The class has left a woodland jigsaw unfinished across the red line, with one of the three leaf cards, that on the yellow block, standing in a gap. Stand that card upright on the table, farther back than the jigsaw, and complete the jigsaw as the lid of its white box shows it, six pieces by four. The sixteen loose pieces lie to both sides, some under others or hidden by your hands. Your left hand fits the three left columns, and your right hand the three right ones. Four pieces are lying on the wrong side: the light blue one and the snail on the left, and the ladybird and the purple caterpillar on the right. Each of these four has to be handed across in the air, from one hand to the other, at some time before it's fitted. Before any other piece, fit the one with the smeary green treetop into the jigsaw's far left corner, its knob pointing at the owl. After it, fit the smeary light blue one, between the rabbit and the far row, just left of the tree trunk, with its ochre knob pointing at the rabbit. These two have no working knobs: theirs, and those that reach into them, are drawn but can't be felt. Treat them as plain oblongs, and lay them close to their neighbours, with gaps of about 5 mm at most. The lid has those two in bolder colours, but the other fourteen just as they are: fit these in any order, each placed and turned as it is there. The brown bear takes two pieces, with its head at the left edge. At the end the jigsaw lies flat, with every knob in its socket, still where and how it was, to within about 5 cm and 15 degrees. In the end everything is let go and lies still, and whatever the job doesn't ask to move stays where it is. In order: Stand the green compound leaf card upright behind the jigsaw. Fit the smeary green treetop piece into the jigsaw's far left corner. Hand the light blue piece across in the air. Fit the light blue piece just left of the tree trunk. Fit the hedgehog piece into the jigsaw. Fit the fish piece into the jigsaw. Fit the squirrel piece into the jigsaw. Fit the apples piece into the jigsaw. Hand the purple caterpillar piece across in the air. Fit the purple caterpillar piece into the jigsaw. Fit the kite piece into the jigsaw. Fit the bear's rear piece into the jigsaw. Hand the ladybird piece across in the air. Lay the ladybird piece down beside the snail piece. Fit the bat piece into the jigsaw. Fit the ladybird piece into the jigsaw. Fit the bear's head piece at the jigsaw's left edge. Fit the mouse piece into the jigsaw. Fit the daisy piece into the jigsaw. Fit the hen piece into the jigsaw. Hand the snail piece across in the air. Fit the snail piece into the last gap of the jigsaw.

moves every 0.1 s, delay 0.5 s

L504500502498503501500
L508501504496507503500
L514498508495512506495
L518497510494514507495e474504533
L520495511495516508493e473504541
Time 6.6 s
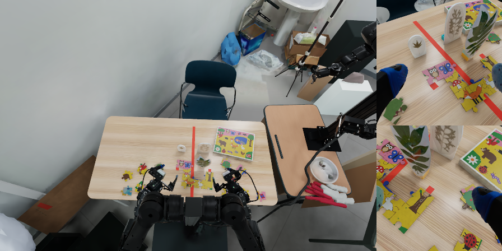C561 R549788334459551576585491552093e573745242 L480778333557532576581496441092e442747243

L520497510494517509495
L520497512495517510493
L520497513495517510495
L518499513495516511494e494503552
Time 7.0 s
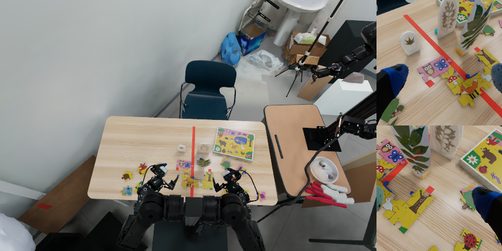C561 R549788334459551576585491552093e573745242 L483779335562541567575495434090e438749249

L517499513496516511500e497500552
L516500513496516512494
L517499514497516512495
L519498514498516511493
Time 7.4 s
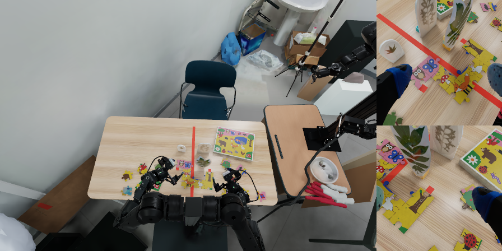C561 R549788334459551576585491552093e573745242 L492777339570554547558496419082e432752266

L518499513498515511495
L517499513498515512494e513485547
L516499513498515511500e512479545
L508500510500509508500
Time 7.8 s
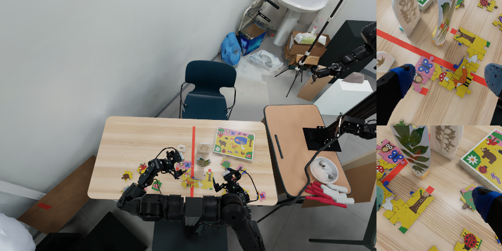C561 R549788334459551576585491552093e573745242 L499777343569567527538497408075e433753285

L506501508500507507500
L507502507500508508500
L509500508500508507500e508481524
L505500506500505505500e500479519
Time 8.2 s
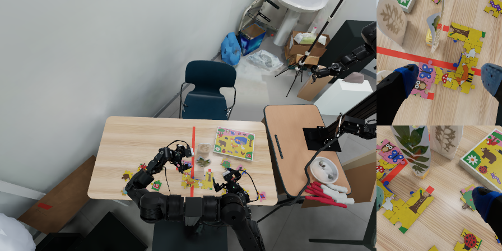C561 R549788334459551576585491552093e573745242 L507777347563577509517498401068e439752302

L501501506500504505494
L501502505500504505494
L504501505500505504500
L503500503500503503500e500484511
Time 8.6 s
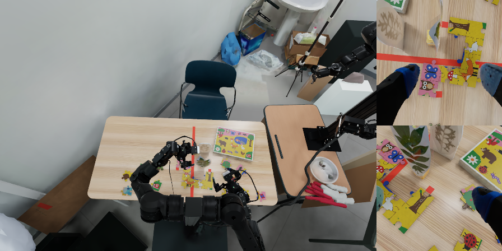C561 R549788334459551576585491552093e573745242 L511777349556583502504499400067e444747312

L501501504500502503500e498481511
L500501505500503504500
L498501505500501503500
hold
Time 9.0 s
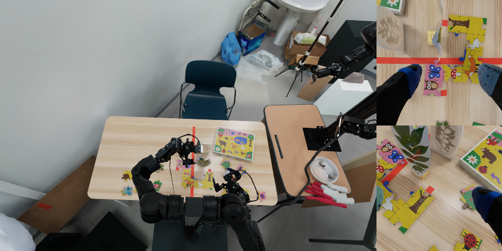C561 R549788334459551576585491552093e573745242 L514777351551586498497500400062e446741318

L498501501
L498501501
L498501501
L498501501
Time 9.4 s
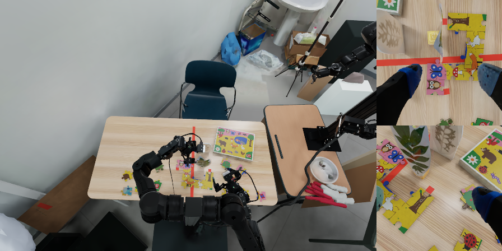C561 R549788334459551576585491552093e573745242 L515777352548588496493499400061e447737321

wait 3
L504508500
L509517500
L515527499
L516531497
L512527496
L510522497
L510519498
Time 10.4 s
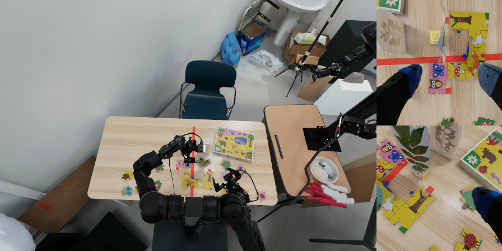C561 R549788334459551576585491552093e573745242 L515778353547588498493501400061e448737322

L509517497
L507514497
L504510498
L504508498
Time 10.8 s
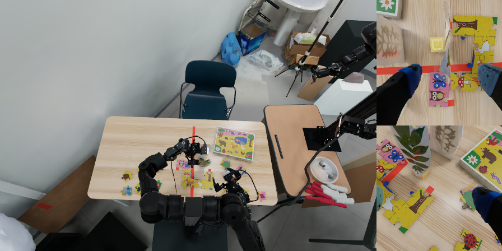C561 R549788334459551576585491552093e573745242 L521787353547588498493501400061e453741321

L504508498
L505509497
L504509497
L504509498
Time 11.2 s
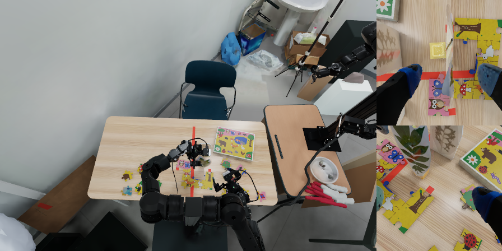C561 R549788334459551576585491552093e573745242 L524793353547588497494500400061e457743321

L503506498
L502503498500500501460
L501502498500500500460
L502501497500500500460
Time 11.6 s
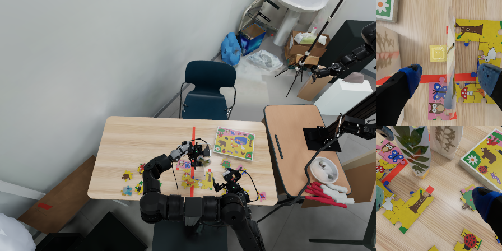C561 R549788334459551576585491552093e573745242 L525795353547588497494500400061e459744321

L501502497500500500471
L501501498499500500483
hold
hold
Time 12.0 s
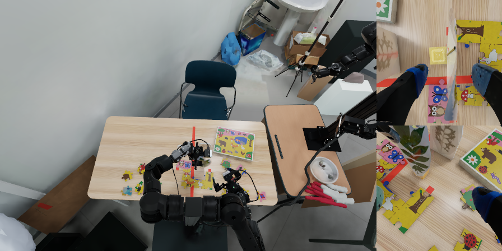C561 R549788334459551576585491552093e573745242 L526797353547588497494500400039e460744321

hold
hold
hold
hold
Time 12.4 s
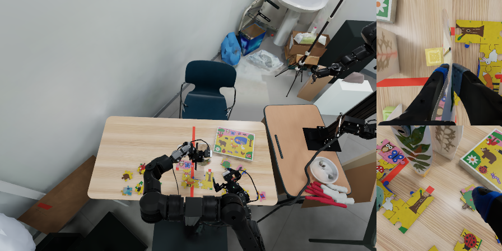C561 R549788334459551576585491552093e573745242 L526797353547588498494500400001e460745321

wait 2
L500495500
L500489500
L493486501501498500499
L488483504501495499499
L474487507502489500499
L467491508502486499499
L478496504501491499499
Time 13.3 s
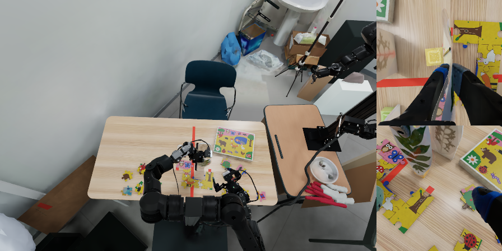C561 R549788334459551576585491552093e573745242 L526797352546588496494498400001e459745320

L478500502500491500499
L473498503500488499499
L475499504500490500499
L476499504500490500499
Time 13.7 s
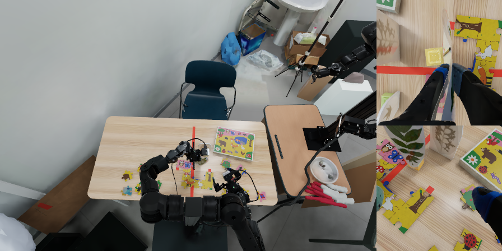C561 R549788334459551576585491552093e573745242 L519792354547588502504500400001e453744319

L474498503500488498499
L476499504501490500499
L475500504501490500499
L474497504501488499499
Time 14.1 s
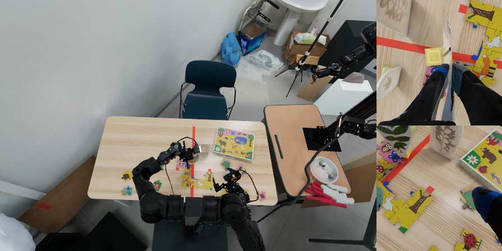C561 R549788334459551576585491552093e573745242 L508792356545589509519500402001e445744315

L475499504500490500499
L475500504500490500499
L472499504500488499499
L474499504501490500499
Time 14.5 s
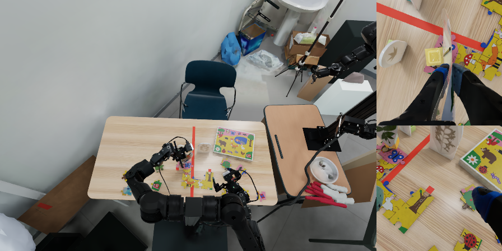C561 R549788334459551576585491552093e573745242 L499792357543589515533500406001e438743311

L476499506501490500499
L474498508501488499499
L475499508501490500499
L477499513501490500499
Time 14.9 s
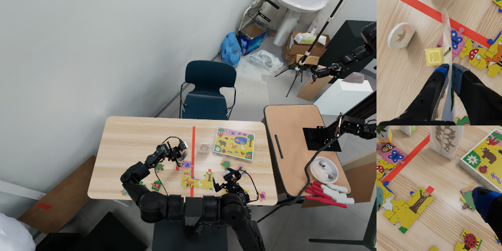C561 R549788334459551576585491552093e573745242 L489792359541589521547499412001e433742307

L476499520500489499499
L476499520500489500499
L477499523501490500499
L480497529501491500499
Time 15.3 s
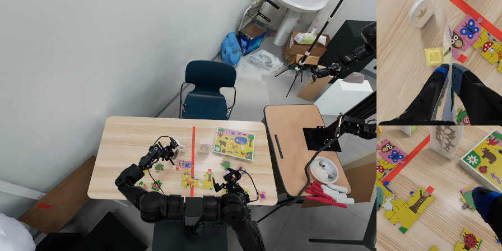C561 R549788334459551576585491552093e573745242 L479791362537589528559500420001e429740303

L482497528501492500499
L483497529501492500499
L481498531501492500499
L483497529501493500499
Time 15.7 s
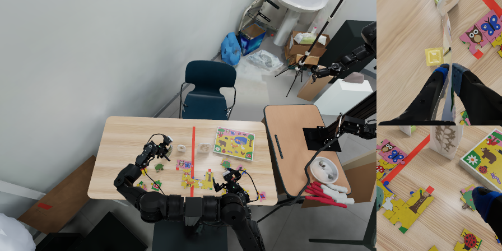C561 R549788334459551576585491552093e573745242 L470793367533589531570499429001e428739303

L484499526501493500499
L486500522501494500499
L487501519501495500499
L491500512501497501499
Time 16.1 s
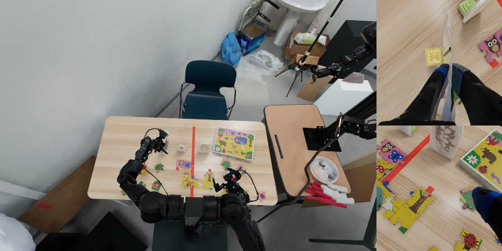C561 R549788334459551576585491552093e573745242 L464793377530589534577498436001e432739308

L494502509501497501499
L495505508
L495506508
L495503505500499501499
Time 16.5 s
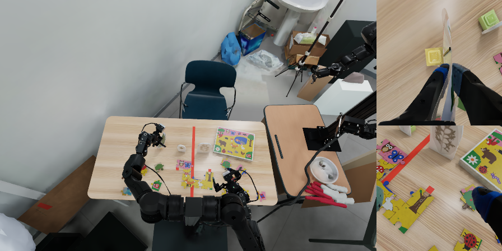C561 R549788334459551576585491552093e573745242 L459793387528589537582498443001e437738314

L497503503
L498505502
L499506501
L498505501
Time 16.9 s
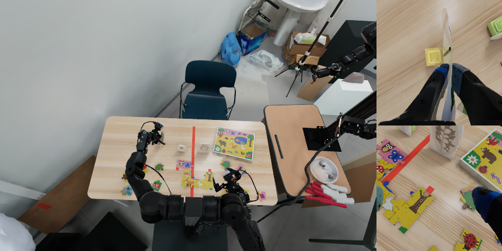C561 R549788334459551576585491552093e573745242 L457794390527588538584498445001e440737317

L499505500
L499503500
L499502500
hold
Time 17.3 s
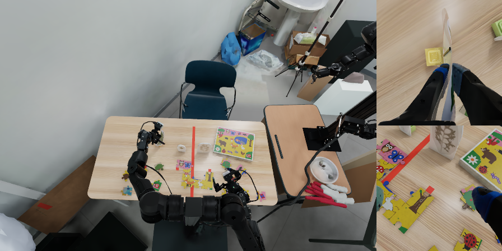C561 R549788334459551576585491552093e573745242 L456796391526588538584499446001e442737318

hold
L499501500
hold
L498501500
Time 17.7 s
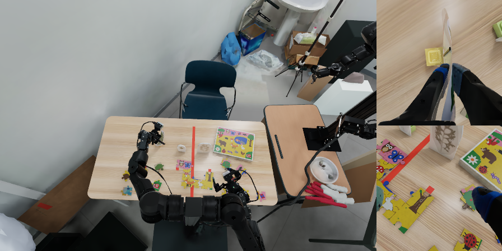C561 R549788334459551576585491552093e573745242 L456797391526588539584499446001e443737319

L498501499
hold
hold
hold
hold
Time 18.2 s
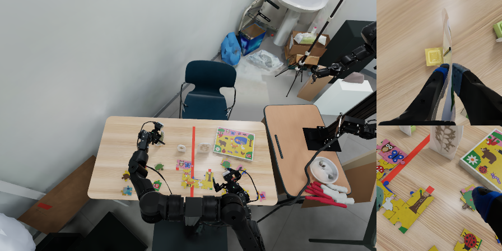C561 R549788334459551576585491552093e573745242 L456797392526588539584499446001e443737319

L500500500500500500540
L501500501500500499540
L501500500500500499535
L500500500500499500515
hold
L501499501
hold
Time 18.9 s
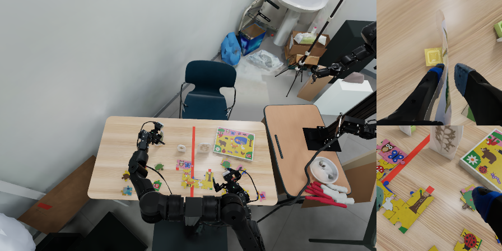C561 R549788334459551576585491552093e573745242 L456797392526588539584500446020e443737319

hold
L497490495
L495480491
L491467487501500499507
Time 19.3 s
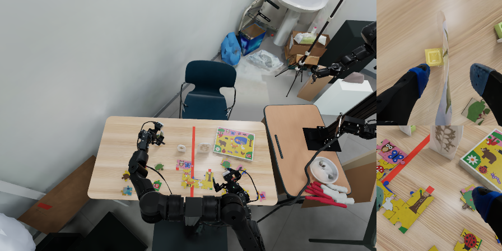C561 R549788334459551576585491552093e573745242 L456797392526588540584500446045e442737319

L491460483501501499507
L490457482501501500507
L492459483
L497475490
L500490498
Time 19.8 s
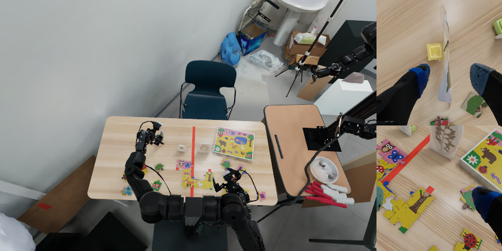C561 R549788334459551576585491552093e573745242 L454792389525588539584500446046e438736316

L501498500
hold
hold
L503509494500499500500
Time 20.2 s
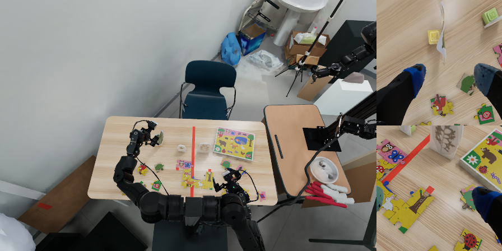C561 R549788334459551576585491552093e573745242 L450778382525589539584499446053e428733309

L504518489499497500500
L504528482498496501508
L502532480497495502508
L504529481497497502500
L504530481497496502505
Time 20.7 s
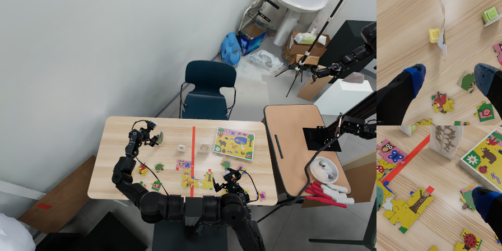C561 R549788334459551576585491552093e573745242 L450777382525588540584500446054e427733308

L504531480498493502505
L504533478497493502500
L505533478497490501500
L505533479497485501500
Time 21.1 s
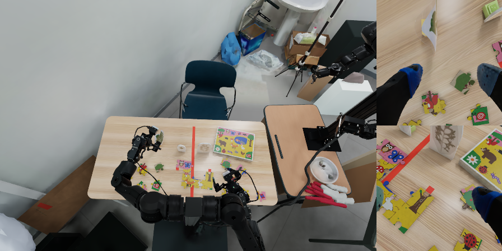C561 R549788334459551576585491552093e573745242 L452786376523589539588499452061e426736304

L504524483497490501500
L507518486498490500500
L504516489499485501500
L507519487498483500500
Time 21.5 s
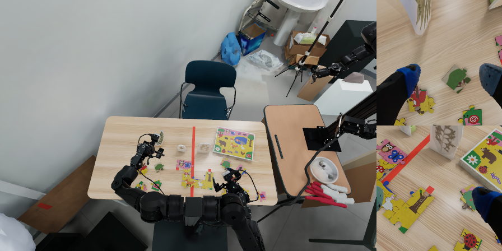C561 R549788334459551576585491552093e573745242 L453797369517591539592499462065e426739300

L507518488498483500500e511518492
L506517488499482500500e512518491
L506517487499482499500
L505517487498482499500
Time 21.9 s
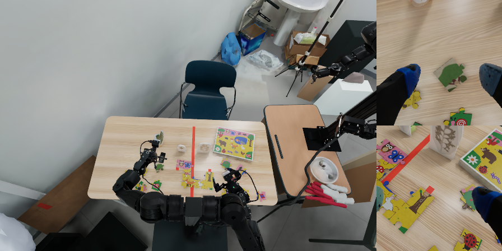C561 R549788334459551576585491552093e573745242 L454806364508592538598499480065e427743297

L504516489499482499500
L504517489499482499500
L502518487498483500500e530526482
L501512492498490500500
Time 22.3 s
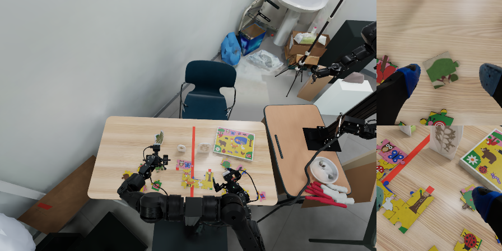C561 R549788334459551576585491552093e573745242 L456813359499593537600499506065e431749294

L500513490497492498500
L495511493499494500500
L497512493499494500500e515510491
L499509495499496501500e516510491
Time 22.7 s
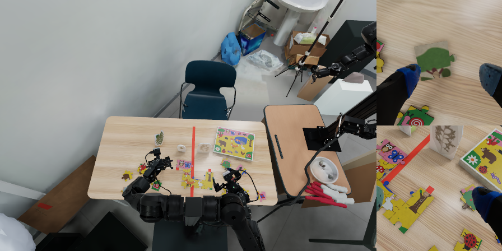C561 R549788334459551576585491552093e573745242 L458818356491593536596499529065e436755292

L499509495
L497509496
L495509496
L496509496e511505493
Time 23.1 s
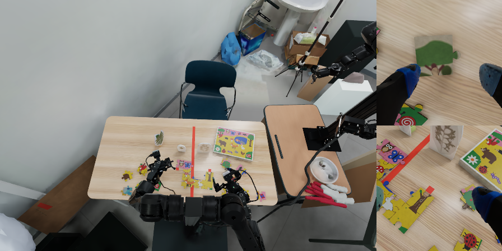C561 R549788334459551576585491552093e573745242 L458822353488594533592498539065e443760288

L497506497e513506493
L500504496
L498502497
L499502498
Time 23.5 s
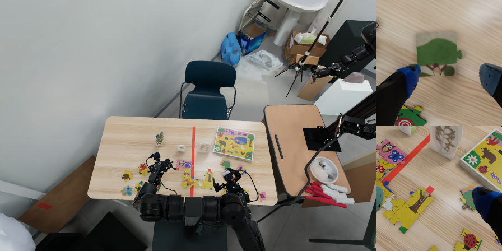C561 R549788334459551576585491552093e573745242 L458825352487594532591499541065e447763286

L499502498
L499502498
L499501499
hold
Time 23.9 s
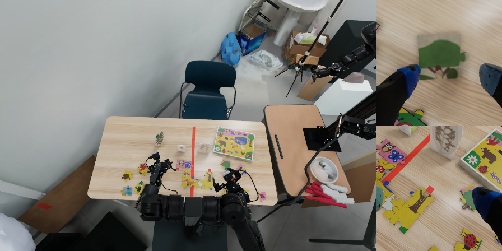C561 R549788334459551576585491552093e573745242 L457826352487594533591498541065e450764284

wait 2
L499503498
L498506496
L499506495
L499505496e510504494
L499506497e512505493
L500506496
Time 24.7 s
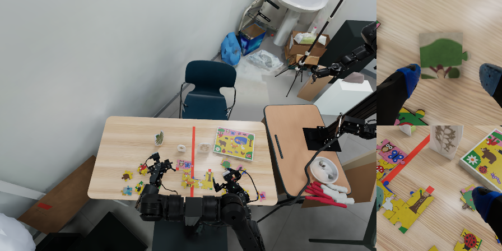C561 R549788334459551576585491552093e573745242 L457827351487594532591499541065e450764284

L498506496
L498505498
L499503499
Le506502498
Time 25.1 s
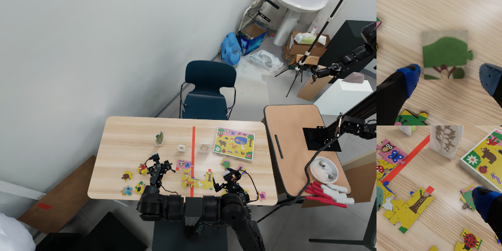C561 R549788334459551576585491552093e573745242 L457829350486594533591499541065e452765283

Le506502498
hold
hold
hold
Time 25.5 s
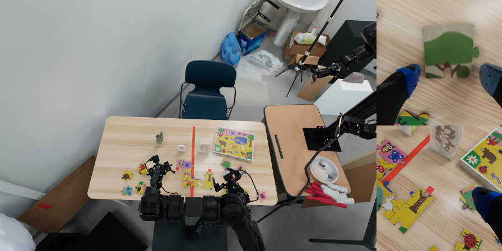C561 R549788334459551576585491552093e573745242 L456831349487594532591499541065e454765282

hold
L500500499500499499477
L500500500500499499477
L500500500500500500486
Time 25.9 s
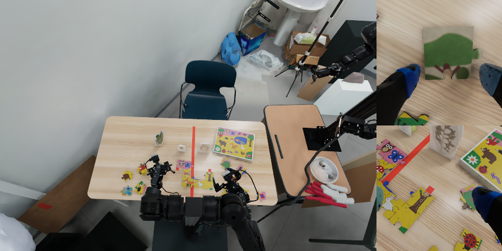C561 R549788334459551576585491552093e573745242 L456831349486594532591499542065e455766281

L500500500500500500494
L500500500500500500494
L500500500500500500494
L500500500500500500504
hold
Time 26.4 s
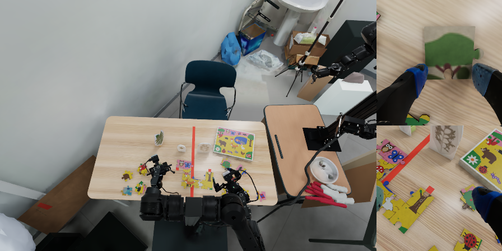C561 R549788334459551576585491552093e573745242 L456831349486594532591499542049e455766281

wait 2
L501490500
L501479500
L507476506502507500500
L513479510502514501500
L520489509501518500500e505501502
L521494510502518500500e508502504
L522496511502517499500
L520497511502518501500
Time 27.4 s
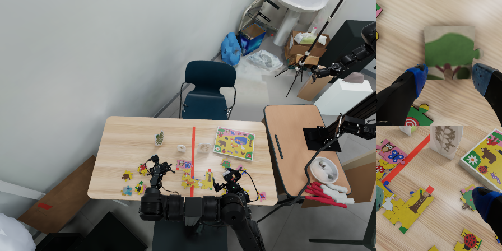C561 R549788334459551576585491552093e573745242 L457827349488594531591498541049e454766280

L520498511501518501500
L517500509501516501500
L510499508501509501500
L507502506501506501500
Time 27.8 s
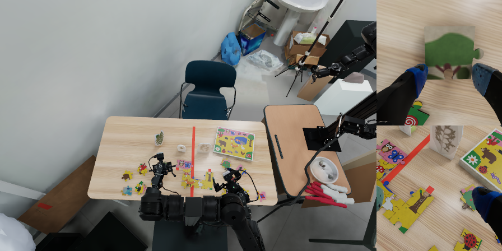C561 R549788334459551576585491552093e573745242 L464824350496594533598498519049e454766281

L507503507501505500500
L508504507501505500500
L507502507501503500500
L506503506
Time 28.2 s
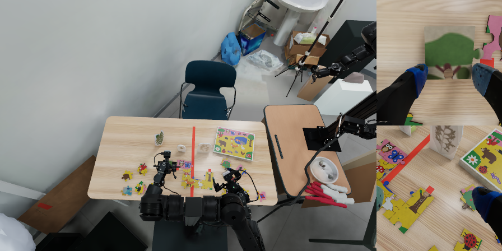C561 R549788334459551576585491552093e573745242 L472824353503594534600498497049e454765284

L505504506
L504505506
L503504506
L502501505
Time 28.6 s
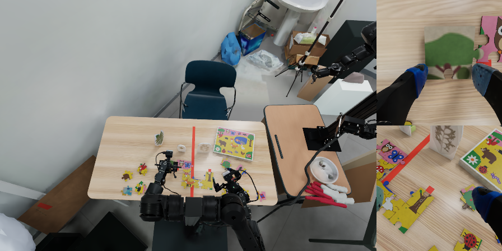C561 R549788334459551576585491552093e573745242 L474826354505594533600498490049e455765286

L501499504
L501498504
L501498504
L501498503
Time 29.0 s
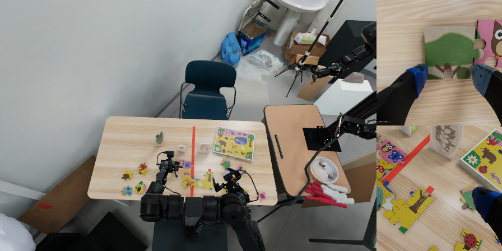C561 R549788334459551576585491552093e573745242 L476828355506594533599498490049e457765288

L501498503
L501499503
L501499502
hold
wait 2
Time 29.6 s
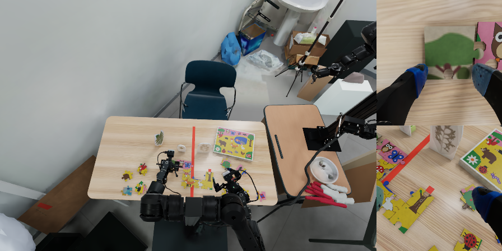C561 R549788334459551576585491552093e573745242 L476828356505594533599498490049e457765288

L502502501
L503505502
L504506502501501501500
L502504501
L501502500
hold
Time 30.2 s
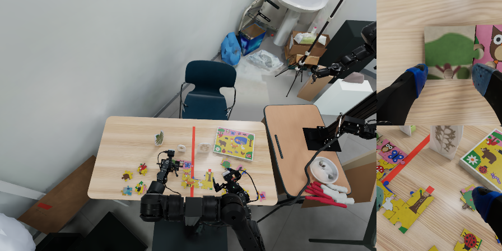C561 R549788334459551576585491552093e573745242 L476828356505594534599498489049e457765289

hold
hold
L499500500500499500514
L500500500500499500507
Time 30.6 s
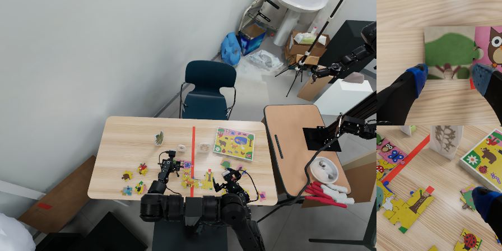C561 R549788334459551576585491552093e573745242 L477830357505594535599499488049e458765289

hold
hold
hold
hold
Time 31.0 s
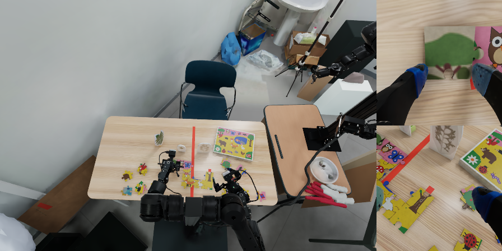C561 R549788334459551576585491552093e573745242 L477830357505594535599499488050e458765290

hold
hold
hold
hold
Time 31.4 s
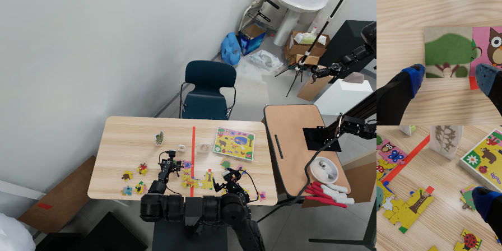C561 R549788334459551576585491552093e573745242 L478830357505594535599499489056e458765289

hold
L500488500
L500477500
L490473494501495499500
L477478486500489500500
L478488484498490500500
L479493483499489499500
L475497480499485499500
L476500480498487500500
L477499480498488499504
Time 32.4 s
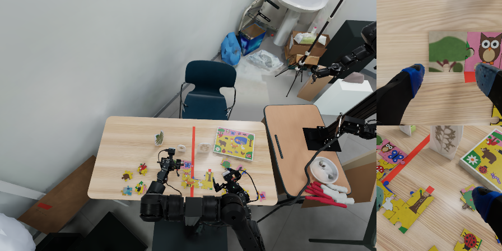C561 R549788334459551576585491552093e573745242 L475821357503593536600499494056e456765287

L473499478498485499500
L475500481498487500500
L477500481498488499500
L474499479499485499500e505500480
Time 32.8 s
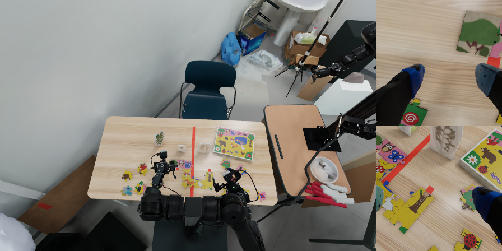C561 R549788334459551576585491552093e573745242 L466819350497594535599499512056e452765280

L475499481499487500500e508501482
L478500480499487499505
L474499478499485499505
L477500481499487499500
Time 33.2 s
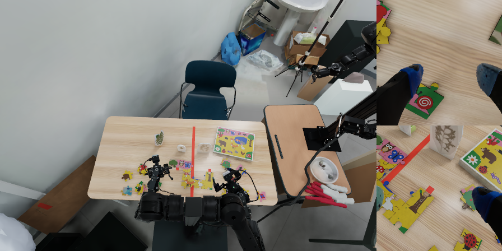C561 R549788334459551576585491552093e573745242 L457819343492595531596499529059e451765274

L477499482500486499500e511501489
L474499480500482500500e516502489
L473500479501480501500
L475499480502480502500
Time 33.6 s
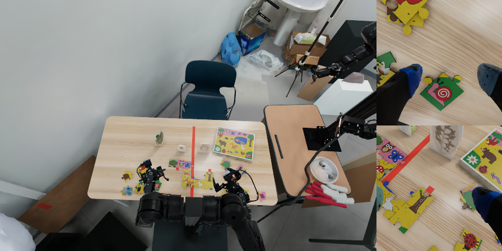C561 R549788334459551576585491552093e573745242 L446819336486595528588499547062e452764267

L478499484504480504500
L482499487504481505500e525503498
L485499488504481505500e528504502
L485499489504481505500
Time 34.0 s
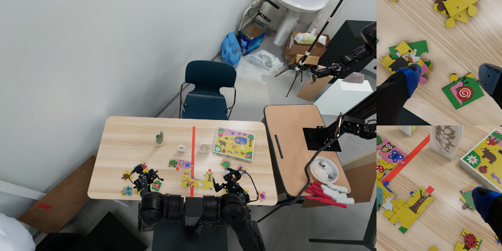C561 R549788334459551576585491552093e573745242 L436819328481595524575499566063e456764263

L483498491504481506500
L483498490504481507500
L484499489503481507500e522503513
L484500489502481506500e523503518
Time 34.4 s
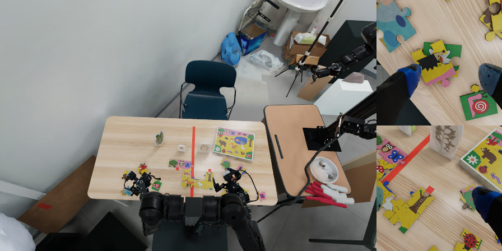C561 R549788334459551576585491552093e573745242 L428820321469593520555500584063e462765260

L485503491502481505500
L484504490501482506500
L488509493500488504500
L492512497500493501500
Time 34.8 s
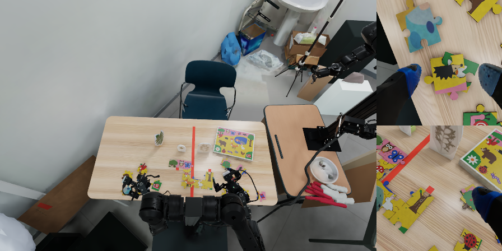C561 R549788334459551576585491552093e573745242 L421819317456589515531499595063e470766262

L494511499500496500500
L496508500501497500500
L495506501e502500510
L496507501e502500510
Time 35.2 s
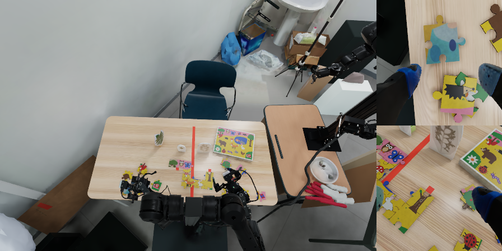C561 R549788334459551576585491552093e573745242 L415820313446584504507499600063e477766269

L497507501
L499508500
L498506501
L499503501
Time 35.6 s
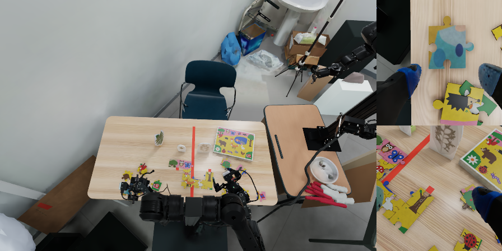C561 R549788334459551576585491552093e573745242 L413824312445583501501500600063e478767273

L498500501
L498499501
L498499501
L498499501
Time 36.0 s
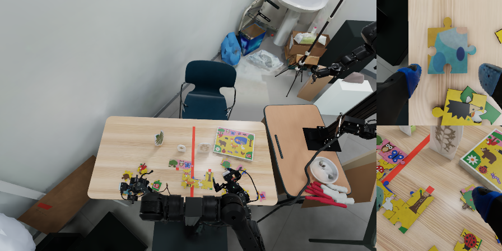C561 R549788334459551576585491552093e573745242 L412827312445583501501500600063e478767276

L498499501
hold
hold
hold
hold
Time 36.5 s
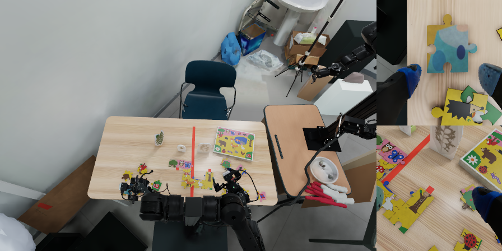C561 R549788334459551576585491552093e573745242 L413828313445584501501500600063e478767276

L500503499
L501506499
L502508499
L502506499
L500505500
L499506500
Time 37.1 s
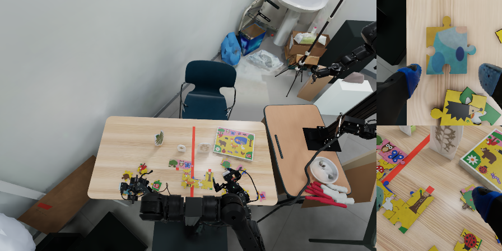C561 R549788334459551576585491552093e573745242 L412828313445583501501499600063e478767276

L499504500
L501502499
L500501500
hold
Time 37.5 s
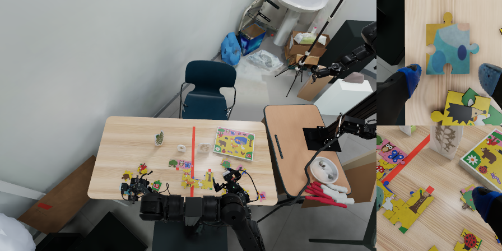C561 R549788334459551576585491552093e573745242 L412830313445583501501499600063e478767277

L500501500500500500477
L501500500500500500477
L501500499500500500486
L501501499500500500493
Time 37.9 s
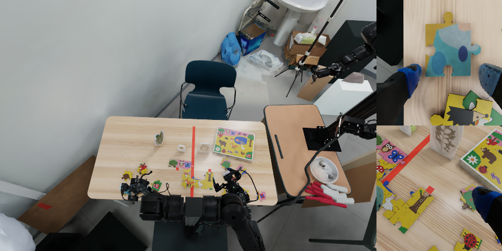C561 R549788334459551576585491552093e573745242 L412831313445583501501499600063e477767277

L500500499499500500493
L500500500500500500493
hold
hold
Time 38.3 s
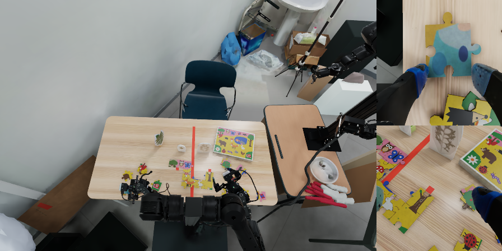C561 R549788334459551576585491552093e573745243 L412831313444583501501499600048e477767277

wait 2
R495504498499496500500 L500488500
R490508497499492500500 L500477500
R483513494498486500495 L503467503500506502490
R479517493497483500495e521498519 L510468503500512501490
R476520492497481500493e524498525 L516479503500517501504
R476521491497480499500 L518489503500520501500
R476522490497480499494 L521498503500521500490
R476520492497480499500 L521499503500521500490
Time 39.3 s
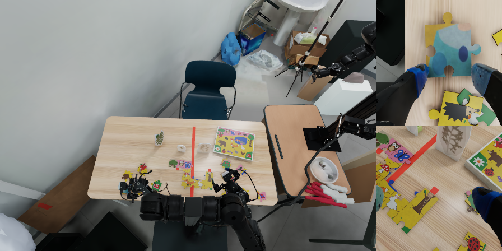C561 R546790334453551572581492558092e575745244 L412825314445583502502498600048e478767275

R475520492497480499494e510505532 L521500503500521500504
R475520492497480499500e509505535 L521499503500520500500
R477522491497480497494 L521499503500520500490e483490472
R477521491498480498500 L521499504501520500490e476489472
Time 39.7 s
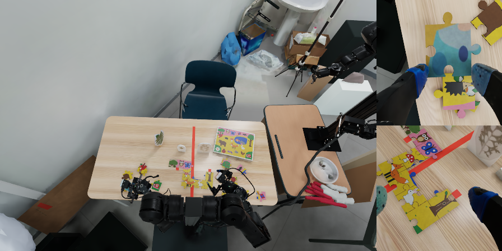C561 R537797330437554555563494578084e581746253 L418818315446583515525499597048e478765264

R476518493498481499495 L519499502500522501504
R477519493497482498500e495507534 L522500503500521500500
R480516495498485499500e496505532 L521499503500521500490
R483515496499488499500 L520498504500521500490e472489485
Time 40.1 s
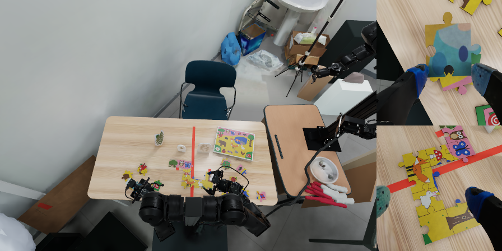C561 R527806327425557533538496592078e583749264 L426819316453583529551498586048e477762255

R487514499500493499500 L520498503500521501504e468488486
R487513501500497500500 L521499503500521501500
R494508501e499499514 L524500502500521499490
R497503501e505494513 L521499503500521499490
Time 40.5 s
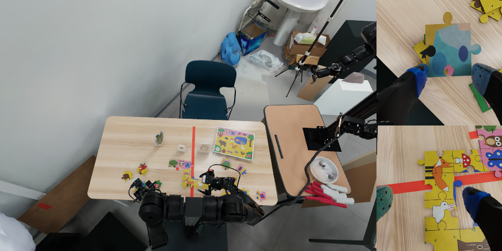C561 R517813323421560511514499599072e581754275 L434819317463583542573498568048e470758246

R502501500 L520499503500521500504
R502501500 L521499503500520500500
L522499503500520500490
Re505494510 L522499503501521500490
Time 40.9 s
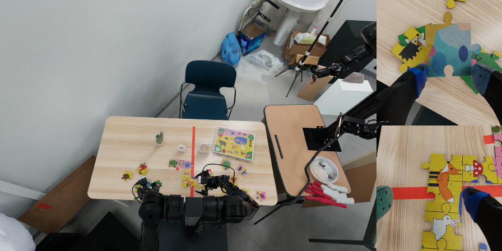C561 R512818323420560505505499600072e577756281 L442819318476583551589499545048e461755242

Re506492512 L521499503501521500504
R502501499 L521500502500521500500
L521500502500521500490
L521500503500521500490
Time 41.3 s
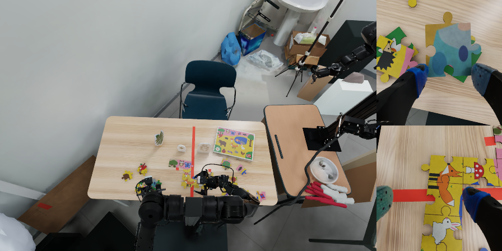C561 R512818323420560504504499600072e579754285 L450819319491583555598498518048e455753241

Re503494510 L521500503500521501504
Re504494510 L520500504500521501500
L520500503500520500490
L520500503501520500490
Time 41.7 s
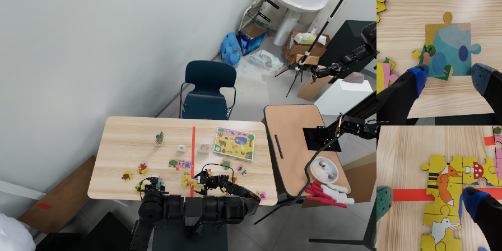C561 R512819323420560504504499600072e580753287 L458818320508583555599498489048e449752243

L520500503500521500504
L520500503500521500500
L519500504501520500490
L520501502500520501490
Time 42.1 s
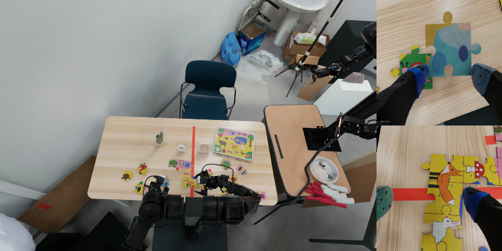C561 R512819323421561504504499600072e581752289 L466818321523583551592498461048e444752246

L519501502500521501504
L520500503500521500500
L518500503500520501490e488502528
L519500504501520501490e488501530
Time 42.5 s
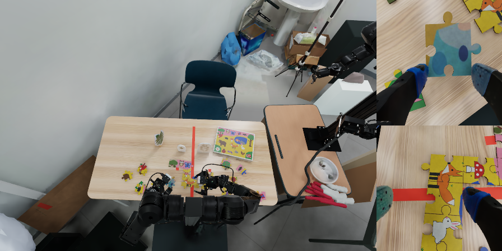C561 R512819323421561504504499600072e581751289 L474818321537582543577498437048e440753252

L518501503500521501504
L520500503500521500500
L519500504501520500490
L520500503500520500490e498501533
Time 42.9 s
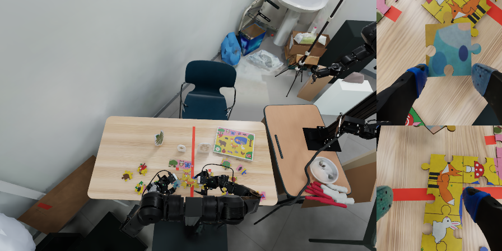C561 R512819323421561504504499600072e581751289 L483818322548582531556498417048e437755260

L519500503500520500504e496498537
L516500503501519500500
L509501502500511501490
L507502501500508501490
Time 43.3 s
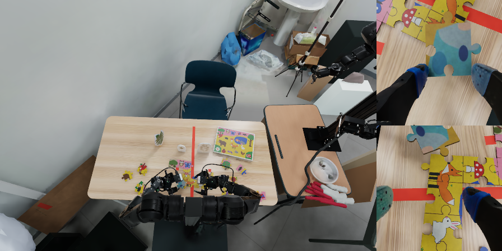C561 R512819323421561504504499600072e581751289 L489818322554583516530498405048e435756271

L508503501500507500504e500496519
L508503501500506500500
L506504501500504500490
L507505500
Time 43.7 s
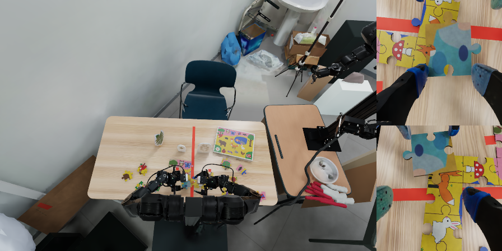C561 R512819323421561504504499600072e581751289 L497818323557582502506499400048e435756283

L507505499500501500504e501496513
L506505499e499494515
L503503500500501501490
L499503500
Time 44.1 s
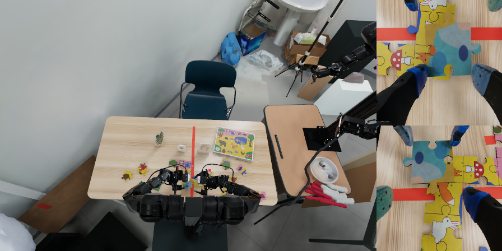C561 R512819323421561504504499600072e581751289 L499819324556583497497499400048e435755289

L500501501500500500504
hold
L500501500500500500490
hold
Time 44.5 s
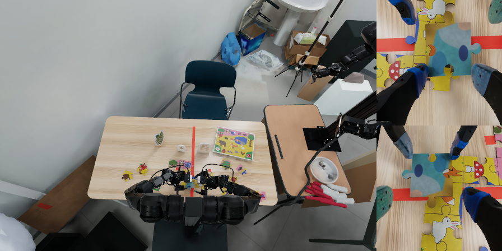C561 R512819323421561504504499600072e581751289 L503821323557582496495499400048e436755292

L500500500500500500504
hold
L500500500500500500490
R498503501499499500500
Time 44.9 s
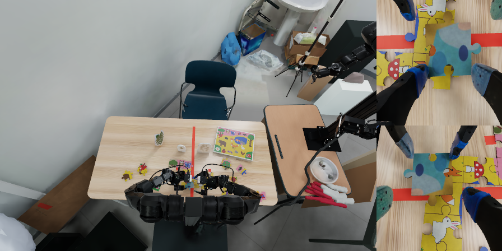C561 R512819323421561504504499600072e581751289 L502821323556583496496498400048e436754293

R496505501 L500500500500500500504
R495507501
R495505500499499500500 L500500500500500500490
R497506500
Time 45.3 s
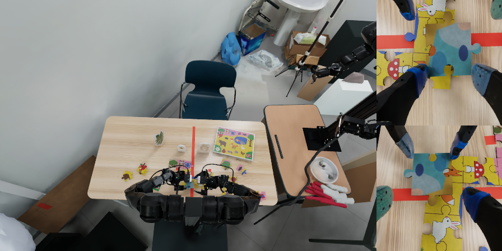C561 R512819323421561504504499600072e581751289 L502821323556583496496498400048e436754293

R496506501499498499500 L500500500500500500504
R497505500
R498501500 L500500500500500500490
hold
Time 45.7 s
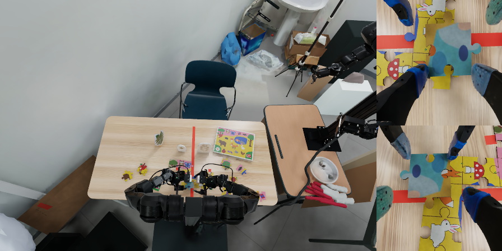C561 R511820323420560503504500600072e579752290 L502821323556583496496498400048e436754293

L500500500500500500504
hold
L500500500500500500490
hold
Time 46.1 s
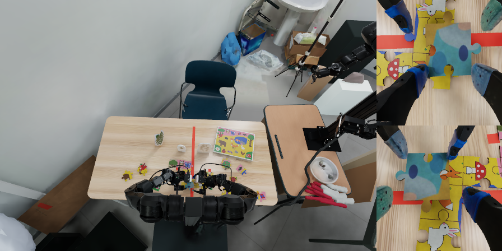C561 R510822324421561502503501600072e577753292 L502821323556583496496498400048e436754293

R499502498 L500500500500500500504
R499503498
R499502499 L500500500500500500490
hold
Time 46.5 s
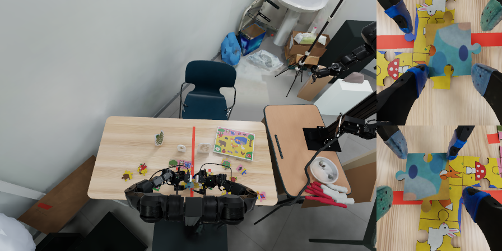C561 R510822324421561502503501600072e577753292 L502821323556583496496498400048e436754293

L500500500500500500504
hold
R499500500500500500469 L500500500500500500490
R499500499500500500469
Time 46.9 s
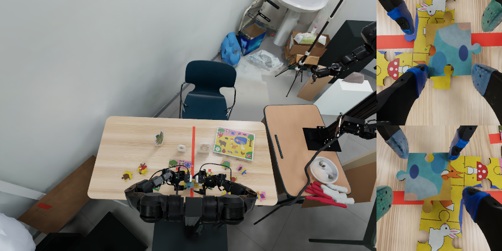C561 R510822324421561501502501600072e577753292 L502821323556583496496498400048e436754293

R500500500500500500482 L500500500500500500504
R500500500500500500494
R500500500500500500494 L500500500500500500490
R500500500500500500495
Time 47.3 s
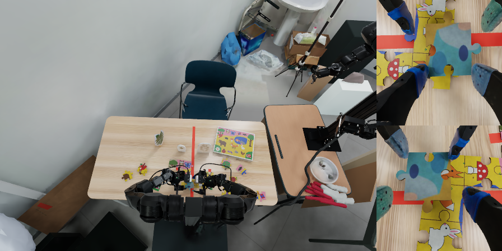C561 R510822324421561501502501600066e577754292 L502821323556583496496498400048e436754293

R500500500500500500505 L500500500500500500504
hold
L500500500500500500490
hold
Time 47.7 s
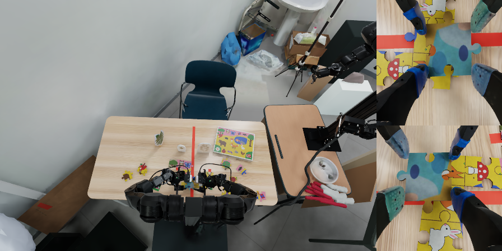C561 R510822324421561501502501600047e577754292 L502821323556583496496498400048e436754293

L500500500500500500518
L500500500500500500518
L500500500500500500513
hold
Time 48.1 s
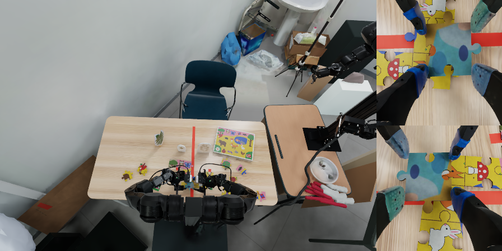C561 R510822324421561501502501600047e577754292 L502821323556583496496498400048e436754293

hold
hold
hold
hold
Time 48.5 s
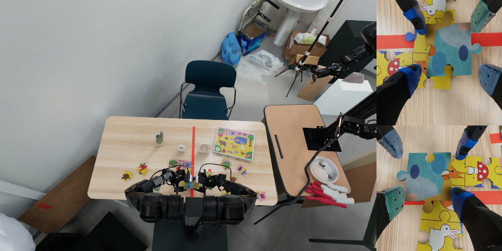C561 R510822324421561501502501600047e577754292 L502821323556583496496498400063e436754293

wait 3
R509500500500502500500 L491494501500499500500
R518500500500504500500 L482487501500497500500
R518501503500510500500 L475489503501490501500
R512500505500516500500 L474492504501485501500e479482492
R506499506500519500500 L473497500499482502500e480482491
R503498505500520500500 L472499499499483503500
R504499506500520500500 L475497502500482502506
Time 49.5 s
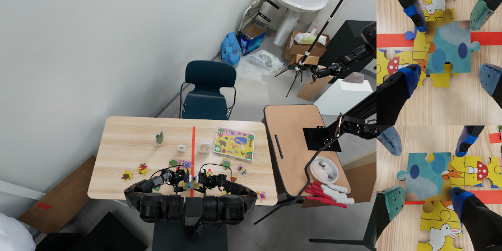C561 R511823323421561502504501600047e578753291 L500820323556583497497498400064e435753293

R504499505500520501500 L473499500499481502506
R505499506500520500500 L473498502499481502506
R505499506500520500500 L473498502499481502500
R504499506500520500500 L473498502499481502500
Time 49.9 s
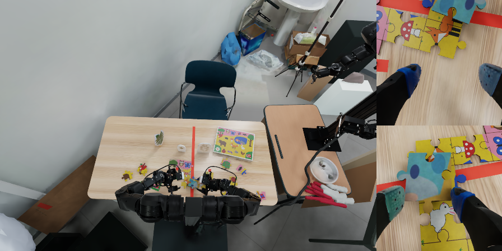C561 R516823325424562520526501597047e581753285 L489817326554584509519499402064e427747289

R504499506500520500500 L473498501499480502500
R503498506500520501500 L473498501498480501500
R503499506500520501500 L473498501498481501500
R503499505500520501500 L473498503499481502506
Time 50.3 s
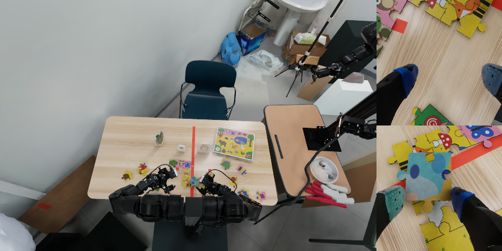C561 R518824328433562541552500585047e581753278 L479817328547585523545500410071e422742284

R503499505500520501500 L473498502499481502506
R504499506500521500500 L474498502499481501506
R504499507500521500500 L473498502498481501500
R504499506500520501500 L474497502498482501500
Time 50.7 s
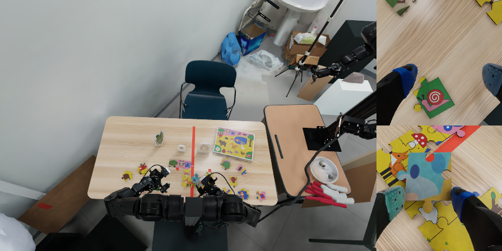C561 R521824330447562558574500567047e578755273 L467816329537587533568499427071e419738280

R505500505500520501500 L474498502499483501500
R504500504500513501500e483505488 L484499501499490501500
R503500504500513501500e480505487 L489499500499493501500
R507501505499518500500 L488499501499491500500
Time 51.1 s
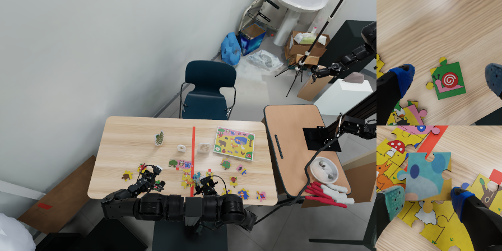C561 R522824332466562571590499544047e573758268 L456816330525589539586499448078e417734278

R505501504499519500500 L487499501499491500500
R505501505500519500500 L489500501499493501500
R506505504500516500500e468504491 L493500500500497501500e501502496
R504507504500512500500e470503492 L497500499
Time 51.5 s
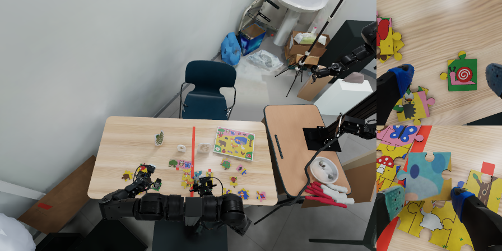C561 R523823334482561578598501522047e566761264 L449815331516589542594499465079e416732277

R505507500499507500500
R503506500 L501501498
R503506501
R502508501
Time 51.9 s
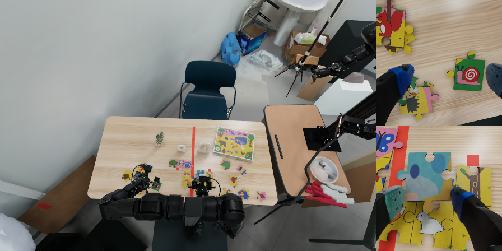C561 R525823336502561579600501497047e557763261 L445815332512590543597499475079e416731277

R502507502
R502505502e492500500
R502502502e493500499
hold
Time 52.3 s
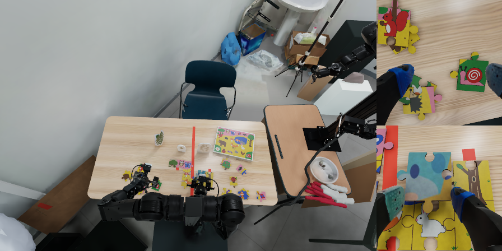C561 R526826336508562578599501489047e550764260 L444815332511589543597500476079e416731276

hold
hold
hold
hold
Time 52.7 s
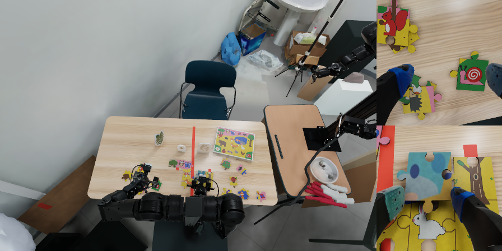C561 R526828337508561579599501489047e548764260 L444815332511590543597500476079e416731276

hold
hold
R501504501 L498501499500504500500
R502509502 L497502498499508500500
R502506503 L492503496499512501500
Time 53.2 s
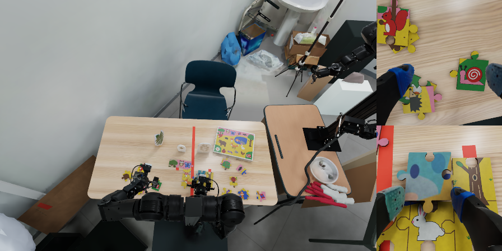C561 R526828337509561579599501488047e547764260 L444815332511590543597500476079e416731276

R502501503 L489503495499515502500
L488504493499517502500
L488503495499518501500
L487503495499519502500
L487503495500519502500
L488503495500518501500
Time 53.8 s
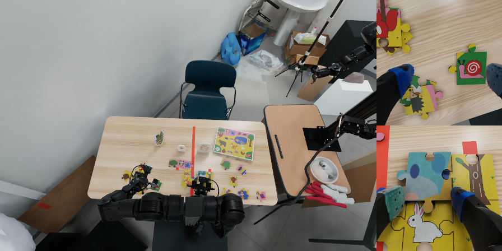C561 R527830337509561579599500489047e547764261 L444816329518590539593498462079e416731276

L488504494499518502500
L488503495499518502496
L489503495499518501500
L490503495500518501500
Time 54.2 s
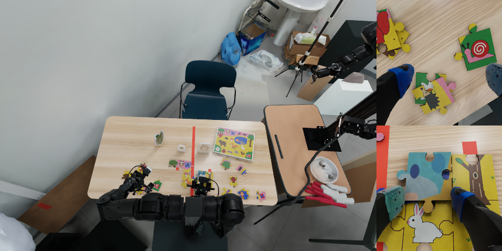C561 R527830337508561579599500489047e547764261 L441817327527591532579498438079e415729277

L490504495500518501500
L490504495500518501500
L491503495500518501500
L491503495499518501495
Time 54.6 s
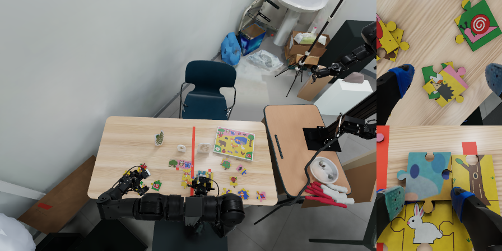C561 R527830337509561579599500489047e547764261 L437819324532592522558499419077e415729278

L491503495499518501495
L491503496500518501495
L490503496500518501500
L491503496500518501500
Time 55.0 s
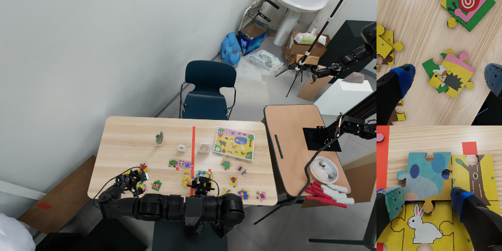C561 R527830337509561579599500489047e547764261 L433820321536593513534500406076e416731279

L492503496501517501500e501499511
L493504497501513500500e501500510
L493504498500511501500
L496502500500506501500
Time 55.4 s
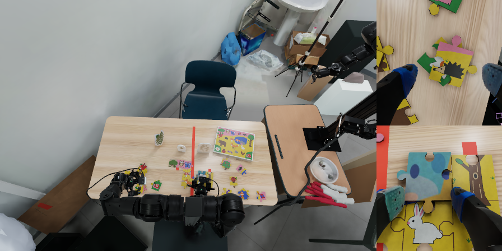C561 R527830337509561579599500489047e547764261 L430822318536593501506499400071e417732282

L498503502
L498506502
L498507502
L498506502
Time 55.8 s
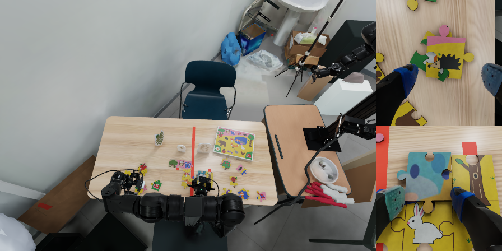C561 R527830337508561579599500489047e547764261 L427823316534594494484499401070e418733285

L498504502
L498501501
hold
hold
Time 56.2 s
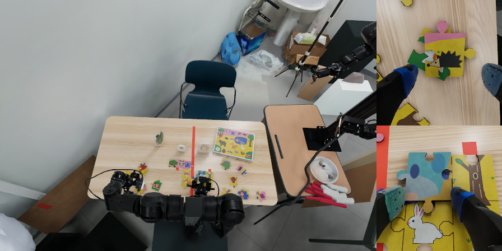C561 R527830337508561579599500489047e547764261 L426825316534594493481499402070e419735287

hold
hold
hold
hold
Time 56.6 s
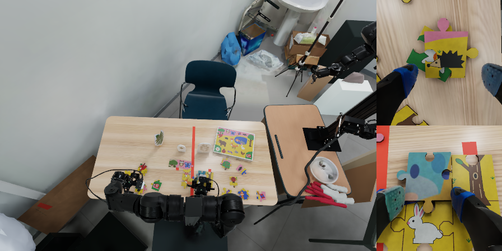C561 R527830337509561579599500489047e547764261 L425827316533594493481499402070e419736288

hold
R500499501 L499503501500501500500
R500499502 L498506501
R501498502500501500500 L497507502
R501498502 L498505501
L498505501
L499506501
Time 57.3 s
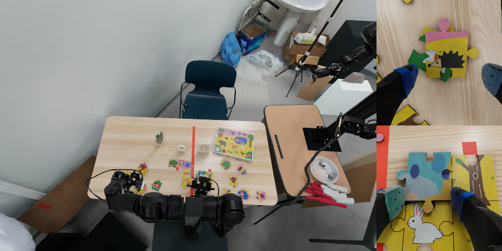C561 R527830337508561579599500489047e547765261 L425827317534594493481499402070e420736288

L501504501
hold
hold
hold
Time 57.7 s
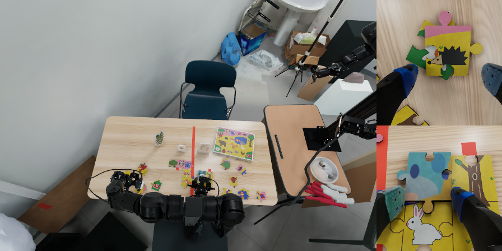C561 R527830337509561578599500489047e547765261 L424829317533594493480499402070e421738289

R500500500500500500514 L500501500500500500471
R500500500500500500507 L500501500500500500471
L500500500500501500483
L501500500500501500493
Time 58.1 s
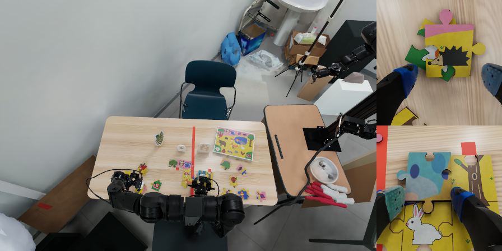C561 R527830337509562578599500488047e547765261 L424830317534594493480499402070e422740290

L501500500500500500493
L500500500500500500493
hold
hold
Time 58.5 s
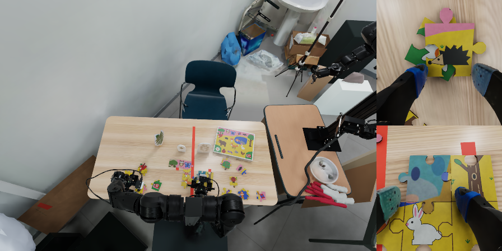C561 R527830337509562578599500488056e547765261 L424830317533594493480499402049e422740290

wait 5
R499490500 L500489500
R500480500 L500478500
R511476494498499500500 L508475502501494500490
R521479487495498501500 L518479505501488499490
R521485489495498500500 L520486502500491498490
R522492489495498500505e512490483 L519493501499492499490
R528496486493498501505e511488481 L518497503500488500490
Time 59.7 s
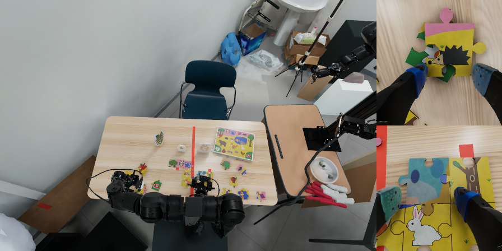C561 R528828338510562578599500487055e548764260 L424828317534594491479499402049e421738289

R533499483492499501500 L519498503500488499490
R534499485493498500500 L519499502500488499490
R533500484492497500500 L519499503500487500490
R532500485492498499500 L519499503500488500490
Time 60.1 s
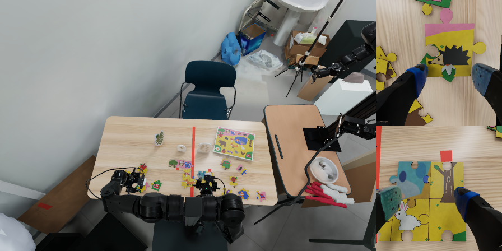C561 R534821334507567574600500490055e557761255 L429821319535594497492500400049e417732285

R532500485493498499507 L520499503500488499490e499497502
R532500484492497500507 L520499504500487499490e499497503
R533501484492498500500 L518499501499489500490
R532500485493498499500e515485495 L519498504500489500490
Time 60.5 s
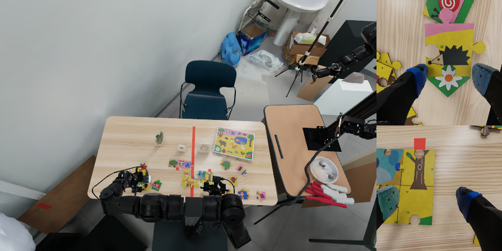C561 R546820329504574567600501493059e563756250 L437820321535594504511500401049e416731283

R533500484492497499500e514484495 L521499504500488500490
R532500484492498499500 L521499504500488499490
R534500485492498499506 L523500503500488498490
R534502483491497500506 L522500503500487499490
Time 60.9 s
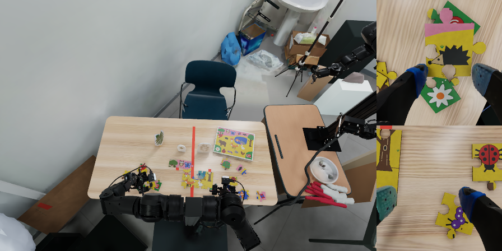C561 R559821323502581559600500496065e572750248 L444820322534594509530499405049e416731282

R535502483492498499500 L521499503500488499490
R535504484492498498500 L522499504500487499490
R535506483491498499500 L523499504500486499490
R531505487492499499500 L522499503500488499490
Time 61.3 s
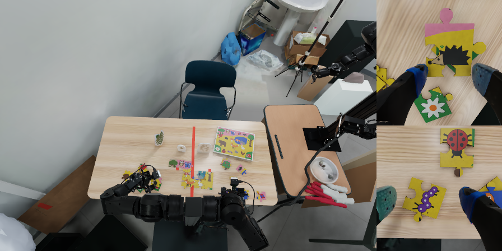C561 R570820318500586551600500499066e578744247 L450820324531594516546500411049e417732282

R522511494494499498505 L523499503500486499490
R514517500496499499505 L526499505500483499490
R506517504 L532499505500482498490
R501515505 L532499505500481498490
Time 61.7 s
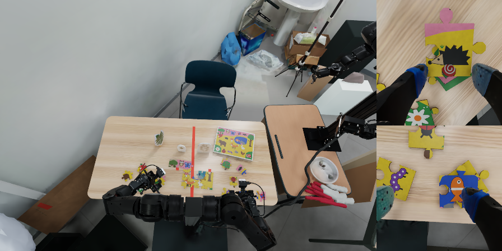C561 R583821312498591541600501503070e583739248 L458820326527594521562500422049e418736283

R498509503 L531499504500481498490
R498505500 L530499504500481498490
R499502498 L530499505500481499490
R499502498 L529499506500480499490
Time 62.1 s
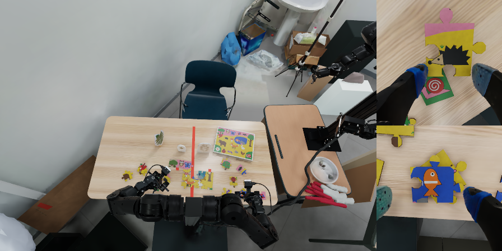C561 R591825311499594535600500504075e586739252 L467820328521594527578500437049e422742283

R499502498 L527503509500481499490e535527496
R499502497 L521507511500484500490e536525493
R499501498 L512507506498488499490
L503509506498494500490
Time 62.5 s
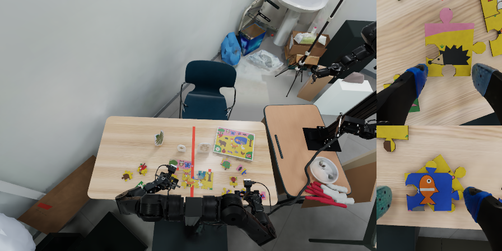C561 R591827312499594535600499504075e585742254 L478820330514594532592499461049e430751284

L498511509499497501490
L497511510500497501490e516508493
L499507510e517508491
L498506505
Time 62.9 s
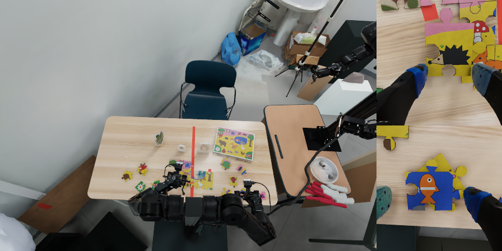C561 R591828312499594534600500504075e585742254 L489820334509593536598498483049e441760284

L498508500
L497507504
L498506505e511504495
L497506506e513505493
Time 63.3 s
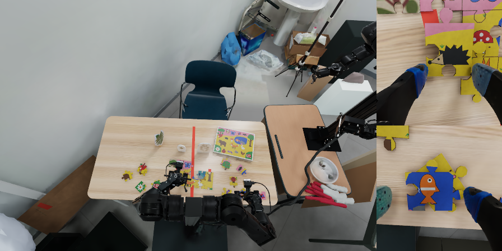C561 R591828312499594534600500504075e585742254 L489824338506593536599499487049e446763284

L498505503
L497505498
L498502499
hold
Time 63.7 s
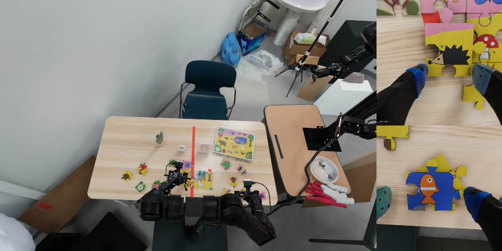C561 R591828312499594534600500504075e585742254 L489826339506594535599499487049e449764282

hold
R500503503 L499503499
R500505505 L499504499
R500506506 L499505499
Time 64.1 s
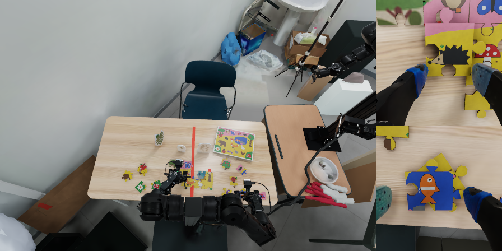C561 R591828312499594534600500504075e585742254 L489827340506593535599498488049e452765281

R501505506 L499504501
R500505505 L499504500e508503495
R500505506 L499504501e509503495
R500504504 L500504499
R501502503 L498502499
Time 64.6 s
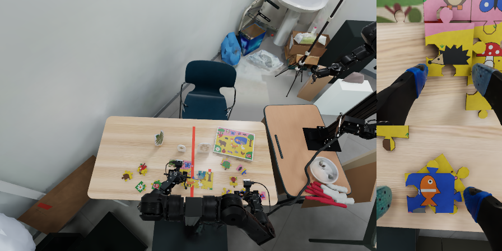C561 R591829312499594534600500504075e585743255 L488828340506594535599498488049e453765281

hold
hold
hold
hold
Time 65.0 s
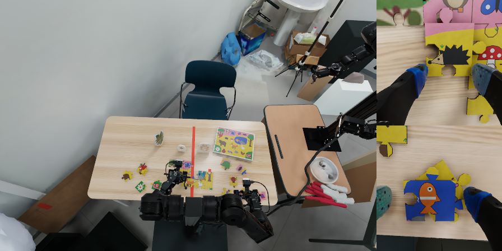C561 R591831314499594534600500504075e584745256 L489829341506593535599498488049e455766280

R500500501500500500474 L499500500499500500514
R500500500500500500474 L500500500499500500506
R499500500500500501485
R500501499499500500494
R500501499499500500494
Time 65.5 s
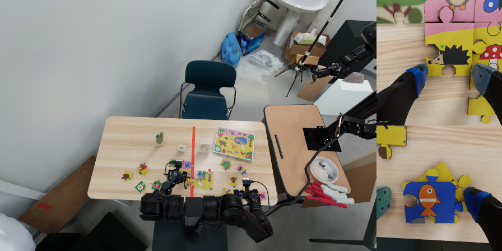C561 R591831314499594534600500504075e584746257 L488830340506594535599498488049e455766280

R500500500500500500494
R500500500500500500504
hold
hold
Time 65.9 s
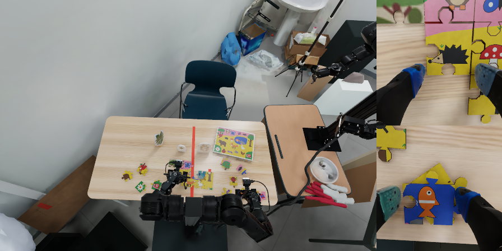C561 R591831315499594535600499505056e584746257 L488830340506594535599498488055e455766280

R500489500 L500490500
R500478499 L500479500
R492472503500495499500 L488475507502502500500
R484473507501490499500 L474480509502504500500
R483480506501491500500 L474487508501503500500e485495496
R483489505500490500500 L473491509501503500500e488496496
R478495506500488500500 L471495509501503499500
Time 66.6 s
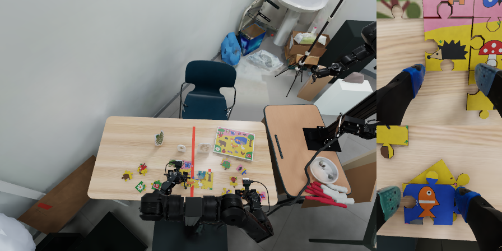C561 R590830314498594534600500505056e584744256 L488828339506594532599498489055e454766280

R476496506500487500500 L466498508501503501500
R474497507500487500500 L465499509501503501506
R474498508501486500500 L464500509500504500506
R475498508501487500500 L464499510500503501500
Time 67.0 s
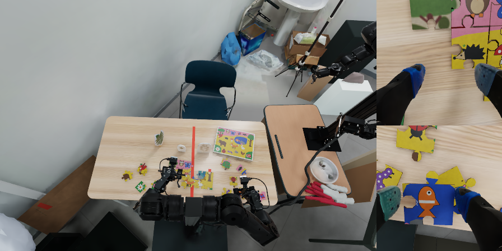C561 R585821316495594534599500515056e587740254 L480821343507594534599498484055e448764280

R475498507500487500500 L464499510501503501500
R473499507500486500500 L464498512501503500500
R474499507501487500500 L463499510501502501500
R474498507501487500500 L464498512501503501505
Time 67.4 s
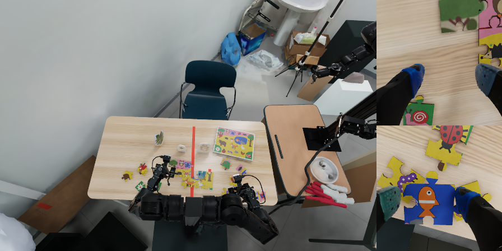C561 R576820318489594532595500531056e588740256 L468821345510594533598497478058e442761279

R473498507500486500500 L464499511500504500505
R474498507500487501500 L464498511501502501500
R474498508501487501500 L464499511501502501500
R472498508501486500500 L465501511501503500500
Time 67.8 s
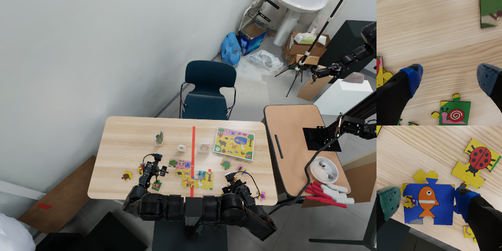C561 R566821320484594530587500549056e587743260 L455821348511594532596498473060e436757281

R476498507500488500500 L468500509501502501500
R472498508500486500500 L474505506
R468499510501483500500 L480511505500502500500
R476499507501489501500 L487508503
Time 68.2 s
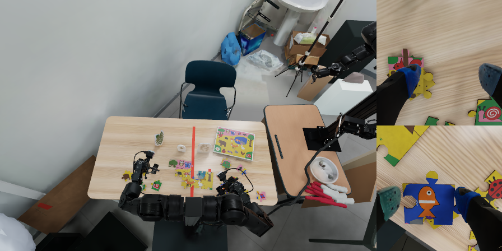C561 R556821322478594526577500564056e585747264 L442822352512594531595498468064e433754284

R479500506500489499500 L496509501
R474500507500484498500 L501512502
R477498507501489501500 L501509500
R478498508501489500500 L501503500
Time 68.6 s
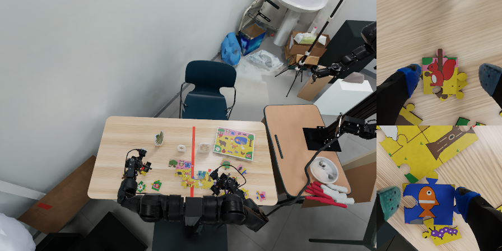C561 R544820325473594521562500578056e582751269 L430823355513594532594499465064e432752289

R475501507500485499500e491504526
R477499507500489501500e496501524
R479500508501488500500 Le496495502
R474502509501485499500 Le495495502
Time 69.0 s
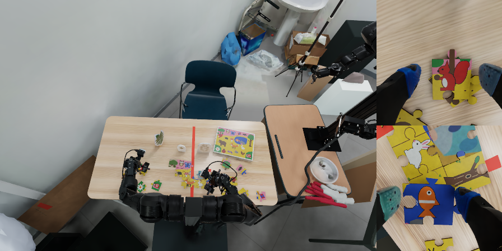C561 R533820327468593516547501588056e578755275 L428827355513594532594499465064e433752293

R477500507500489500500 L498499500
R481503511500491500500e491497527 L498499501
R484509514500491498500e490495531
R481508516501490499500
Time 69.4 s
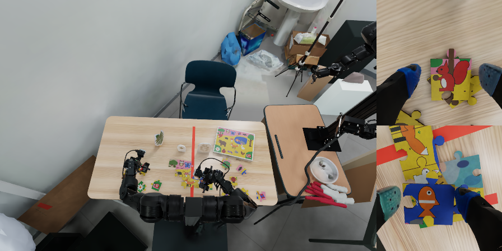C561 R524820329467594510531500595056e575757283 L429827355514594532594498465064e434752293

R488504509501494500500
R497507509
R499509510e497493516
R499509511e497491519
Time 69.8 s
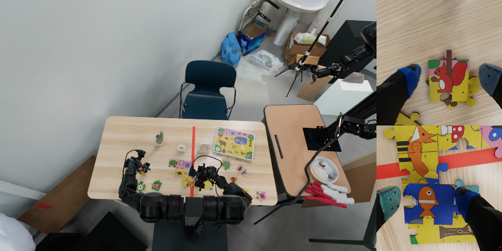C561 R515822332466594505515501599056e570758291 L429827355514594531593498464064e433751293

R500507510
R501506507
R499504505 Le496495502
R499505506 Le496495502
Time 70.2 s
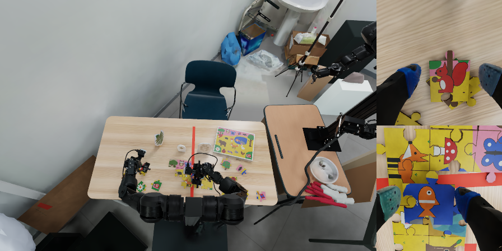C561 R510824336465594502508500600056e566758298 L429827356514594532593499464064e433751294

R499505506 L499501499
R499505506e496496508 L501501499
R500503504e498496507
R502501504
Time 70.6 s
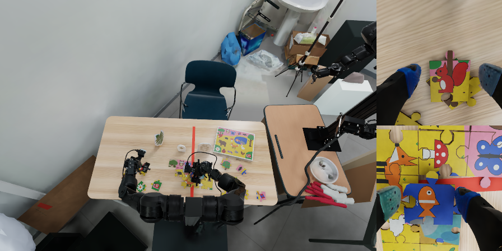C561 R510827339465594502508501600056e564756303 L429827356514594532593498464064e432751294

R501500502
hold
hold
hold
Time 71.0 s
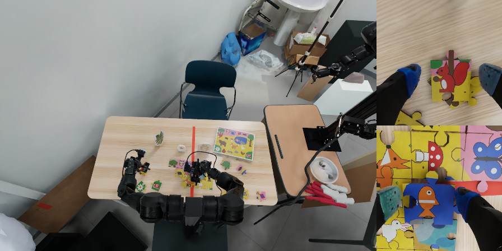C561 R509829341465594502508500600056e562755305 L428827356513594532593499464064e432750294

hold
R499501503 L500502499
R498503505 L501505498
R497505505501501500500 L502506497499500501500
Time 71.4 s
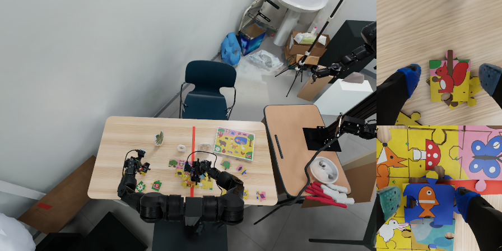C561 R510829341466594503508500600056e562755305 L429827355514594531593499464064e432750294

R498503502 L500507496
L502508498
L500506498
L500503499
hold
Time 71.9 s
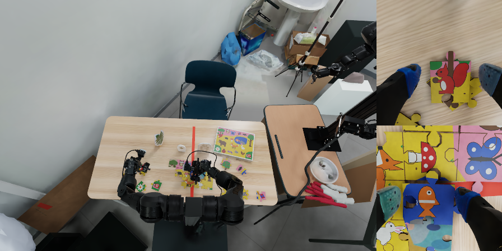C561 R509830342465594503509500600056e561755306 L428828356513594533594499465064e432750294

hold
hold
hold
hold
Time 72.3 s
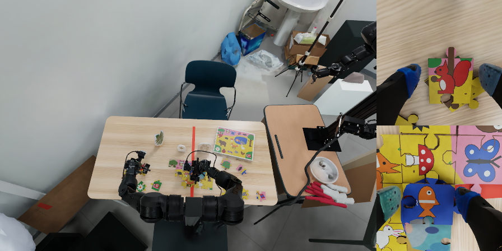C561 R509830343465594504510500600056e560755306 L428830354512594531594499465064e433751294

hold
hold
R501501499500499499500 L502500500
R502502499 L503500500
R502501499 L503500500
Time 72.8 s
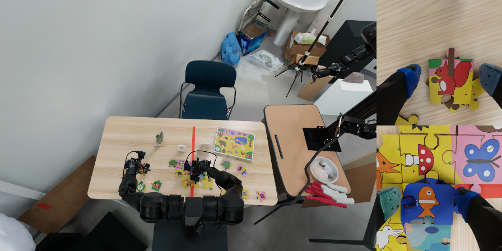C561 R509830343465594504510499600056e560755306 L428830355512594531594499465064e433751295

R502501499 L502500501
hold
hold
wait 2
R501500500500499499514 L500500499500500500477
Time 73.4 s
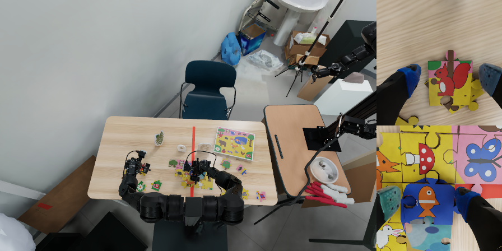C561 R509831343466594504509499600056e560755306 L429830355513594532594499465064e433751295

R500500500500499499507 L500500499500500500477
L500500500501500500486
hold
hold
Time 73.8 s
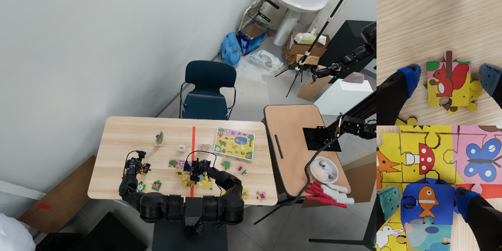C561 R509831343466594504509499600056e560755306 L429830355513594532594499465064e433751295

hold
hold
hold
hold
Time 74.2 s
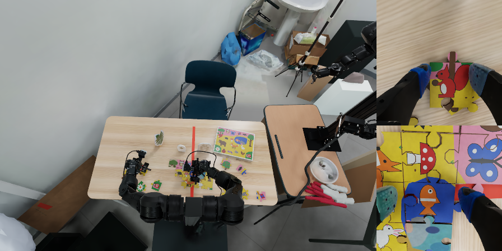C561 R509831342466594503508499600063e560755306 L429830355513594532594500465042e433751295

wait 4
R501489500 L500500500499500500526
R501477500 L500500500500500500526
R505474504500508502500 L499499501500500500515
R513477510501515502500
R521488511501519501500
R521495509500520501500
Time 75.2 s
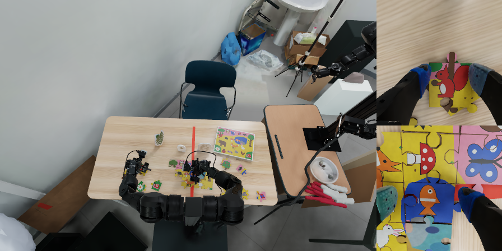C561 R509831342467594503508499600063e561755306 L429830355513594532594500465047e433751295

R521499508499521501500
R522499509500521501500
R523499509500521500500
R523499509500520500500
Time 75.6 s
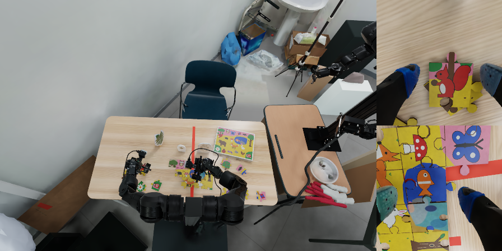C561 R514823345468594508520499598063e566754304 L429830355513594532594499465066e433751295

R521499509500520501500
R522500509500521501500
R523500509500521501500
R523499509500521501500
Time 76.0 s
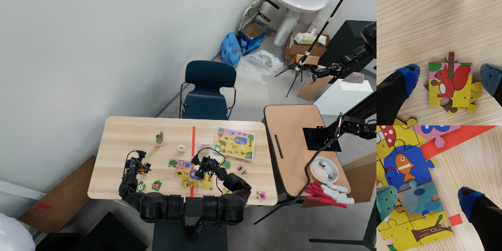C561 R522822348471594516547499588063e570754301 L429830355513594532593499464066e433751295

R524500509500521500500
R524500509500521500500 Le497496502
R523500509500521501500 Le496496502
R524500509500521500500 L498499500
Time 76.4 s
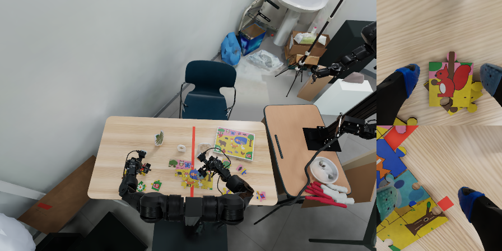C561 R531822352477594524570499572063e573754298 L429830355513594532593499465066e433751295

R525500509500521500500 L499499502
R524500508500521501500
R524501508500521501504
R524501509500521500500
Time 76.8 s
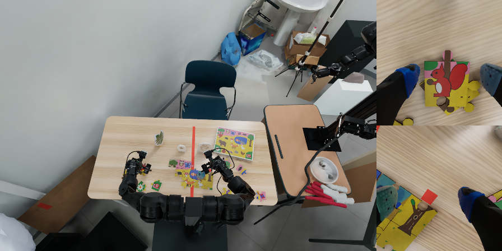C561 R539821356483594530587499550063e574754296 L430831354514594531593498464066e433751295

R524500509500521500500
R522499510500521501500
R523500511501520501500
R521501510501518501500
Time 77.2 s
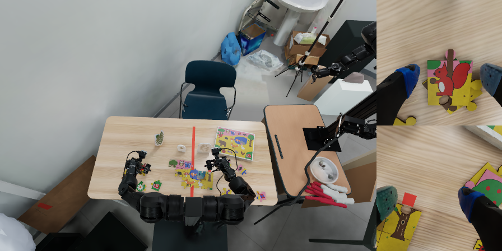C561 R549821359493594534597499523064e574755295 L429830355513594531593499464066e432750295

R514501506500512500500
R510503505501507500500
R509506504501505501500
R511507502500505500500
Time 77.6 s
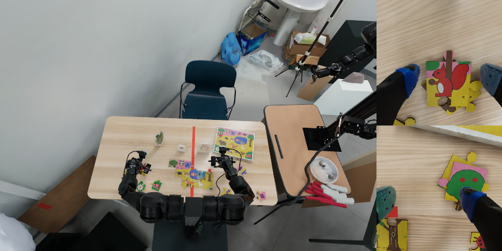C561 R558822362502594534600499495066e572755295 L430830355513594531593499464066e432750295

R509505502501505500500
R505505503501503501500
R505506501
R505506501
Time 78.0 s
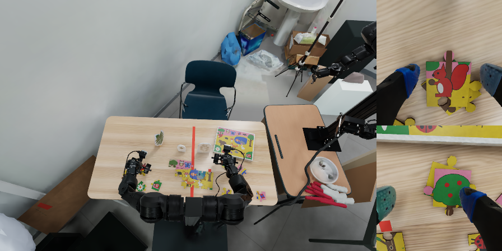C561 R563823364507594533598499481066e571756297 L430830355513594531593499464066e432750295

R505505502
R503503502 Le497496502
R502501502 Le497496502
hold
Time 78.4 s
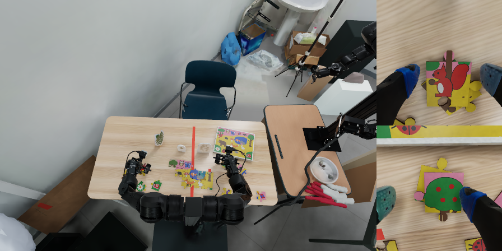C561 R566826364508594532597499477066e570756298 L430830355513594531593499464066e432750295

hold
R500499502
R500499502
hold
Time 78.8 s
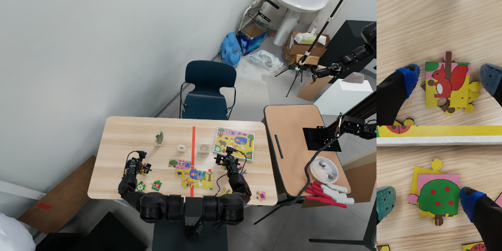C561 R568828364508594532597499476066e569756298 L430830355513594531593499464066e432749296

hold
hold
hold
hold
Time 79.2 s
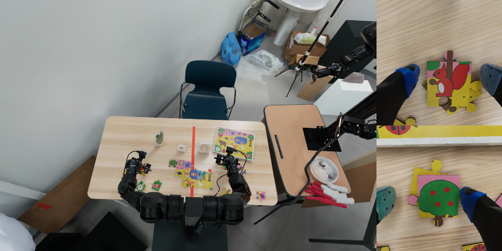C561 R568828364508594532597500476066e569756298 L430830355513594531593499464066e432749296

R504504499 L499491499
R509508498 L499482498
R509509497 L500484488
R505506499 L502492478500502499500
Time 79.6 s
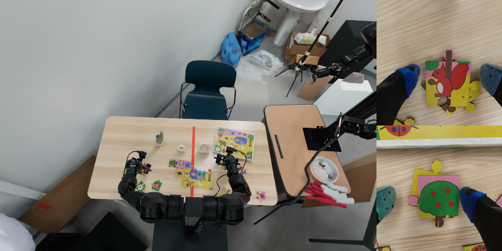C561 R568828364508594533597500476066e569756298 L430830355513594531593499464066e431749295

R502504501 L502497474499503499500
R501502501 L501498484
L502500488
L502501489500501499500
L500502488
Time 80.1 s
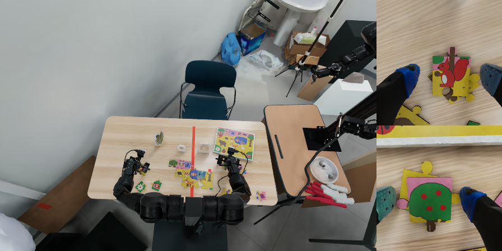C561 R570831364508594533597500476066e569756299 L428824353513594533594500465066e427746292

L501502491
L501501494500501500500
L501503498
L500505501
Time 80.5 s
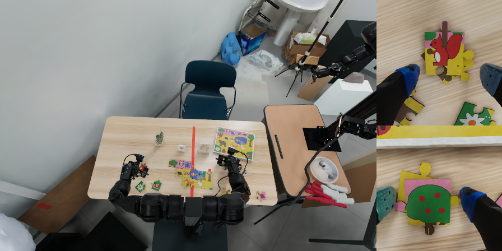C561 R571831364508594533597500476066e568756299 L428824346513594532593499463066e423743286

L499508501
L501506501
L501503501
hold
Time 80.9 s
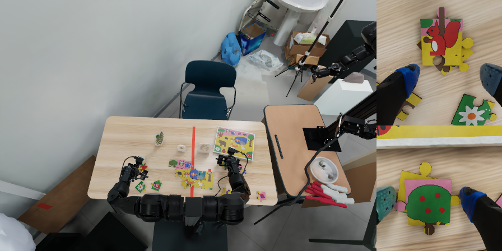C561 R571831364508594533597500476066e568756299 L427825343513594531593499462066e423743285

L502501499
L503501499
L503501499
L502501499
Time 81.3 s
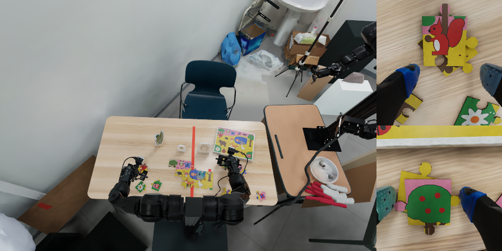C561 R571831364508594533597500476066e568756299 L426827343513594531593499463066e423744285

hold
hold
hold
hold
R500500500500500499476 L501502502
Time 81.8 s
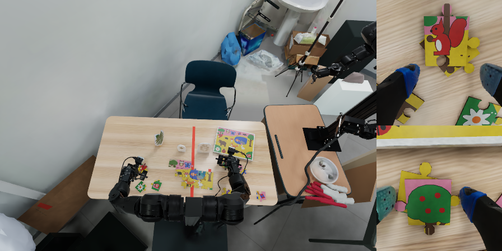C561 R571831364508594533597500476066e568756299 L426827343513594531593500463066e424744285

R500500500500500499476 L501505504
R500500500500501500485 L500506505500501500500
R501500499500501500494 L497504504
R500501499500500500494 L496504503
R501501499500500500494 L497505503
R501500499500500500504 L497503502
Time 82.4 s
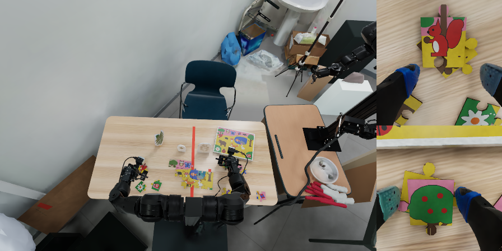C561 R570831364508594533597500476053e568756299 L427828344514594531592499462066e424744286

L497501501
L497500501
L498499501
hold
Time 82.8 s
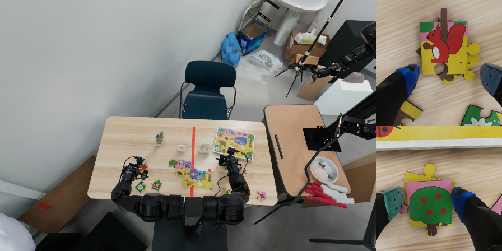C561 R571831364509594533597500475049e568756299 L427830345514594531592499461066e426746287

hold
hold
R499492500 L499500501500500500475
R499483500 L500500500500500500475
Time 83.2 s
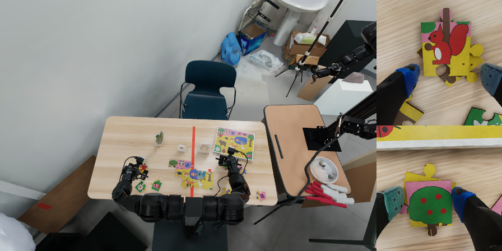C561 R571831364509594533597500475049e568756299 L427831345514594531592499461066e426747288

R488479496501498500500 L499500499500500500485
R475480493501497500500 L500500499500500500493
R478489493500497500500 L500500500500500500493
R476494494501496500500 L500500500500500500493
R471497490501495499500
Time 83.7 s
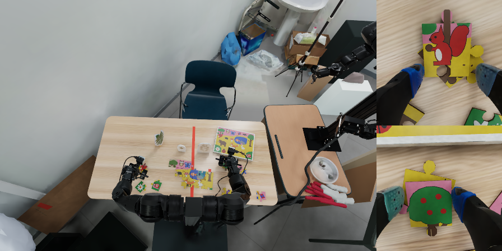C561 R570830363509594532597500475049e569756298 L426830345514594531592499461053e426747288

R472499489500495500500
R472501492500496501500
R476502494500497500500e486509495
R476503494500497500500e484509495
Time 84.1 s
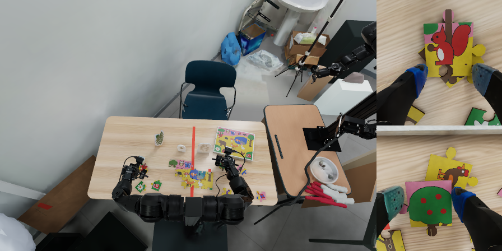C561 R563824361507594533597501477049e571756294 L426830345514594531592499461049e426747288

R481501497
R489502502
R491504504
R490505504
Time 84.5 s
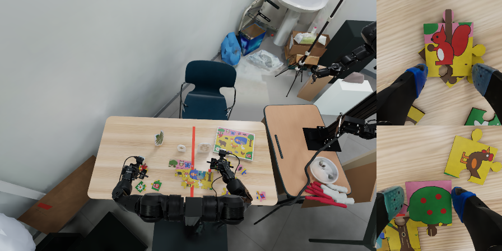C561 R554825357507594533598499482049e570758292 L426830345514594531592499461049e426747288

R494503505501499499500
R496501505e490504500
R496502506e488504500
R495503505
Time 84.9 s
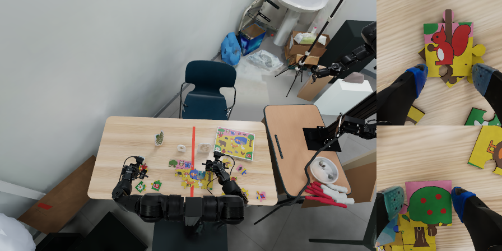C561 R547826355505594533599500484049e565761291 L426830345514594531592499461049e426747288

R497505503
R497502504
R498499506
R500498505
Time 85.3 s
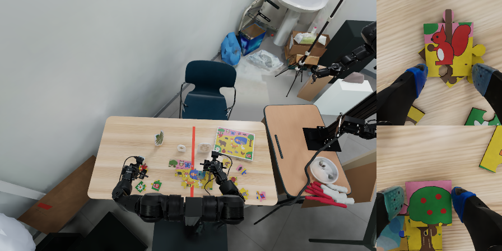C561 R544828357505594534599499486049e562762291 L426830345514594531592499461049e426747288

R500498505
R500498504
R500497504
R500498503
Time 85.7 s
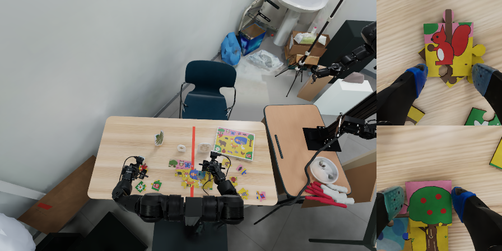C561 R543830356505595532599500485049e559762292 L426830345514594531592499461049e426747288

R500499502
hold
hold
hold
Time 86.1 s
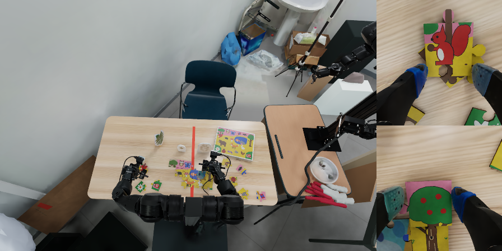C561 R543830356505594533599500485049e559762292 L426830345514594531592499461049e426747288

R499501503
R498503505
R498503505
R500502502
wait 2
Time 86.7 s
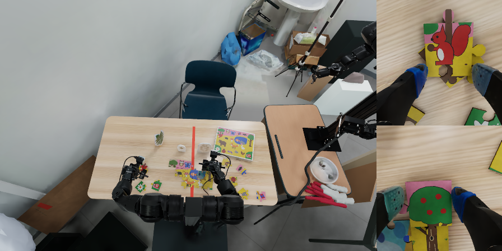C561 R543830357505594533599500485049e559762292 L426830345514594531592499461049e426747288

hold
R501501499500501500514
R500500499500501500507
R500500499
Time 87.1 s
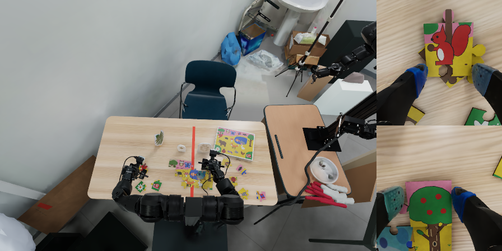C561 R542830359505594534599500485049e558762294 L426830345514594531592499461049e426747288

hold
hold
hold
hold
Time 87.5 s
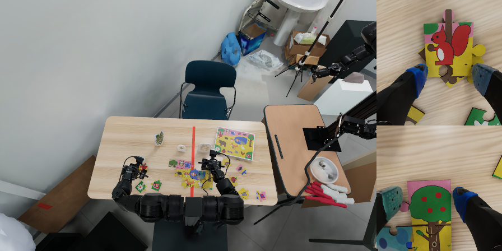C561 R542830359505594534599500485055e558762294 L426830345514594531592499461049e426747288

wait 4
R500489499500499500500 L501489500
R500478499 L502478500
R502479499502493499500 L516478499501498499490
R503486496502488499500 L530485495500496499490
R504493491500487499500 L538491494499497498490
R504496492500488500500e509500490 L538494495500496499490
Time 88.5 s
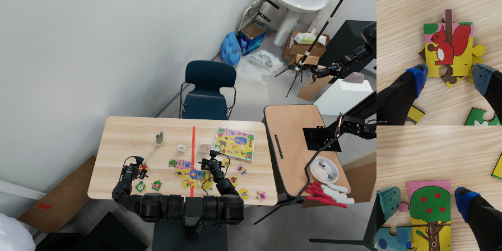C561 R542830359505594533599500484056e558762294 L427830346514594531592499461049e426746288

R503498493501487500500e508500490 L537496495501495500490
R504500492501488500500 L541498493500495498490
R504500495501492499500 L529500495500498498490
R503500495501492499500 L527500495500498499490
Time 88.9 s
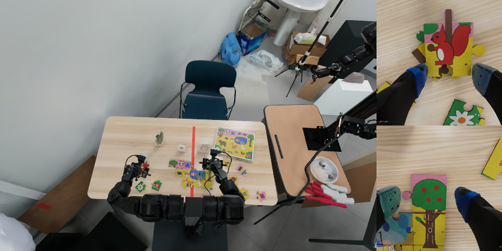C561 R543823358503594535600500494056e563761291 L433823345512594532594500465049e423743284

R502499494501489500500 L531501494499495500490
R504500493500487500500 L543501492499495498490
R503500495500491500500 L530501494
R502500495501491500500 L526502495500498499490
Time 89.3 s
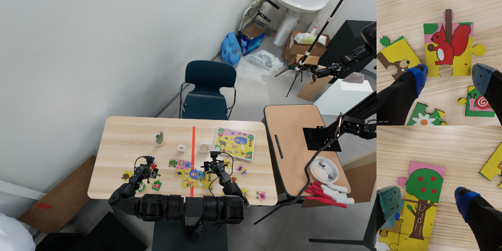C561 R544823355497593535599499510056e567761288 L446821344510594534596499472049e424745282

R502500493501487500500 L529504495500496501490
R504501491500487500500 L539504494499496499490e522520499
R505501490501485500500 L534508497e523520499
R504501489501481500500 L525513501500497499490
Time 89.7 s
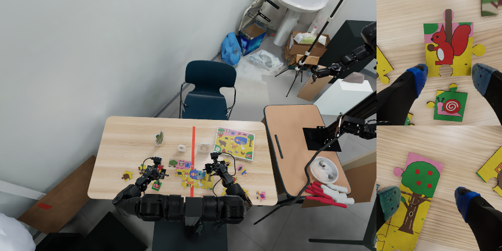C561 R545822353492593535597499523056e570759286 L458821342509594534598498479049e427749283

R505501487500480500505 L514516502
R505500488501480500505 L506516503
R506500488501480500500 L501510502
R505501487500480500500 L500504502
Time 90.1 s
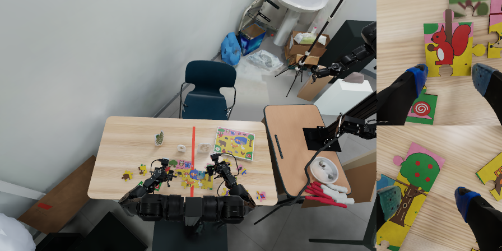C561 R546822351486593535592499539056e574757285 L469822341507594534599499483049e433755283

R506501487500480500500 L500500502
R506500488501480501500
R508500488500481500500 Le505504496
R508501488500481500500 Le506504495
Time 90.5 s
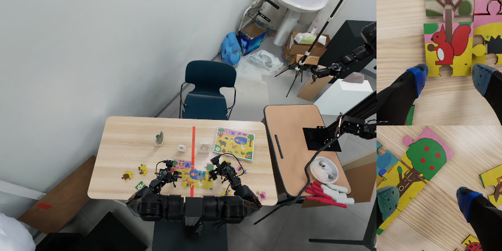C561 R548822347476592531578500562060e579754284 L475828340506594533599498486049e439759284

R507501489500480500500
R508501488500481500500 L499502497
R508500488500481500505e510484512 L499501499
R508501488500481500505e511480516
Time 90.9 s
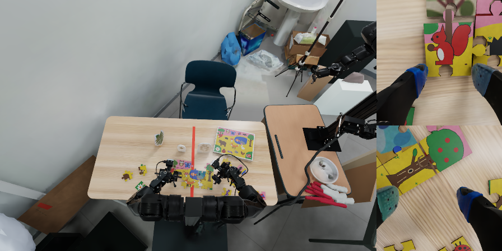C561 R548822342466591524558500582060e584750283 L475828341506594534599499486049e440759284

R510501488500480499500
R509501488499480500500
R509500488499480500500
R510501488499480499500
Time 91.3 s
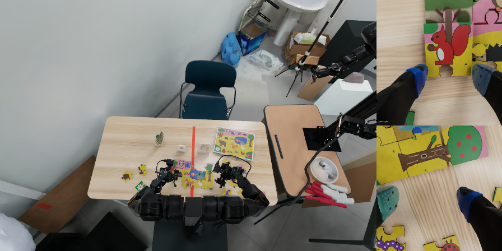C561 R550822337459590515533499594061e586746285 L475828342506594535599499486049e441760283

R510500488499481500500
R510500488499481500500 Le504503496
R509500488499481500500 Le504503496
R508501488499481500500
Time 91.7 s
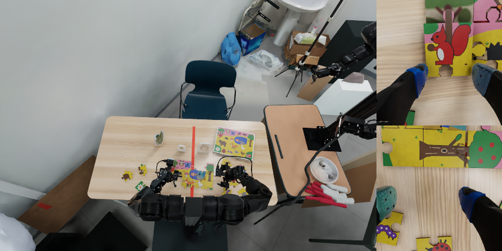C561 R551822333455589503506499600064e589740292 L475828342506594535599499486049e441760283

R507500489500481501505
R506500490500481501505
R507500489499482500500
R506500489499482500500
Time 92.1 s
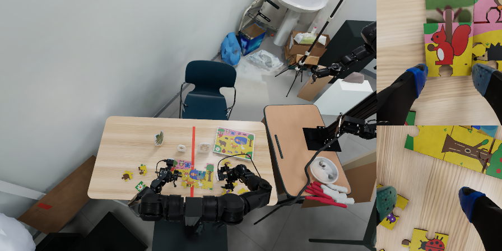C561 R554822328455589490478499597064e590736296 L475828342506594535599499486049e442761282

R506500489499481501500
R506500489499481501500
R506500490499481500500
R506500490499481500500
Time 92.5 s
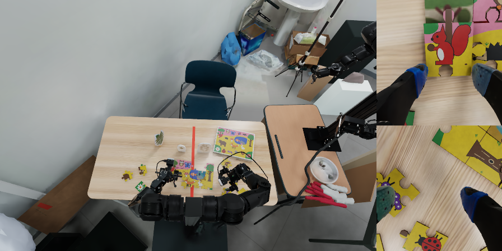C561 R557822323459588478452499587069e589736298 L475828342506594535599499486049e442761282

R506500489498481501500
R506499489498481501500
R507501490499482500505 Le504502496
R507503491499483500505 Le504502496
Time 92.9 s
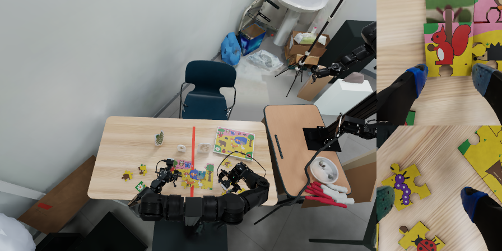C561 R559822318466588467430499571069e588737299 L475828342506594535599499486049e442761282

R506507495499488500500
R504509498499493500500
R506510500499496499500
R505507499498497500500e494511497
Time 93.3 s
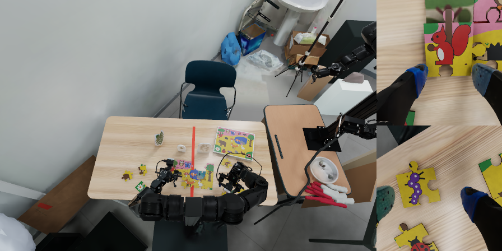C561 R562822314476587457413500550070e587738300 L475828342506594535599499486049e443761282

R504505500e495511496
R501506502
R502506503
R503507502
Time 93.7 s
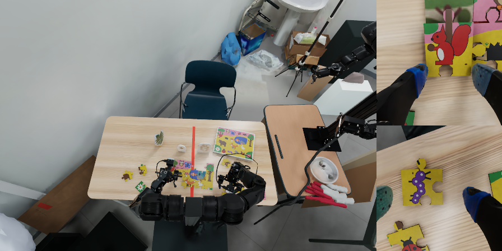C561 R563824313482587454406499535073e585740301 L475828342506594535599499486049e443762281

R503504502
R502502500
hold
hold
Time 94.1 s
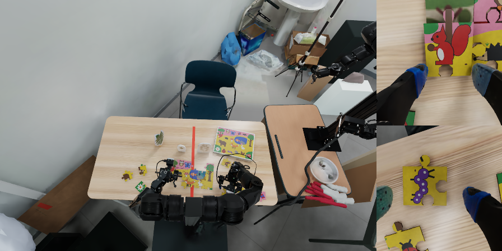C561 R564827313483586452406499533073e583743301 L475828342506594535599499486049e443762281

hold
R503503501 L501503499
R504505503 L501505499
R505506504501501499500 L501506499499499500490
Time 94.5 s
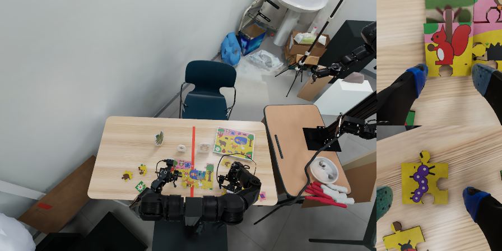C561 R565828314483586452406499533073e581744302 L475828342506594535599499486049e443762281

R505505504 L501505500
R504505503 L501502501
R503506503
R503505502
R502503501
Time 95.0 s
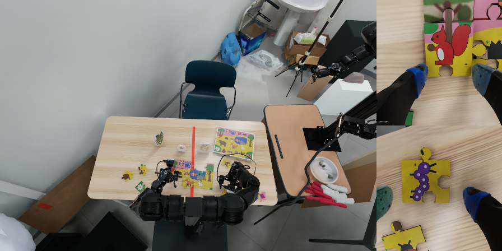C561 R565830315483586452406499533073e580745302 L475829341506594533599498486049e444762281

R502501501
R502501501
R502501501
R502501501
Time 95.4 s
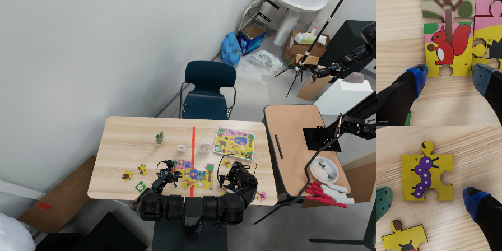C561 R566832315482586453406499534073e578746303 L475830341506594532599498487049e445762281

R502501501
R502501501
hold
R501501501500499500475 L500499502
R501501501500499500475 L500498504501500501490
R500501501501500500485 L500498503
R499501501501500500494 L501499502
R499501501500500500494 L502499501
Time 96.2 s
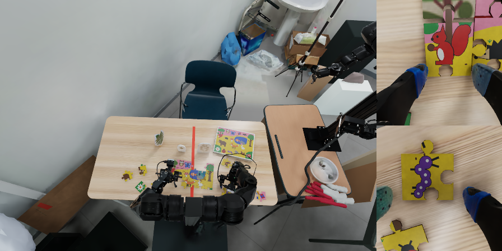C561 R566832316482586452406499534073e577747304 L475830341506594533599498487049e445762281

R500501500500500499494
R499501500501500500504
hold
hold
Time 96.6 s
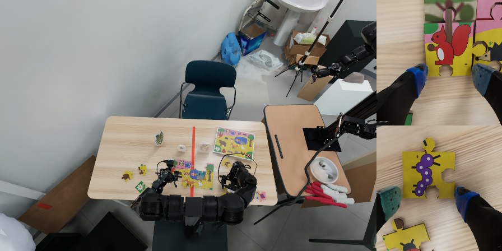C561 R567832316482586452406499534055e577747304 L475830341505594533599499487049e445762281

hold
hold
L500500500500500499514
L500500500500500499507
hold
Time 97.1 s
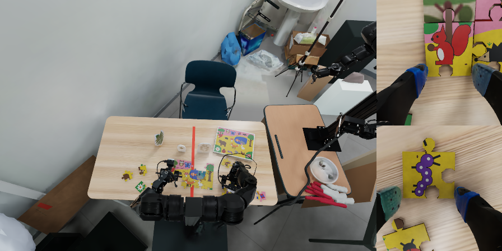C561 R567832316482586452406499534055e577747304 L475830342505594534599499487049e445762281

hold
hold
hold
hold
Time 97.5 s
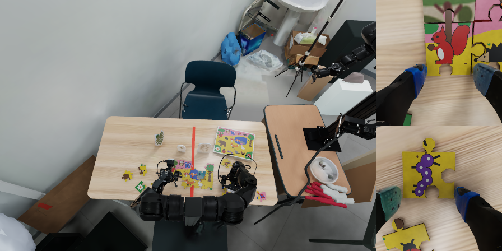C561 R567832316482586452406499534055e577747304 L475830342505594534599499487054e445762281

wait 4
R500490500 L500489500501501500500
R500480500 L501478499501502500500
R494473500499506500500 L505477498505508500500
R486472502499511501500 L509484495507514499500
R480480502499515502500 L510492490507518498500
R479489502499518502500 L511495489508519498500
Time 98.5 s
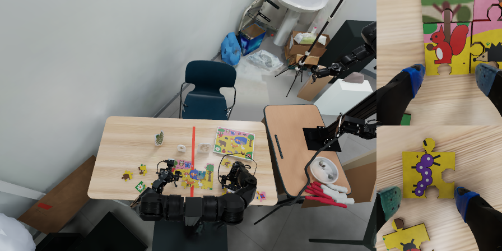C561 R567832316483586453406500534055e578746303 L476829342506594534599499486056e444762281

R479496500499519502500 L510497489508518498504
R480498500499519502500 L511498488507519497500
R480498500499518501500 L511498488507519496505
R480498501499518501500 L510498488507519496500
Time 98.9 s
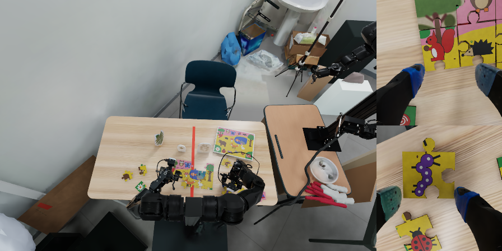C561 R565823316480587455410502543055e584742300 L478822341512591539597498474056e440760279

R480498500499519502500 L510498488506518496500
R485499499499517500500 L510498488506518496500
R485499499499516499500 L510498488506519495505
R481498499499517501500 L509499488505519495505
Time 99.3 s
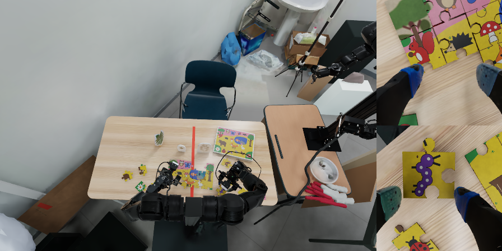C561 R558822318468587462425501566055e586741297 L482820338527585545587499450059e435757276

R480497499499517501500 L508500489505518495505e496496500
R481498499499518501500 L508499489505518494500e498498501
R475497501499518502500 L508499490504518493500
R470497502500518503500 L506500491504517494500
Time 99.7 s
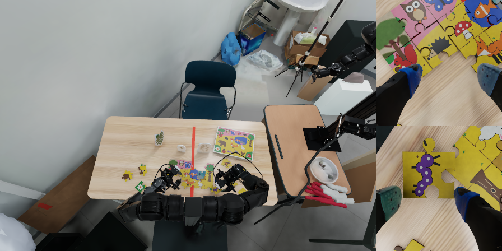C561 R550822319458587474446499584055e588738297 L487818335545578544571499430062e431754276

R464496502500516503500e494516488 L506499492503515495500
R459496502500513503500e490519492 L505500492502514495500
R460495503500511504500 L504500494502512496500
R461495503500508503500 L504500494502512496506
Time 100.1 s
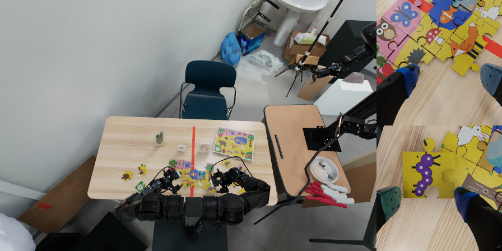C561 R543822320454588485469500595055e589739295 L492817329563570535550498413067e430752276

R461495504500507502500 L506499493501513495506
R462495503500506503500 L505500494501512496500e500497517
R468497503500505503500 L506500494501512496500e500497520
R475499502500504503500 L506500493501513496500
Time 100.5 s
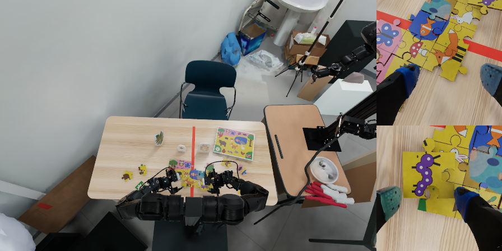C561 R531822321452588496491500600055e587744292 L494816326575562523531499405067e429752279

R479499502500503503500 L503501495501511497500
R485503501 L505502496500508496500
R488505501 L505502497500507497500
R491505501 L504503498500506498500e504499514
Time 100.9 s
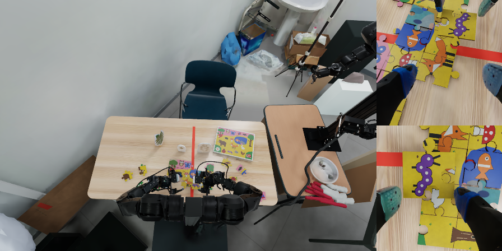C561 R518821323451587501500500600055e581749293 L497815323582555511514499401072e430752283

R494502501 L502502499500504499500e501497512
R496500500 L502505500
R497499500 L504506501
R497499500 L506506501
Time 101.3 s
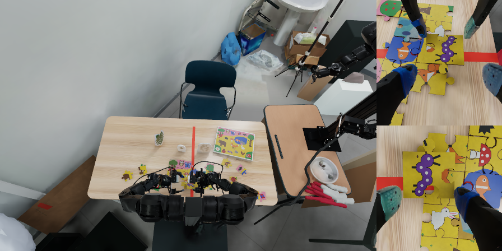C561 R511822323449586502503499600055e577752293 L499814322586550500501499400072e431752288

R497499500 L505506502
R497499500 L503504502
R498499500 L501503500
L499502499
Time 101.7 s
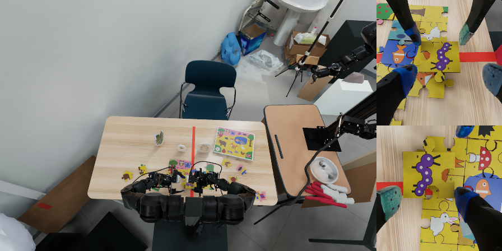C561 R510823324449586502504500600055e576753294 L500816321587549496496499400072e432752292

hold
hold
hold
hold
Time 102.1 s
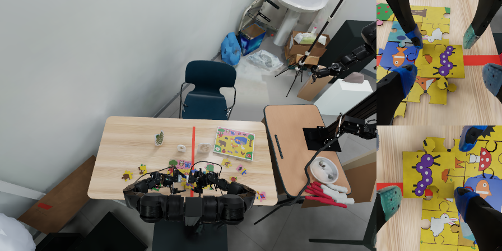C561 R509823324449586502504500600055e576754294 L502817322587549496497499400072e434753293

hold
hold
L502503501
L504506502500501500500
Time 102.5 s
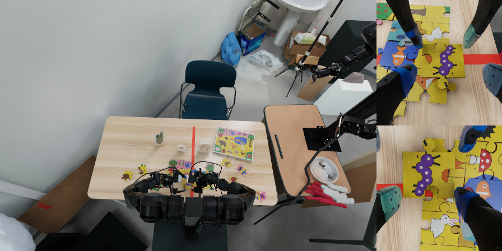C561 R509823324449586502504500600055e576754294 L501817322587549496496499400072e434753293

L504507502
L503506502
L502506502501501501500
L503506502
L502505502
L501503501
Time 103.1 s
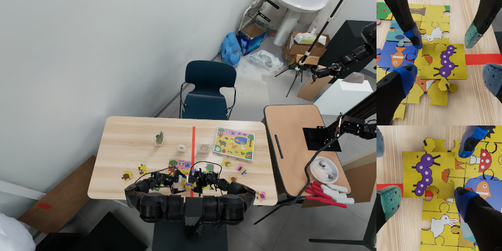C561 R509823324449586502504500600055e576754294 L503819322587549495495499400072e436754294

hold
hold
hold
L500500500500500500475
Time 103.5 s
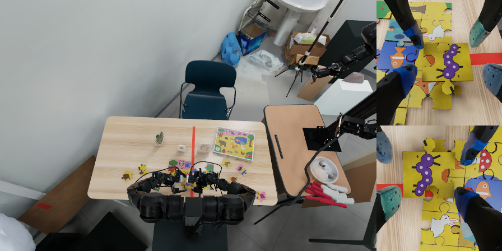C561 R509823324449586502504500600055e576754294 L504821323587550495494500400072e438755295

L500500500500500500475
L500500500500500500485
L500500500500500500493
L500500500500500500493
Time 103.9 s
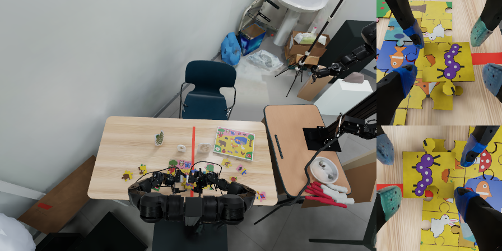C561 R509823324449586502504500600055e576754294 L504821323587550495494500400072e439755295

L500500500500500500493
hold
hold
hold
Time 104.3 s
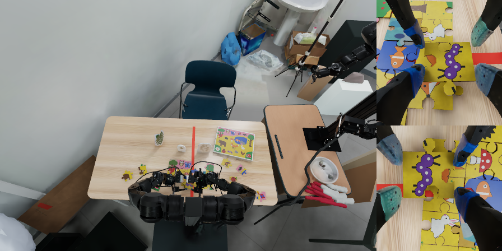C561 R509823323449586502504500600055e576754294 L504821323587550495494500400055e439755295

hold
R500500500500501500518
R500500500500501500518
R500500500500500500512
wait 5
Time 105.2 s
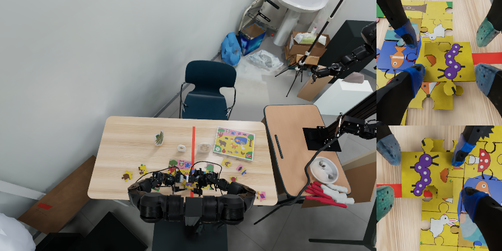C561 R509823324449586503505500600070e576753294 L504821323587550495494500400055e439755295

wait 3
R509494499500501500500 L492500499
R518488498500502500500 L484500498
R530490496500508499500 L481503487499502500490
R534494495500514500500 L482506476499504501490
R525498495500511500500 L490505479499503500490
R525498495500511500500 L495507482499503499490
R528497495500515501500 L497508486
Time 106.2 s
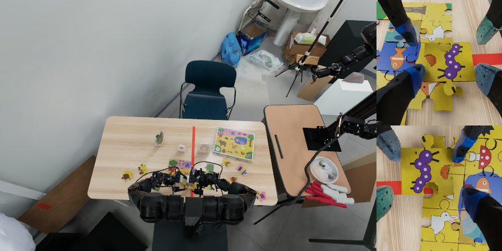C561 R511822323449586503505500600071e578752293 L503821323587549495494500400055e438755295

R528499495500512499500 L496509489e504506491
R527500494500512499500 L498509494e506507493
R528497495501515501500 L501507502
R528500495500512499500 L500506503
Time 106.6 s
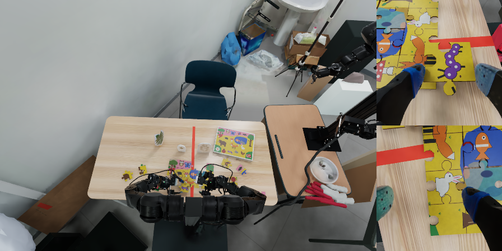C561 R523820321451587510520500598071e586747287 L497822318587549492490501400055e436754293

R528500495500512500500 L498504501
R529497495501515501500
R528500494500512499500
R527500494500511499500
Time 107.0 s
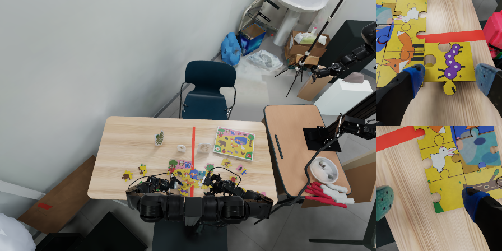C561 R534819319453586519538500593071e591741281 L496826314587549490488500401055e437756292

R530498495500515500500
R529499496500512499500
R528500496500512499500e503489491
R533500495500515500500e503488491
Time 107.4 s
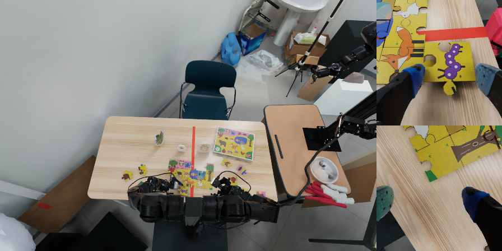C561 R546819317458587527554499584071e595734277 L496827314587549490489500401055e439756292

R530500495500512499500
R530500495500512498500
R533499495501515499500
R530500494500511498500
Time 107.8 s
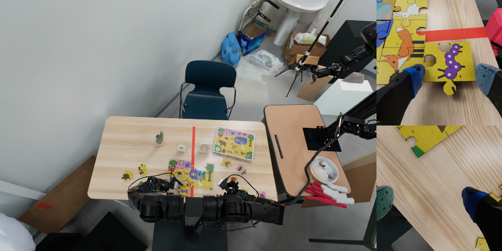C561 R555819315462586534567500574071e597729274 L496827314587549490489500401055e439756292

R530500494500511498500
R533499495501515500500
R530500495500512498500
R530500495499511498500
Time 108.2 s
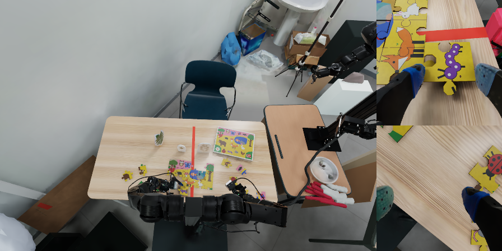C561 R566818312469586541580501560071e598725272 L496827314587549490489500401055e439756292

R534499495500515500500
R530500496500511499500
R529500494500511498500
R533499495501515499500
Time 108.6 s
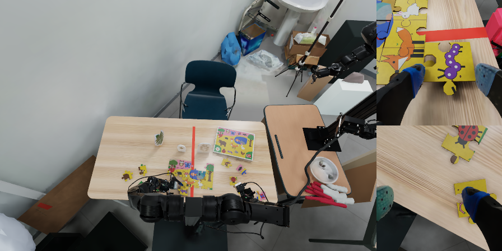C561 R578818310477586545590501544071e599721272 L496827314587549490489500401055e439756292

R529499495500511499500
R529500495500511499500
R533500495500515499500
R530500495500512498500
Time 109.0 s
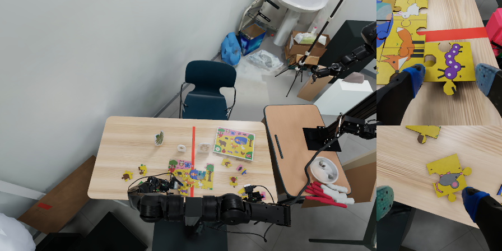C561 R589818308485587548596501528071e599719272 L496827314587549490489500401055e439756292

R527504498501509499500
R527508499501510500500
R528509499500510499500e496515487
R518504501500506499500e496510488
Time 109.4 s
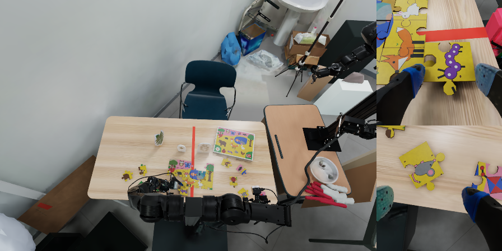C561 R600818305494587550600501510071e599719272 L496827314587549490489500401055e439756292

R513506502501504499500
R510511502
R508512503
R508508505
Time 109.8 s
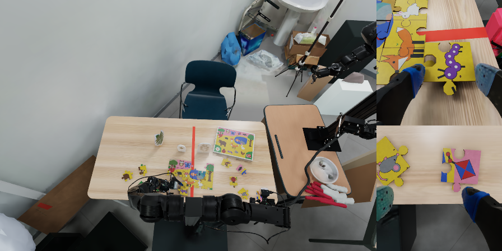C561 R611820304502587550600500495071e599722270 L496827314587549490489500401055e439756292

R506505504
R504505503
R504506503e494512494
R504507502e493514493
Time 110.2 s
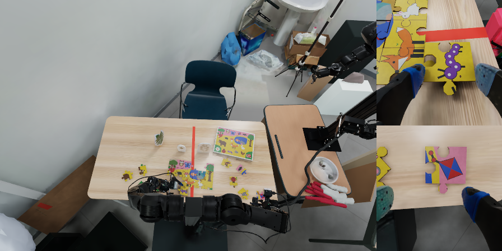C561 R616824304505587550600500490071e597727267 L496827314587549490489500401055e439756292

R506506503
R505504501
R502501503
hold
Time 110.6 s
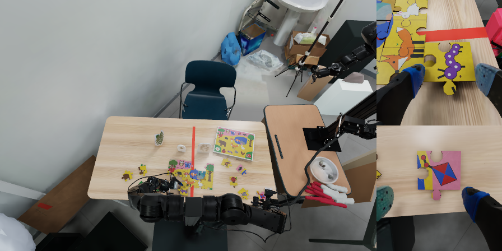C561 R618826305505586550600499491071e595731266 L496827314587549490489500401055e439756292

hold
hold
R502503500 L500502500500501500490
R503506500 L500504500
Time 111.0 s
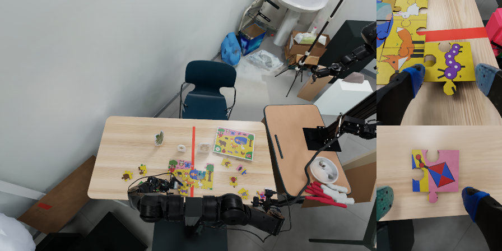C561 R619828306505586550600499490071e593735265 L496827314587549490489500401055e439757292

R503508499 L500506500500501501490
R502506499 L499505502
R502506499 L500502501
R503506502
R502505502
R501502501
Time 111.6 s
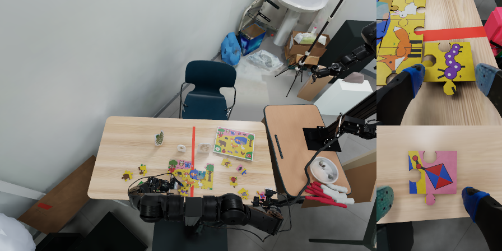C561 R620829306506586550599499490071e593737266 L496828314587548489488500401055e440757292

hold
R499501499
R499501499
R499501499
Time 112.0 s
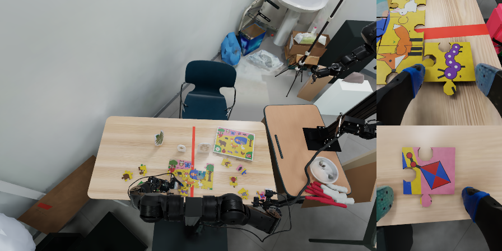C561 R621832306506586551599499490071e591740267 L496829314587549489488500401055e441757293

R499501499
R499501499
R499501499
R499501499
hold
R499501499
hold
R499501499499500501477 L498500501501500501490
R499501499499500501477 L497501502
R499501499499500500486 L497501502
R498501499500500500494 L498501502
R500501499500500500494 L498502500
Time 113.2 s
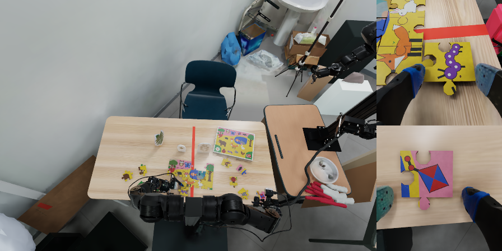C561 R621832306506586551599499490071e591741267 L496829314587549489488500401055e441757293

R500501499500500500494 L498502500
R499501500500500500504
R498501499
R498501499
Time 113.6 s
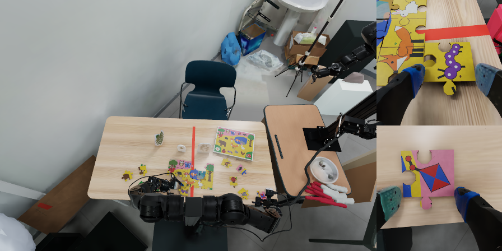C561 R622832306506586551599499489055e591741267 L497829315587549489488501401055e440757293

hold
hold
L501499499501500500490
hold
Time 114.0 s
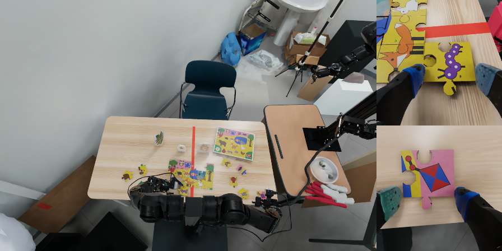C561 R622832306506586551599499489055e591741267 L496829315586550490488501401055e440757293

L502498499
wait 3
L501500500
L502501499499499499490
L502501499
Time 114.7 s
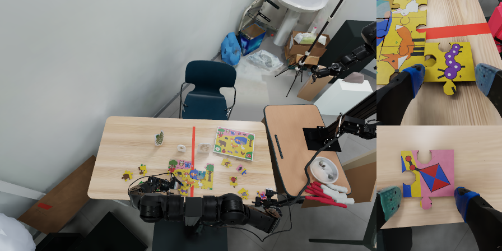C561 R622832306506586551599499489055e591741267 L496829315586550490487502401055e440757293

hold
hold
hold
hold
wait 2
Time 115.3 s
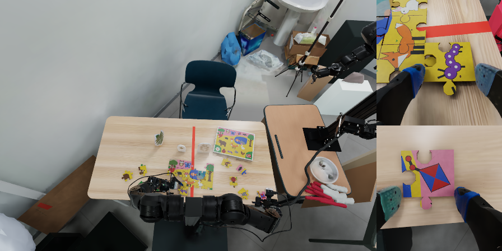C561 R622832306506586551599499489055e591741267 L496829315586550490488502401055e440757293

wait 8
L500500500500500500514
L500500500500500500506
hold
hold
hold
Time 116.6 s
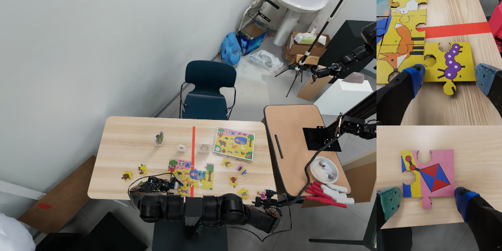C561 R622832306506586551599499489055e591741267 L496829315586550490488501401055e441757293

hold
hold
hold
hold
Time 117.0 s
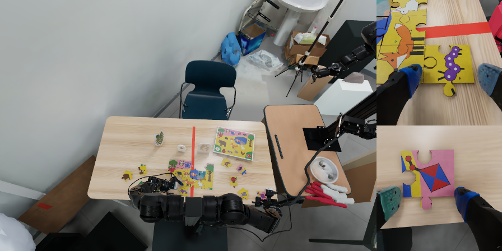C561 R622832306506586551599499489055e591741267 L496829315586550490488501401061e440757293

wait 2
R500489499 L500488500
R500478499 L500476500
R492466504500495500500 L491471502501495502500
R486459512501492499500 L484472503501489503500
R472471515501487501500 L480483501500487504500
R465485517501485501500 L481492502500487504500
R469492516502488501500e501493500 L484497502500489504500
R470494516502487500500e500498499 L483498502499488504500
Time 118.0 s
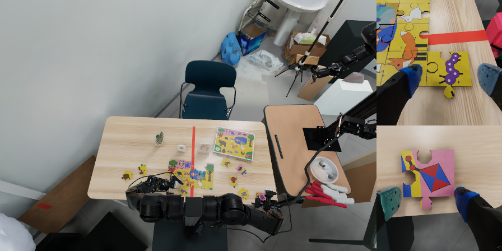C561 R620828304505587549600499491055e593735266 L496824316586550493491501400061e435755290

R471495519503486499500 L480499503499487505500
R472496516502488501500 L482500502499489504500e491488495
R472496518502489501500 L482500502499489504500
R469497518502487500500 L481501501498488505500
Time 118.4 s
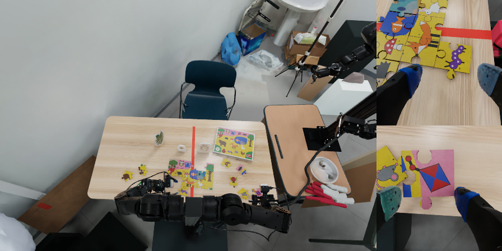C561 R609819309497587548600500507055e598723267 L488818317583554508509501400061e427748283

R470496517502488501500 L483499502498489504500
R470496517502488501500 L483499501498489504500
R468497517502486500500 L480499504498487504500
R471497516502488501500 L482500502498489504500
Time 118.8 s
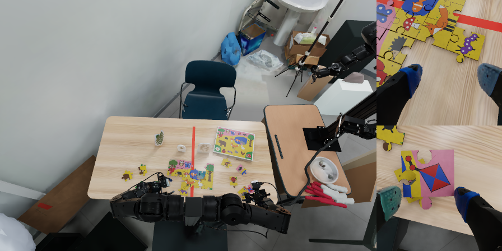C561 R598819313488587548597499525055e598723267 L481818319578559523528501404061e423744279

R470496516502488501500 L482500502498489504500
R469496517502486500500 L481499503497487504500
R469496517502488501500 L482500502497489504500
R471496517502488501500 L483499502498489503500
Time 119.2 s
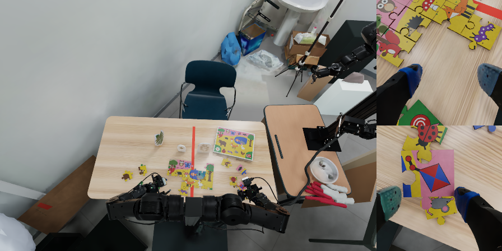C561 R586819318480587544591499542055e597726268 L473818321569564535545500410061e421741277

R468496517501486501500 L481499503497487503500
R470496516502488501500 L482500503497489503500
R471496516502488501500 L483499503497489503500
R469497515501487501500 L481499503496487503500
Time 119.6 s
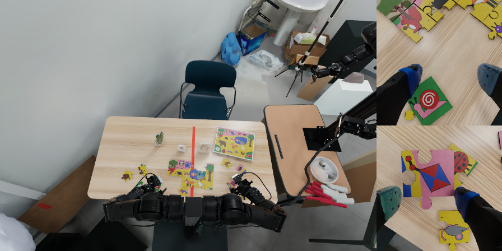C561 R574819323472587540581499558055e596731269 L466818323558568544560500420061e419737275

R471496516502489501500 L483499502497489503500
R472496516502488501500 L484499503497490502500
R469497516501486501500 L482500503496488502500
R472496515501488501500 L482499504496489503500
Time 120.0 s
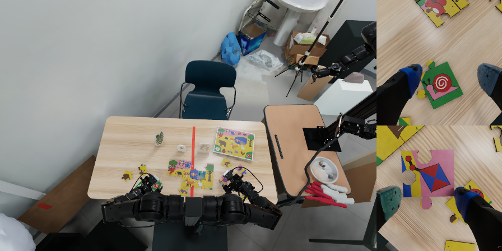C561 R562819327465587534569499572055e594737271 L458819324547572551573500432061e418735274

R474497515501489500500 L483499503496489502504
R471498515501487500500 L481499503496487502500
R472497515501489501500 L483500503496489502500
R474499516501489501500 L484499503496489501500
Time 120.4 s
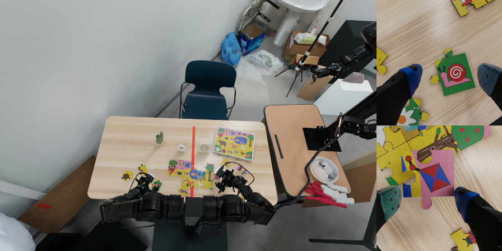C561 R549819332458587527555500584055e590743276 L451819326535576555584499446061e417733274

R472501517501487500500e486503532 L481499504496487501500
R473500516501488501500e488499533 L482498504496489502500
R478505520501490500500 L482499503496489501500
R481511525500491500500 L480499504496487501500e501501496
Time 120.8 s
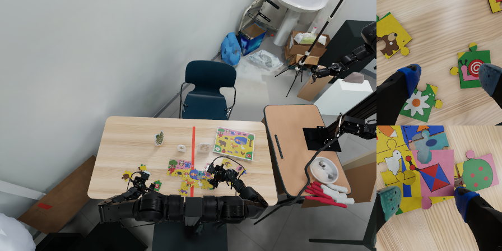C561 R536818336453586519538500592055e584749284 L443819328523580556593500462064e416731274

R482511523500493501500 L481499505497489501500e501502496
R493513523e480494528 L478500505496486501500
R502517522e481493525 L475501503494483500500
R508516520 L472499506494481500500
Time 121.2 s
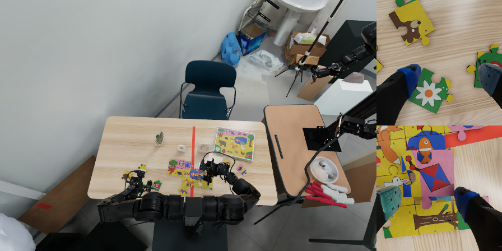C561 R525820342451587511521499598055e578751294 L436819329513583554598498479064e416731274

R506511517 L472498508494481500500
R502505509 L472498509495482499500e505512497
R503501505 L472499509495482499500e507516497
R503499502 L471501508496481499500
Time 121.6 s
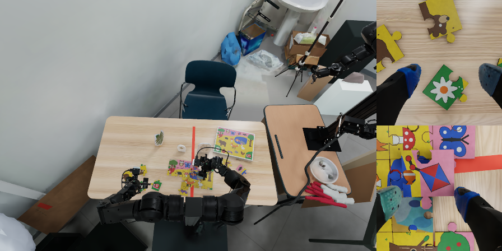C561 R518825349449586506512500599055e568752305 L428819330502587549600499498064e416731273

R502499502 L475504504495483499500
R502499502 L484500507498489499500
R501498502 L490504506499494499500e509516500
R501498502 L494509504499496499500e512520499
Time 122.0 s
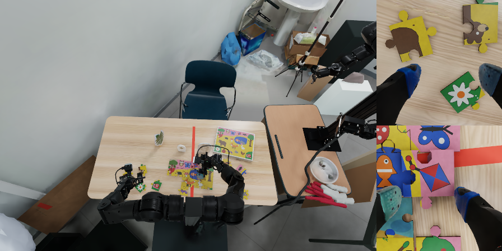C561 R519829354450586507513500599055e562751310 L417819333491591541597498525064e417734273

L496510502500496498500
L495507502500497499500
L496505503
L499506502
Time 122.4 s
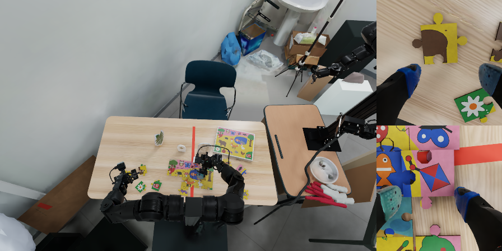C561 R519829354450586507513500599055e562751310 L408821333485593532590500543064e419738274

L500507502e508511501
L501508501e508511501
L501505501
L499501501
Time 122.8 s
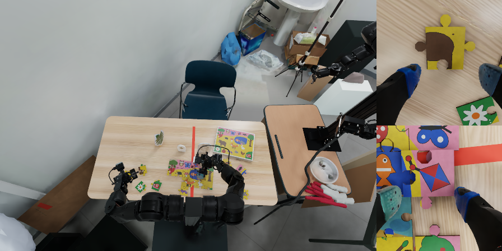C561 R519829354450586507513500599055e562751310 L407824334485594531588498548064e423744274

L499499503
L500499503
L500499503
L501499502
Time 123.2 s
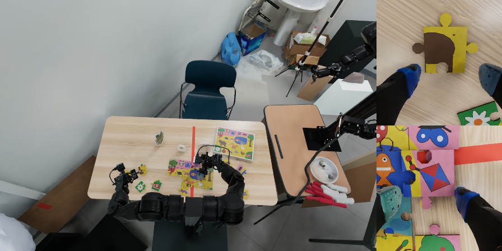C561 R520829354450586507513500599055e562751310 L407828334485594531588498548064e425747275

hold
hold
hold
R500502502 L500502500
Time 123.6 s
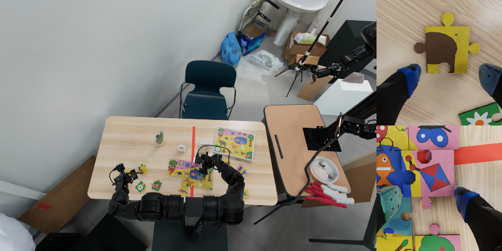C561 R520829354450586507513500599055e562751310 L406828334485594530588498548064e425747275

R500503504501500500500 L500505499
R500505506501501499500 L500507498
R498504504 L500506497
R499502502 L500506498
L500506499
L500505499
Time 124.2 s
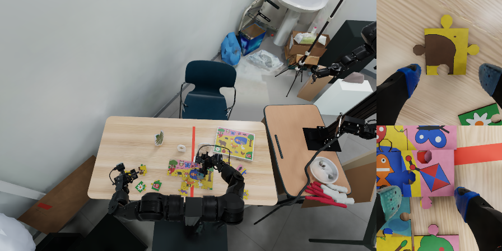C561 R520829355449586507514500599055e562751310 L407828334485594531588498547064e426748275

L499502500
hold
hold
hold
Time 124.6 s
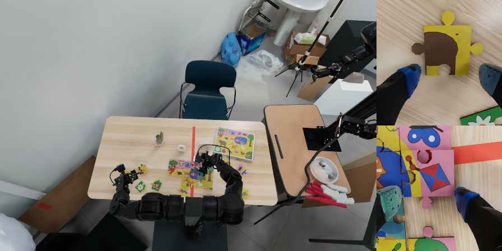C561 R520830356450586508515499599055e560751311 L407830333485594531588498548064e426749276

hold
hold
hold
R500501499 L501500499500500500477
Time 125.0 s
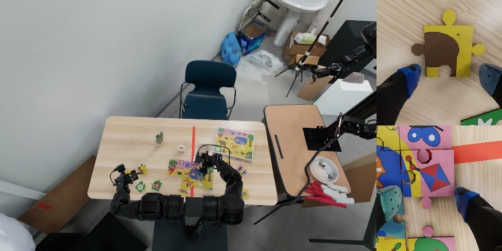C561 R520830356450586508514499599055e560751311 L406831333485594531588498548064e427749276

R499501498499499499500 L501500499499500500477
R499501497 L501500500500500500486
L500500500500500500493
L500500499500500500493
L500500500500500500493
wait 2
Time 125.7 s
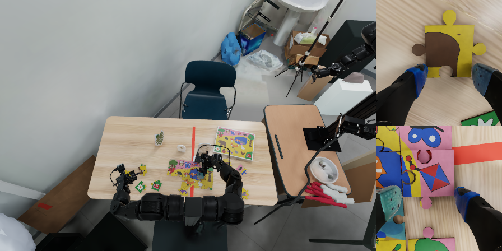C561 R519830356450586508514499599055e559751311 L406831333485594531588498548049e427749276

R501500500500500500514
R501500500500500500507
hold
hold
hold
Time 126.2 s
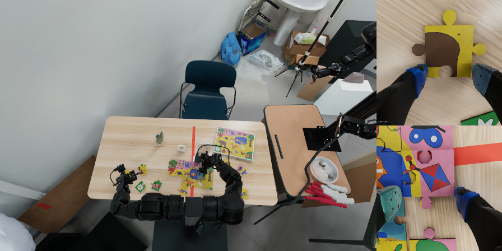C561 R519831356450586508514499599055e559751311 L406831333485594531588498548049e427749276

hold
hold
hold
hold
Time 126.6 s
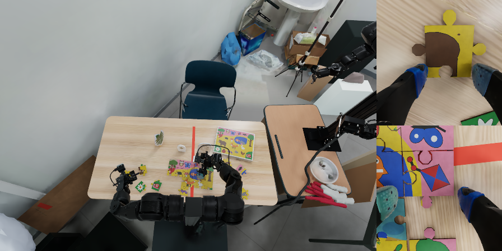C561 R519831356450587507514499599062e560751311 L406831333485594531588498548049e427749276

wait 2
R500489500 L500489500
R500478500 L500478500
R505476497501504502500 L512473499500504501490
R511479495502509503500 L524475497500507500490
R513487493501510502500 L528483497500507499490
R512493492500510502500 L530491496500507499490e501498487
R512496493501511503500 L533494495501508500490e503502488
R516498492501512503500 L539496495501509499490
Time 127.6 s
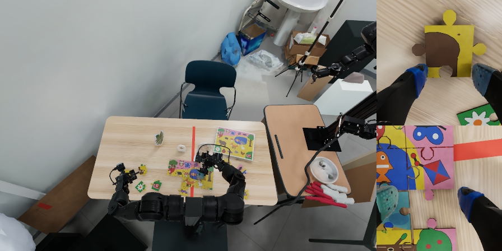C561 R521826355451587508515500599062e565750310 L407826334484594531588499547049e425747274

R519500491501513502500 L540498494500509499490
R516499492501513503500 L539499494500509499490
R516499491501512503500e515494486 L540501493500510499490
R517499492501512502500e514493486 L540500493500510499490
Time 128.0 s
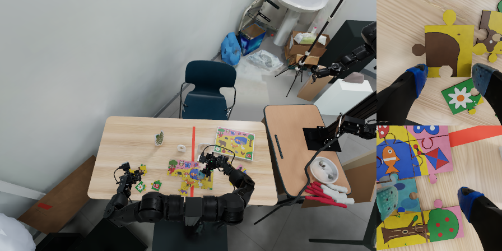C561 R526821353451586515528499596062e575749303 L417820332487594532592500538049e423743269

R517500491501512502500 L540500493500509499490
R515501489501512503500 L540500494500509499490
R516499492502513503500 L540500494500510499490e512513496
R517499492502513502500 L540498496501510499490e514514495
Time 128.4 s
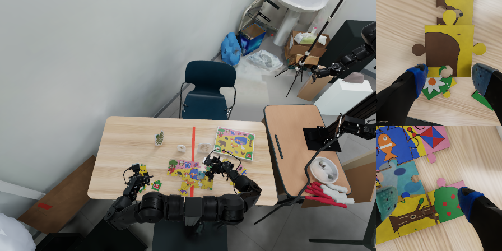C561 R534821350452584525545499589062e581748296 L432819330491594534596499527049e424744267

R517499492502512502500 L540498495501508498490
R517499492502512502500 L539500494500509498490
R517499492502513502500 L540500495500509499490
R516499492502513502500 L539500497500509499490e520517499
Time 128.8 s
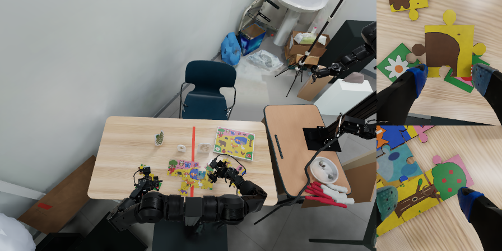C561 R541822346455582535560499580062e586746290 L446820326495594534599500514049e426747266

R517499491502513502500 L540503499500508499490e525519498
R519499492502513502500 L539507500500506499490
R518499492502512502500 L532508500500505499490
R520499491503514502504 L524513503500503500490
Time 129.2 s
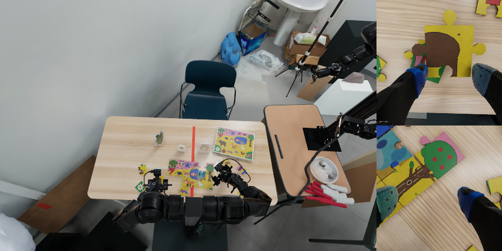C561 R548821343460580544573498569062e589743284 L461820324501594534600499502049e431752265

R523499489503517502500 L519517507e528514501
R527500487503519501500 L514516507e528512499
R527500487503519501500 L510513505
R527500487503518501500 L501509503
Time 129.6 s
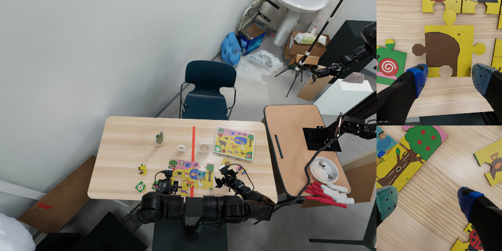C561 R555821339467578553584499554062e591741279 L477821323506594535600497491049e440758266

R527499487503518501500 L499503503
R526501488504517500500 L499500503
R521503489503515500500e496504486 L499500502e508501494
R515503493502511500500 L499500502e509502493
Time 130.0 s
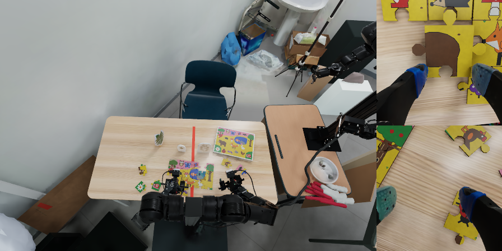C561 R565821335479575563595499533065e593738274 L486827325507594534599497489049e449763267

R510507496501508500500
R507510498501505499500 L498501498
R505511498501504500500
R503508499501503500500
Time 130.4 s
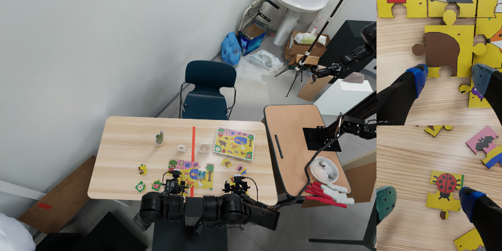C561 R575821330494571570600500510065e593737270 L486828326506594534599498489049e450764267

R502506501
R500506502 Le507501494
R499507502 Le508501494
R499507502
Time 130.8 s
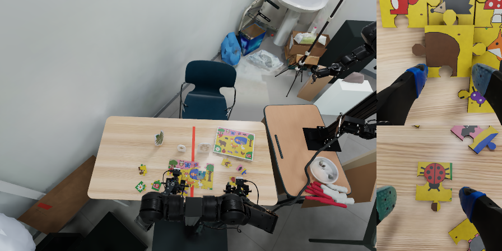C561 R578824328500570571600499500065e591740267 L486828327506593536599498489049e452764266

R499505501
R499502501
hold
hold
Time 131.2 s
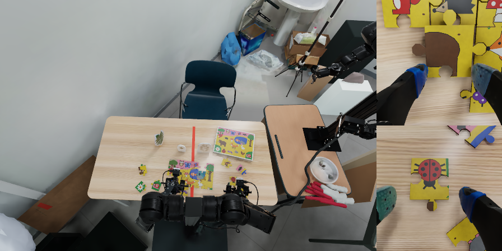C561 R579827328502570571600499497065e590742267 L486828327506593536599498489049e453764265

hold
hold
hold
hold
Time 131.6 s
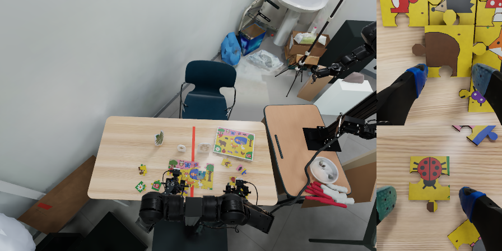C561 R579828328502570571600500497065e589744267 L486828327506593536599498489049e454764265

hold
R501503500 L501502499499501500490
R501506500 L502504499
R501508499 L502505499
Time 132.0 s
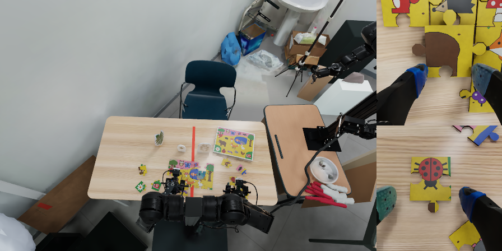C561 R579828328502570572600500497065e588744267 L486828327506593536599498489049e454764265

R501505500 L502503499
R501504500 L502503500
R500505501 L503503500499500500490
R499504500 L502502500
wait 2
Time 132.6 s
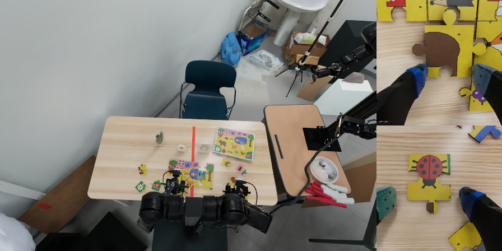C561 R579830328502570572600500497065e587746267 L486829326506594533599498489049e455765264

hold
R500501499500500500477
R500501499500500500477
R499501499499500500486
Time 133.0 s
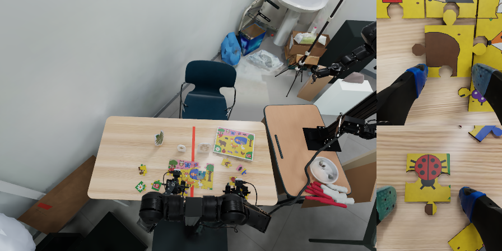C561 R579831329503569572600499497065e587747268 L486830325506594533599498489049e455765264

R498501499500500500494
R499501499500500500494
R499501499499500500494
R499500499499500501504
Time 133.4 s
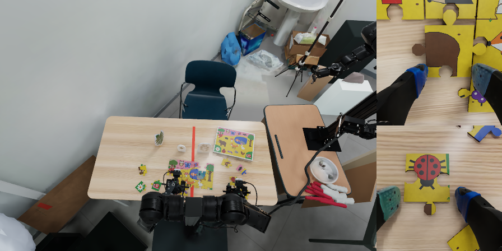C561 R579831329503569572600499497053e586747268 L486830325506594533599498489049e455765265

hold
hold
hold
hold
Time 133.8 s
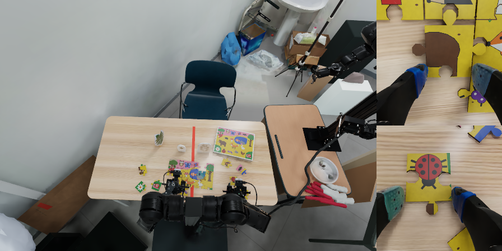C561 R579831329503569573600499497049e586747268 L486830325506594533599498489049e455765265

hold
L501500502
L501499504501500500490
L501499504
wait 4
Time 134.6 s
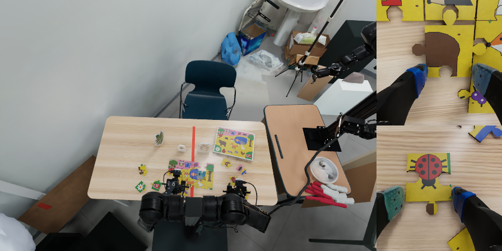C561 R579831329503569572600499497049e587747268 L486830326506594533599498489049e455765265

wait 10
L500500499500500500514
L500500500500500500506
hold
hold
hold
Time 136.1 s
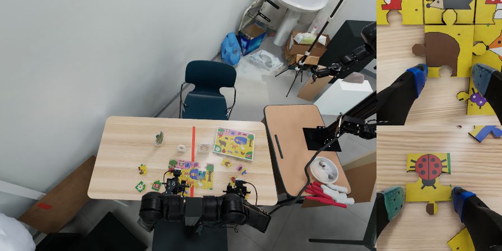C561 R579831329503569572600499497049e587747268 L487830326506594533599498489049e455765265

hold
hold
hold
hold
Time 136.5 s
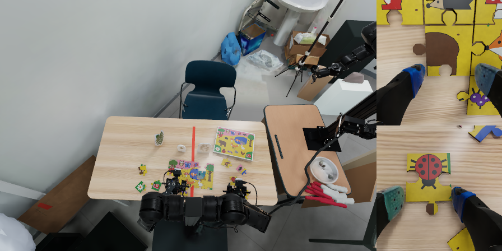C561 R579831329503569572600499497049e587746267 L487830326506594533599498489055e455765265

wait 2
R500489500 L500490499501502500500
R500478500 L501480499501503500500
R491470503502493499500 L502480501503509499500
R482468506504487499500 L504487498504514499500
R474479504503483500500 L503493495505517499500
R471489502502481500500 L505495495505518499500
R469496501501480500500 L505495495504518498504
R469495504503480501500 L506495496504518498500
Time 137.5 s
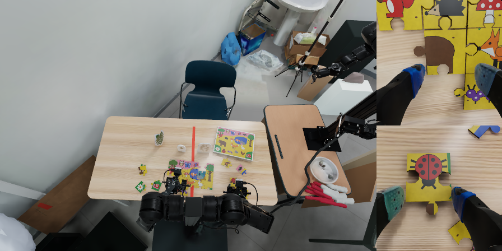C561 R578828327501571570600500498049e589743267 L488825327508593535599498485055e454764265

R471495504503480500500 L505495496505518498500
R471496503502480500500 L505496496505519497500
R470495504502481501500 L505495496504519497500
R470495504503481501500 L504495496504518497500
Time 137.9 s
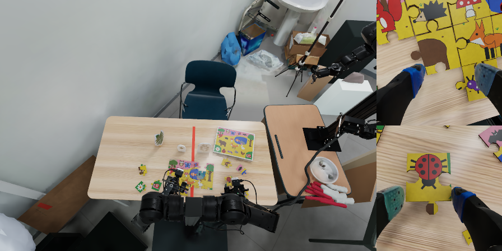C561 R569822326486571569598499521049e593738268 L489823326517591538593498462055e448762265

R470496504503480501500 L505495497504518496500
R468496503502480501500 L505495498504518496500
R469496504503481501500 L504495498504518496506
R469496504503481501500 L503496498503518496506
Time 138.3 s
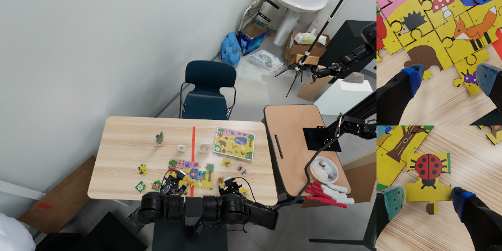C561 R557822326467571562588500547049e593738271 L491821324530588537580499439058e442760266

R469496503502481501500 L502497498503518497505e494496508
R470496504502481501500 L503496498503518497500e494497509
R470496504503480501500e491512509 L503496498502518496500
R470496503503480501500e489513510 L501497500503517496500
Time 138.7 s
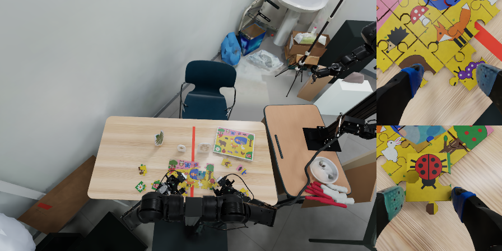C561 R545821325451571550572500570049e592740274 L494819322544584532561498421059e437757268

R471496505502482502500 L502497498502518496500
R471496506502482501500 L502497497501518496500
R472497504502482501500 L501497499501516496500e492492524
R475497503502484502500 L500499500501514497500e492491525
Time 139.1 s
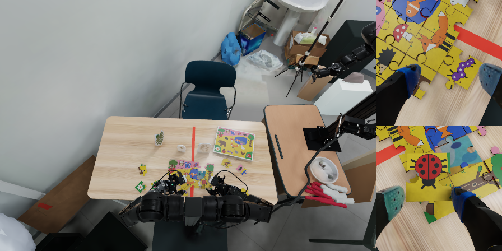C561 R532821324438570534549501587049e590744278 L496817320557579522538498408064e434756271

R483497505502489501500 L498500500501510499500
R486498505502493501500 L501500501501507499505
R487499504502494501500 L502502501500506499505
R488500503501494501500 L502502502500505499500e499495517
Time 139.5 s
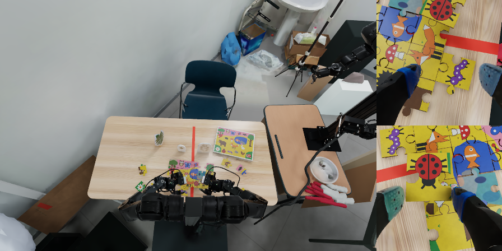C561 R521820323430570517524501597049e585748283 L499816319566574508514499401064e432754277

R491499503501496501500 L502501502500504499500e497493517
R493500504502498501500 L501502503
R493502504 L501505505
R493503504 L503505505
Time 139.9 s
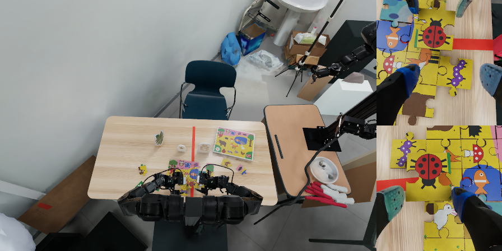C561 R514820323428569507510501599049e582751287 L499816319569573499500499400067e431752284

R493503505 L504504505e502497513
R495501504 L502503504e499495513
R496498504 L500501503
R497497505
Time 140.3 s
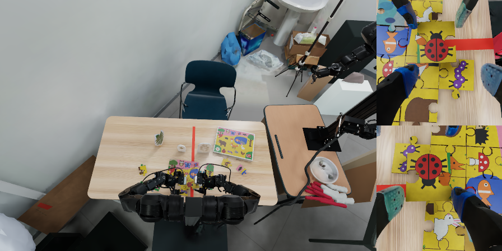C561 R511822322428570503505501600049e580752289 L500817319569572496495499400068e431751289

R497497504
R498497504
R498497504
R499498503
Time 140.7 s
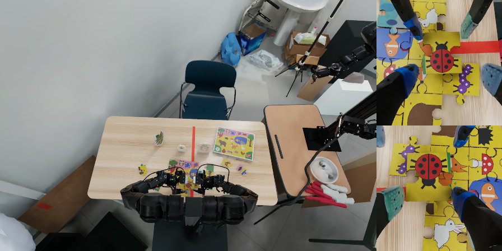C561 R510824322429570503505501600049e578754290 L502818320569572496494499400068e432751292

R499499502
hold
hold
hold
hold
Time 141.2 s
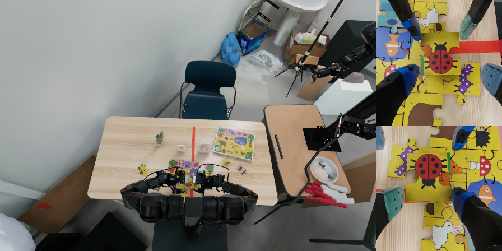C561 R509823323428569504505500600049e578754290 L502818321569572496495499400068e432751292

L501504502
L503506503500499501500
L504507503
L505506502
L502507503501500501500
L502507504501499502500
L503505502
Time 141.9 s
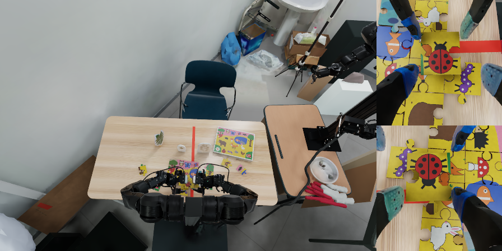C561 R509823323428569504505500600049e578754290 L502819321570572496496499400068e432751292

L502503501
hold
hold
hold
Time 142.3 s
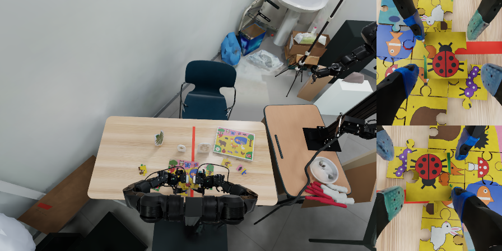C561 R509823323428569504505500600049e578754290 L503821322569573497497499400068e434753293

hold
hold
hold
hold
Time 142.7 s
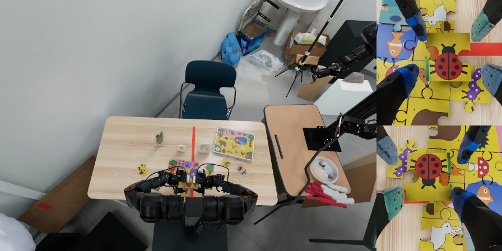C561 R509823323428569504505500600049e578754290 L503822323569573498498499400068e435753294

L500500500500500500473
L500500500500500500473
L500500500500500500483
L500500500500500500493
L500500500500500500493
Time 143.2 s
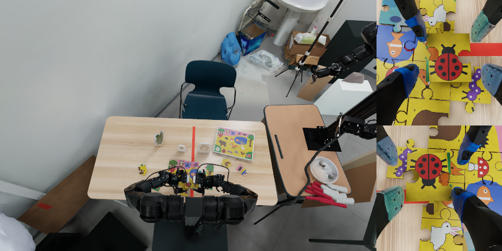C561 R509823323428569504505500600049e578754290 L504822323569573498497499400068e435754294

L500500500500500500493
hold
hold
hold
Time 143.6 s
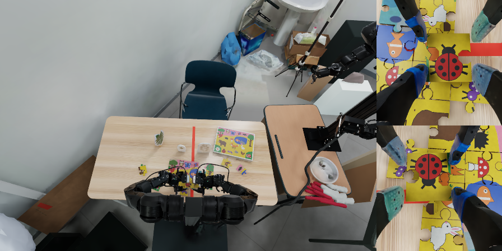C561 R509823323428569504505500600049e578754290 L504822323569573498497499400049e435754294

hold
R500500500500500500518
R500500500500499500518
R500500500500499500512
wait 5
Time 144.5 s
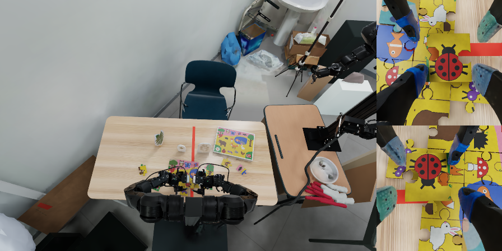C561 R509823324428569504505499600065e578754290 L504822323569573498497499400049e435753294

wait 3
R509494501500502500500 L489500502500499500490
R518488501500504499500 L477500503500497500490
R525490503500509498500 L465502510500491501490
R522494506500513497500 L462502514500487501490
R517498505500512497500 L472501513500488500490
R516499505500512498500 L471502511499487500490
R519499506499515498500 L468501514500484499490
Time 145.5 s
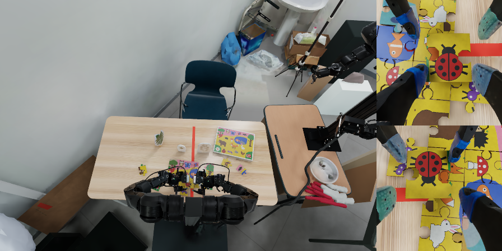C561 R511822323428569504505499600065e579753290 L502822323569572498498500400049e435753293

R518500505499513497500 L469501513500486500490
R518500505499513497500 L469502513500486500490
R519499506499515497500 L468501515500484499490
R518500505499513497500 L470501513500486500490
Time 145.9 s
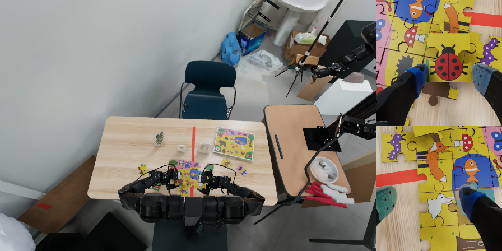C561 R519820325432572515520499598065e584749285 L490822328568573508512500401049e430749291

R517500505499513497500 L468501513500486500490e494492499
R519499506499515497500 L467500515500484499490e495493500
R518499505499513497500 L468503511499488501490
R519500505498513498500 L468502514501487501490
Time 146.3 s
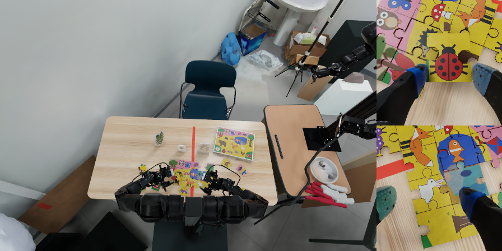C561 R526820328438574526539500592065e587747282 L479822334567572521531500405049e427747288

R521500507498516498500 L466502517501484500490
R519500505498513497500 L473501513501487500490
R518499505498513497500 L478506509501491500490
R522499507498517497500 L482511508500492499490
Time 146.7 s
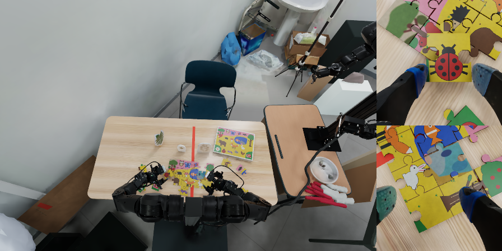C561 R533820330447577536555499583065e588745279 L468824338562572533549498413049e425745287

R527499508497520497500 L486516505500494500490
R527499507496520498500 L494516503
R527499508497520498505 L498510501500499500514
R527499508497520497505 L497503501500499501513
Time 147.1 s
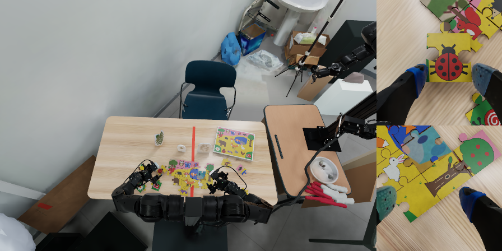C561 R540820332457579543570499571065e589744277 L457824344555571544563499422049e425746287

R527499507496520498500 L498499501500500501510
R526499507496520499500
R527499507496520498500
R527499507496520498500
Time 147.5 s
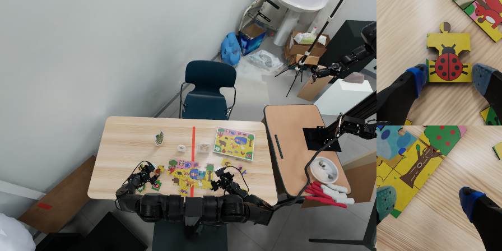C561 R550820335472582550587500550066e590743275 L454830345553570547568499426050e428749289

R526499507496520500500
R527500508496521500500
R528499508496521499500
R526499509497521500500
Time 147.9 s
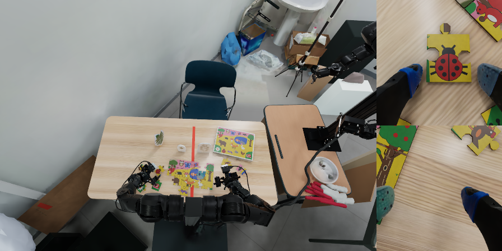C561 R560820338488585551597499524070e590743274 L454830345553570547568498427061e429750289

R526499509497521501500
R527499508496520501500
R527498509496520501500
R527498509497521501500e491510506
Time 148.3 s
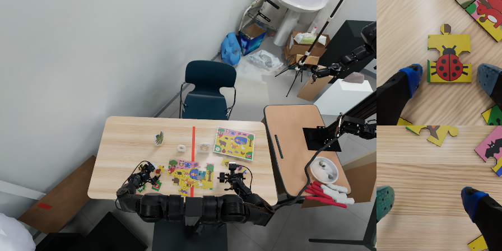C561 R570820340503588547600499497070e589744274 L454830345553570547568499426061e429749289

R526499509497521502500e490511507
R526499508497521503500
R526502510497521502504
R524505511497519502500
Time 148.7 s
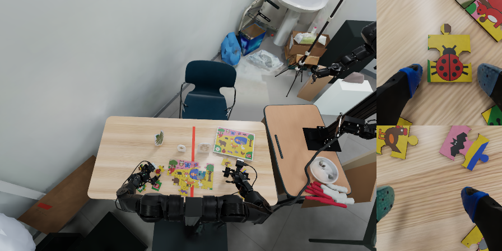C561 R581820343514590540595499469070e588746276 L454830345553570547568499426061e429749289

R513504507498512502500
R508506506499506501500
R504510507500504501500
R503511507500503501500e487509510
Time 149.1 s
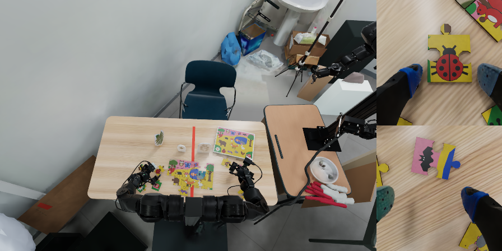C561 R591820346522592531583499444070e585750280 L454830345553570547568499426061e429749289

R503509506e488508509
R501506504500503502500
R501504503
R501504504
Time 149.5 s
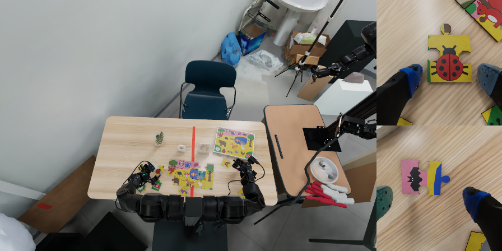C561 R596823349525594525574499432073e582751286 L454830345553570547568499426061e429749289

R501506504
R501506504
R500504503
R500502501
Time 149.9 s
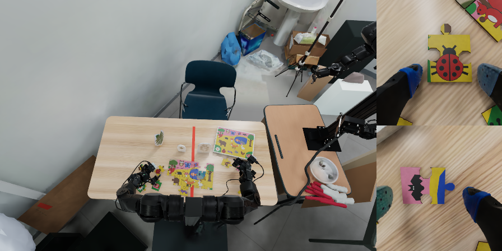C561 R597826350524594524572499431073e578754289 L454830345553570547568499426061e429749289

hold
hold
hold
R500504502 L500491500499500501500
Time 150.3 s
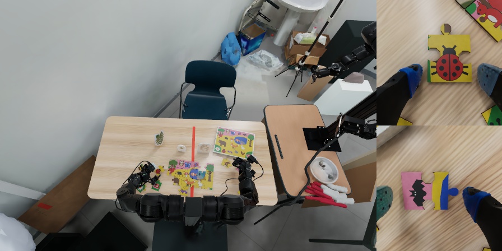C561 R597828352524594524571500430073e576754291 L454830345553570547568499426061e429749289

R501509505 L501481500
R500509505 L505482501495500505500
R500507503 L509491500490500509500
R501503501 L513495501489501511500
L513496504490501512500
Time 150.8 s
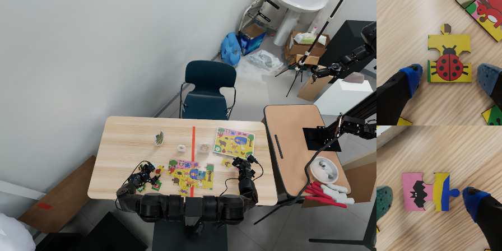C561 R597829352524594524571500430073e575754292 L453830345552571547567499426061e428749289

L511497506489501512505
L512498505489501512505
L514498505490501511500
L513499502489501511500
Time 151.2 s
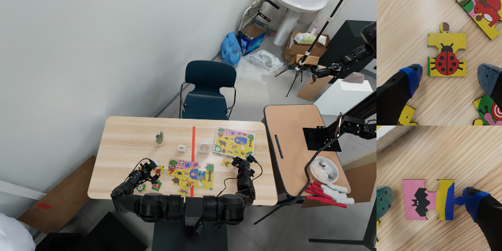C561 R597832354524594525571500430073e573755296 L454826344543582538568498427061e424744288

L510500503491500509500
L508502504494500507500
L503505504496500504500
L500508503
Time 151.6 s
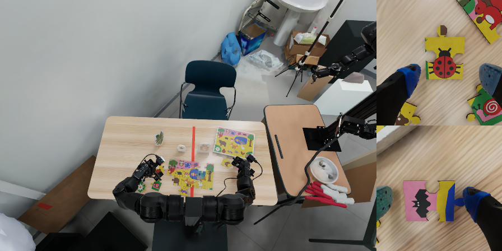C561 R597832354524594525571500430073e573755296 L456825346526594524568500426065e426745292

L498508503
L499508502
L500505502
L501502501
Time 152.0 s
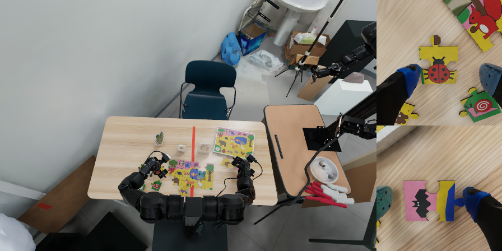C561 R597832354524594525571500430073e573755296 L460825347515598513567500426065e431747298

L500501500
hold
hold
hold
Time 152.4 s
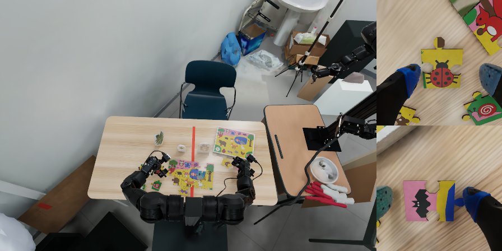C561 R597832354524594525571500430073e573755296 L459827348514598511567499426065e433748300

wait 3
R500500500500499500475 L500503501
R500500500500500500475 L500506503
R500500500500500500485 L499507504
R500500500500500500494 L498504503
R500500501500500500494 L498504503
R500500501500500500494 L499505503
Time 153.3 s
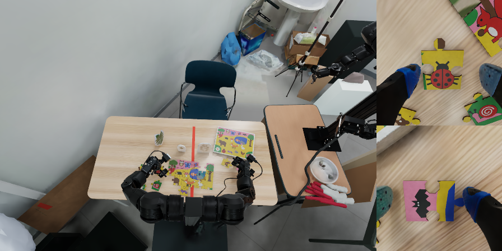C561 R597832354524594525572500430068e573755296 L459828348514598511567499426065e433749300

R500500500500500500504 L500504502
hold
hold
L499501498
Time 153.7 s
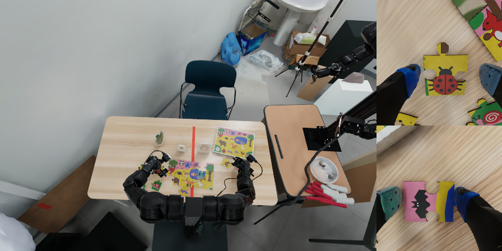C561 R597832354524594525572500431055e573754296 L459830349514598511567499426065e435749301

L499501498
R498492498500501500500 L499501499499500501476
R497483496500503500500 L500500500500500501476
R492485491501508500500 L501500499500500500486
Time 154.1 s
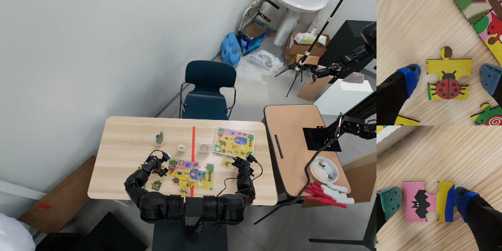C561 R597832354524594525572500430055e573754296 L459831350514598512567499426065e436750302

R488489488502513500500 L501500499500500499493
R485496484501514500500 L501500500500500500493
R486498487501513500500 L500500500500500500493
R486500490502512503500
R490502492502510503500
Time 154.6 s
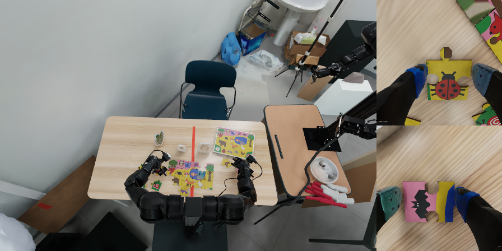C561 R596829351526594522569498428055e574755292 L459831350514598512567500426049e436750302

R495501494502508501500
R496501495501507500500
R496501497501504501500
R498503500
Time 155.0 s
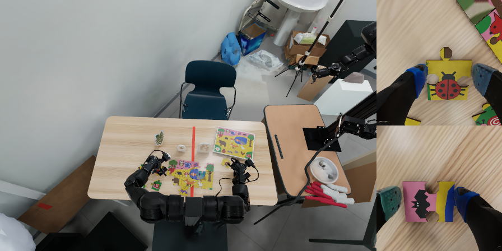C561 R591828346530594518556497417055e567761286 L459831350513598512567500426049e436750302

R500504501
R501505502e486502507
R500506502e484502508
R499503502501502502514
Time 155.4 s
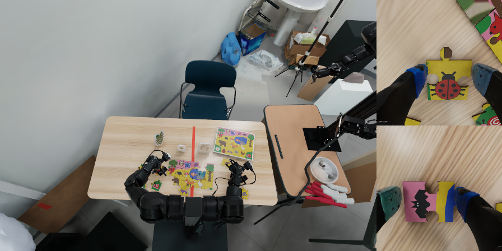C561 R588829342531594516548498412055e559764284 L459831350513598512567500426049e436750302

R500500502500502501514
R501498503501501500510
R501498503
R501499502
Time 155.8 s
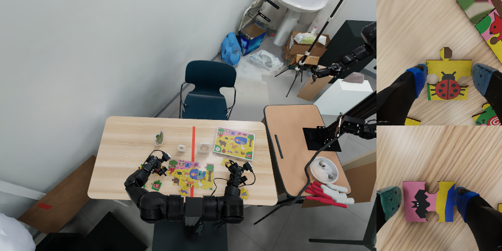C561 R588831342532593516548499412055e556765285 L459831350513598512567500426049e436750302

R501499502
R501499501
R500499502
hold
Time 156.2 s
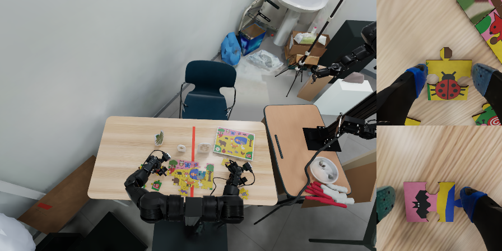C561 R588832342531594516547499412067e554765286 L459831350513598512567500426049e436750302

hold
hold
hold
hold
R500490500500499500500 L501488500
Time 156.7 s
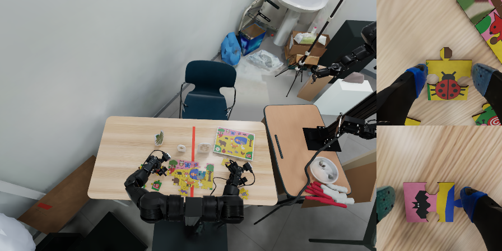C561 R588831342531594516546500411068e554765286 L459831350513598512567500426049e436750302

R500481500500497500500 L501477499
R501483500500490499500 L509476492501492500490
R502491499500485499500e502501490 L517481486501485499490
R500498497499482499500e501501490 L525491477500483498490
R498500497499482501500 L525496476500482498490
R499501496499481500500 L524499475499481499490
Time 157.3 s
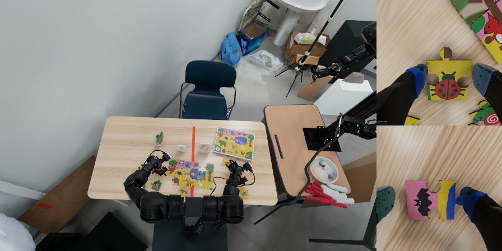C561 R588830343530594516547500412068e554765285 L459829350514598511567499426049e435749301

R502500497499481499500 L523499475499481499490
R499500497499481500500 L525499475500481498490
R500500497499481500500 L526499475500481498490
R500501497499481499500 L526501475500482499490
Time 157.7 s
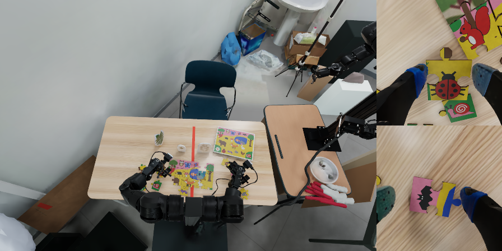C561 R588826343527594523565500424068e556765282 L465823345511598516581501441049e432749296

R500501497499480499500 L526503475500483499490e518519478
R500501497499488500500 L517503484500490499490e515516480
R501501497499489499500 L514507485499494498490
R499501498499486500500 L510510488500495500490
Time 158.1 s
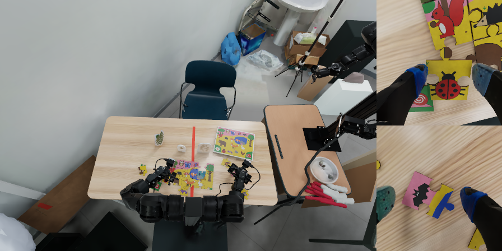C561 R588826343520594529583500443068e560765278 L473823335506598517594500467049e433753291

R500501497499488500500 L510509489500496499490
R501501497499487499500 L507509491e514509483
R499502496499485499500 L505510492e516510481
R501502496499489499500 L505508491
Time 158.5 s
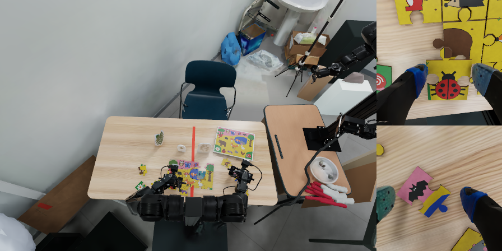C561 R588825343513594532593500463068e564763276 L481824327504598518599499485049e439759284

R500502496498488500500 L499505495
R500502496498483500500 L498501500
R501502497499481499500 Le510504490
R501501497499481499500 Le513505487
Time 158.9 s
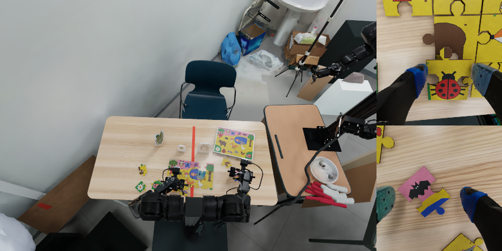C561 R587825343507593535598500482068e567762275 L485827324504598520599499488049e442761280

R500501497499481500500 L501501498
R501501498499481500500
R501502498499482499500 L498501501
R501501498499482499500 Le512504489
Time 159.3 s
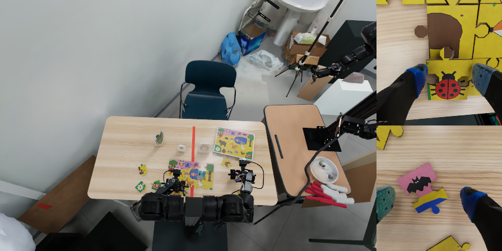C561 R587825343499594535600500502068e571760275 L485828323504598519599499488049e445762277

R500503498499486499500e517487506 Le514504488
R500505498499489499500e516487507 L501501497
R500508497498493498500 L498500499
R499508499498497499500 L499500500
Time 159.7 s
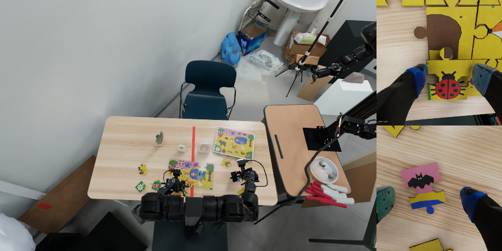C561 R586825343489594534596501529068e576757276 L486828322504598519599498489049e447763274

R498507501 Le511503492
R496508501e504496506 Le512503491
R497506499e506494504
R502503497
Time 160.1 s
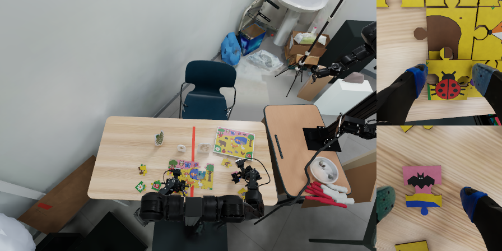C561 R585826343484594531589500546068e580754279 L486828323504598519599498489049e450764272

R504501498
R502501499
R502501498
R501501499
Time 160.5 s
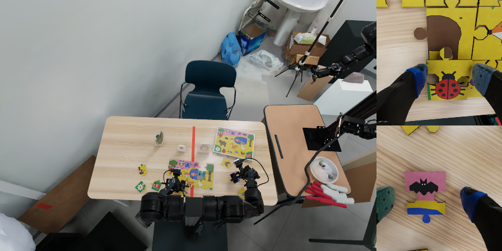C561 R583829343483594530588501548068e581753281 L486828323504598519599498489049e452765270

R501500499
hold
hold
hold
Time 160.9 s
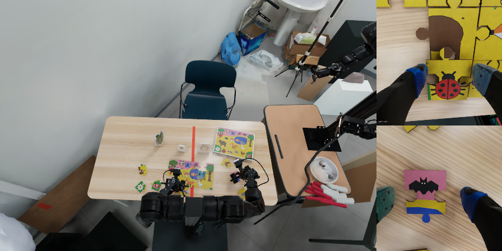C561 R584829343484594530588500548068e581753281 L485828323504598519599498489049e452765270

hold
R498502500 L500501499
R496505501 L501502497
R495506502500501500500 L501503496499500501490
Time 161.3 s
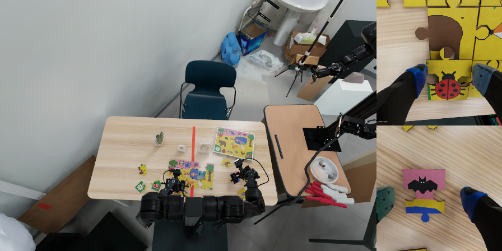C561 R584829343484594530588500547068e581752281 L485828323504598519599498489049e453765270

R495504502 L501503497
R496504502e503497504 L501503498e509501494
R497505502e503497505 L502503498e510501493
R499504500 L501502496
L499501498
hold
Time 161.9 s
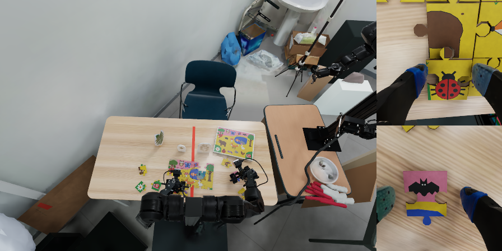C561 R583830343484594530589500546068e581753282 L486829322503598518599499489049e453765269

hold
hold
R500501500500500500473
R500501500500500500473
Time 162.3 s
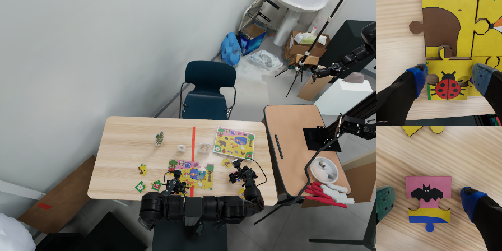C561 R582832344484594530589500546068e581752283 L486830321503598518599499489049e455765267

R499500499500500500484
R499500499500500500494
R499500500500500500494
R500501499500500500494
R500500500500500500504
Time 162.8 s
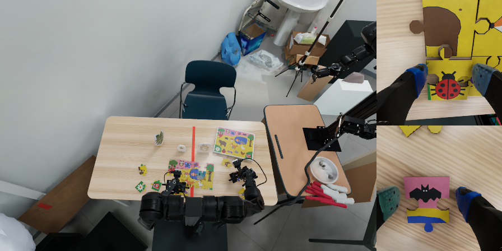C561 R583832344485594530589500546053e581752284 L486830321503598518599499489049e455765267

hold
L500500501500500500514
L500500501500500500506
hold
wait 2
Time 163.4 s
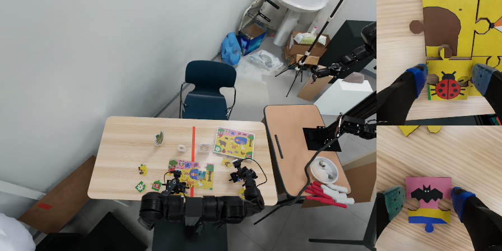C561 R583832344485594531589500546048e581752284 L486830321503598518599499489049e455765267

hold
hold
hold
hold
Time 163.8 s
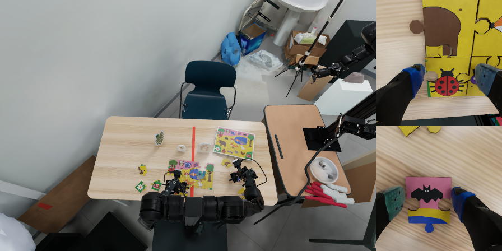C561 R583832344485594531589500546048e581752283 L486830321503598518599499489055e455765267

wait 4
R500489500 L500490500
R499479500 L500479500
R489476506501504500500 L487476507503498500500
R478478512502508500500 L475481510503495500500
R474484511501506501500 L473487508502495500500e493496492
R471491512501507501500 L474492509503495499500e495497492
R469495514501511500500 L470496509503494499500
R464496515501510501500 L467498510503493500500
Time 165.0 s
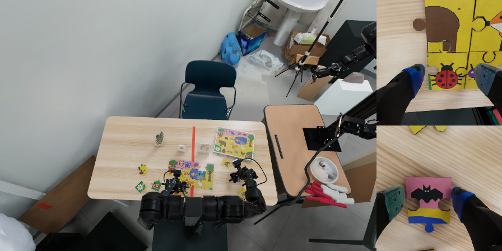C561 R582828343485595529589500545048e582752281 L485825321503598518599499490055e454765267

R465495516502510500500 L465498511503493501505
R465497515501511500500 L465499511503494500505
R464498514501510501500 L465500510502494500500
R465498515501510501500 L464501510502493501500
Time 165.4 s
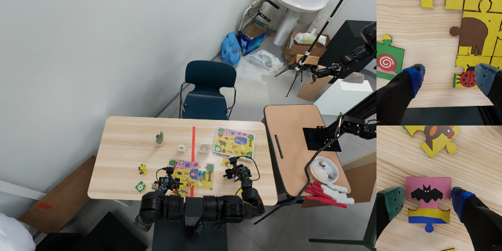C561 R573824347489595531594500533048e580754280 L475821324502598521600499497055e450763265

R464498515501511500500 L464500511503493501500
R465498514501510500500 L465500511503493501500
R466501511500509501500 L465500511503493500505
R469504510500509500500 L465500511503493500505
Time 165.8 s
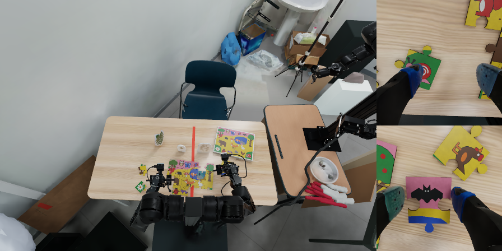C561 R559823352494594533599500517048e572759283 L462821329500597525600499505059e446762265

R469505509500508500500 L464499512503493501500
R476507506500504500500 L467500513503494501500
R484507504 L470501513503494501500
R490507501500501499500 L474501511502495501500
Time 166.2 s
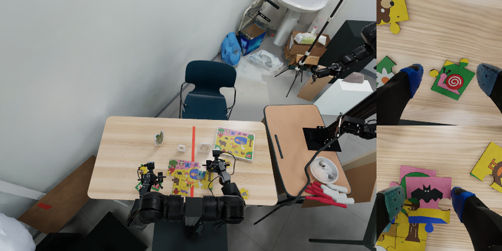C561 R545823357499594535600500502048e562762288 L448821332497596527599499514060e443760265

R493505501 L480501508502496500500
R493505502 L487504508502497500500
R495505502 L492507508
R496504501 L495507508501498500500
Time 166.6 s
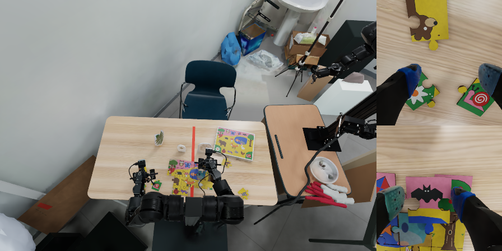C561 R534825359501594534600501494048e553764292 L435822336494595530597499523063e441759268

R496503501 L497506507
R498501502 L500504504
R499499503 L502505503
R500498503e505498504 L504506504
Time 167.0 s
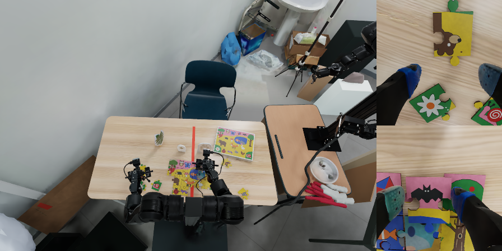C561 R531828358502594533600501493048e550764293 L428823340492594532596499528063e440759271

R500498503e506498504 L506507504
R502498504 L505506504
R503498504 L503504503
R501499502 L502502502
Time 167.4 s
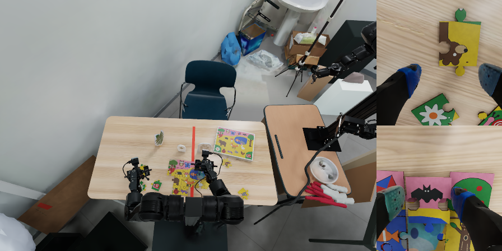C561 R530830358502594533600500493048e549764293 L426825341491594532595499530063e440760274

L502500501
L502500501
L502500501
L502500501
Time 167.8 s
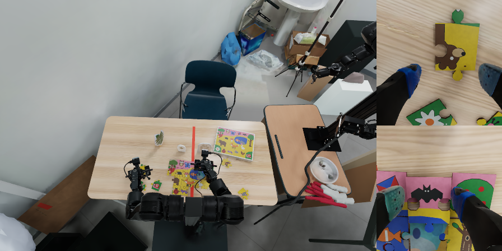C561 R529830358502594533600500493048e550764294 L427828342491594532595499530063e441761275

L502500501
hold
hold
hold
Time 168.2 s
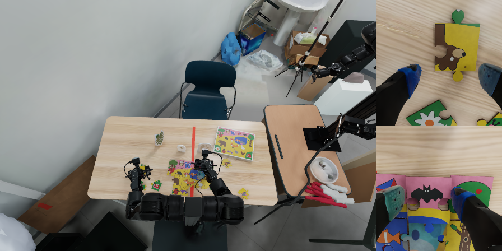C561 R530829359502594534600500493048e550763294 L427828342491594532595499530063e441761275

R500502500 L502502500
R499503501500501501500 L503504500
R498504500 L505506500500501500500
R498503501 L503505499
R497501500 L503506500
R497500501 L502506501
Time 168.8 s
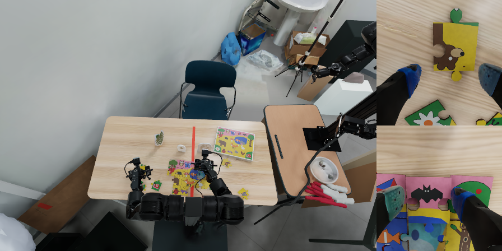C561 R530829359503594534600500493048e550763294 L428828343491594532596499529063e441761275

R497499500 L501505501
R498499500 L500502500
hold
hold
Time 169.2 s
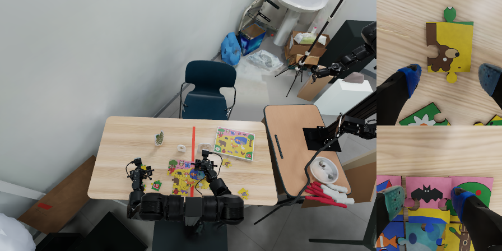C561 R530831359503594534600499492048e550763294 L429830343491594533596499528063e442761276

hold
hold
R497500500 L500501499500500500478
R496500500 L500500499500500500478
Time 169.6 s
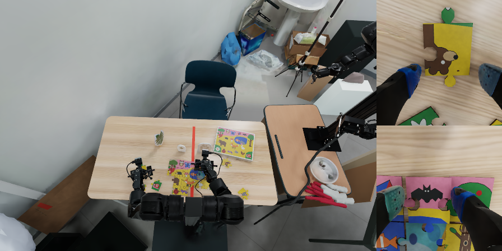C561 R530831359503594534600499492048e549763294 L430831343491594533596499529063e443761277

R496500500 L500500499500500500487
L500501499500500500493
L499501499500500500493
L499500500500500500493
hold
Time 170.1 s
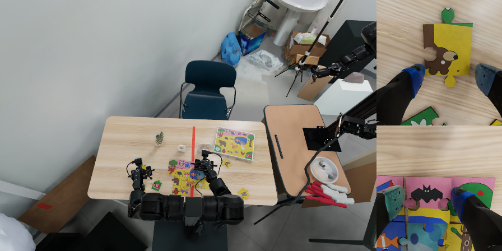C561 R529831359502594534600500493048e549763294 L430831343491594533596499528052e443761277

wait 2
R503500500 L500492499500502500490
R505501500 L501485499500504500490
R504501500 L503486501501510500490
R503500500 L504492500501514500490
L505497498500517500490
L507499498500519500490
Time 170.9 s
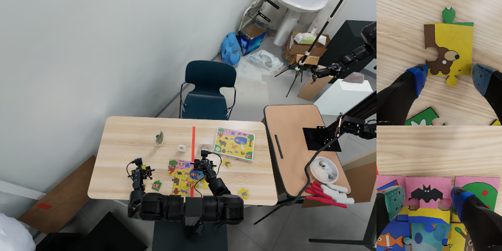C561 R529831359502594534600501492048e549763295 L430831344491594533596499528049e442761277

L506500498500519500490
L505500498499518500490
L504501497499518500490
L504501498500518500490
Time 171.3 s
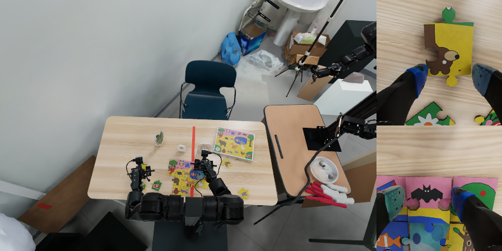C561 R529831359502594534600500493048e549763295 L431827344496594535599499513049e440760275

L504500498500518501490
L504499499500518501490
L504499500500518500490
L504499499500518500490
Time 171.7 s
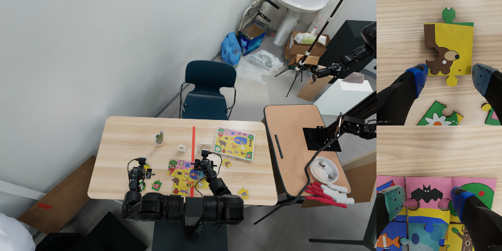C561 R530831359503594534600500493048e549763295 L434827342506594534599498487049e436758275

L504499499500518500490
L504500499500518500490
L503500500500517501490e488488511
Re504498503 L503499499500517501490e487486512
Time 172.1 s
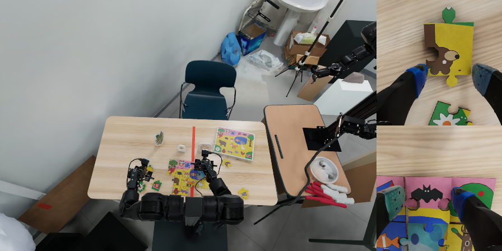C561 R530831359503594534600500493048e549763295 L436827341515594531592498461049e434756276

Re504498503 L502500499500514501490
L502503499500511500490
L500505500500506500490
L499507501e496495509
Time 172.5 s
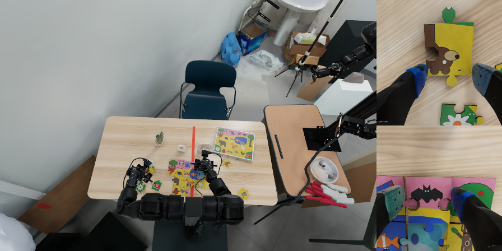C561 R530831359503594534600500493048e549763295 L438827340523594526579498439049e431753279

L500507501e496494510
L499506500
L497503501500500501514
L499500502500500500513
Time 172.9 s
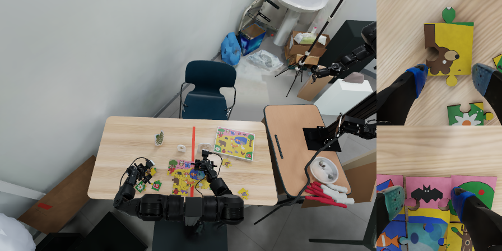C561 R530831359502594533600501492048e550763295 L439828340527594522567498426049e428750282

L500499502500500500510
hold
hold
hold
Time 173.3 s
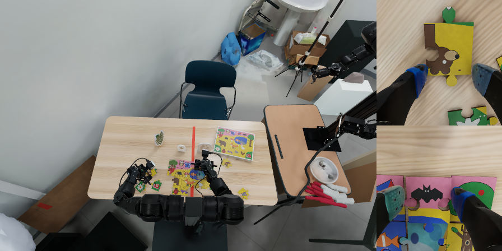C561 R530831359502594533600500492048e550763295 L440830339527594521566498425050e428749285

hold
hold
hold
hold
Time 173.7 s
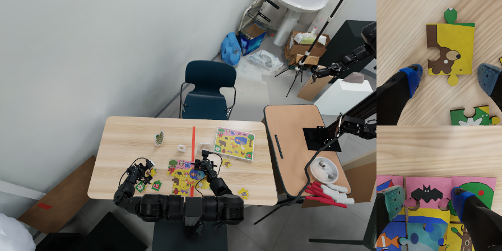C561 R530831359502594533600500492048e550763295 L439830340527594522566498425061e428749285

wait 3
R497500500 L500491500500499500500
R495499501 L500483500500497500500
R495498501 L499484502
R496499500 L498491500500493502500
R498500499 L499495500499486502500e493492496
R498500499 L499496501499483501500e495494497
R498500499 L497499498498483502500
L500499501499482501500
L500500500498482501500
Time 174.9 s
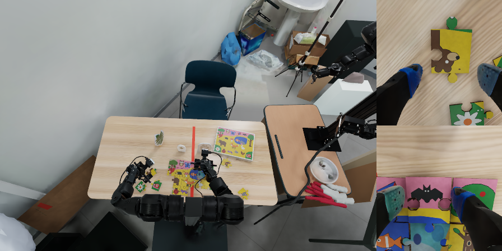C561 R529830359502594534600500492048e550763295 L440825341526594523569498428061e426747284

L501499500498481500505
L501499501498481500505
L501499501498481500500
L502499501498482499500
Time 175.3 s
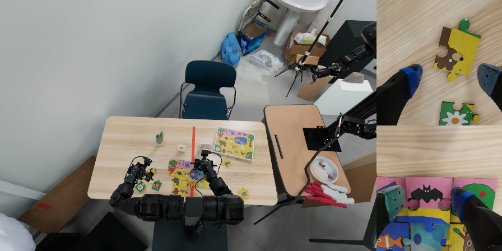C561 R529830359502594534600500492048e550763295 L438824342517595527585499447061e425746282

L501499500498482500500
L500500501499481500500
L501500501499481499500
L500500500498481499500
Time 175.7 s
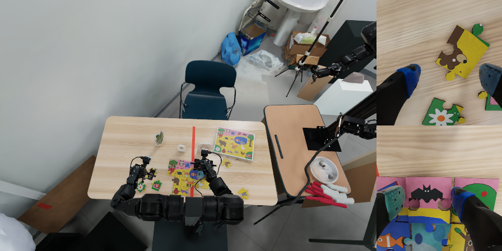C561 R529830359502594534600501492048e550763295 L437824342508596528596500472065e426748281

L500499501498481499505
L501499502498481499505
L500499502498481499500
L499498502498481499500
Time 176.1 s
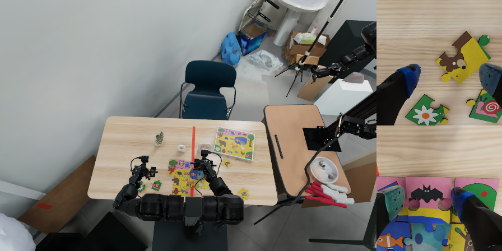C561 R529830359502594534600501492048e550763295 L437824343501596527600500498065e428751281

L498498503499480499500
L498499503499480498500
L499500502498481498500
L498499502498482499500e515511502
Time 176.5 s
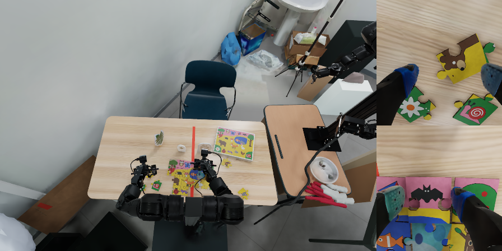C561 R529830359502594534600501492048e550763295 L437825342495597522597500525069e431753281

L500500502499485499500e517511501
L501502502500487498500
L499505501499493499500
L500506502500497500500
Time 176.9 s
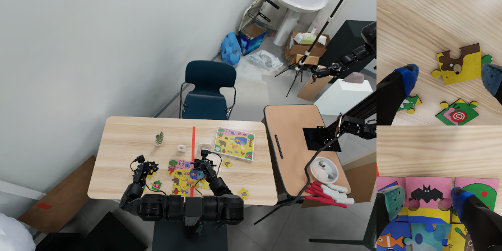C561 R529830359502594534600501492048e550763295 L437825343491598517587499550069e435756283

L501505503
L501505502e514507502
L499503502e511506501
L501502500
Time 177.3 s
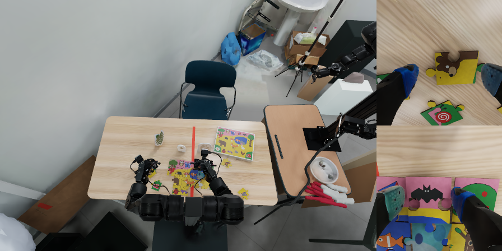C561 R529830359502594534600501492048e550763295 L437826344490599514576499565069e440759284

L499501498
L498500499
hold
hold
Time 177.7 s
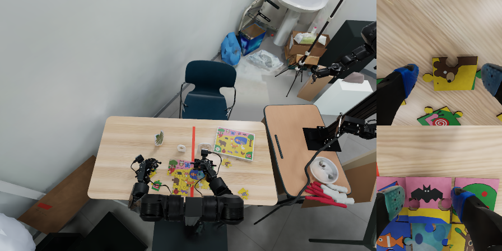C561 R529830359502594534600501492048e550763295 L438827345488598515576499565069e443761285

hold
hold
hold
R501501499 L502503500500499500500
R502501499 L504505501
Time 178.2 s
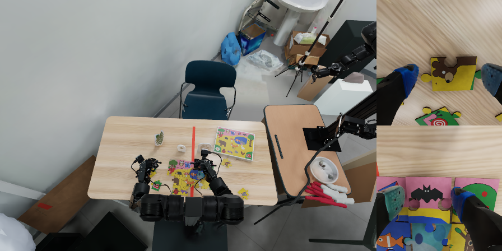C561 R529830359502594534600501492048e550763295 L438828345489598514575499566069e444761285

R503501499 L505507501
R503501499 L504505502
R503501499 L502505503e513505503
R502501500 L502505504e515505504
L503504503
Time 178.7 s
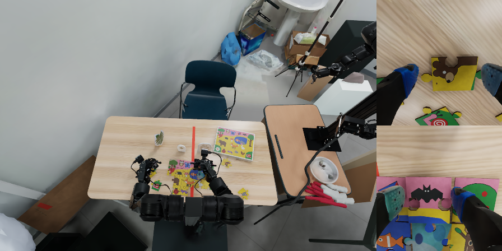C561 R529830359502594534600501492048e550763295 L438828344489598513575499567069e444761285

hold
hold
hold
hold
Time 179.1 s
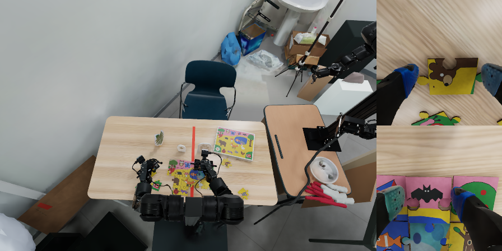C561 R529831359503594534600500492048e550763295 L439831345488598514575499567069e447762286

hold
hold
hold
hold
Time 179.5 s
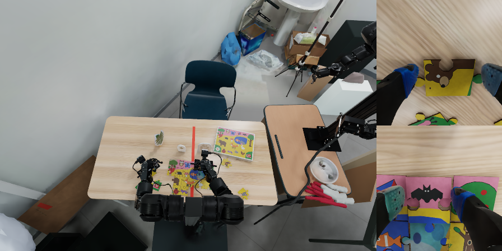C561 R529831359502594534600500492048e550763295 L440831346489598514574499567069e449763287

L501500499499500500478
L501501499499500500478
L501500500500500500487
L501500500500500500493
L501500500500500500493
L501500501500500500493
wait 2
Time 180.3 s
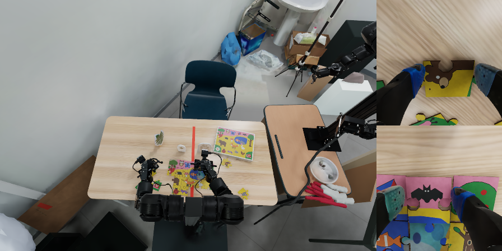C561 R529831359502594534600500492048e550763295 L439831346489598514574499567055e449763287

R500500500500500499514
R500500500500500499507
hold
hold
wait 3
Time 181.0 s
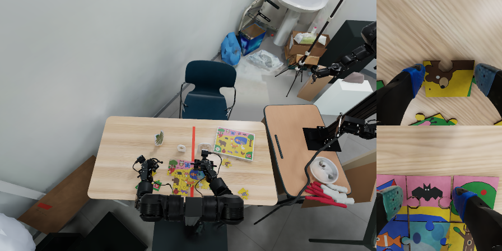C561 R529831359502594534600500492054e550763295 L439831346489598514574499567055e449763287

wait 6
R500489500 L500488499
R500478500 L500477499
R511475495501503501500 L501474502502507500490
R522478487501507501500 L503480500502513501490
R522487485500507500500 L505487497501512501490e503503491
R523492485500507500500e506504477 L505492497501512501490e507504491
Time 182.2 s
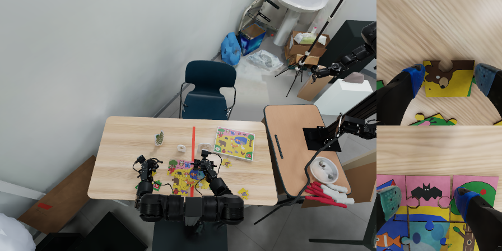C561 R529831358503594533600500492055e551763295 L440831346489599513574499568055e449763287

R527495482500509500500e502505472 L507496498501511499490
R530499478499511501500 L506497497501512500490
R530499479500511501506 L506496497501513501490
R533499479500511500506 L506497496501514501490
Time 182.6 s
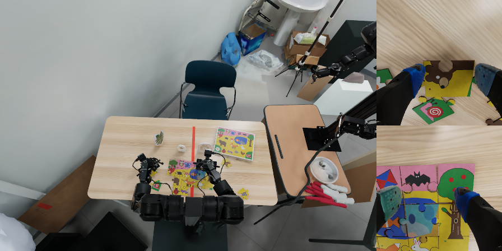C561 R534822355505594533599500486055e556763290 L442823345491599514580499559055e446762284

R531500479500510500500e496501472 L506497496501514501490
R532500480500510500500e491502472 L505498496501514501490
R530500478500512501500 L506498496501514500490
R530500478500511500500 L506497496500513500490
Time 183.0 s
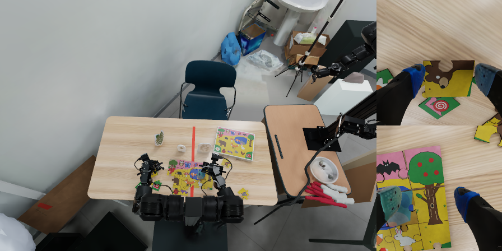C561 R544821348509594532597500475056e559765281 L445822344494599516589498545055e447763282

R531500479500511500506 L506497497501513500490
R534499480500511499506e493498481 L507497498501514500490
R534499480500511499500e490499482 L507498496501514501490
R531500479500511501500 L507497497501514501490
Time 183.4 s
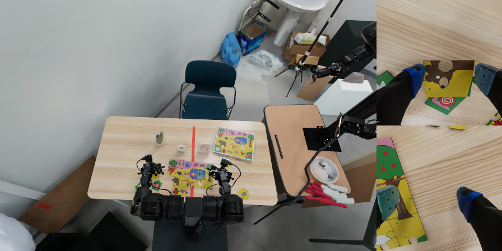C561 R557820340514594531592499461060e559764271 L448822341497599517596499527055e445762279

R532500478500511500500 L507498496501514500490
R532499479500510499500 L506498497501514500490
R533499480501510499506e496497489 L506498496501514500490
R534499479501511500506e495498491 L507497497501514500490
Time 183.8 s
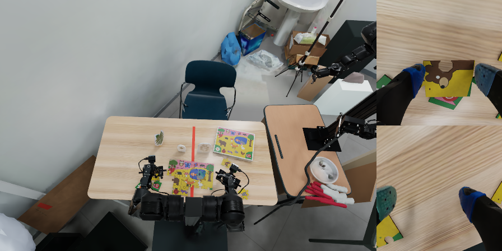C561 R569820332519594529586499448065e559763264 L451822339500599517600498509055e443762278

R532500478500511500500 L507497497501513500490
R532502479500511499500 L508497497501514500490
R532505478500511499500 L508498496501515501490
R529505480499510499500 L507498496501513501490
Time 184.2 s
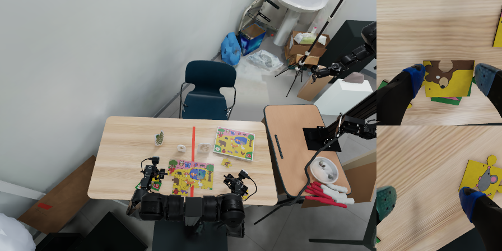C561 R581821324522594525578499437066e559762258 L454822338503599517599499490055e441761277

R517512488499507500500 L508498496501516500490
R506519497500505500500 L509497495501519500490
R498519501 L510497495501520501490
R494516503 L511497496502520501490
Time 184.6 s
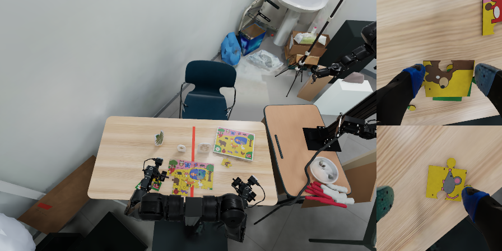C561 R592821316525594523568500426071e558761255 L457822336506599516596498471055e439760276

R495509503 L511497495501521500490
R497503502 L510497495501521500490
L510497497502520501490
L511496497502520500490
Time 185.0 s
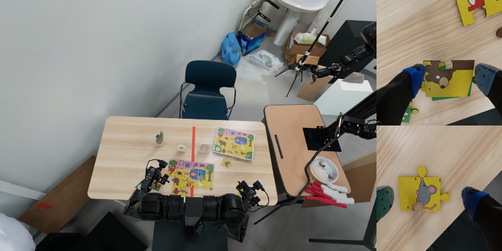C561 R599825312529594520560499420071e558761256 L461823333510599513587498450055e438759276

L512496496502521500490
L510497497502521500490
L511497497501520500490
L510497497501520500490e491491514
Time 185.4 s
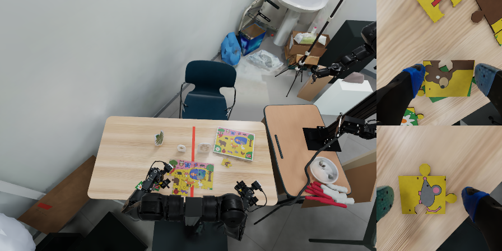C561 R597829312528594520560499420071e557762257 L465823329513599509569497428055e436757277

L511497496502520500490e489490516
L510497496502521501490
L512497496501521500490
L512497496501520500490
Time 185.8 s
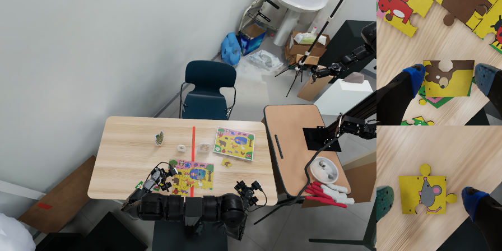C561 R597829313528594520560499420071e557762258 L470823326516599506546498411055e435756279

L512499499501520500490e497493517
L514501500501519499490e498493521
L506505507502513500490
L500509510501506501490
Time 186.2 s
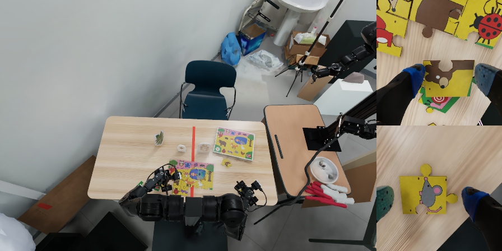C561 R597829313528594520560500420071e557762258 L473823324516599501520498402055e433754284

L501508510500503500490
L502505509
L499502506
L500502505e498493512
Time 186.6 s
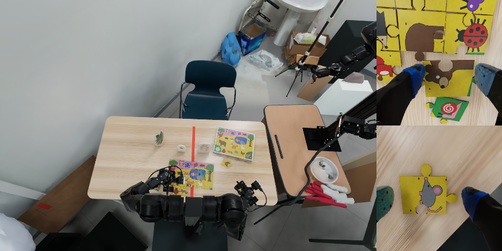C561 R597829313528594520560500420071e557762258 L479824323517598498494499400055e433753289

L500504506e499492514
L499504508
L498504508
L501502505
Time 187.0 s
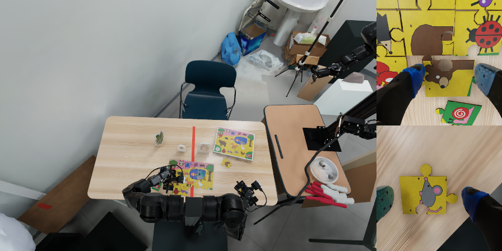C561 R597829313528594520560500420071e557762258 L479827325517599497490499401055e434753293

L500500503
L500499502
L500499502
L500499502
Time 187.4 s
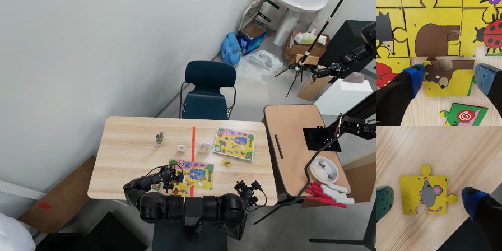C561 R597829313528594520560500420071e557762258 L479829327516599497489498401055e435751297

L500498502
hold
hold
hold
hold
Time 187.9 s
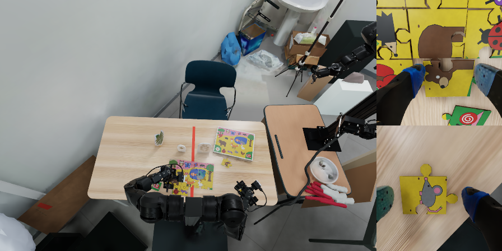C561 R597829313528594520560500420071e557762258 L479829328517599497490499401055e435752298

R500503502 L501501502
R500506503 L500501504501501500490
R499507503 L499502505
R499506502 L499502503
R498506502 L499503503
R497507501 L499503504500500501490
R497505500 L499502503
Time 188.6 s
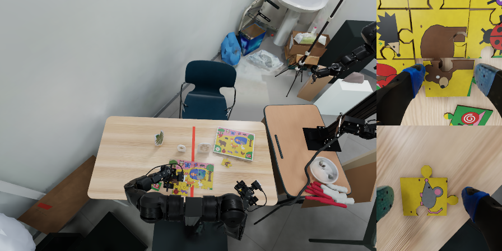C561 R597829313528594520560500420071e557762258 L479829329517599498489499401055e435751298

R498503499
hold
hold
hold
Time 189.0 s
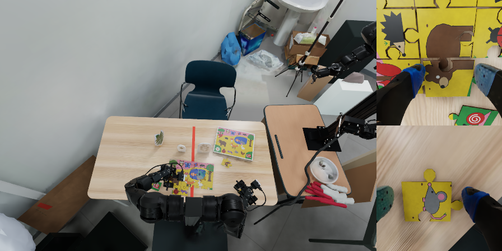C561 R597831315528594520560500420071e557763260 L479830330517599498488500401055e436752299

hold
hold
hold
hold
hold
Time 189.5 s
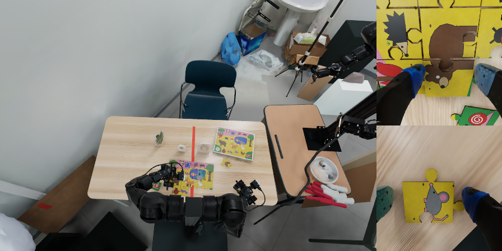C561 R597832315528594521560500420071e556763260 L479830331516599498488500401055e436752299

R499501499500500501477
R499501499500500501477 L499501500
R500500499500501500487
R500500499500501500494
R499500499500500500494
R500500499500500500494
R500500499500500500504
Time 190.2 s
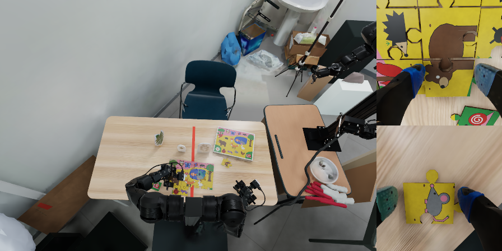C561 R597832315528594521560500420059e556763260 L479830331516599498489500401055e436752299

hold
L500500500500500501514
L500500500500500501506
hold
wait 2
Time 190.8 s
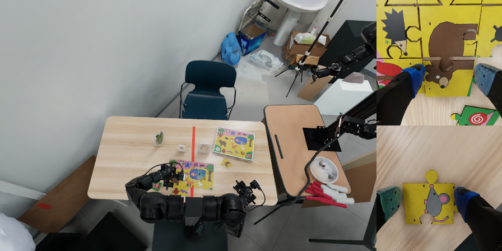C561 R597832315529593521560500420055e556763260 L478830331516599498488500401055e436752299

hold
hold
hold
hold
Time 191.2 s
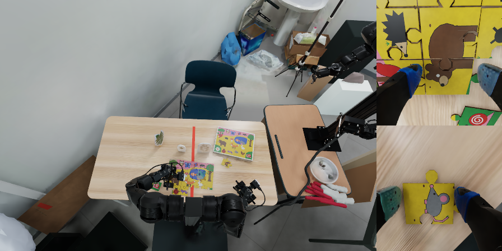C561 R597832315529593521560500420055e556763260 L479830331516599498488500401061e437752299

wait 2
R500489500 L500490500
R500477500 L499479500
R496470503501495499500 L489478492500504497500
R493468507502490498500 L476483487500508496500
R493476505502491499500 L475490485500508498500
R490486505502489499500 L476494484500509498508
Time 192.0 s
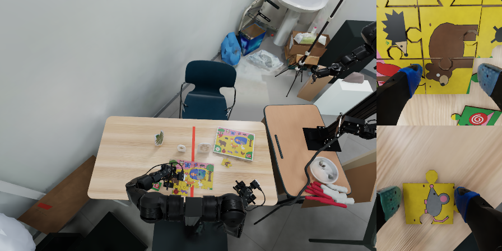C561 R596832314528594520560499420055e556763260 L479830331515599498488500401061e436751299

R486493504501486499500 L475497481499511496508
R485495504501486499500 L469499480498510498506
R485496504501485499500 L467499484498510498505
R484496504502484499500 L468499487498512496500
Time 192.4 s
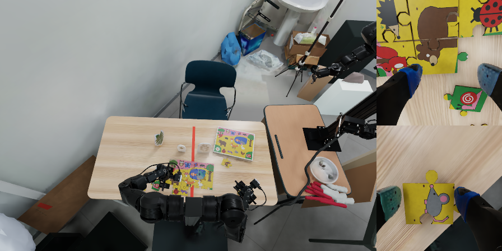C561 R593823313525595521565499424055e557761255 L472823327517598497483500402061e429745297

R486497505502486499500 L467500490498510498500
R485497505502486499500 L464500497498510498500
R484497505502484499500 L463500501498512497500
R485497504502486499500 L465500504499508499500
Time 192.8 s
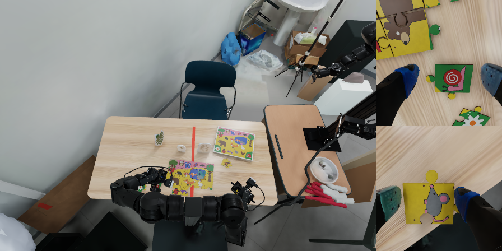C561 R587821313521595524577500436055e558759251 L463822321521597493468500405069e422737295

R485497505502486499500 L465501507498508498500
R482496505502484499500 L465502509498511497500
R485497505502486499500 L469503509498507499500
R484497505502485499500 L479507504499504499500
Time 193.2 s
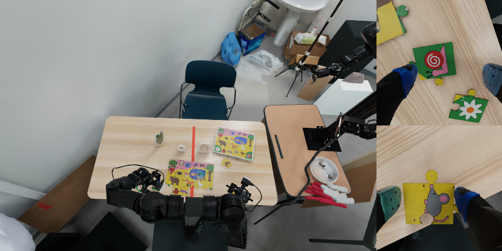C561 R581821313515595528588500452055e559757248 L451822317525596486451500413071e419733293

R480497505502482499500 L483512499499505499500
R475497505502479500500 L487514494499503500500
R475497504502478500500 L493514491
R476497505502479500500 L498509491e503512491
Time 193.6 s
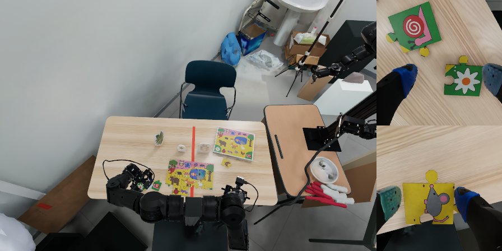C561 R574821313509595531595500470055e560755246 L438822320526594480439500421071e420733294

R475497504502479500500 L499503495e502510490
R475497505502479500500
R475497505502479500500
R475497506502479500500 L500501497
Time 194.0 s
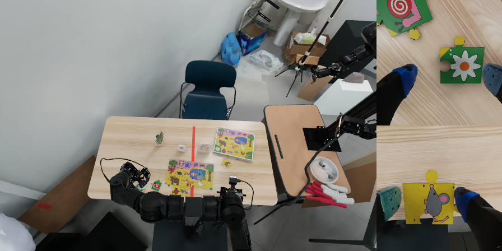C561 R566821313502595532600500494055e563754245 L432826321526594479434501425071e422736296

R474496506503479501500 L500501497
R474496506503479501500
R475497505502479501500 Le502506494
R475497506502479501500 Le502507494
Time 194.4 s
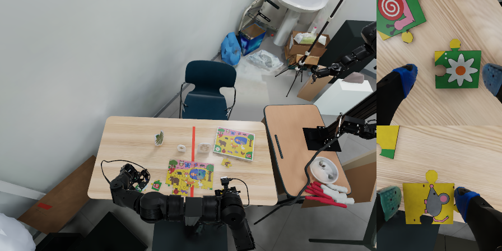C561 R557821313493595531597500523055e566752246 L432827320526594479434501425071e423739294

R475497505502479500500
R475497504502479500500
R475497504502479500500
R476498504502479500500
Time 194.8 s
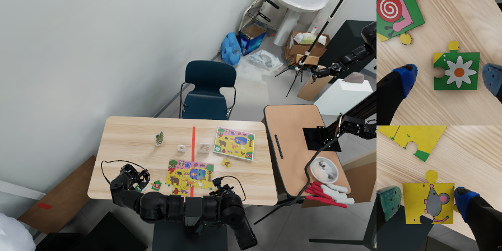C561 R547821313483595528587501549055e569753249 L432828320525594478434501425071e423739294

R476498503501479501500
R476499503501479500500
R476498504502479500500
R475499503501479501500e507504530
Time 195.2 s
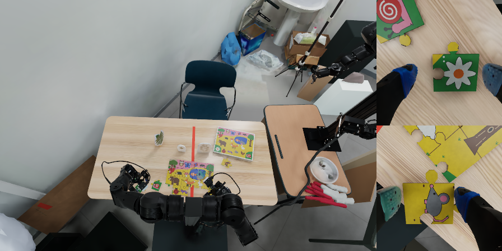C561 R536820314475594523569501572055e570755254 L432828319526594478434501424071e423740293

R475499503501480501500e508503534
R476504504502480499500
R475507504502482500500
R480505503501489501500
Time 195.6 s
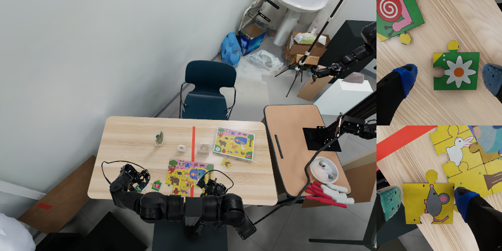C561 R527820313469594515545501589055e571758261 L432828320526594479434501424071e423740292

R487507504501495500500e500501521
R489509503e502499521
R491509503501497500500
R493508503
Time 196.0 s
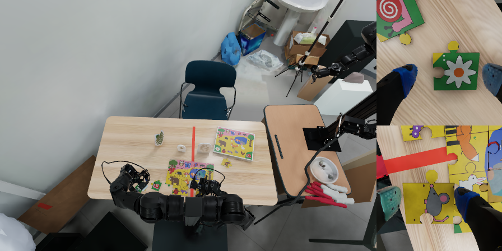C561 R517821313466594506520501598055e571760271 L432828320526594479434501424071e423740292

R493504504
R494503503e502498512
R495504504e503498514
R496505504
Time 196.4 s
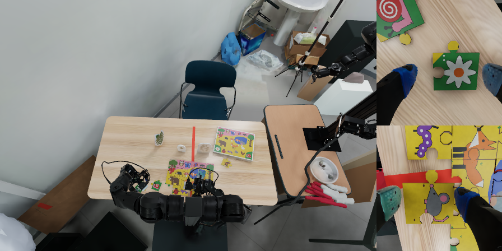C561 R512825314466594504512500599055e569761277 L432828320526594479434501425071e423740292

R497505503
R496503503
R496500503
R499499504e502498507
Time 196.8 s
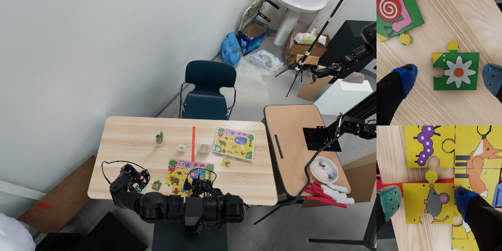C561 R509827314466594504512501599055e568761280 L432828320526594478434501425071e423740292

R499499504e503498506
R499498504
R500499503
R500499502
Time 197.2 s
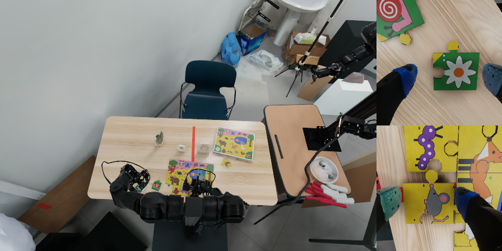C561 R508829313466594503512501599055e567762282 L432828320526594478434501425071e423740292

R500499502
hold
hold
hold
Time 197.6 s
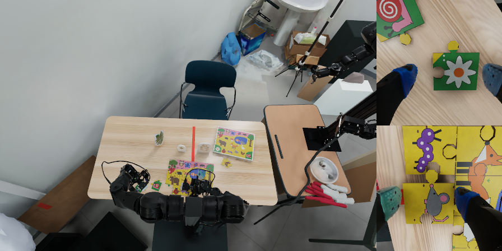C561 R507829314466594503511500599055e568761283 L432828320526594478434501425071e423740292

hold
R499502499 L499502498
R498503499 L498505496
R497503499 L497506495
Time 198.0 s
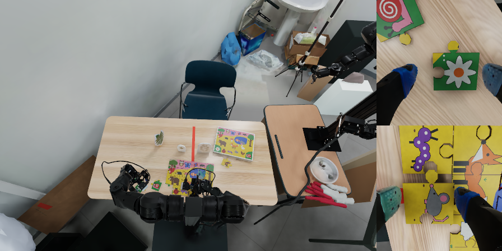C561 R508829315466594504511500599055e568761283 L432828320526594478434501425071e423740292

R496503499 L497506496
R496502499 L498506497
R497503499 L499507497
R497502499 L499505497
R498501499e500499505 L499503499
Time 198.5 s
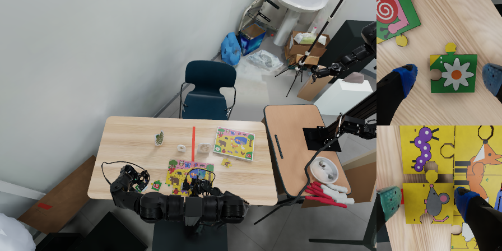C561 R508830314466594504511500599055e568761283 L432829318526594478434500424071e423741292

Re501499505
hold
hold
hold
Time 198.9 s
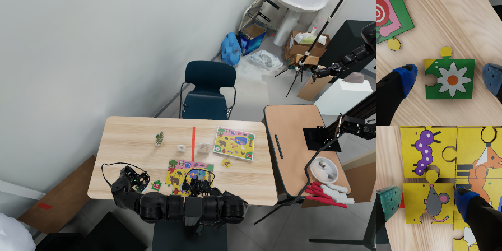C561 R507831314465594504512500599055e567762283 L432831317527594478434500424071e424742292

hold
R500500500500501499514 L500500501500500500476
R500500500500501499507 L500500501500500500476
L501500501501500500485
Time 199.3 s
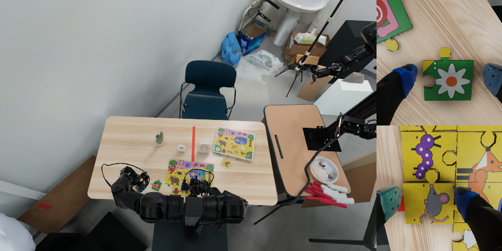C561 R506831314465594504511500599055e567761284 L431831317527594477435500424071e424742292

L501501501501500500493
L499501501500500500493
L499501501500500500493
hold
hold
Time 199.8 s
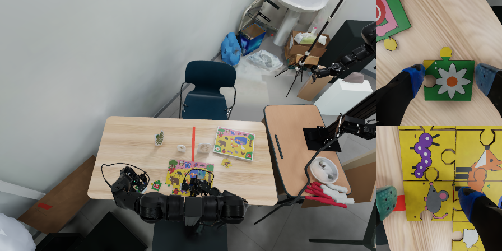C561 R506831314466594505512499599063e567761284 L431831316527594477435500424055e424742292

hold
hold
hold
hold
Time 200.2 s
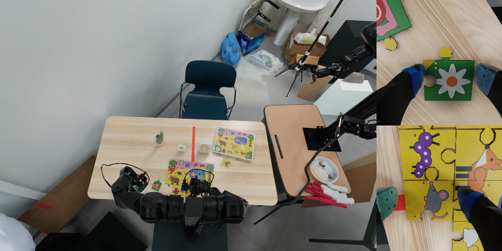C561 R506831314466594505512499599062e567761284 L431831316527593477435500424055e424742292

hold
R500489500 L501490501
R500478500 L501480501
R504473506501506502500 L514475501500495500490
R514477512501513501500 L527477503500489500490
R519487515500516500500 L540485502500487498490
R518494514500516500500 L541492502500487498490
R514498510500512500500 L528496500499491499490
R515500509500512500500 L525497499498492500490
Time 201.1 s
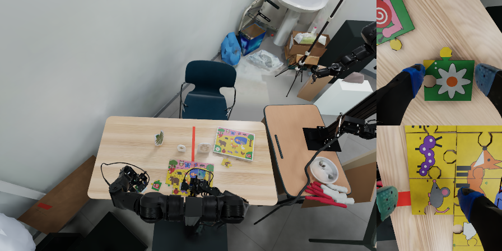C561 R506826314466594504513500599062e568761284 L432827317526594478436499423055e422740291

R516500512500515500500 L529498502499488501490
R515500511501512499500 L527498500499492500490
R514499510501512500500 L529498501500492499490
R516500511500514500500 L534498502500487499490
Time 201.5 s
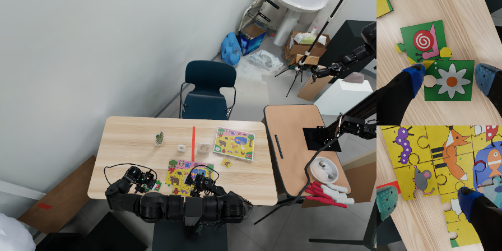C561 R512821319468594511533500594062e572759281 L446823318532593483452501412055e420737288

R515500511500512500500 L532498500499490498490
R515500512500513500500 L532500498499491498490
R518500513500516500500 L533502501500488499490
R515500510501512499500 L529501499500492497490
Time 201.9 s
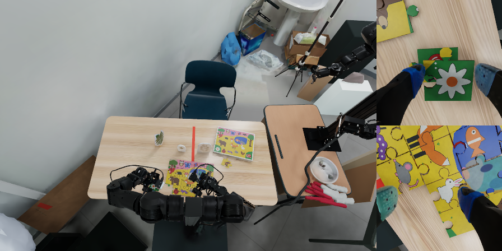C561 R518821323471594517549500587062e573759279 L455822319532594488466499406055e420735292

R516501510500513499505 L521505496499496498490
R519501512500516500505 L514511495499495500490e508515494
R523500517500519500500 L513513493499497499490e508515493
R522501516500519500500 L506513492
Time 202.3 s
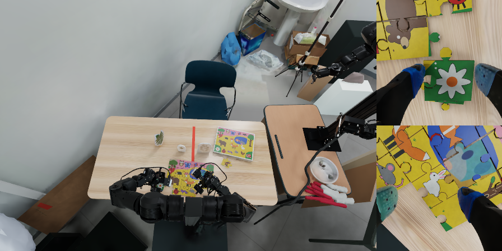C561 R523821327473594522565500576062e574758278 L467823320533594493482499402055e422739292

R523501517500520499500 L499508496
R522501515500520500500 L499503498
R521500515500520500500
R522500516500520500500
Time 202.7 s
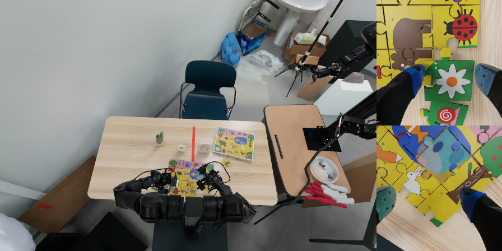C561 R530820332479594528579500561066e574758277 L476825319536593495489499401055e425744292

R521501516500519500500
R522500517500519499500
R522499517500519500505
R522499517501520500505e489505506
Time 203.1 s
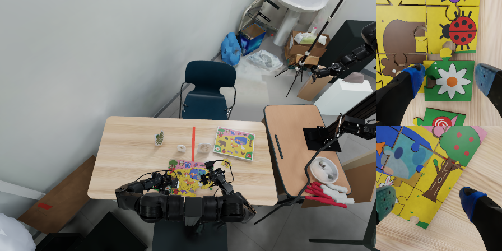C561 R538821339488594533593499537066e573759277 L476828318535594496490499400055e427746291

R523500517501520500500e488505507
R521500516500520500500
R523499517500520499500
R522499518500519500500
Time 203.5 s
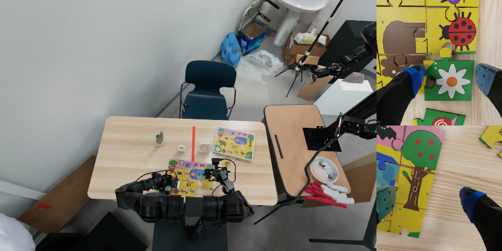C561 R547821344497594534599499511067e570760278 L476828318535594496490499400055e427746291

R522502517500518500500
R520503515500517500500
R513503509500511500500e486504508
R509506507501506499500e485504504
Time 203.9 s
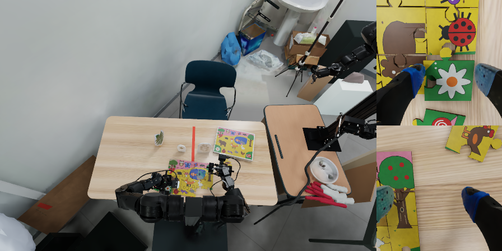C561 R555821350506594534598500483071e567762281 L476828318535593496490499400055e427746291

R505510504501504500500
R506510503500504500500
R506507504500503500500
R504506504
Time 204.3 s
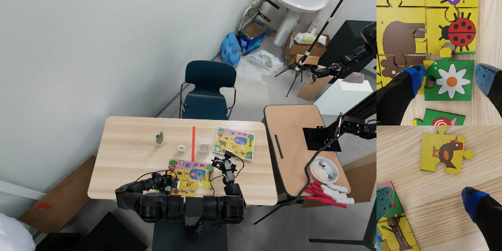C561 R563822355514594531592500460071e563762286 L477828318535593496490499400055e427746291

R503507502
R502508501
R502507501e492502502
R502504502e492502501
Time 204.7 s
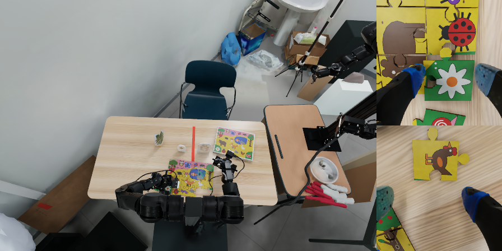C561 R565825356516594530589499455071e559763288 L477828318535593496490499400055e427746291

R501501502
R502500502
R502499502
hold
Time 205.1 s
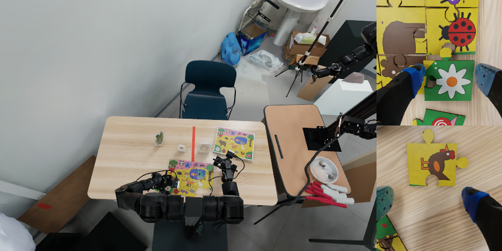C561 R566828357516594529589499454071e558763289 L477828318535593496490499400055e427746291

R502499501
hold
hold
hold
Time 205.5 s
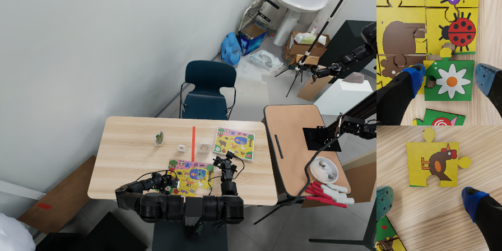C561 R566829357515594529589500454071e557764290 L477828318535593496490499400055e427746291

R502502501 L501502499
R504504502 L502504498
R506505502 L502505497501500501490
R504503501 L502504497
R502504501 L502502497
R501506500 L501500499
R500505500 L501500499
R500502500
hold
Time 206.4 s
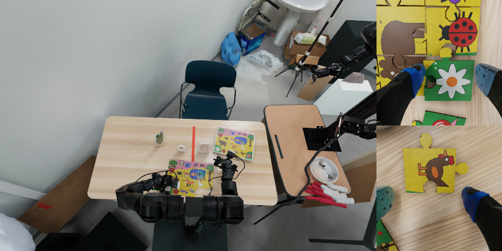C561 R567830358516594530589500454071e557763291 L477830317535594497490500400055e427747291

hold
hold
hold
hold
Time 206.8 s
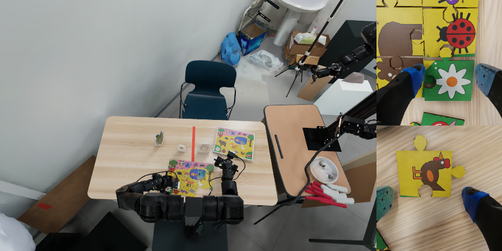C561 R568832358517594530589499454071e557763292 L477830317535594497490500400055e427747290

R499500499500500500477
R499500499500500500477
R500500500500500500487
R500501499500500500494
R500500500500500500494
R499500500500500500494
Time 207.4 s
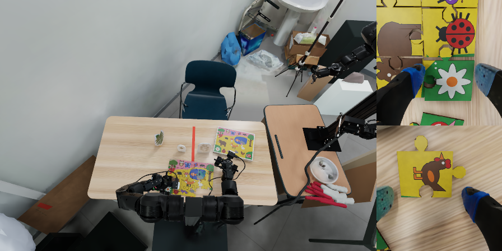C561 R568832358516594530589499454066e557763292 L477830317535594497490500400055e427747290

R500500500500500500504
hold
L500500500500500500514
L500500500500500500506
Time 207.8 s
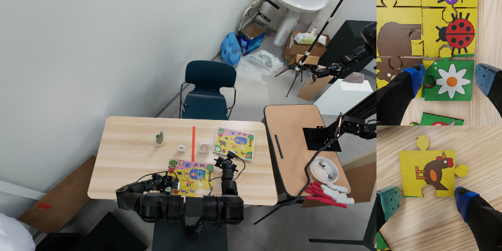C561 R568832358516594530589499454055e557763292 L477830317535594497490500400055e427747290

hold
hold
hold
hold
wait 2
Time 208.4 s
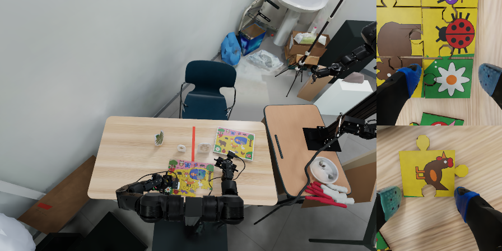C561 R568832358516594530589499454055e557763292 L477830317535594497490500400062e427747290

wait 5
R500489500 L500491500
R500478500 L499482500
R496474495501493499500 L486480502500504495500
R493476489501487499500 L472484505500507490500
R488487482500482500500 L459492507499508490507
R488494483500481499500 L456497507498508491507
R493499487499488499500 L470500505498504496505
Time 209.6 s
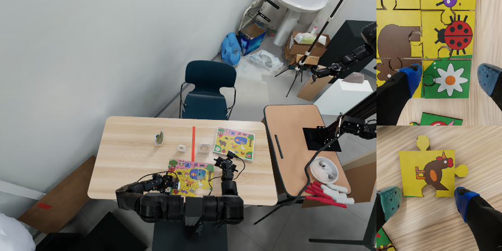C561 R567830358515594529589500454055e557763290 L477828316535594496490499401061e427746290

R491500487499488500500 L469501506499504496505
R489500484500483499500 L467501504498507492505
R487501479500480499500 L464506508498505494505
R486501479499480500500 L471508510499503497500e512515509
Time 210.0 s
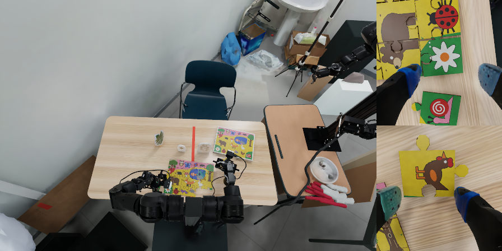C561 R564822354510594533595500470055e561764283 L468823316548587490479500402065e422740289

R487500481500481500500 L486510511e513517506
R487500482500480499500 L494510513
R486501480500480499500 L497507505
R486500480500480500500 L497502503
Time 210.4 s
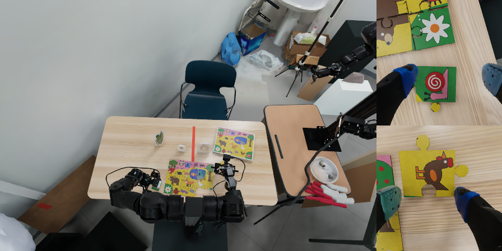C561 R560822348504594534600500490055e565763278 L457823316556581482470499405071e422739292

R486500480500480500500 L498499502
R487500481500480499500 L498499501
R486500480500480499500 L498499501e501504496
R486500480500480500500 L498499502e502505496
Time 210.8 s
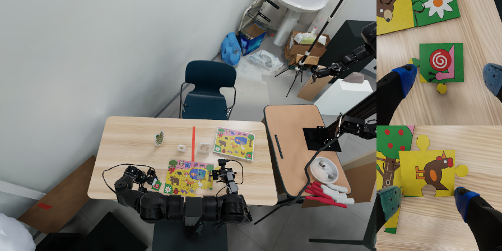C561 R555822341495594533599500517055e569761272 L452827320557580480467500406073e426743296

R487501480500480500500 L501499502
R487501480500481499500
R487501479500480499500
R485500479499480500500
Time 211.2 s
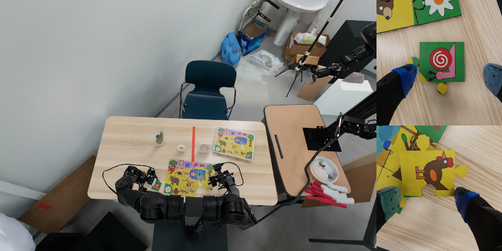C561 R549822334485594531590500543055e573758268 L451827320556580481467500406073e427744296

R487500480499480500500
R486500481500480500500
R487500480500480500500
R486500479500480500500
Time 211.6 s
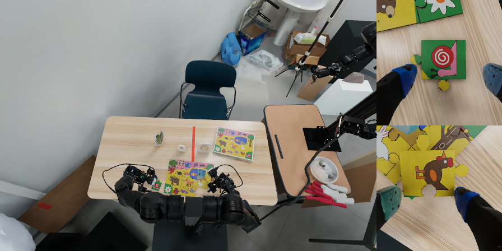C561 R544822327478594526575500566055e577755266 L451827321557580481468501405073e427745295

R487500479500480500500
R486501479500480500500
R486503482500481500500
R486504485500482500500e505498514
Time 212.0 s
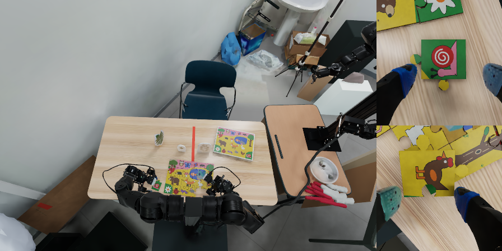C561 R538822320471594519555500584055e579753266 L451827321557580481468501405073e427745295

R492503492500489500500e507496515
R497507498500494499500
R498510502500497499500
R497511501500497499500
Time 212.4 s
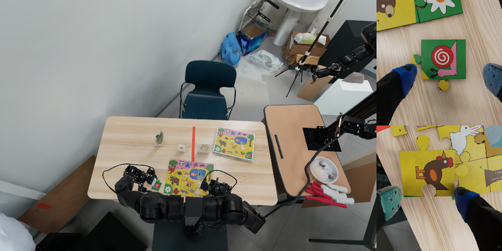C561 R533822311468594510530500595055e581752267 L451827321557580481468501405073e427745295

R496509500500497500500e500501513
R497508501e502499514
R500508503
R501508503
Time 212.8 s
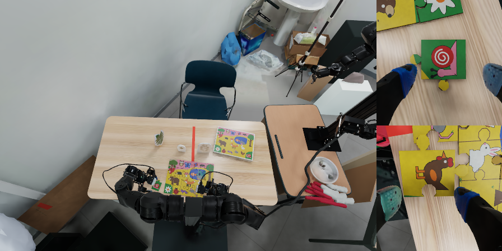C561 R529824309466594506517500599055e582752271 L451827321557580481468501405073e427745295

R499507503
R498505501
R500502501e502498507
Re503497506
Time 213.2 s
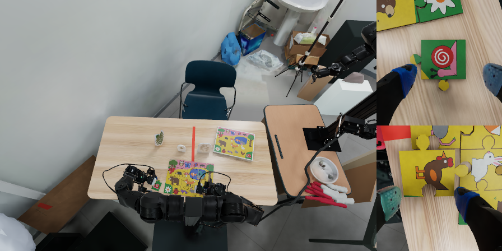C561 R527827310466594505513500599055e581753275 L451827321557580481468501405073e427745295

hold
hold
hold
R501502501 L498503501
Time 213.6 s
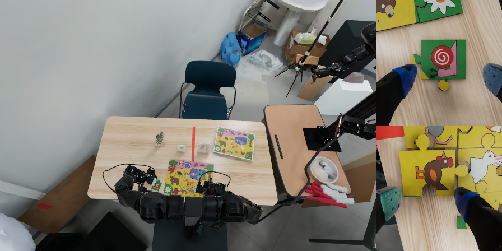C561 R527829311466594505514500599055e580754276 L451827321557580481468501405073e427745295

R501504501 L497506503
R500505502 L496508504
R499504502 L496507503
R499502501 L496506504
Re502497508 L496506505
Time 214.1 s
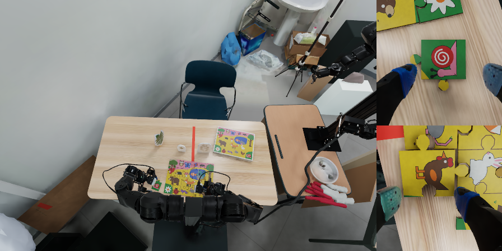C561 R527829311466594505513500599055e581753277 L451827321557580481468500405073e428745295

Re503497508 L497505504
L497502503
L497501501
L497502501
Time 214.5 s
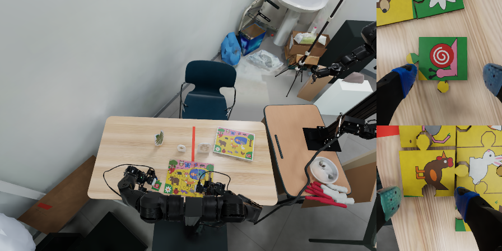C561 R527831311466594505514500599055e580754278 L451830321557580481468500405073e430747297

L497502501
L497501501
L497501501
L497501501
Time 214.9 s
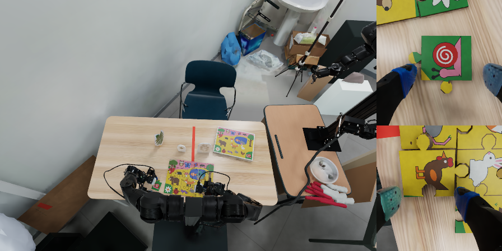C561 R527831311466594505513500599055e581753279 L451831322559579480469500405073e433749298

L497502501
L498501500
L498501500
L498501500
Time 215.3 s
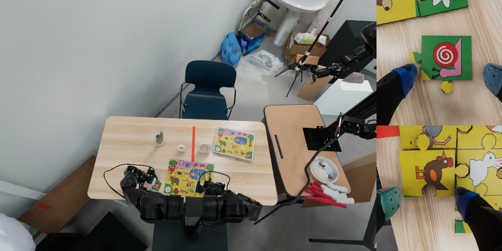C561 R527831311466594505513500599055e581753279 L451831322559579480468500405073e433749299

hold
hold
L499501501500501500474
L499501501500501500474
L499501500500500501484
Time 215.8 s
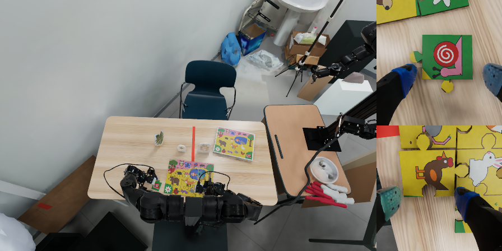C561 R527831311466594505513500599055e581753280 L451831322558579480468500405073e433749299

L500501499500500500493
L500501501500500500493
L500500501500500500493
hold
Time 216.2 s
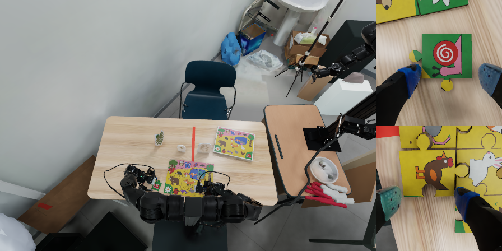C561 R527831311466594505513500599055e581753280 L450831322558579480468500405059e433749299

hold
R500500500500500500514
R500500500500500499507
hold
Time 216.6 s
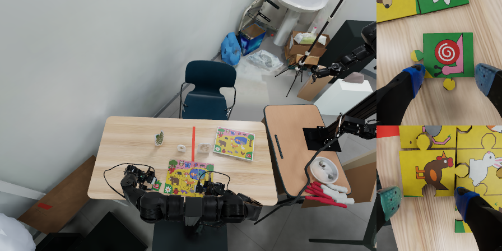C561 R527831311466594505513500599055e581753280 L450831322558579480468500405055e433749299

hold
hold
hold
hold
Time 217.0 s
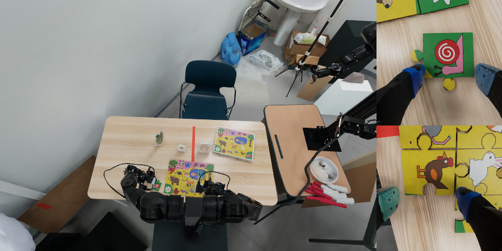C561 R527831311466594505513500599061e581753280 L450831322558579480468500405055e433749299

hold
hold
hold
hold
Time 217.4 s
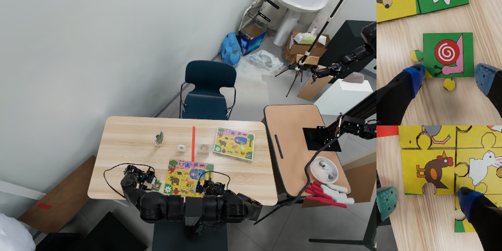C561 R527831311466594505513500599062e581753280 L450831322558579480468500405055e433749299

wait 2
R499490501500500501500 L499491500
R498479501500500502500 L499481500
R493478506501499508500 L514474500500498498490
R490482511502498512500 L531474501500495496490
R493489510502498510500 L532481499500497495490
R495492510502499509506 L534487499500497495504
R493494510501498511506e504494510 L534492499499496498500
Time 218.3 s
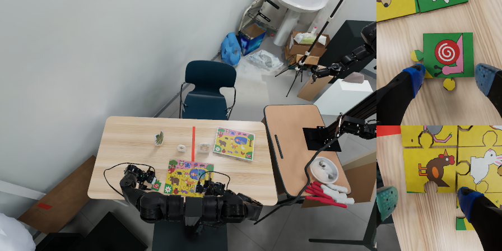C561 R527829311467594504513500599062e582752280 L449829323555581480466499406055e431747298

R494495511501499511500e504494512 L536492499499497497490
R494495511502498510505 L537492500500497497490
R492495509501498512500 L539494500500495497504
R493495509501498511500 L538494499499496496500
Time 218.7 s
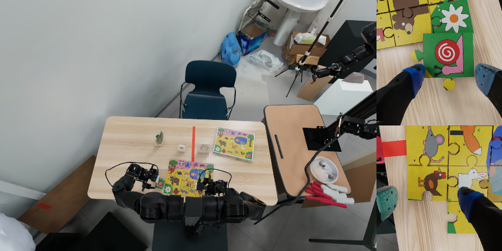C561 R523823313453588505511500599063e584750280 L458822323557580484473500404055e425742293

R494496509501499510500 L541493501499495495490
R491495508500498511500 L541495500499494496490
R492496507500498510500e498499513 L540494500500495496504
R493498507501499508505e497499513 L538494500500496496500
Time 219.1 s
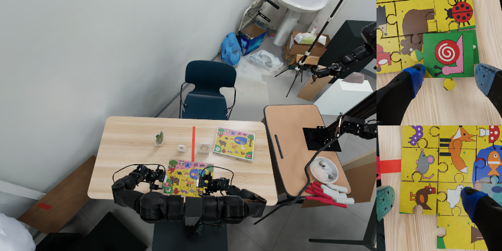C561 R519820318439579505509500600070e585749284 L469821323557581488479499402055e424741294

R495500505501499506505 L535494501500495496490
R494500504500499505500 L533494500500495496490
R496500502500499503500 L524495500499497496504
R495503501 L520497500499498496500
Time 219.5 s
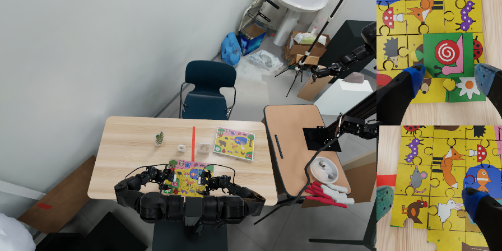C561 R516818321428569505506500600071e584749286 L482820324558581491486499401055e427744295

R495505500 L517499501500498497490
R494505500 L516499501500498497490
R496504501500500501500 L514498500499498497504
R497502501 L511498501499498497500
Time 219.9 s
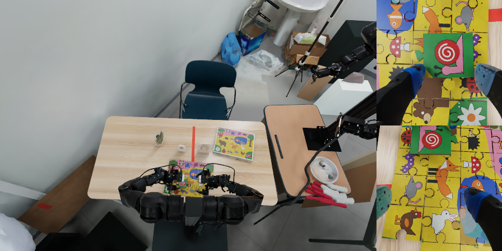C561 R514817323422563505506500600075e583750289 L493820324559580495492500400055e430748295

R498501500 L509500501499498497490
L509502501499498498490
L509503501500498498504
L509502500500499497500
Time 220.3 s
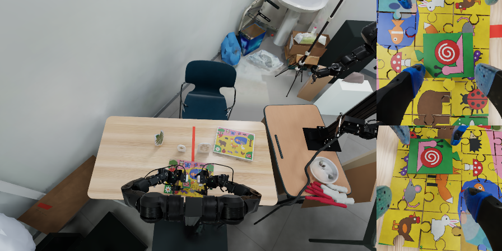C561 R512819323422562504505500600075e581751290 L499820324560580496493500400055e433750295

L506501499499499497490
L503500500
L503499500499499498504
L504498500
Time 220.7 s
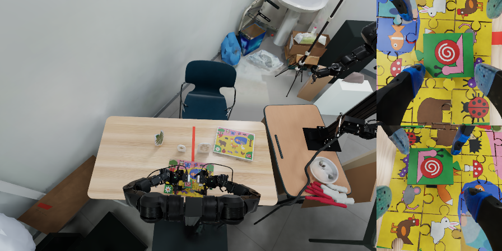C561 R512819324422562504505500600075e580751290 L502821324560580496494500400055e434752296

L504498500499500497490
L504498500
L502499500500499499504
L502499500
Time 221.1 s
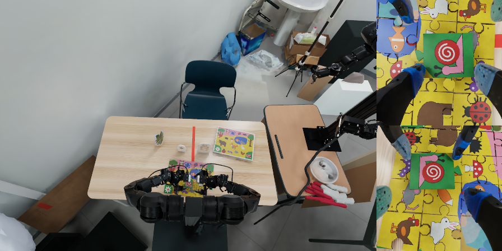C561 R512819324421562504505500600075e580751290 L502822324560580497495500400055e435752296

L502499499500500499490
hold
L500500500500500500504
R498503501
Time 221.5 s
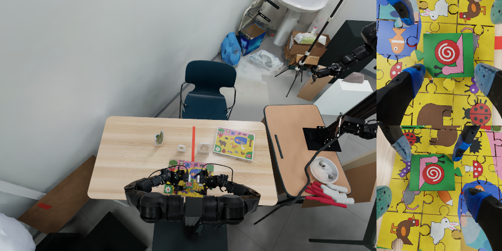C561 R511819324421562504505500600075e580751290 L503822324561579497495500400055e435752296

R495505501500499501500 L500499500500500500490
R494505501
R496504502 L500499500500500500504
R496505502
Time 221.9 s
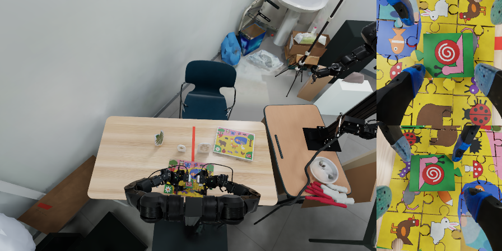C561 R511819324421562504505500600075e580752290 L503822324561579497495500400055e435753296

R495505502500499501500 L500500500500500500490
R496504501
R499502501 L500500500500500500504
hold
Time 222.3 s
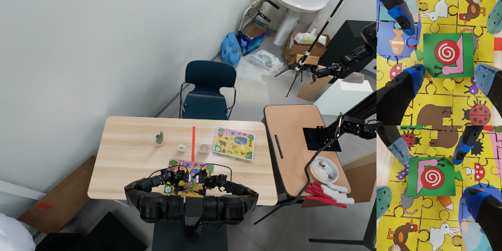C561 R510821324421561504504500600075e578753291 L503821324562579497495500400055e435753296

L500500500500500500490
hold
R501498501 L500500500500500500504
R501496501500500499500
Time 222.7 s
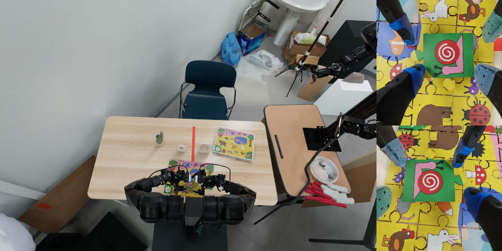C561 R508823324420560503504500600075e576754292 L503821324562579497495500400055e435753296

R501497501 L500500500500500500490
R501498501
L500500500500500500504
hold
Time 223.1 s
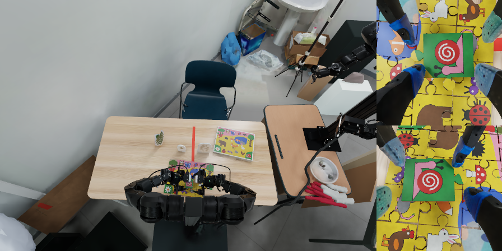C561 R508823324420560503504500600075e576754292 L503821324562579497495500400055e435753296

L500500500500500500490
hold
L500500500500500500504
hold
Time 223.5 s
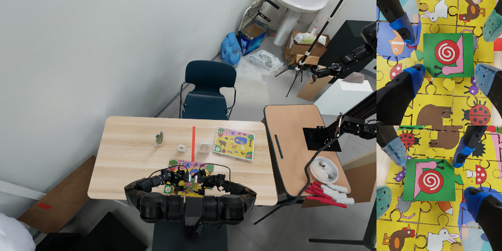C561 R508822324421561502503500600075e577754292 L503821324562579497495500400055e435753296

L500500500500500500490
R500500501500500500473
R500500500500500500473 L500500500500500500504
R500500500500500500484
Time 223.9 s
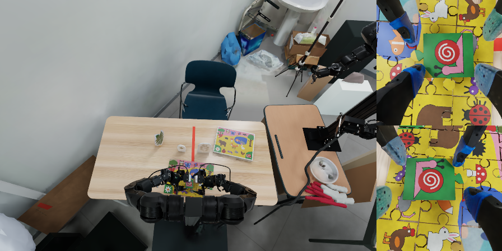C561 R509822324421561502503500600075e577754292 L503821324562579497495500400055e435753296

R500500500500500500494 L500500500500500500490
R500500500500500500494
R500500500500500500494 L500500500500500500504
R500500500500500500504
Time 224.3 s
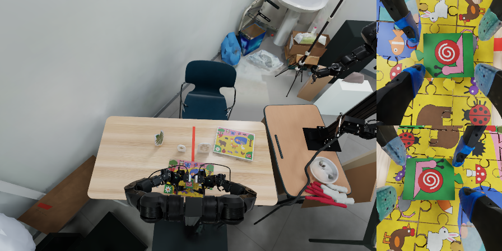C561 R509822324421561502503500600060e577754292 L503821324562579497495500400055e435753296

L500500500500500500490
hold
L500500500500500500504
L500500500500500500518
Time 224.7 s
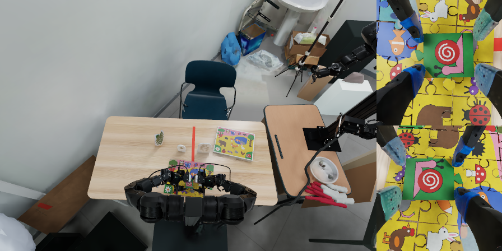C561 R509822324421561502503500600055e577754292 L503821324562579497495500400055e435753296

L500500500500500500517
L500500500500500500512
hold
hold
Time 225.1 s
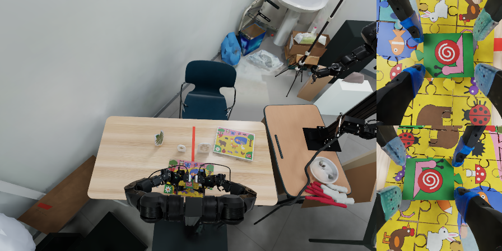C561 R509822324421561502503500600055e577754292 L503821324562579497495500400055e435753296

hold
hold
hold
hold
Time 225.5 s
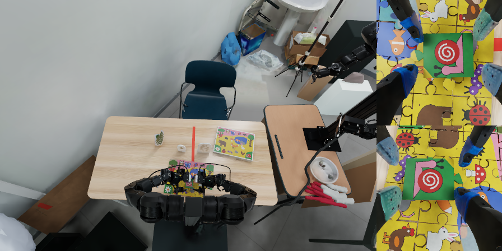C561 R509822324421561502503500600055e577753292 L503821324562579497495500400070e435752296

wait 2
R509500499 L491494501500499500500
R518500497 L482488501500497500500
R528501491500502499500 L474490504500491502500
R531501484 L474494504500486503500
R523502484499501500500 L483497502500489502500
R522501484500502501500 L484499501500489502500
R524501481500502501500 L481499503500486502500
R526503480 L480499502500488502500
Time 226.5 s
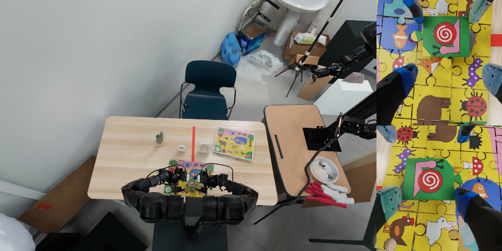C561 R513822324421561504504500600055e579752291 L499819324562579499499499400071e432750294

R525504481499502499500 L479499502500487502500
R527504480500503500500 L478498503499484502500
R522505482 L481500501499488503500
R516510488e499503491 L480499502499487503505
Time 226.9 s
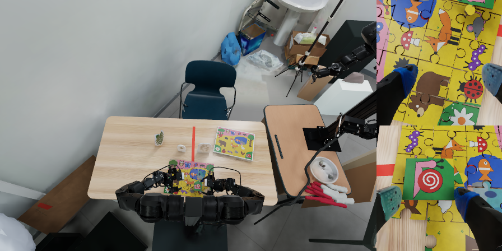C561 R523822319421561506507499600055e585748287 L492817325559580509516499401071e427747290

R514513493499501501500e494509494 L476498503499483502505
R509515497 L470499504499481504505
R506515501 L471499503498481503500
R501508501 L472498503498481503500
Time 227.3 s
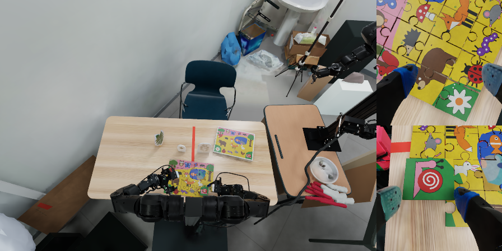C561 R533823312421561509510499599055e588745283 L483817326554582520535499406071e423743285

R500502502 L470499503498481503500
L471499503498481503500
L470499503498480503500
L471498503498481502500
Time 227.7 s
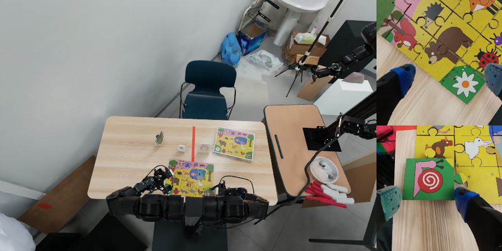C561 R538828309421561508511500599055e587747281 L474817328545584530557499418076e420740282

L472498503498482502500
L482498503499489502500
L486498503499491501505
L486499502499489500505
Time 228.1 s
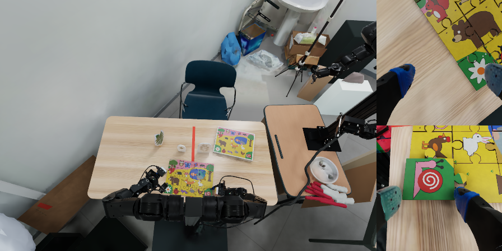C561 R538829310421561509511500599055e586748281 L462816329532587538577499437077e418736279

L483499502499489502500
L488500502499493501500
L490499502500495501500
L490499502500495501500
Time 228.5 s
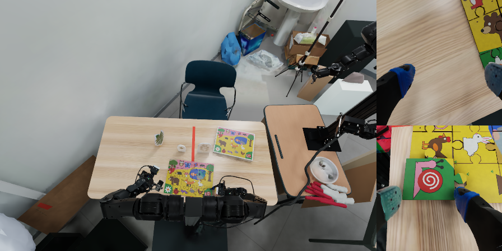C561 R538829310421561509511500599055e586748282 L454816330522589541589499454077e417733278

L488500501499494501500
L490500502500495501500
L489500502500495502500
L489500502499494501500
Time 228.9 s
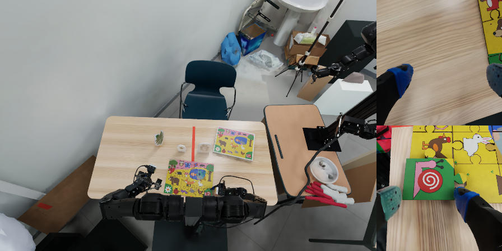C561 R538829310421561509511500599055e586748282 L450816331517589542594498465081e416732278

L491500502500496501500
L494500501
L496500500
L497500501
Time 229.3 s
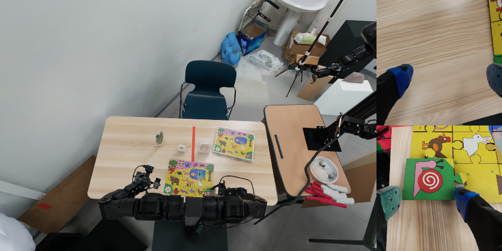C561 R538829310421561509511500599055e586748282 L447816331514590542596498471081e416731277

L497500501
L497500501
L497500501
L498500501
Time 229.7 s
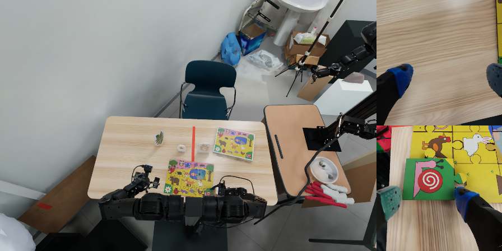C561 R538829310421561509511500599055e586748282 L445816331512590542597498475081e416731277

hold
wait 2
R501503499
R501506499501499500500
R501505499
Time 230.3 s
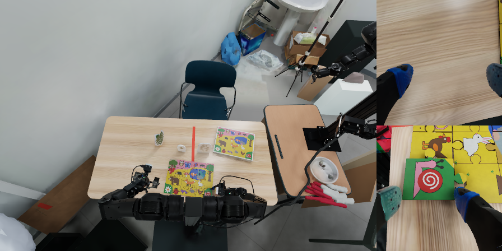C561 R538829310421561509511500599055e586748282 L445816331512590542597499476081e416731277

R501502500
hold
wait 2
R500500502
R501499504
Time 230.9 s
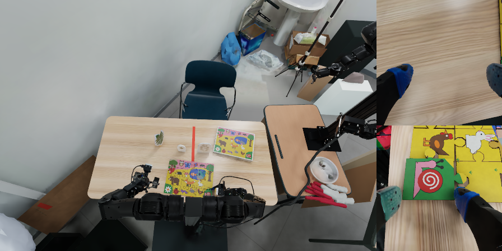C561 R538830310421561508510499599055e585749282 L444816331512590542597499476081e416731277

R501499503
hold
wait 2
R500500499
R499499499
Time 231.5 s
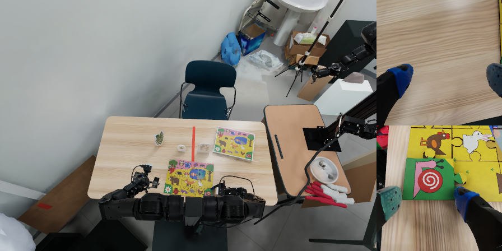C561 R539830311421561509510499599055e585749282 L444816331512590542597499476081e416731277

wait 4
R501501499
R501502497
R501502498
hold
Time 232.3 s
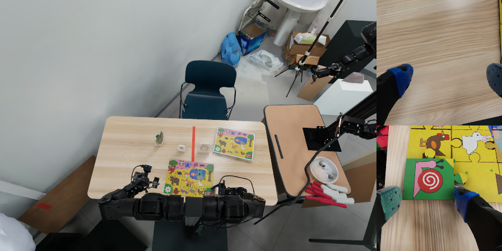C561 R538830311421561509510499599055e585749282 L444816331512590542597499476081e416731277

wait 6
R499500500500500500514
R499500500500500500507
hold
hold
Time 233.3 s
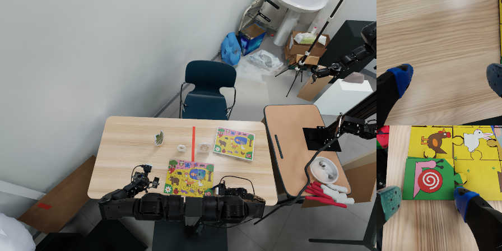C561 R539830310421561509510499599055e585749282 L444816331512590542597499476081e416731277

hold
hold
hold
hold
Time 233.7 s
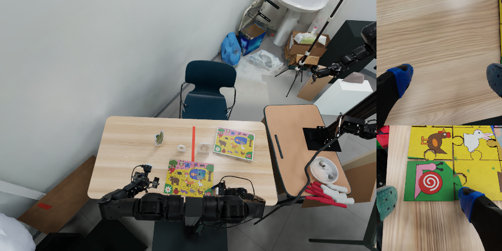C561 R539830310421561509510499599063e585749282 L444816331512590542597499476081e416731277

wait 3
R500488500500501500500
R501477501
R507476504500508498500
R511482508499515495500
R513489506498517494504
R513492508499518494500
R514495509498518494505
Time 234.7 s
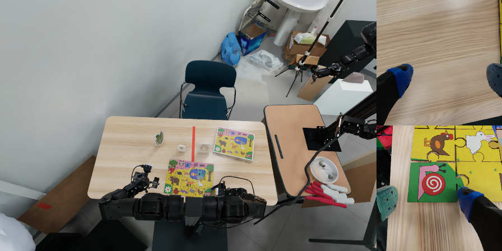C561 R539828309421561508510500599062e586747281 L444816331512590542597499476081e416731277

R514495508497518494500
R515495509497519494500
R514495508497518495500
R514495508496518495506
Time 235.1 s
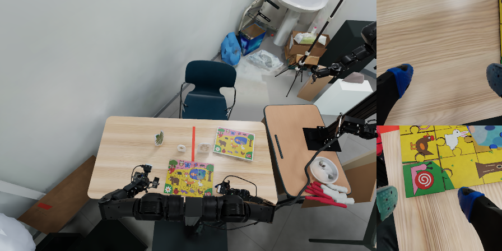C561 R543822312429567523531500595064e592740276 L444816331512590542597499476081e416731277

R514495508496518495506
R514495509496518495506
R514495509495518495500
R514494509495518496500
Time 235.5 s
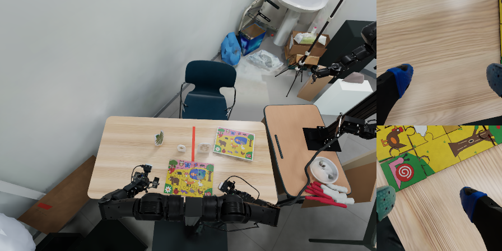C561 R549821316444573538555500583067e594735273 L444816331512590542597499476081e416731277

R514494509495518497500
R515495509495518497505
R514495509495518497505e499501495
R508496506497511498500e499502495
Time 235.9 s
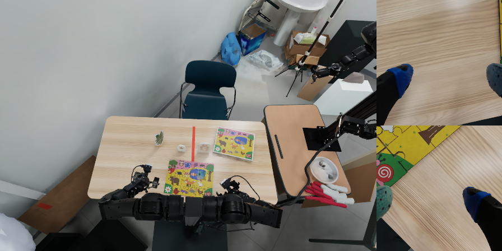C561 R556820319461580546575500566074e596733272 L444816331512590542597499476081e416731277

R506496506498509499500
R506498504497510499500
R507497506497510499500
R503497505498506500500
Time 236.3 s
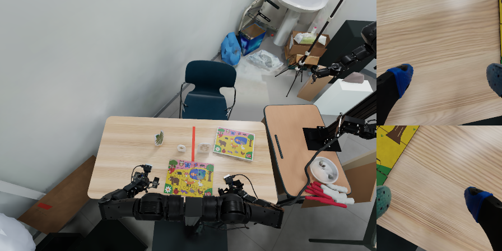C561 R562818322477585547590500544078e596731271 L444816331512590542597499476081e416731277

R504496506499506500500
R505497506498508500500
R504497506499506500500
R502497506500504500500
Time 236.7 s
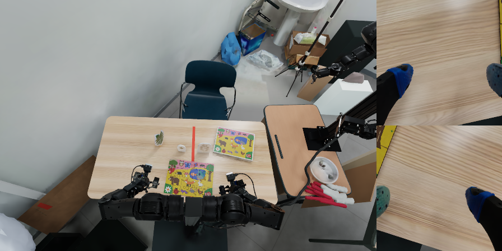C561 R566818323487588546595499530079e596732270 L444816331512590542597499476081e416731277

R503497504499504500500
R502498504499503500500
R501498504
R500498503
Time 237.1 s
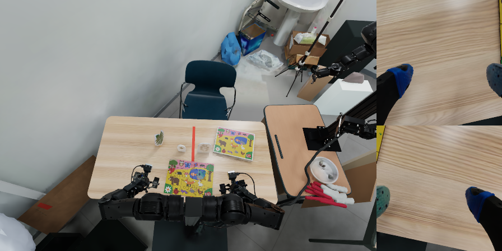C561 R568817324492589544598499520079e596732271 L444816331512590542597499476081e416731277

R500498502
R500498502
hold
hold
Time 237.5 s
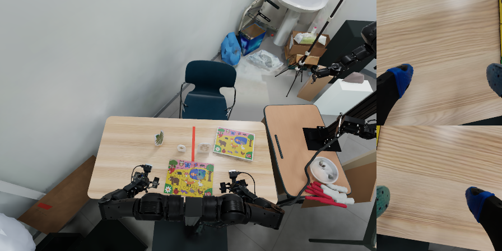C561 R569817325494590543599499516079e596732271 L444816331512590542597499476081e416731277

hold
hold
hold
hold
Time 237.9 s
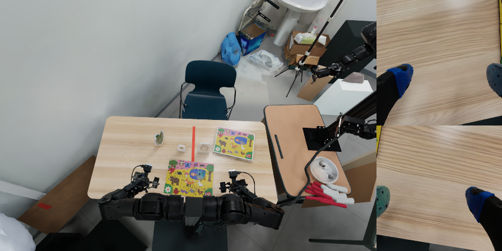C561 R568816326494590543599500516079e596732271 L444816331512590542597499476081e416731277

hold
hold
hold
hold
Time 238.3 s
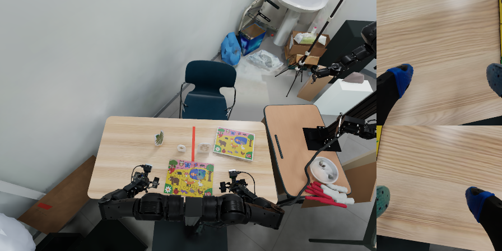C561 R568816326494590543599500516079e596732271 L444816331512590542597499476081e416731277

hold
hold
hold
hold
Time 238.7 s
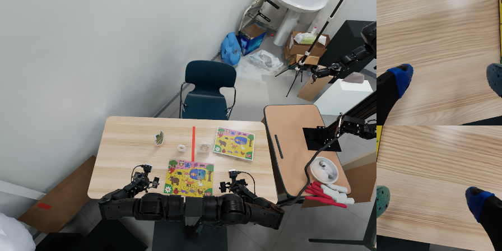C561 R568816326493590543599500516079e596732271 L444816331512590542597499476081e416731277

hold
hold
hold
hold
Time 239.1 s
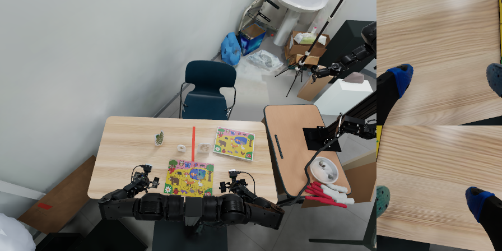C561 R568816326493590543599500516079e596732271 L444816331512590542597499476081e416731277

done
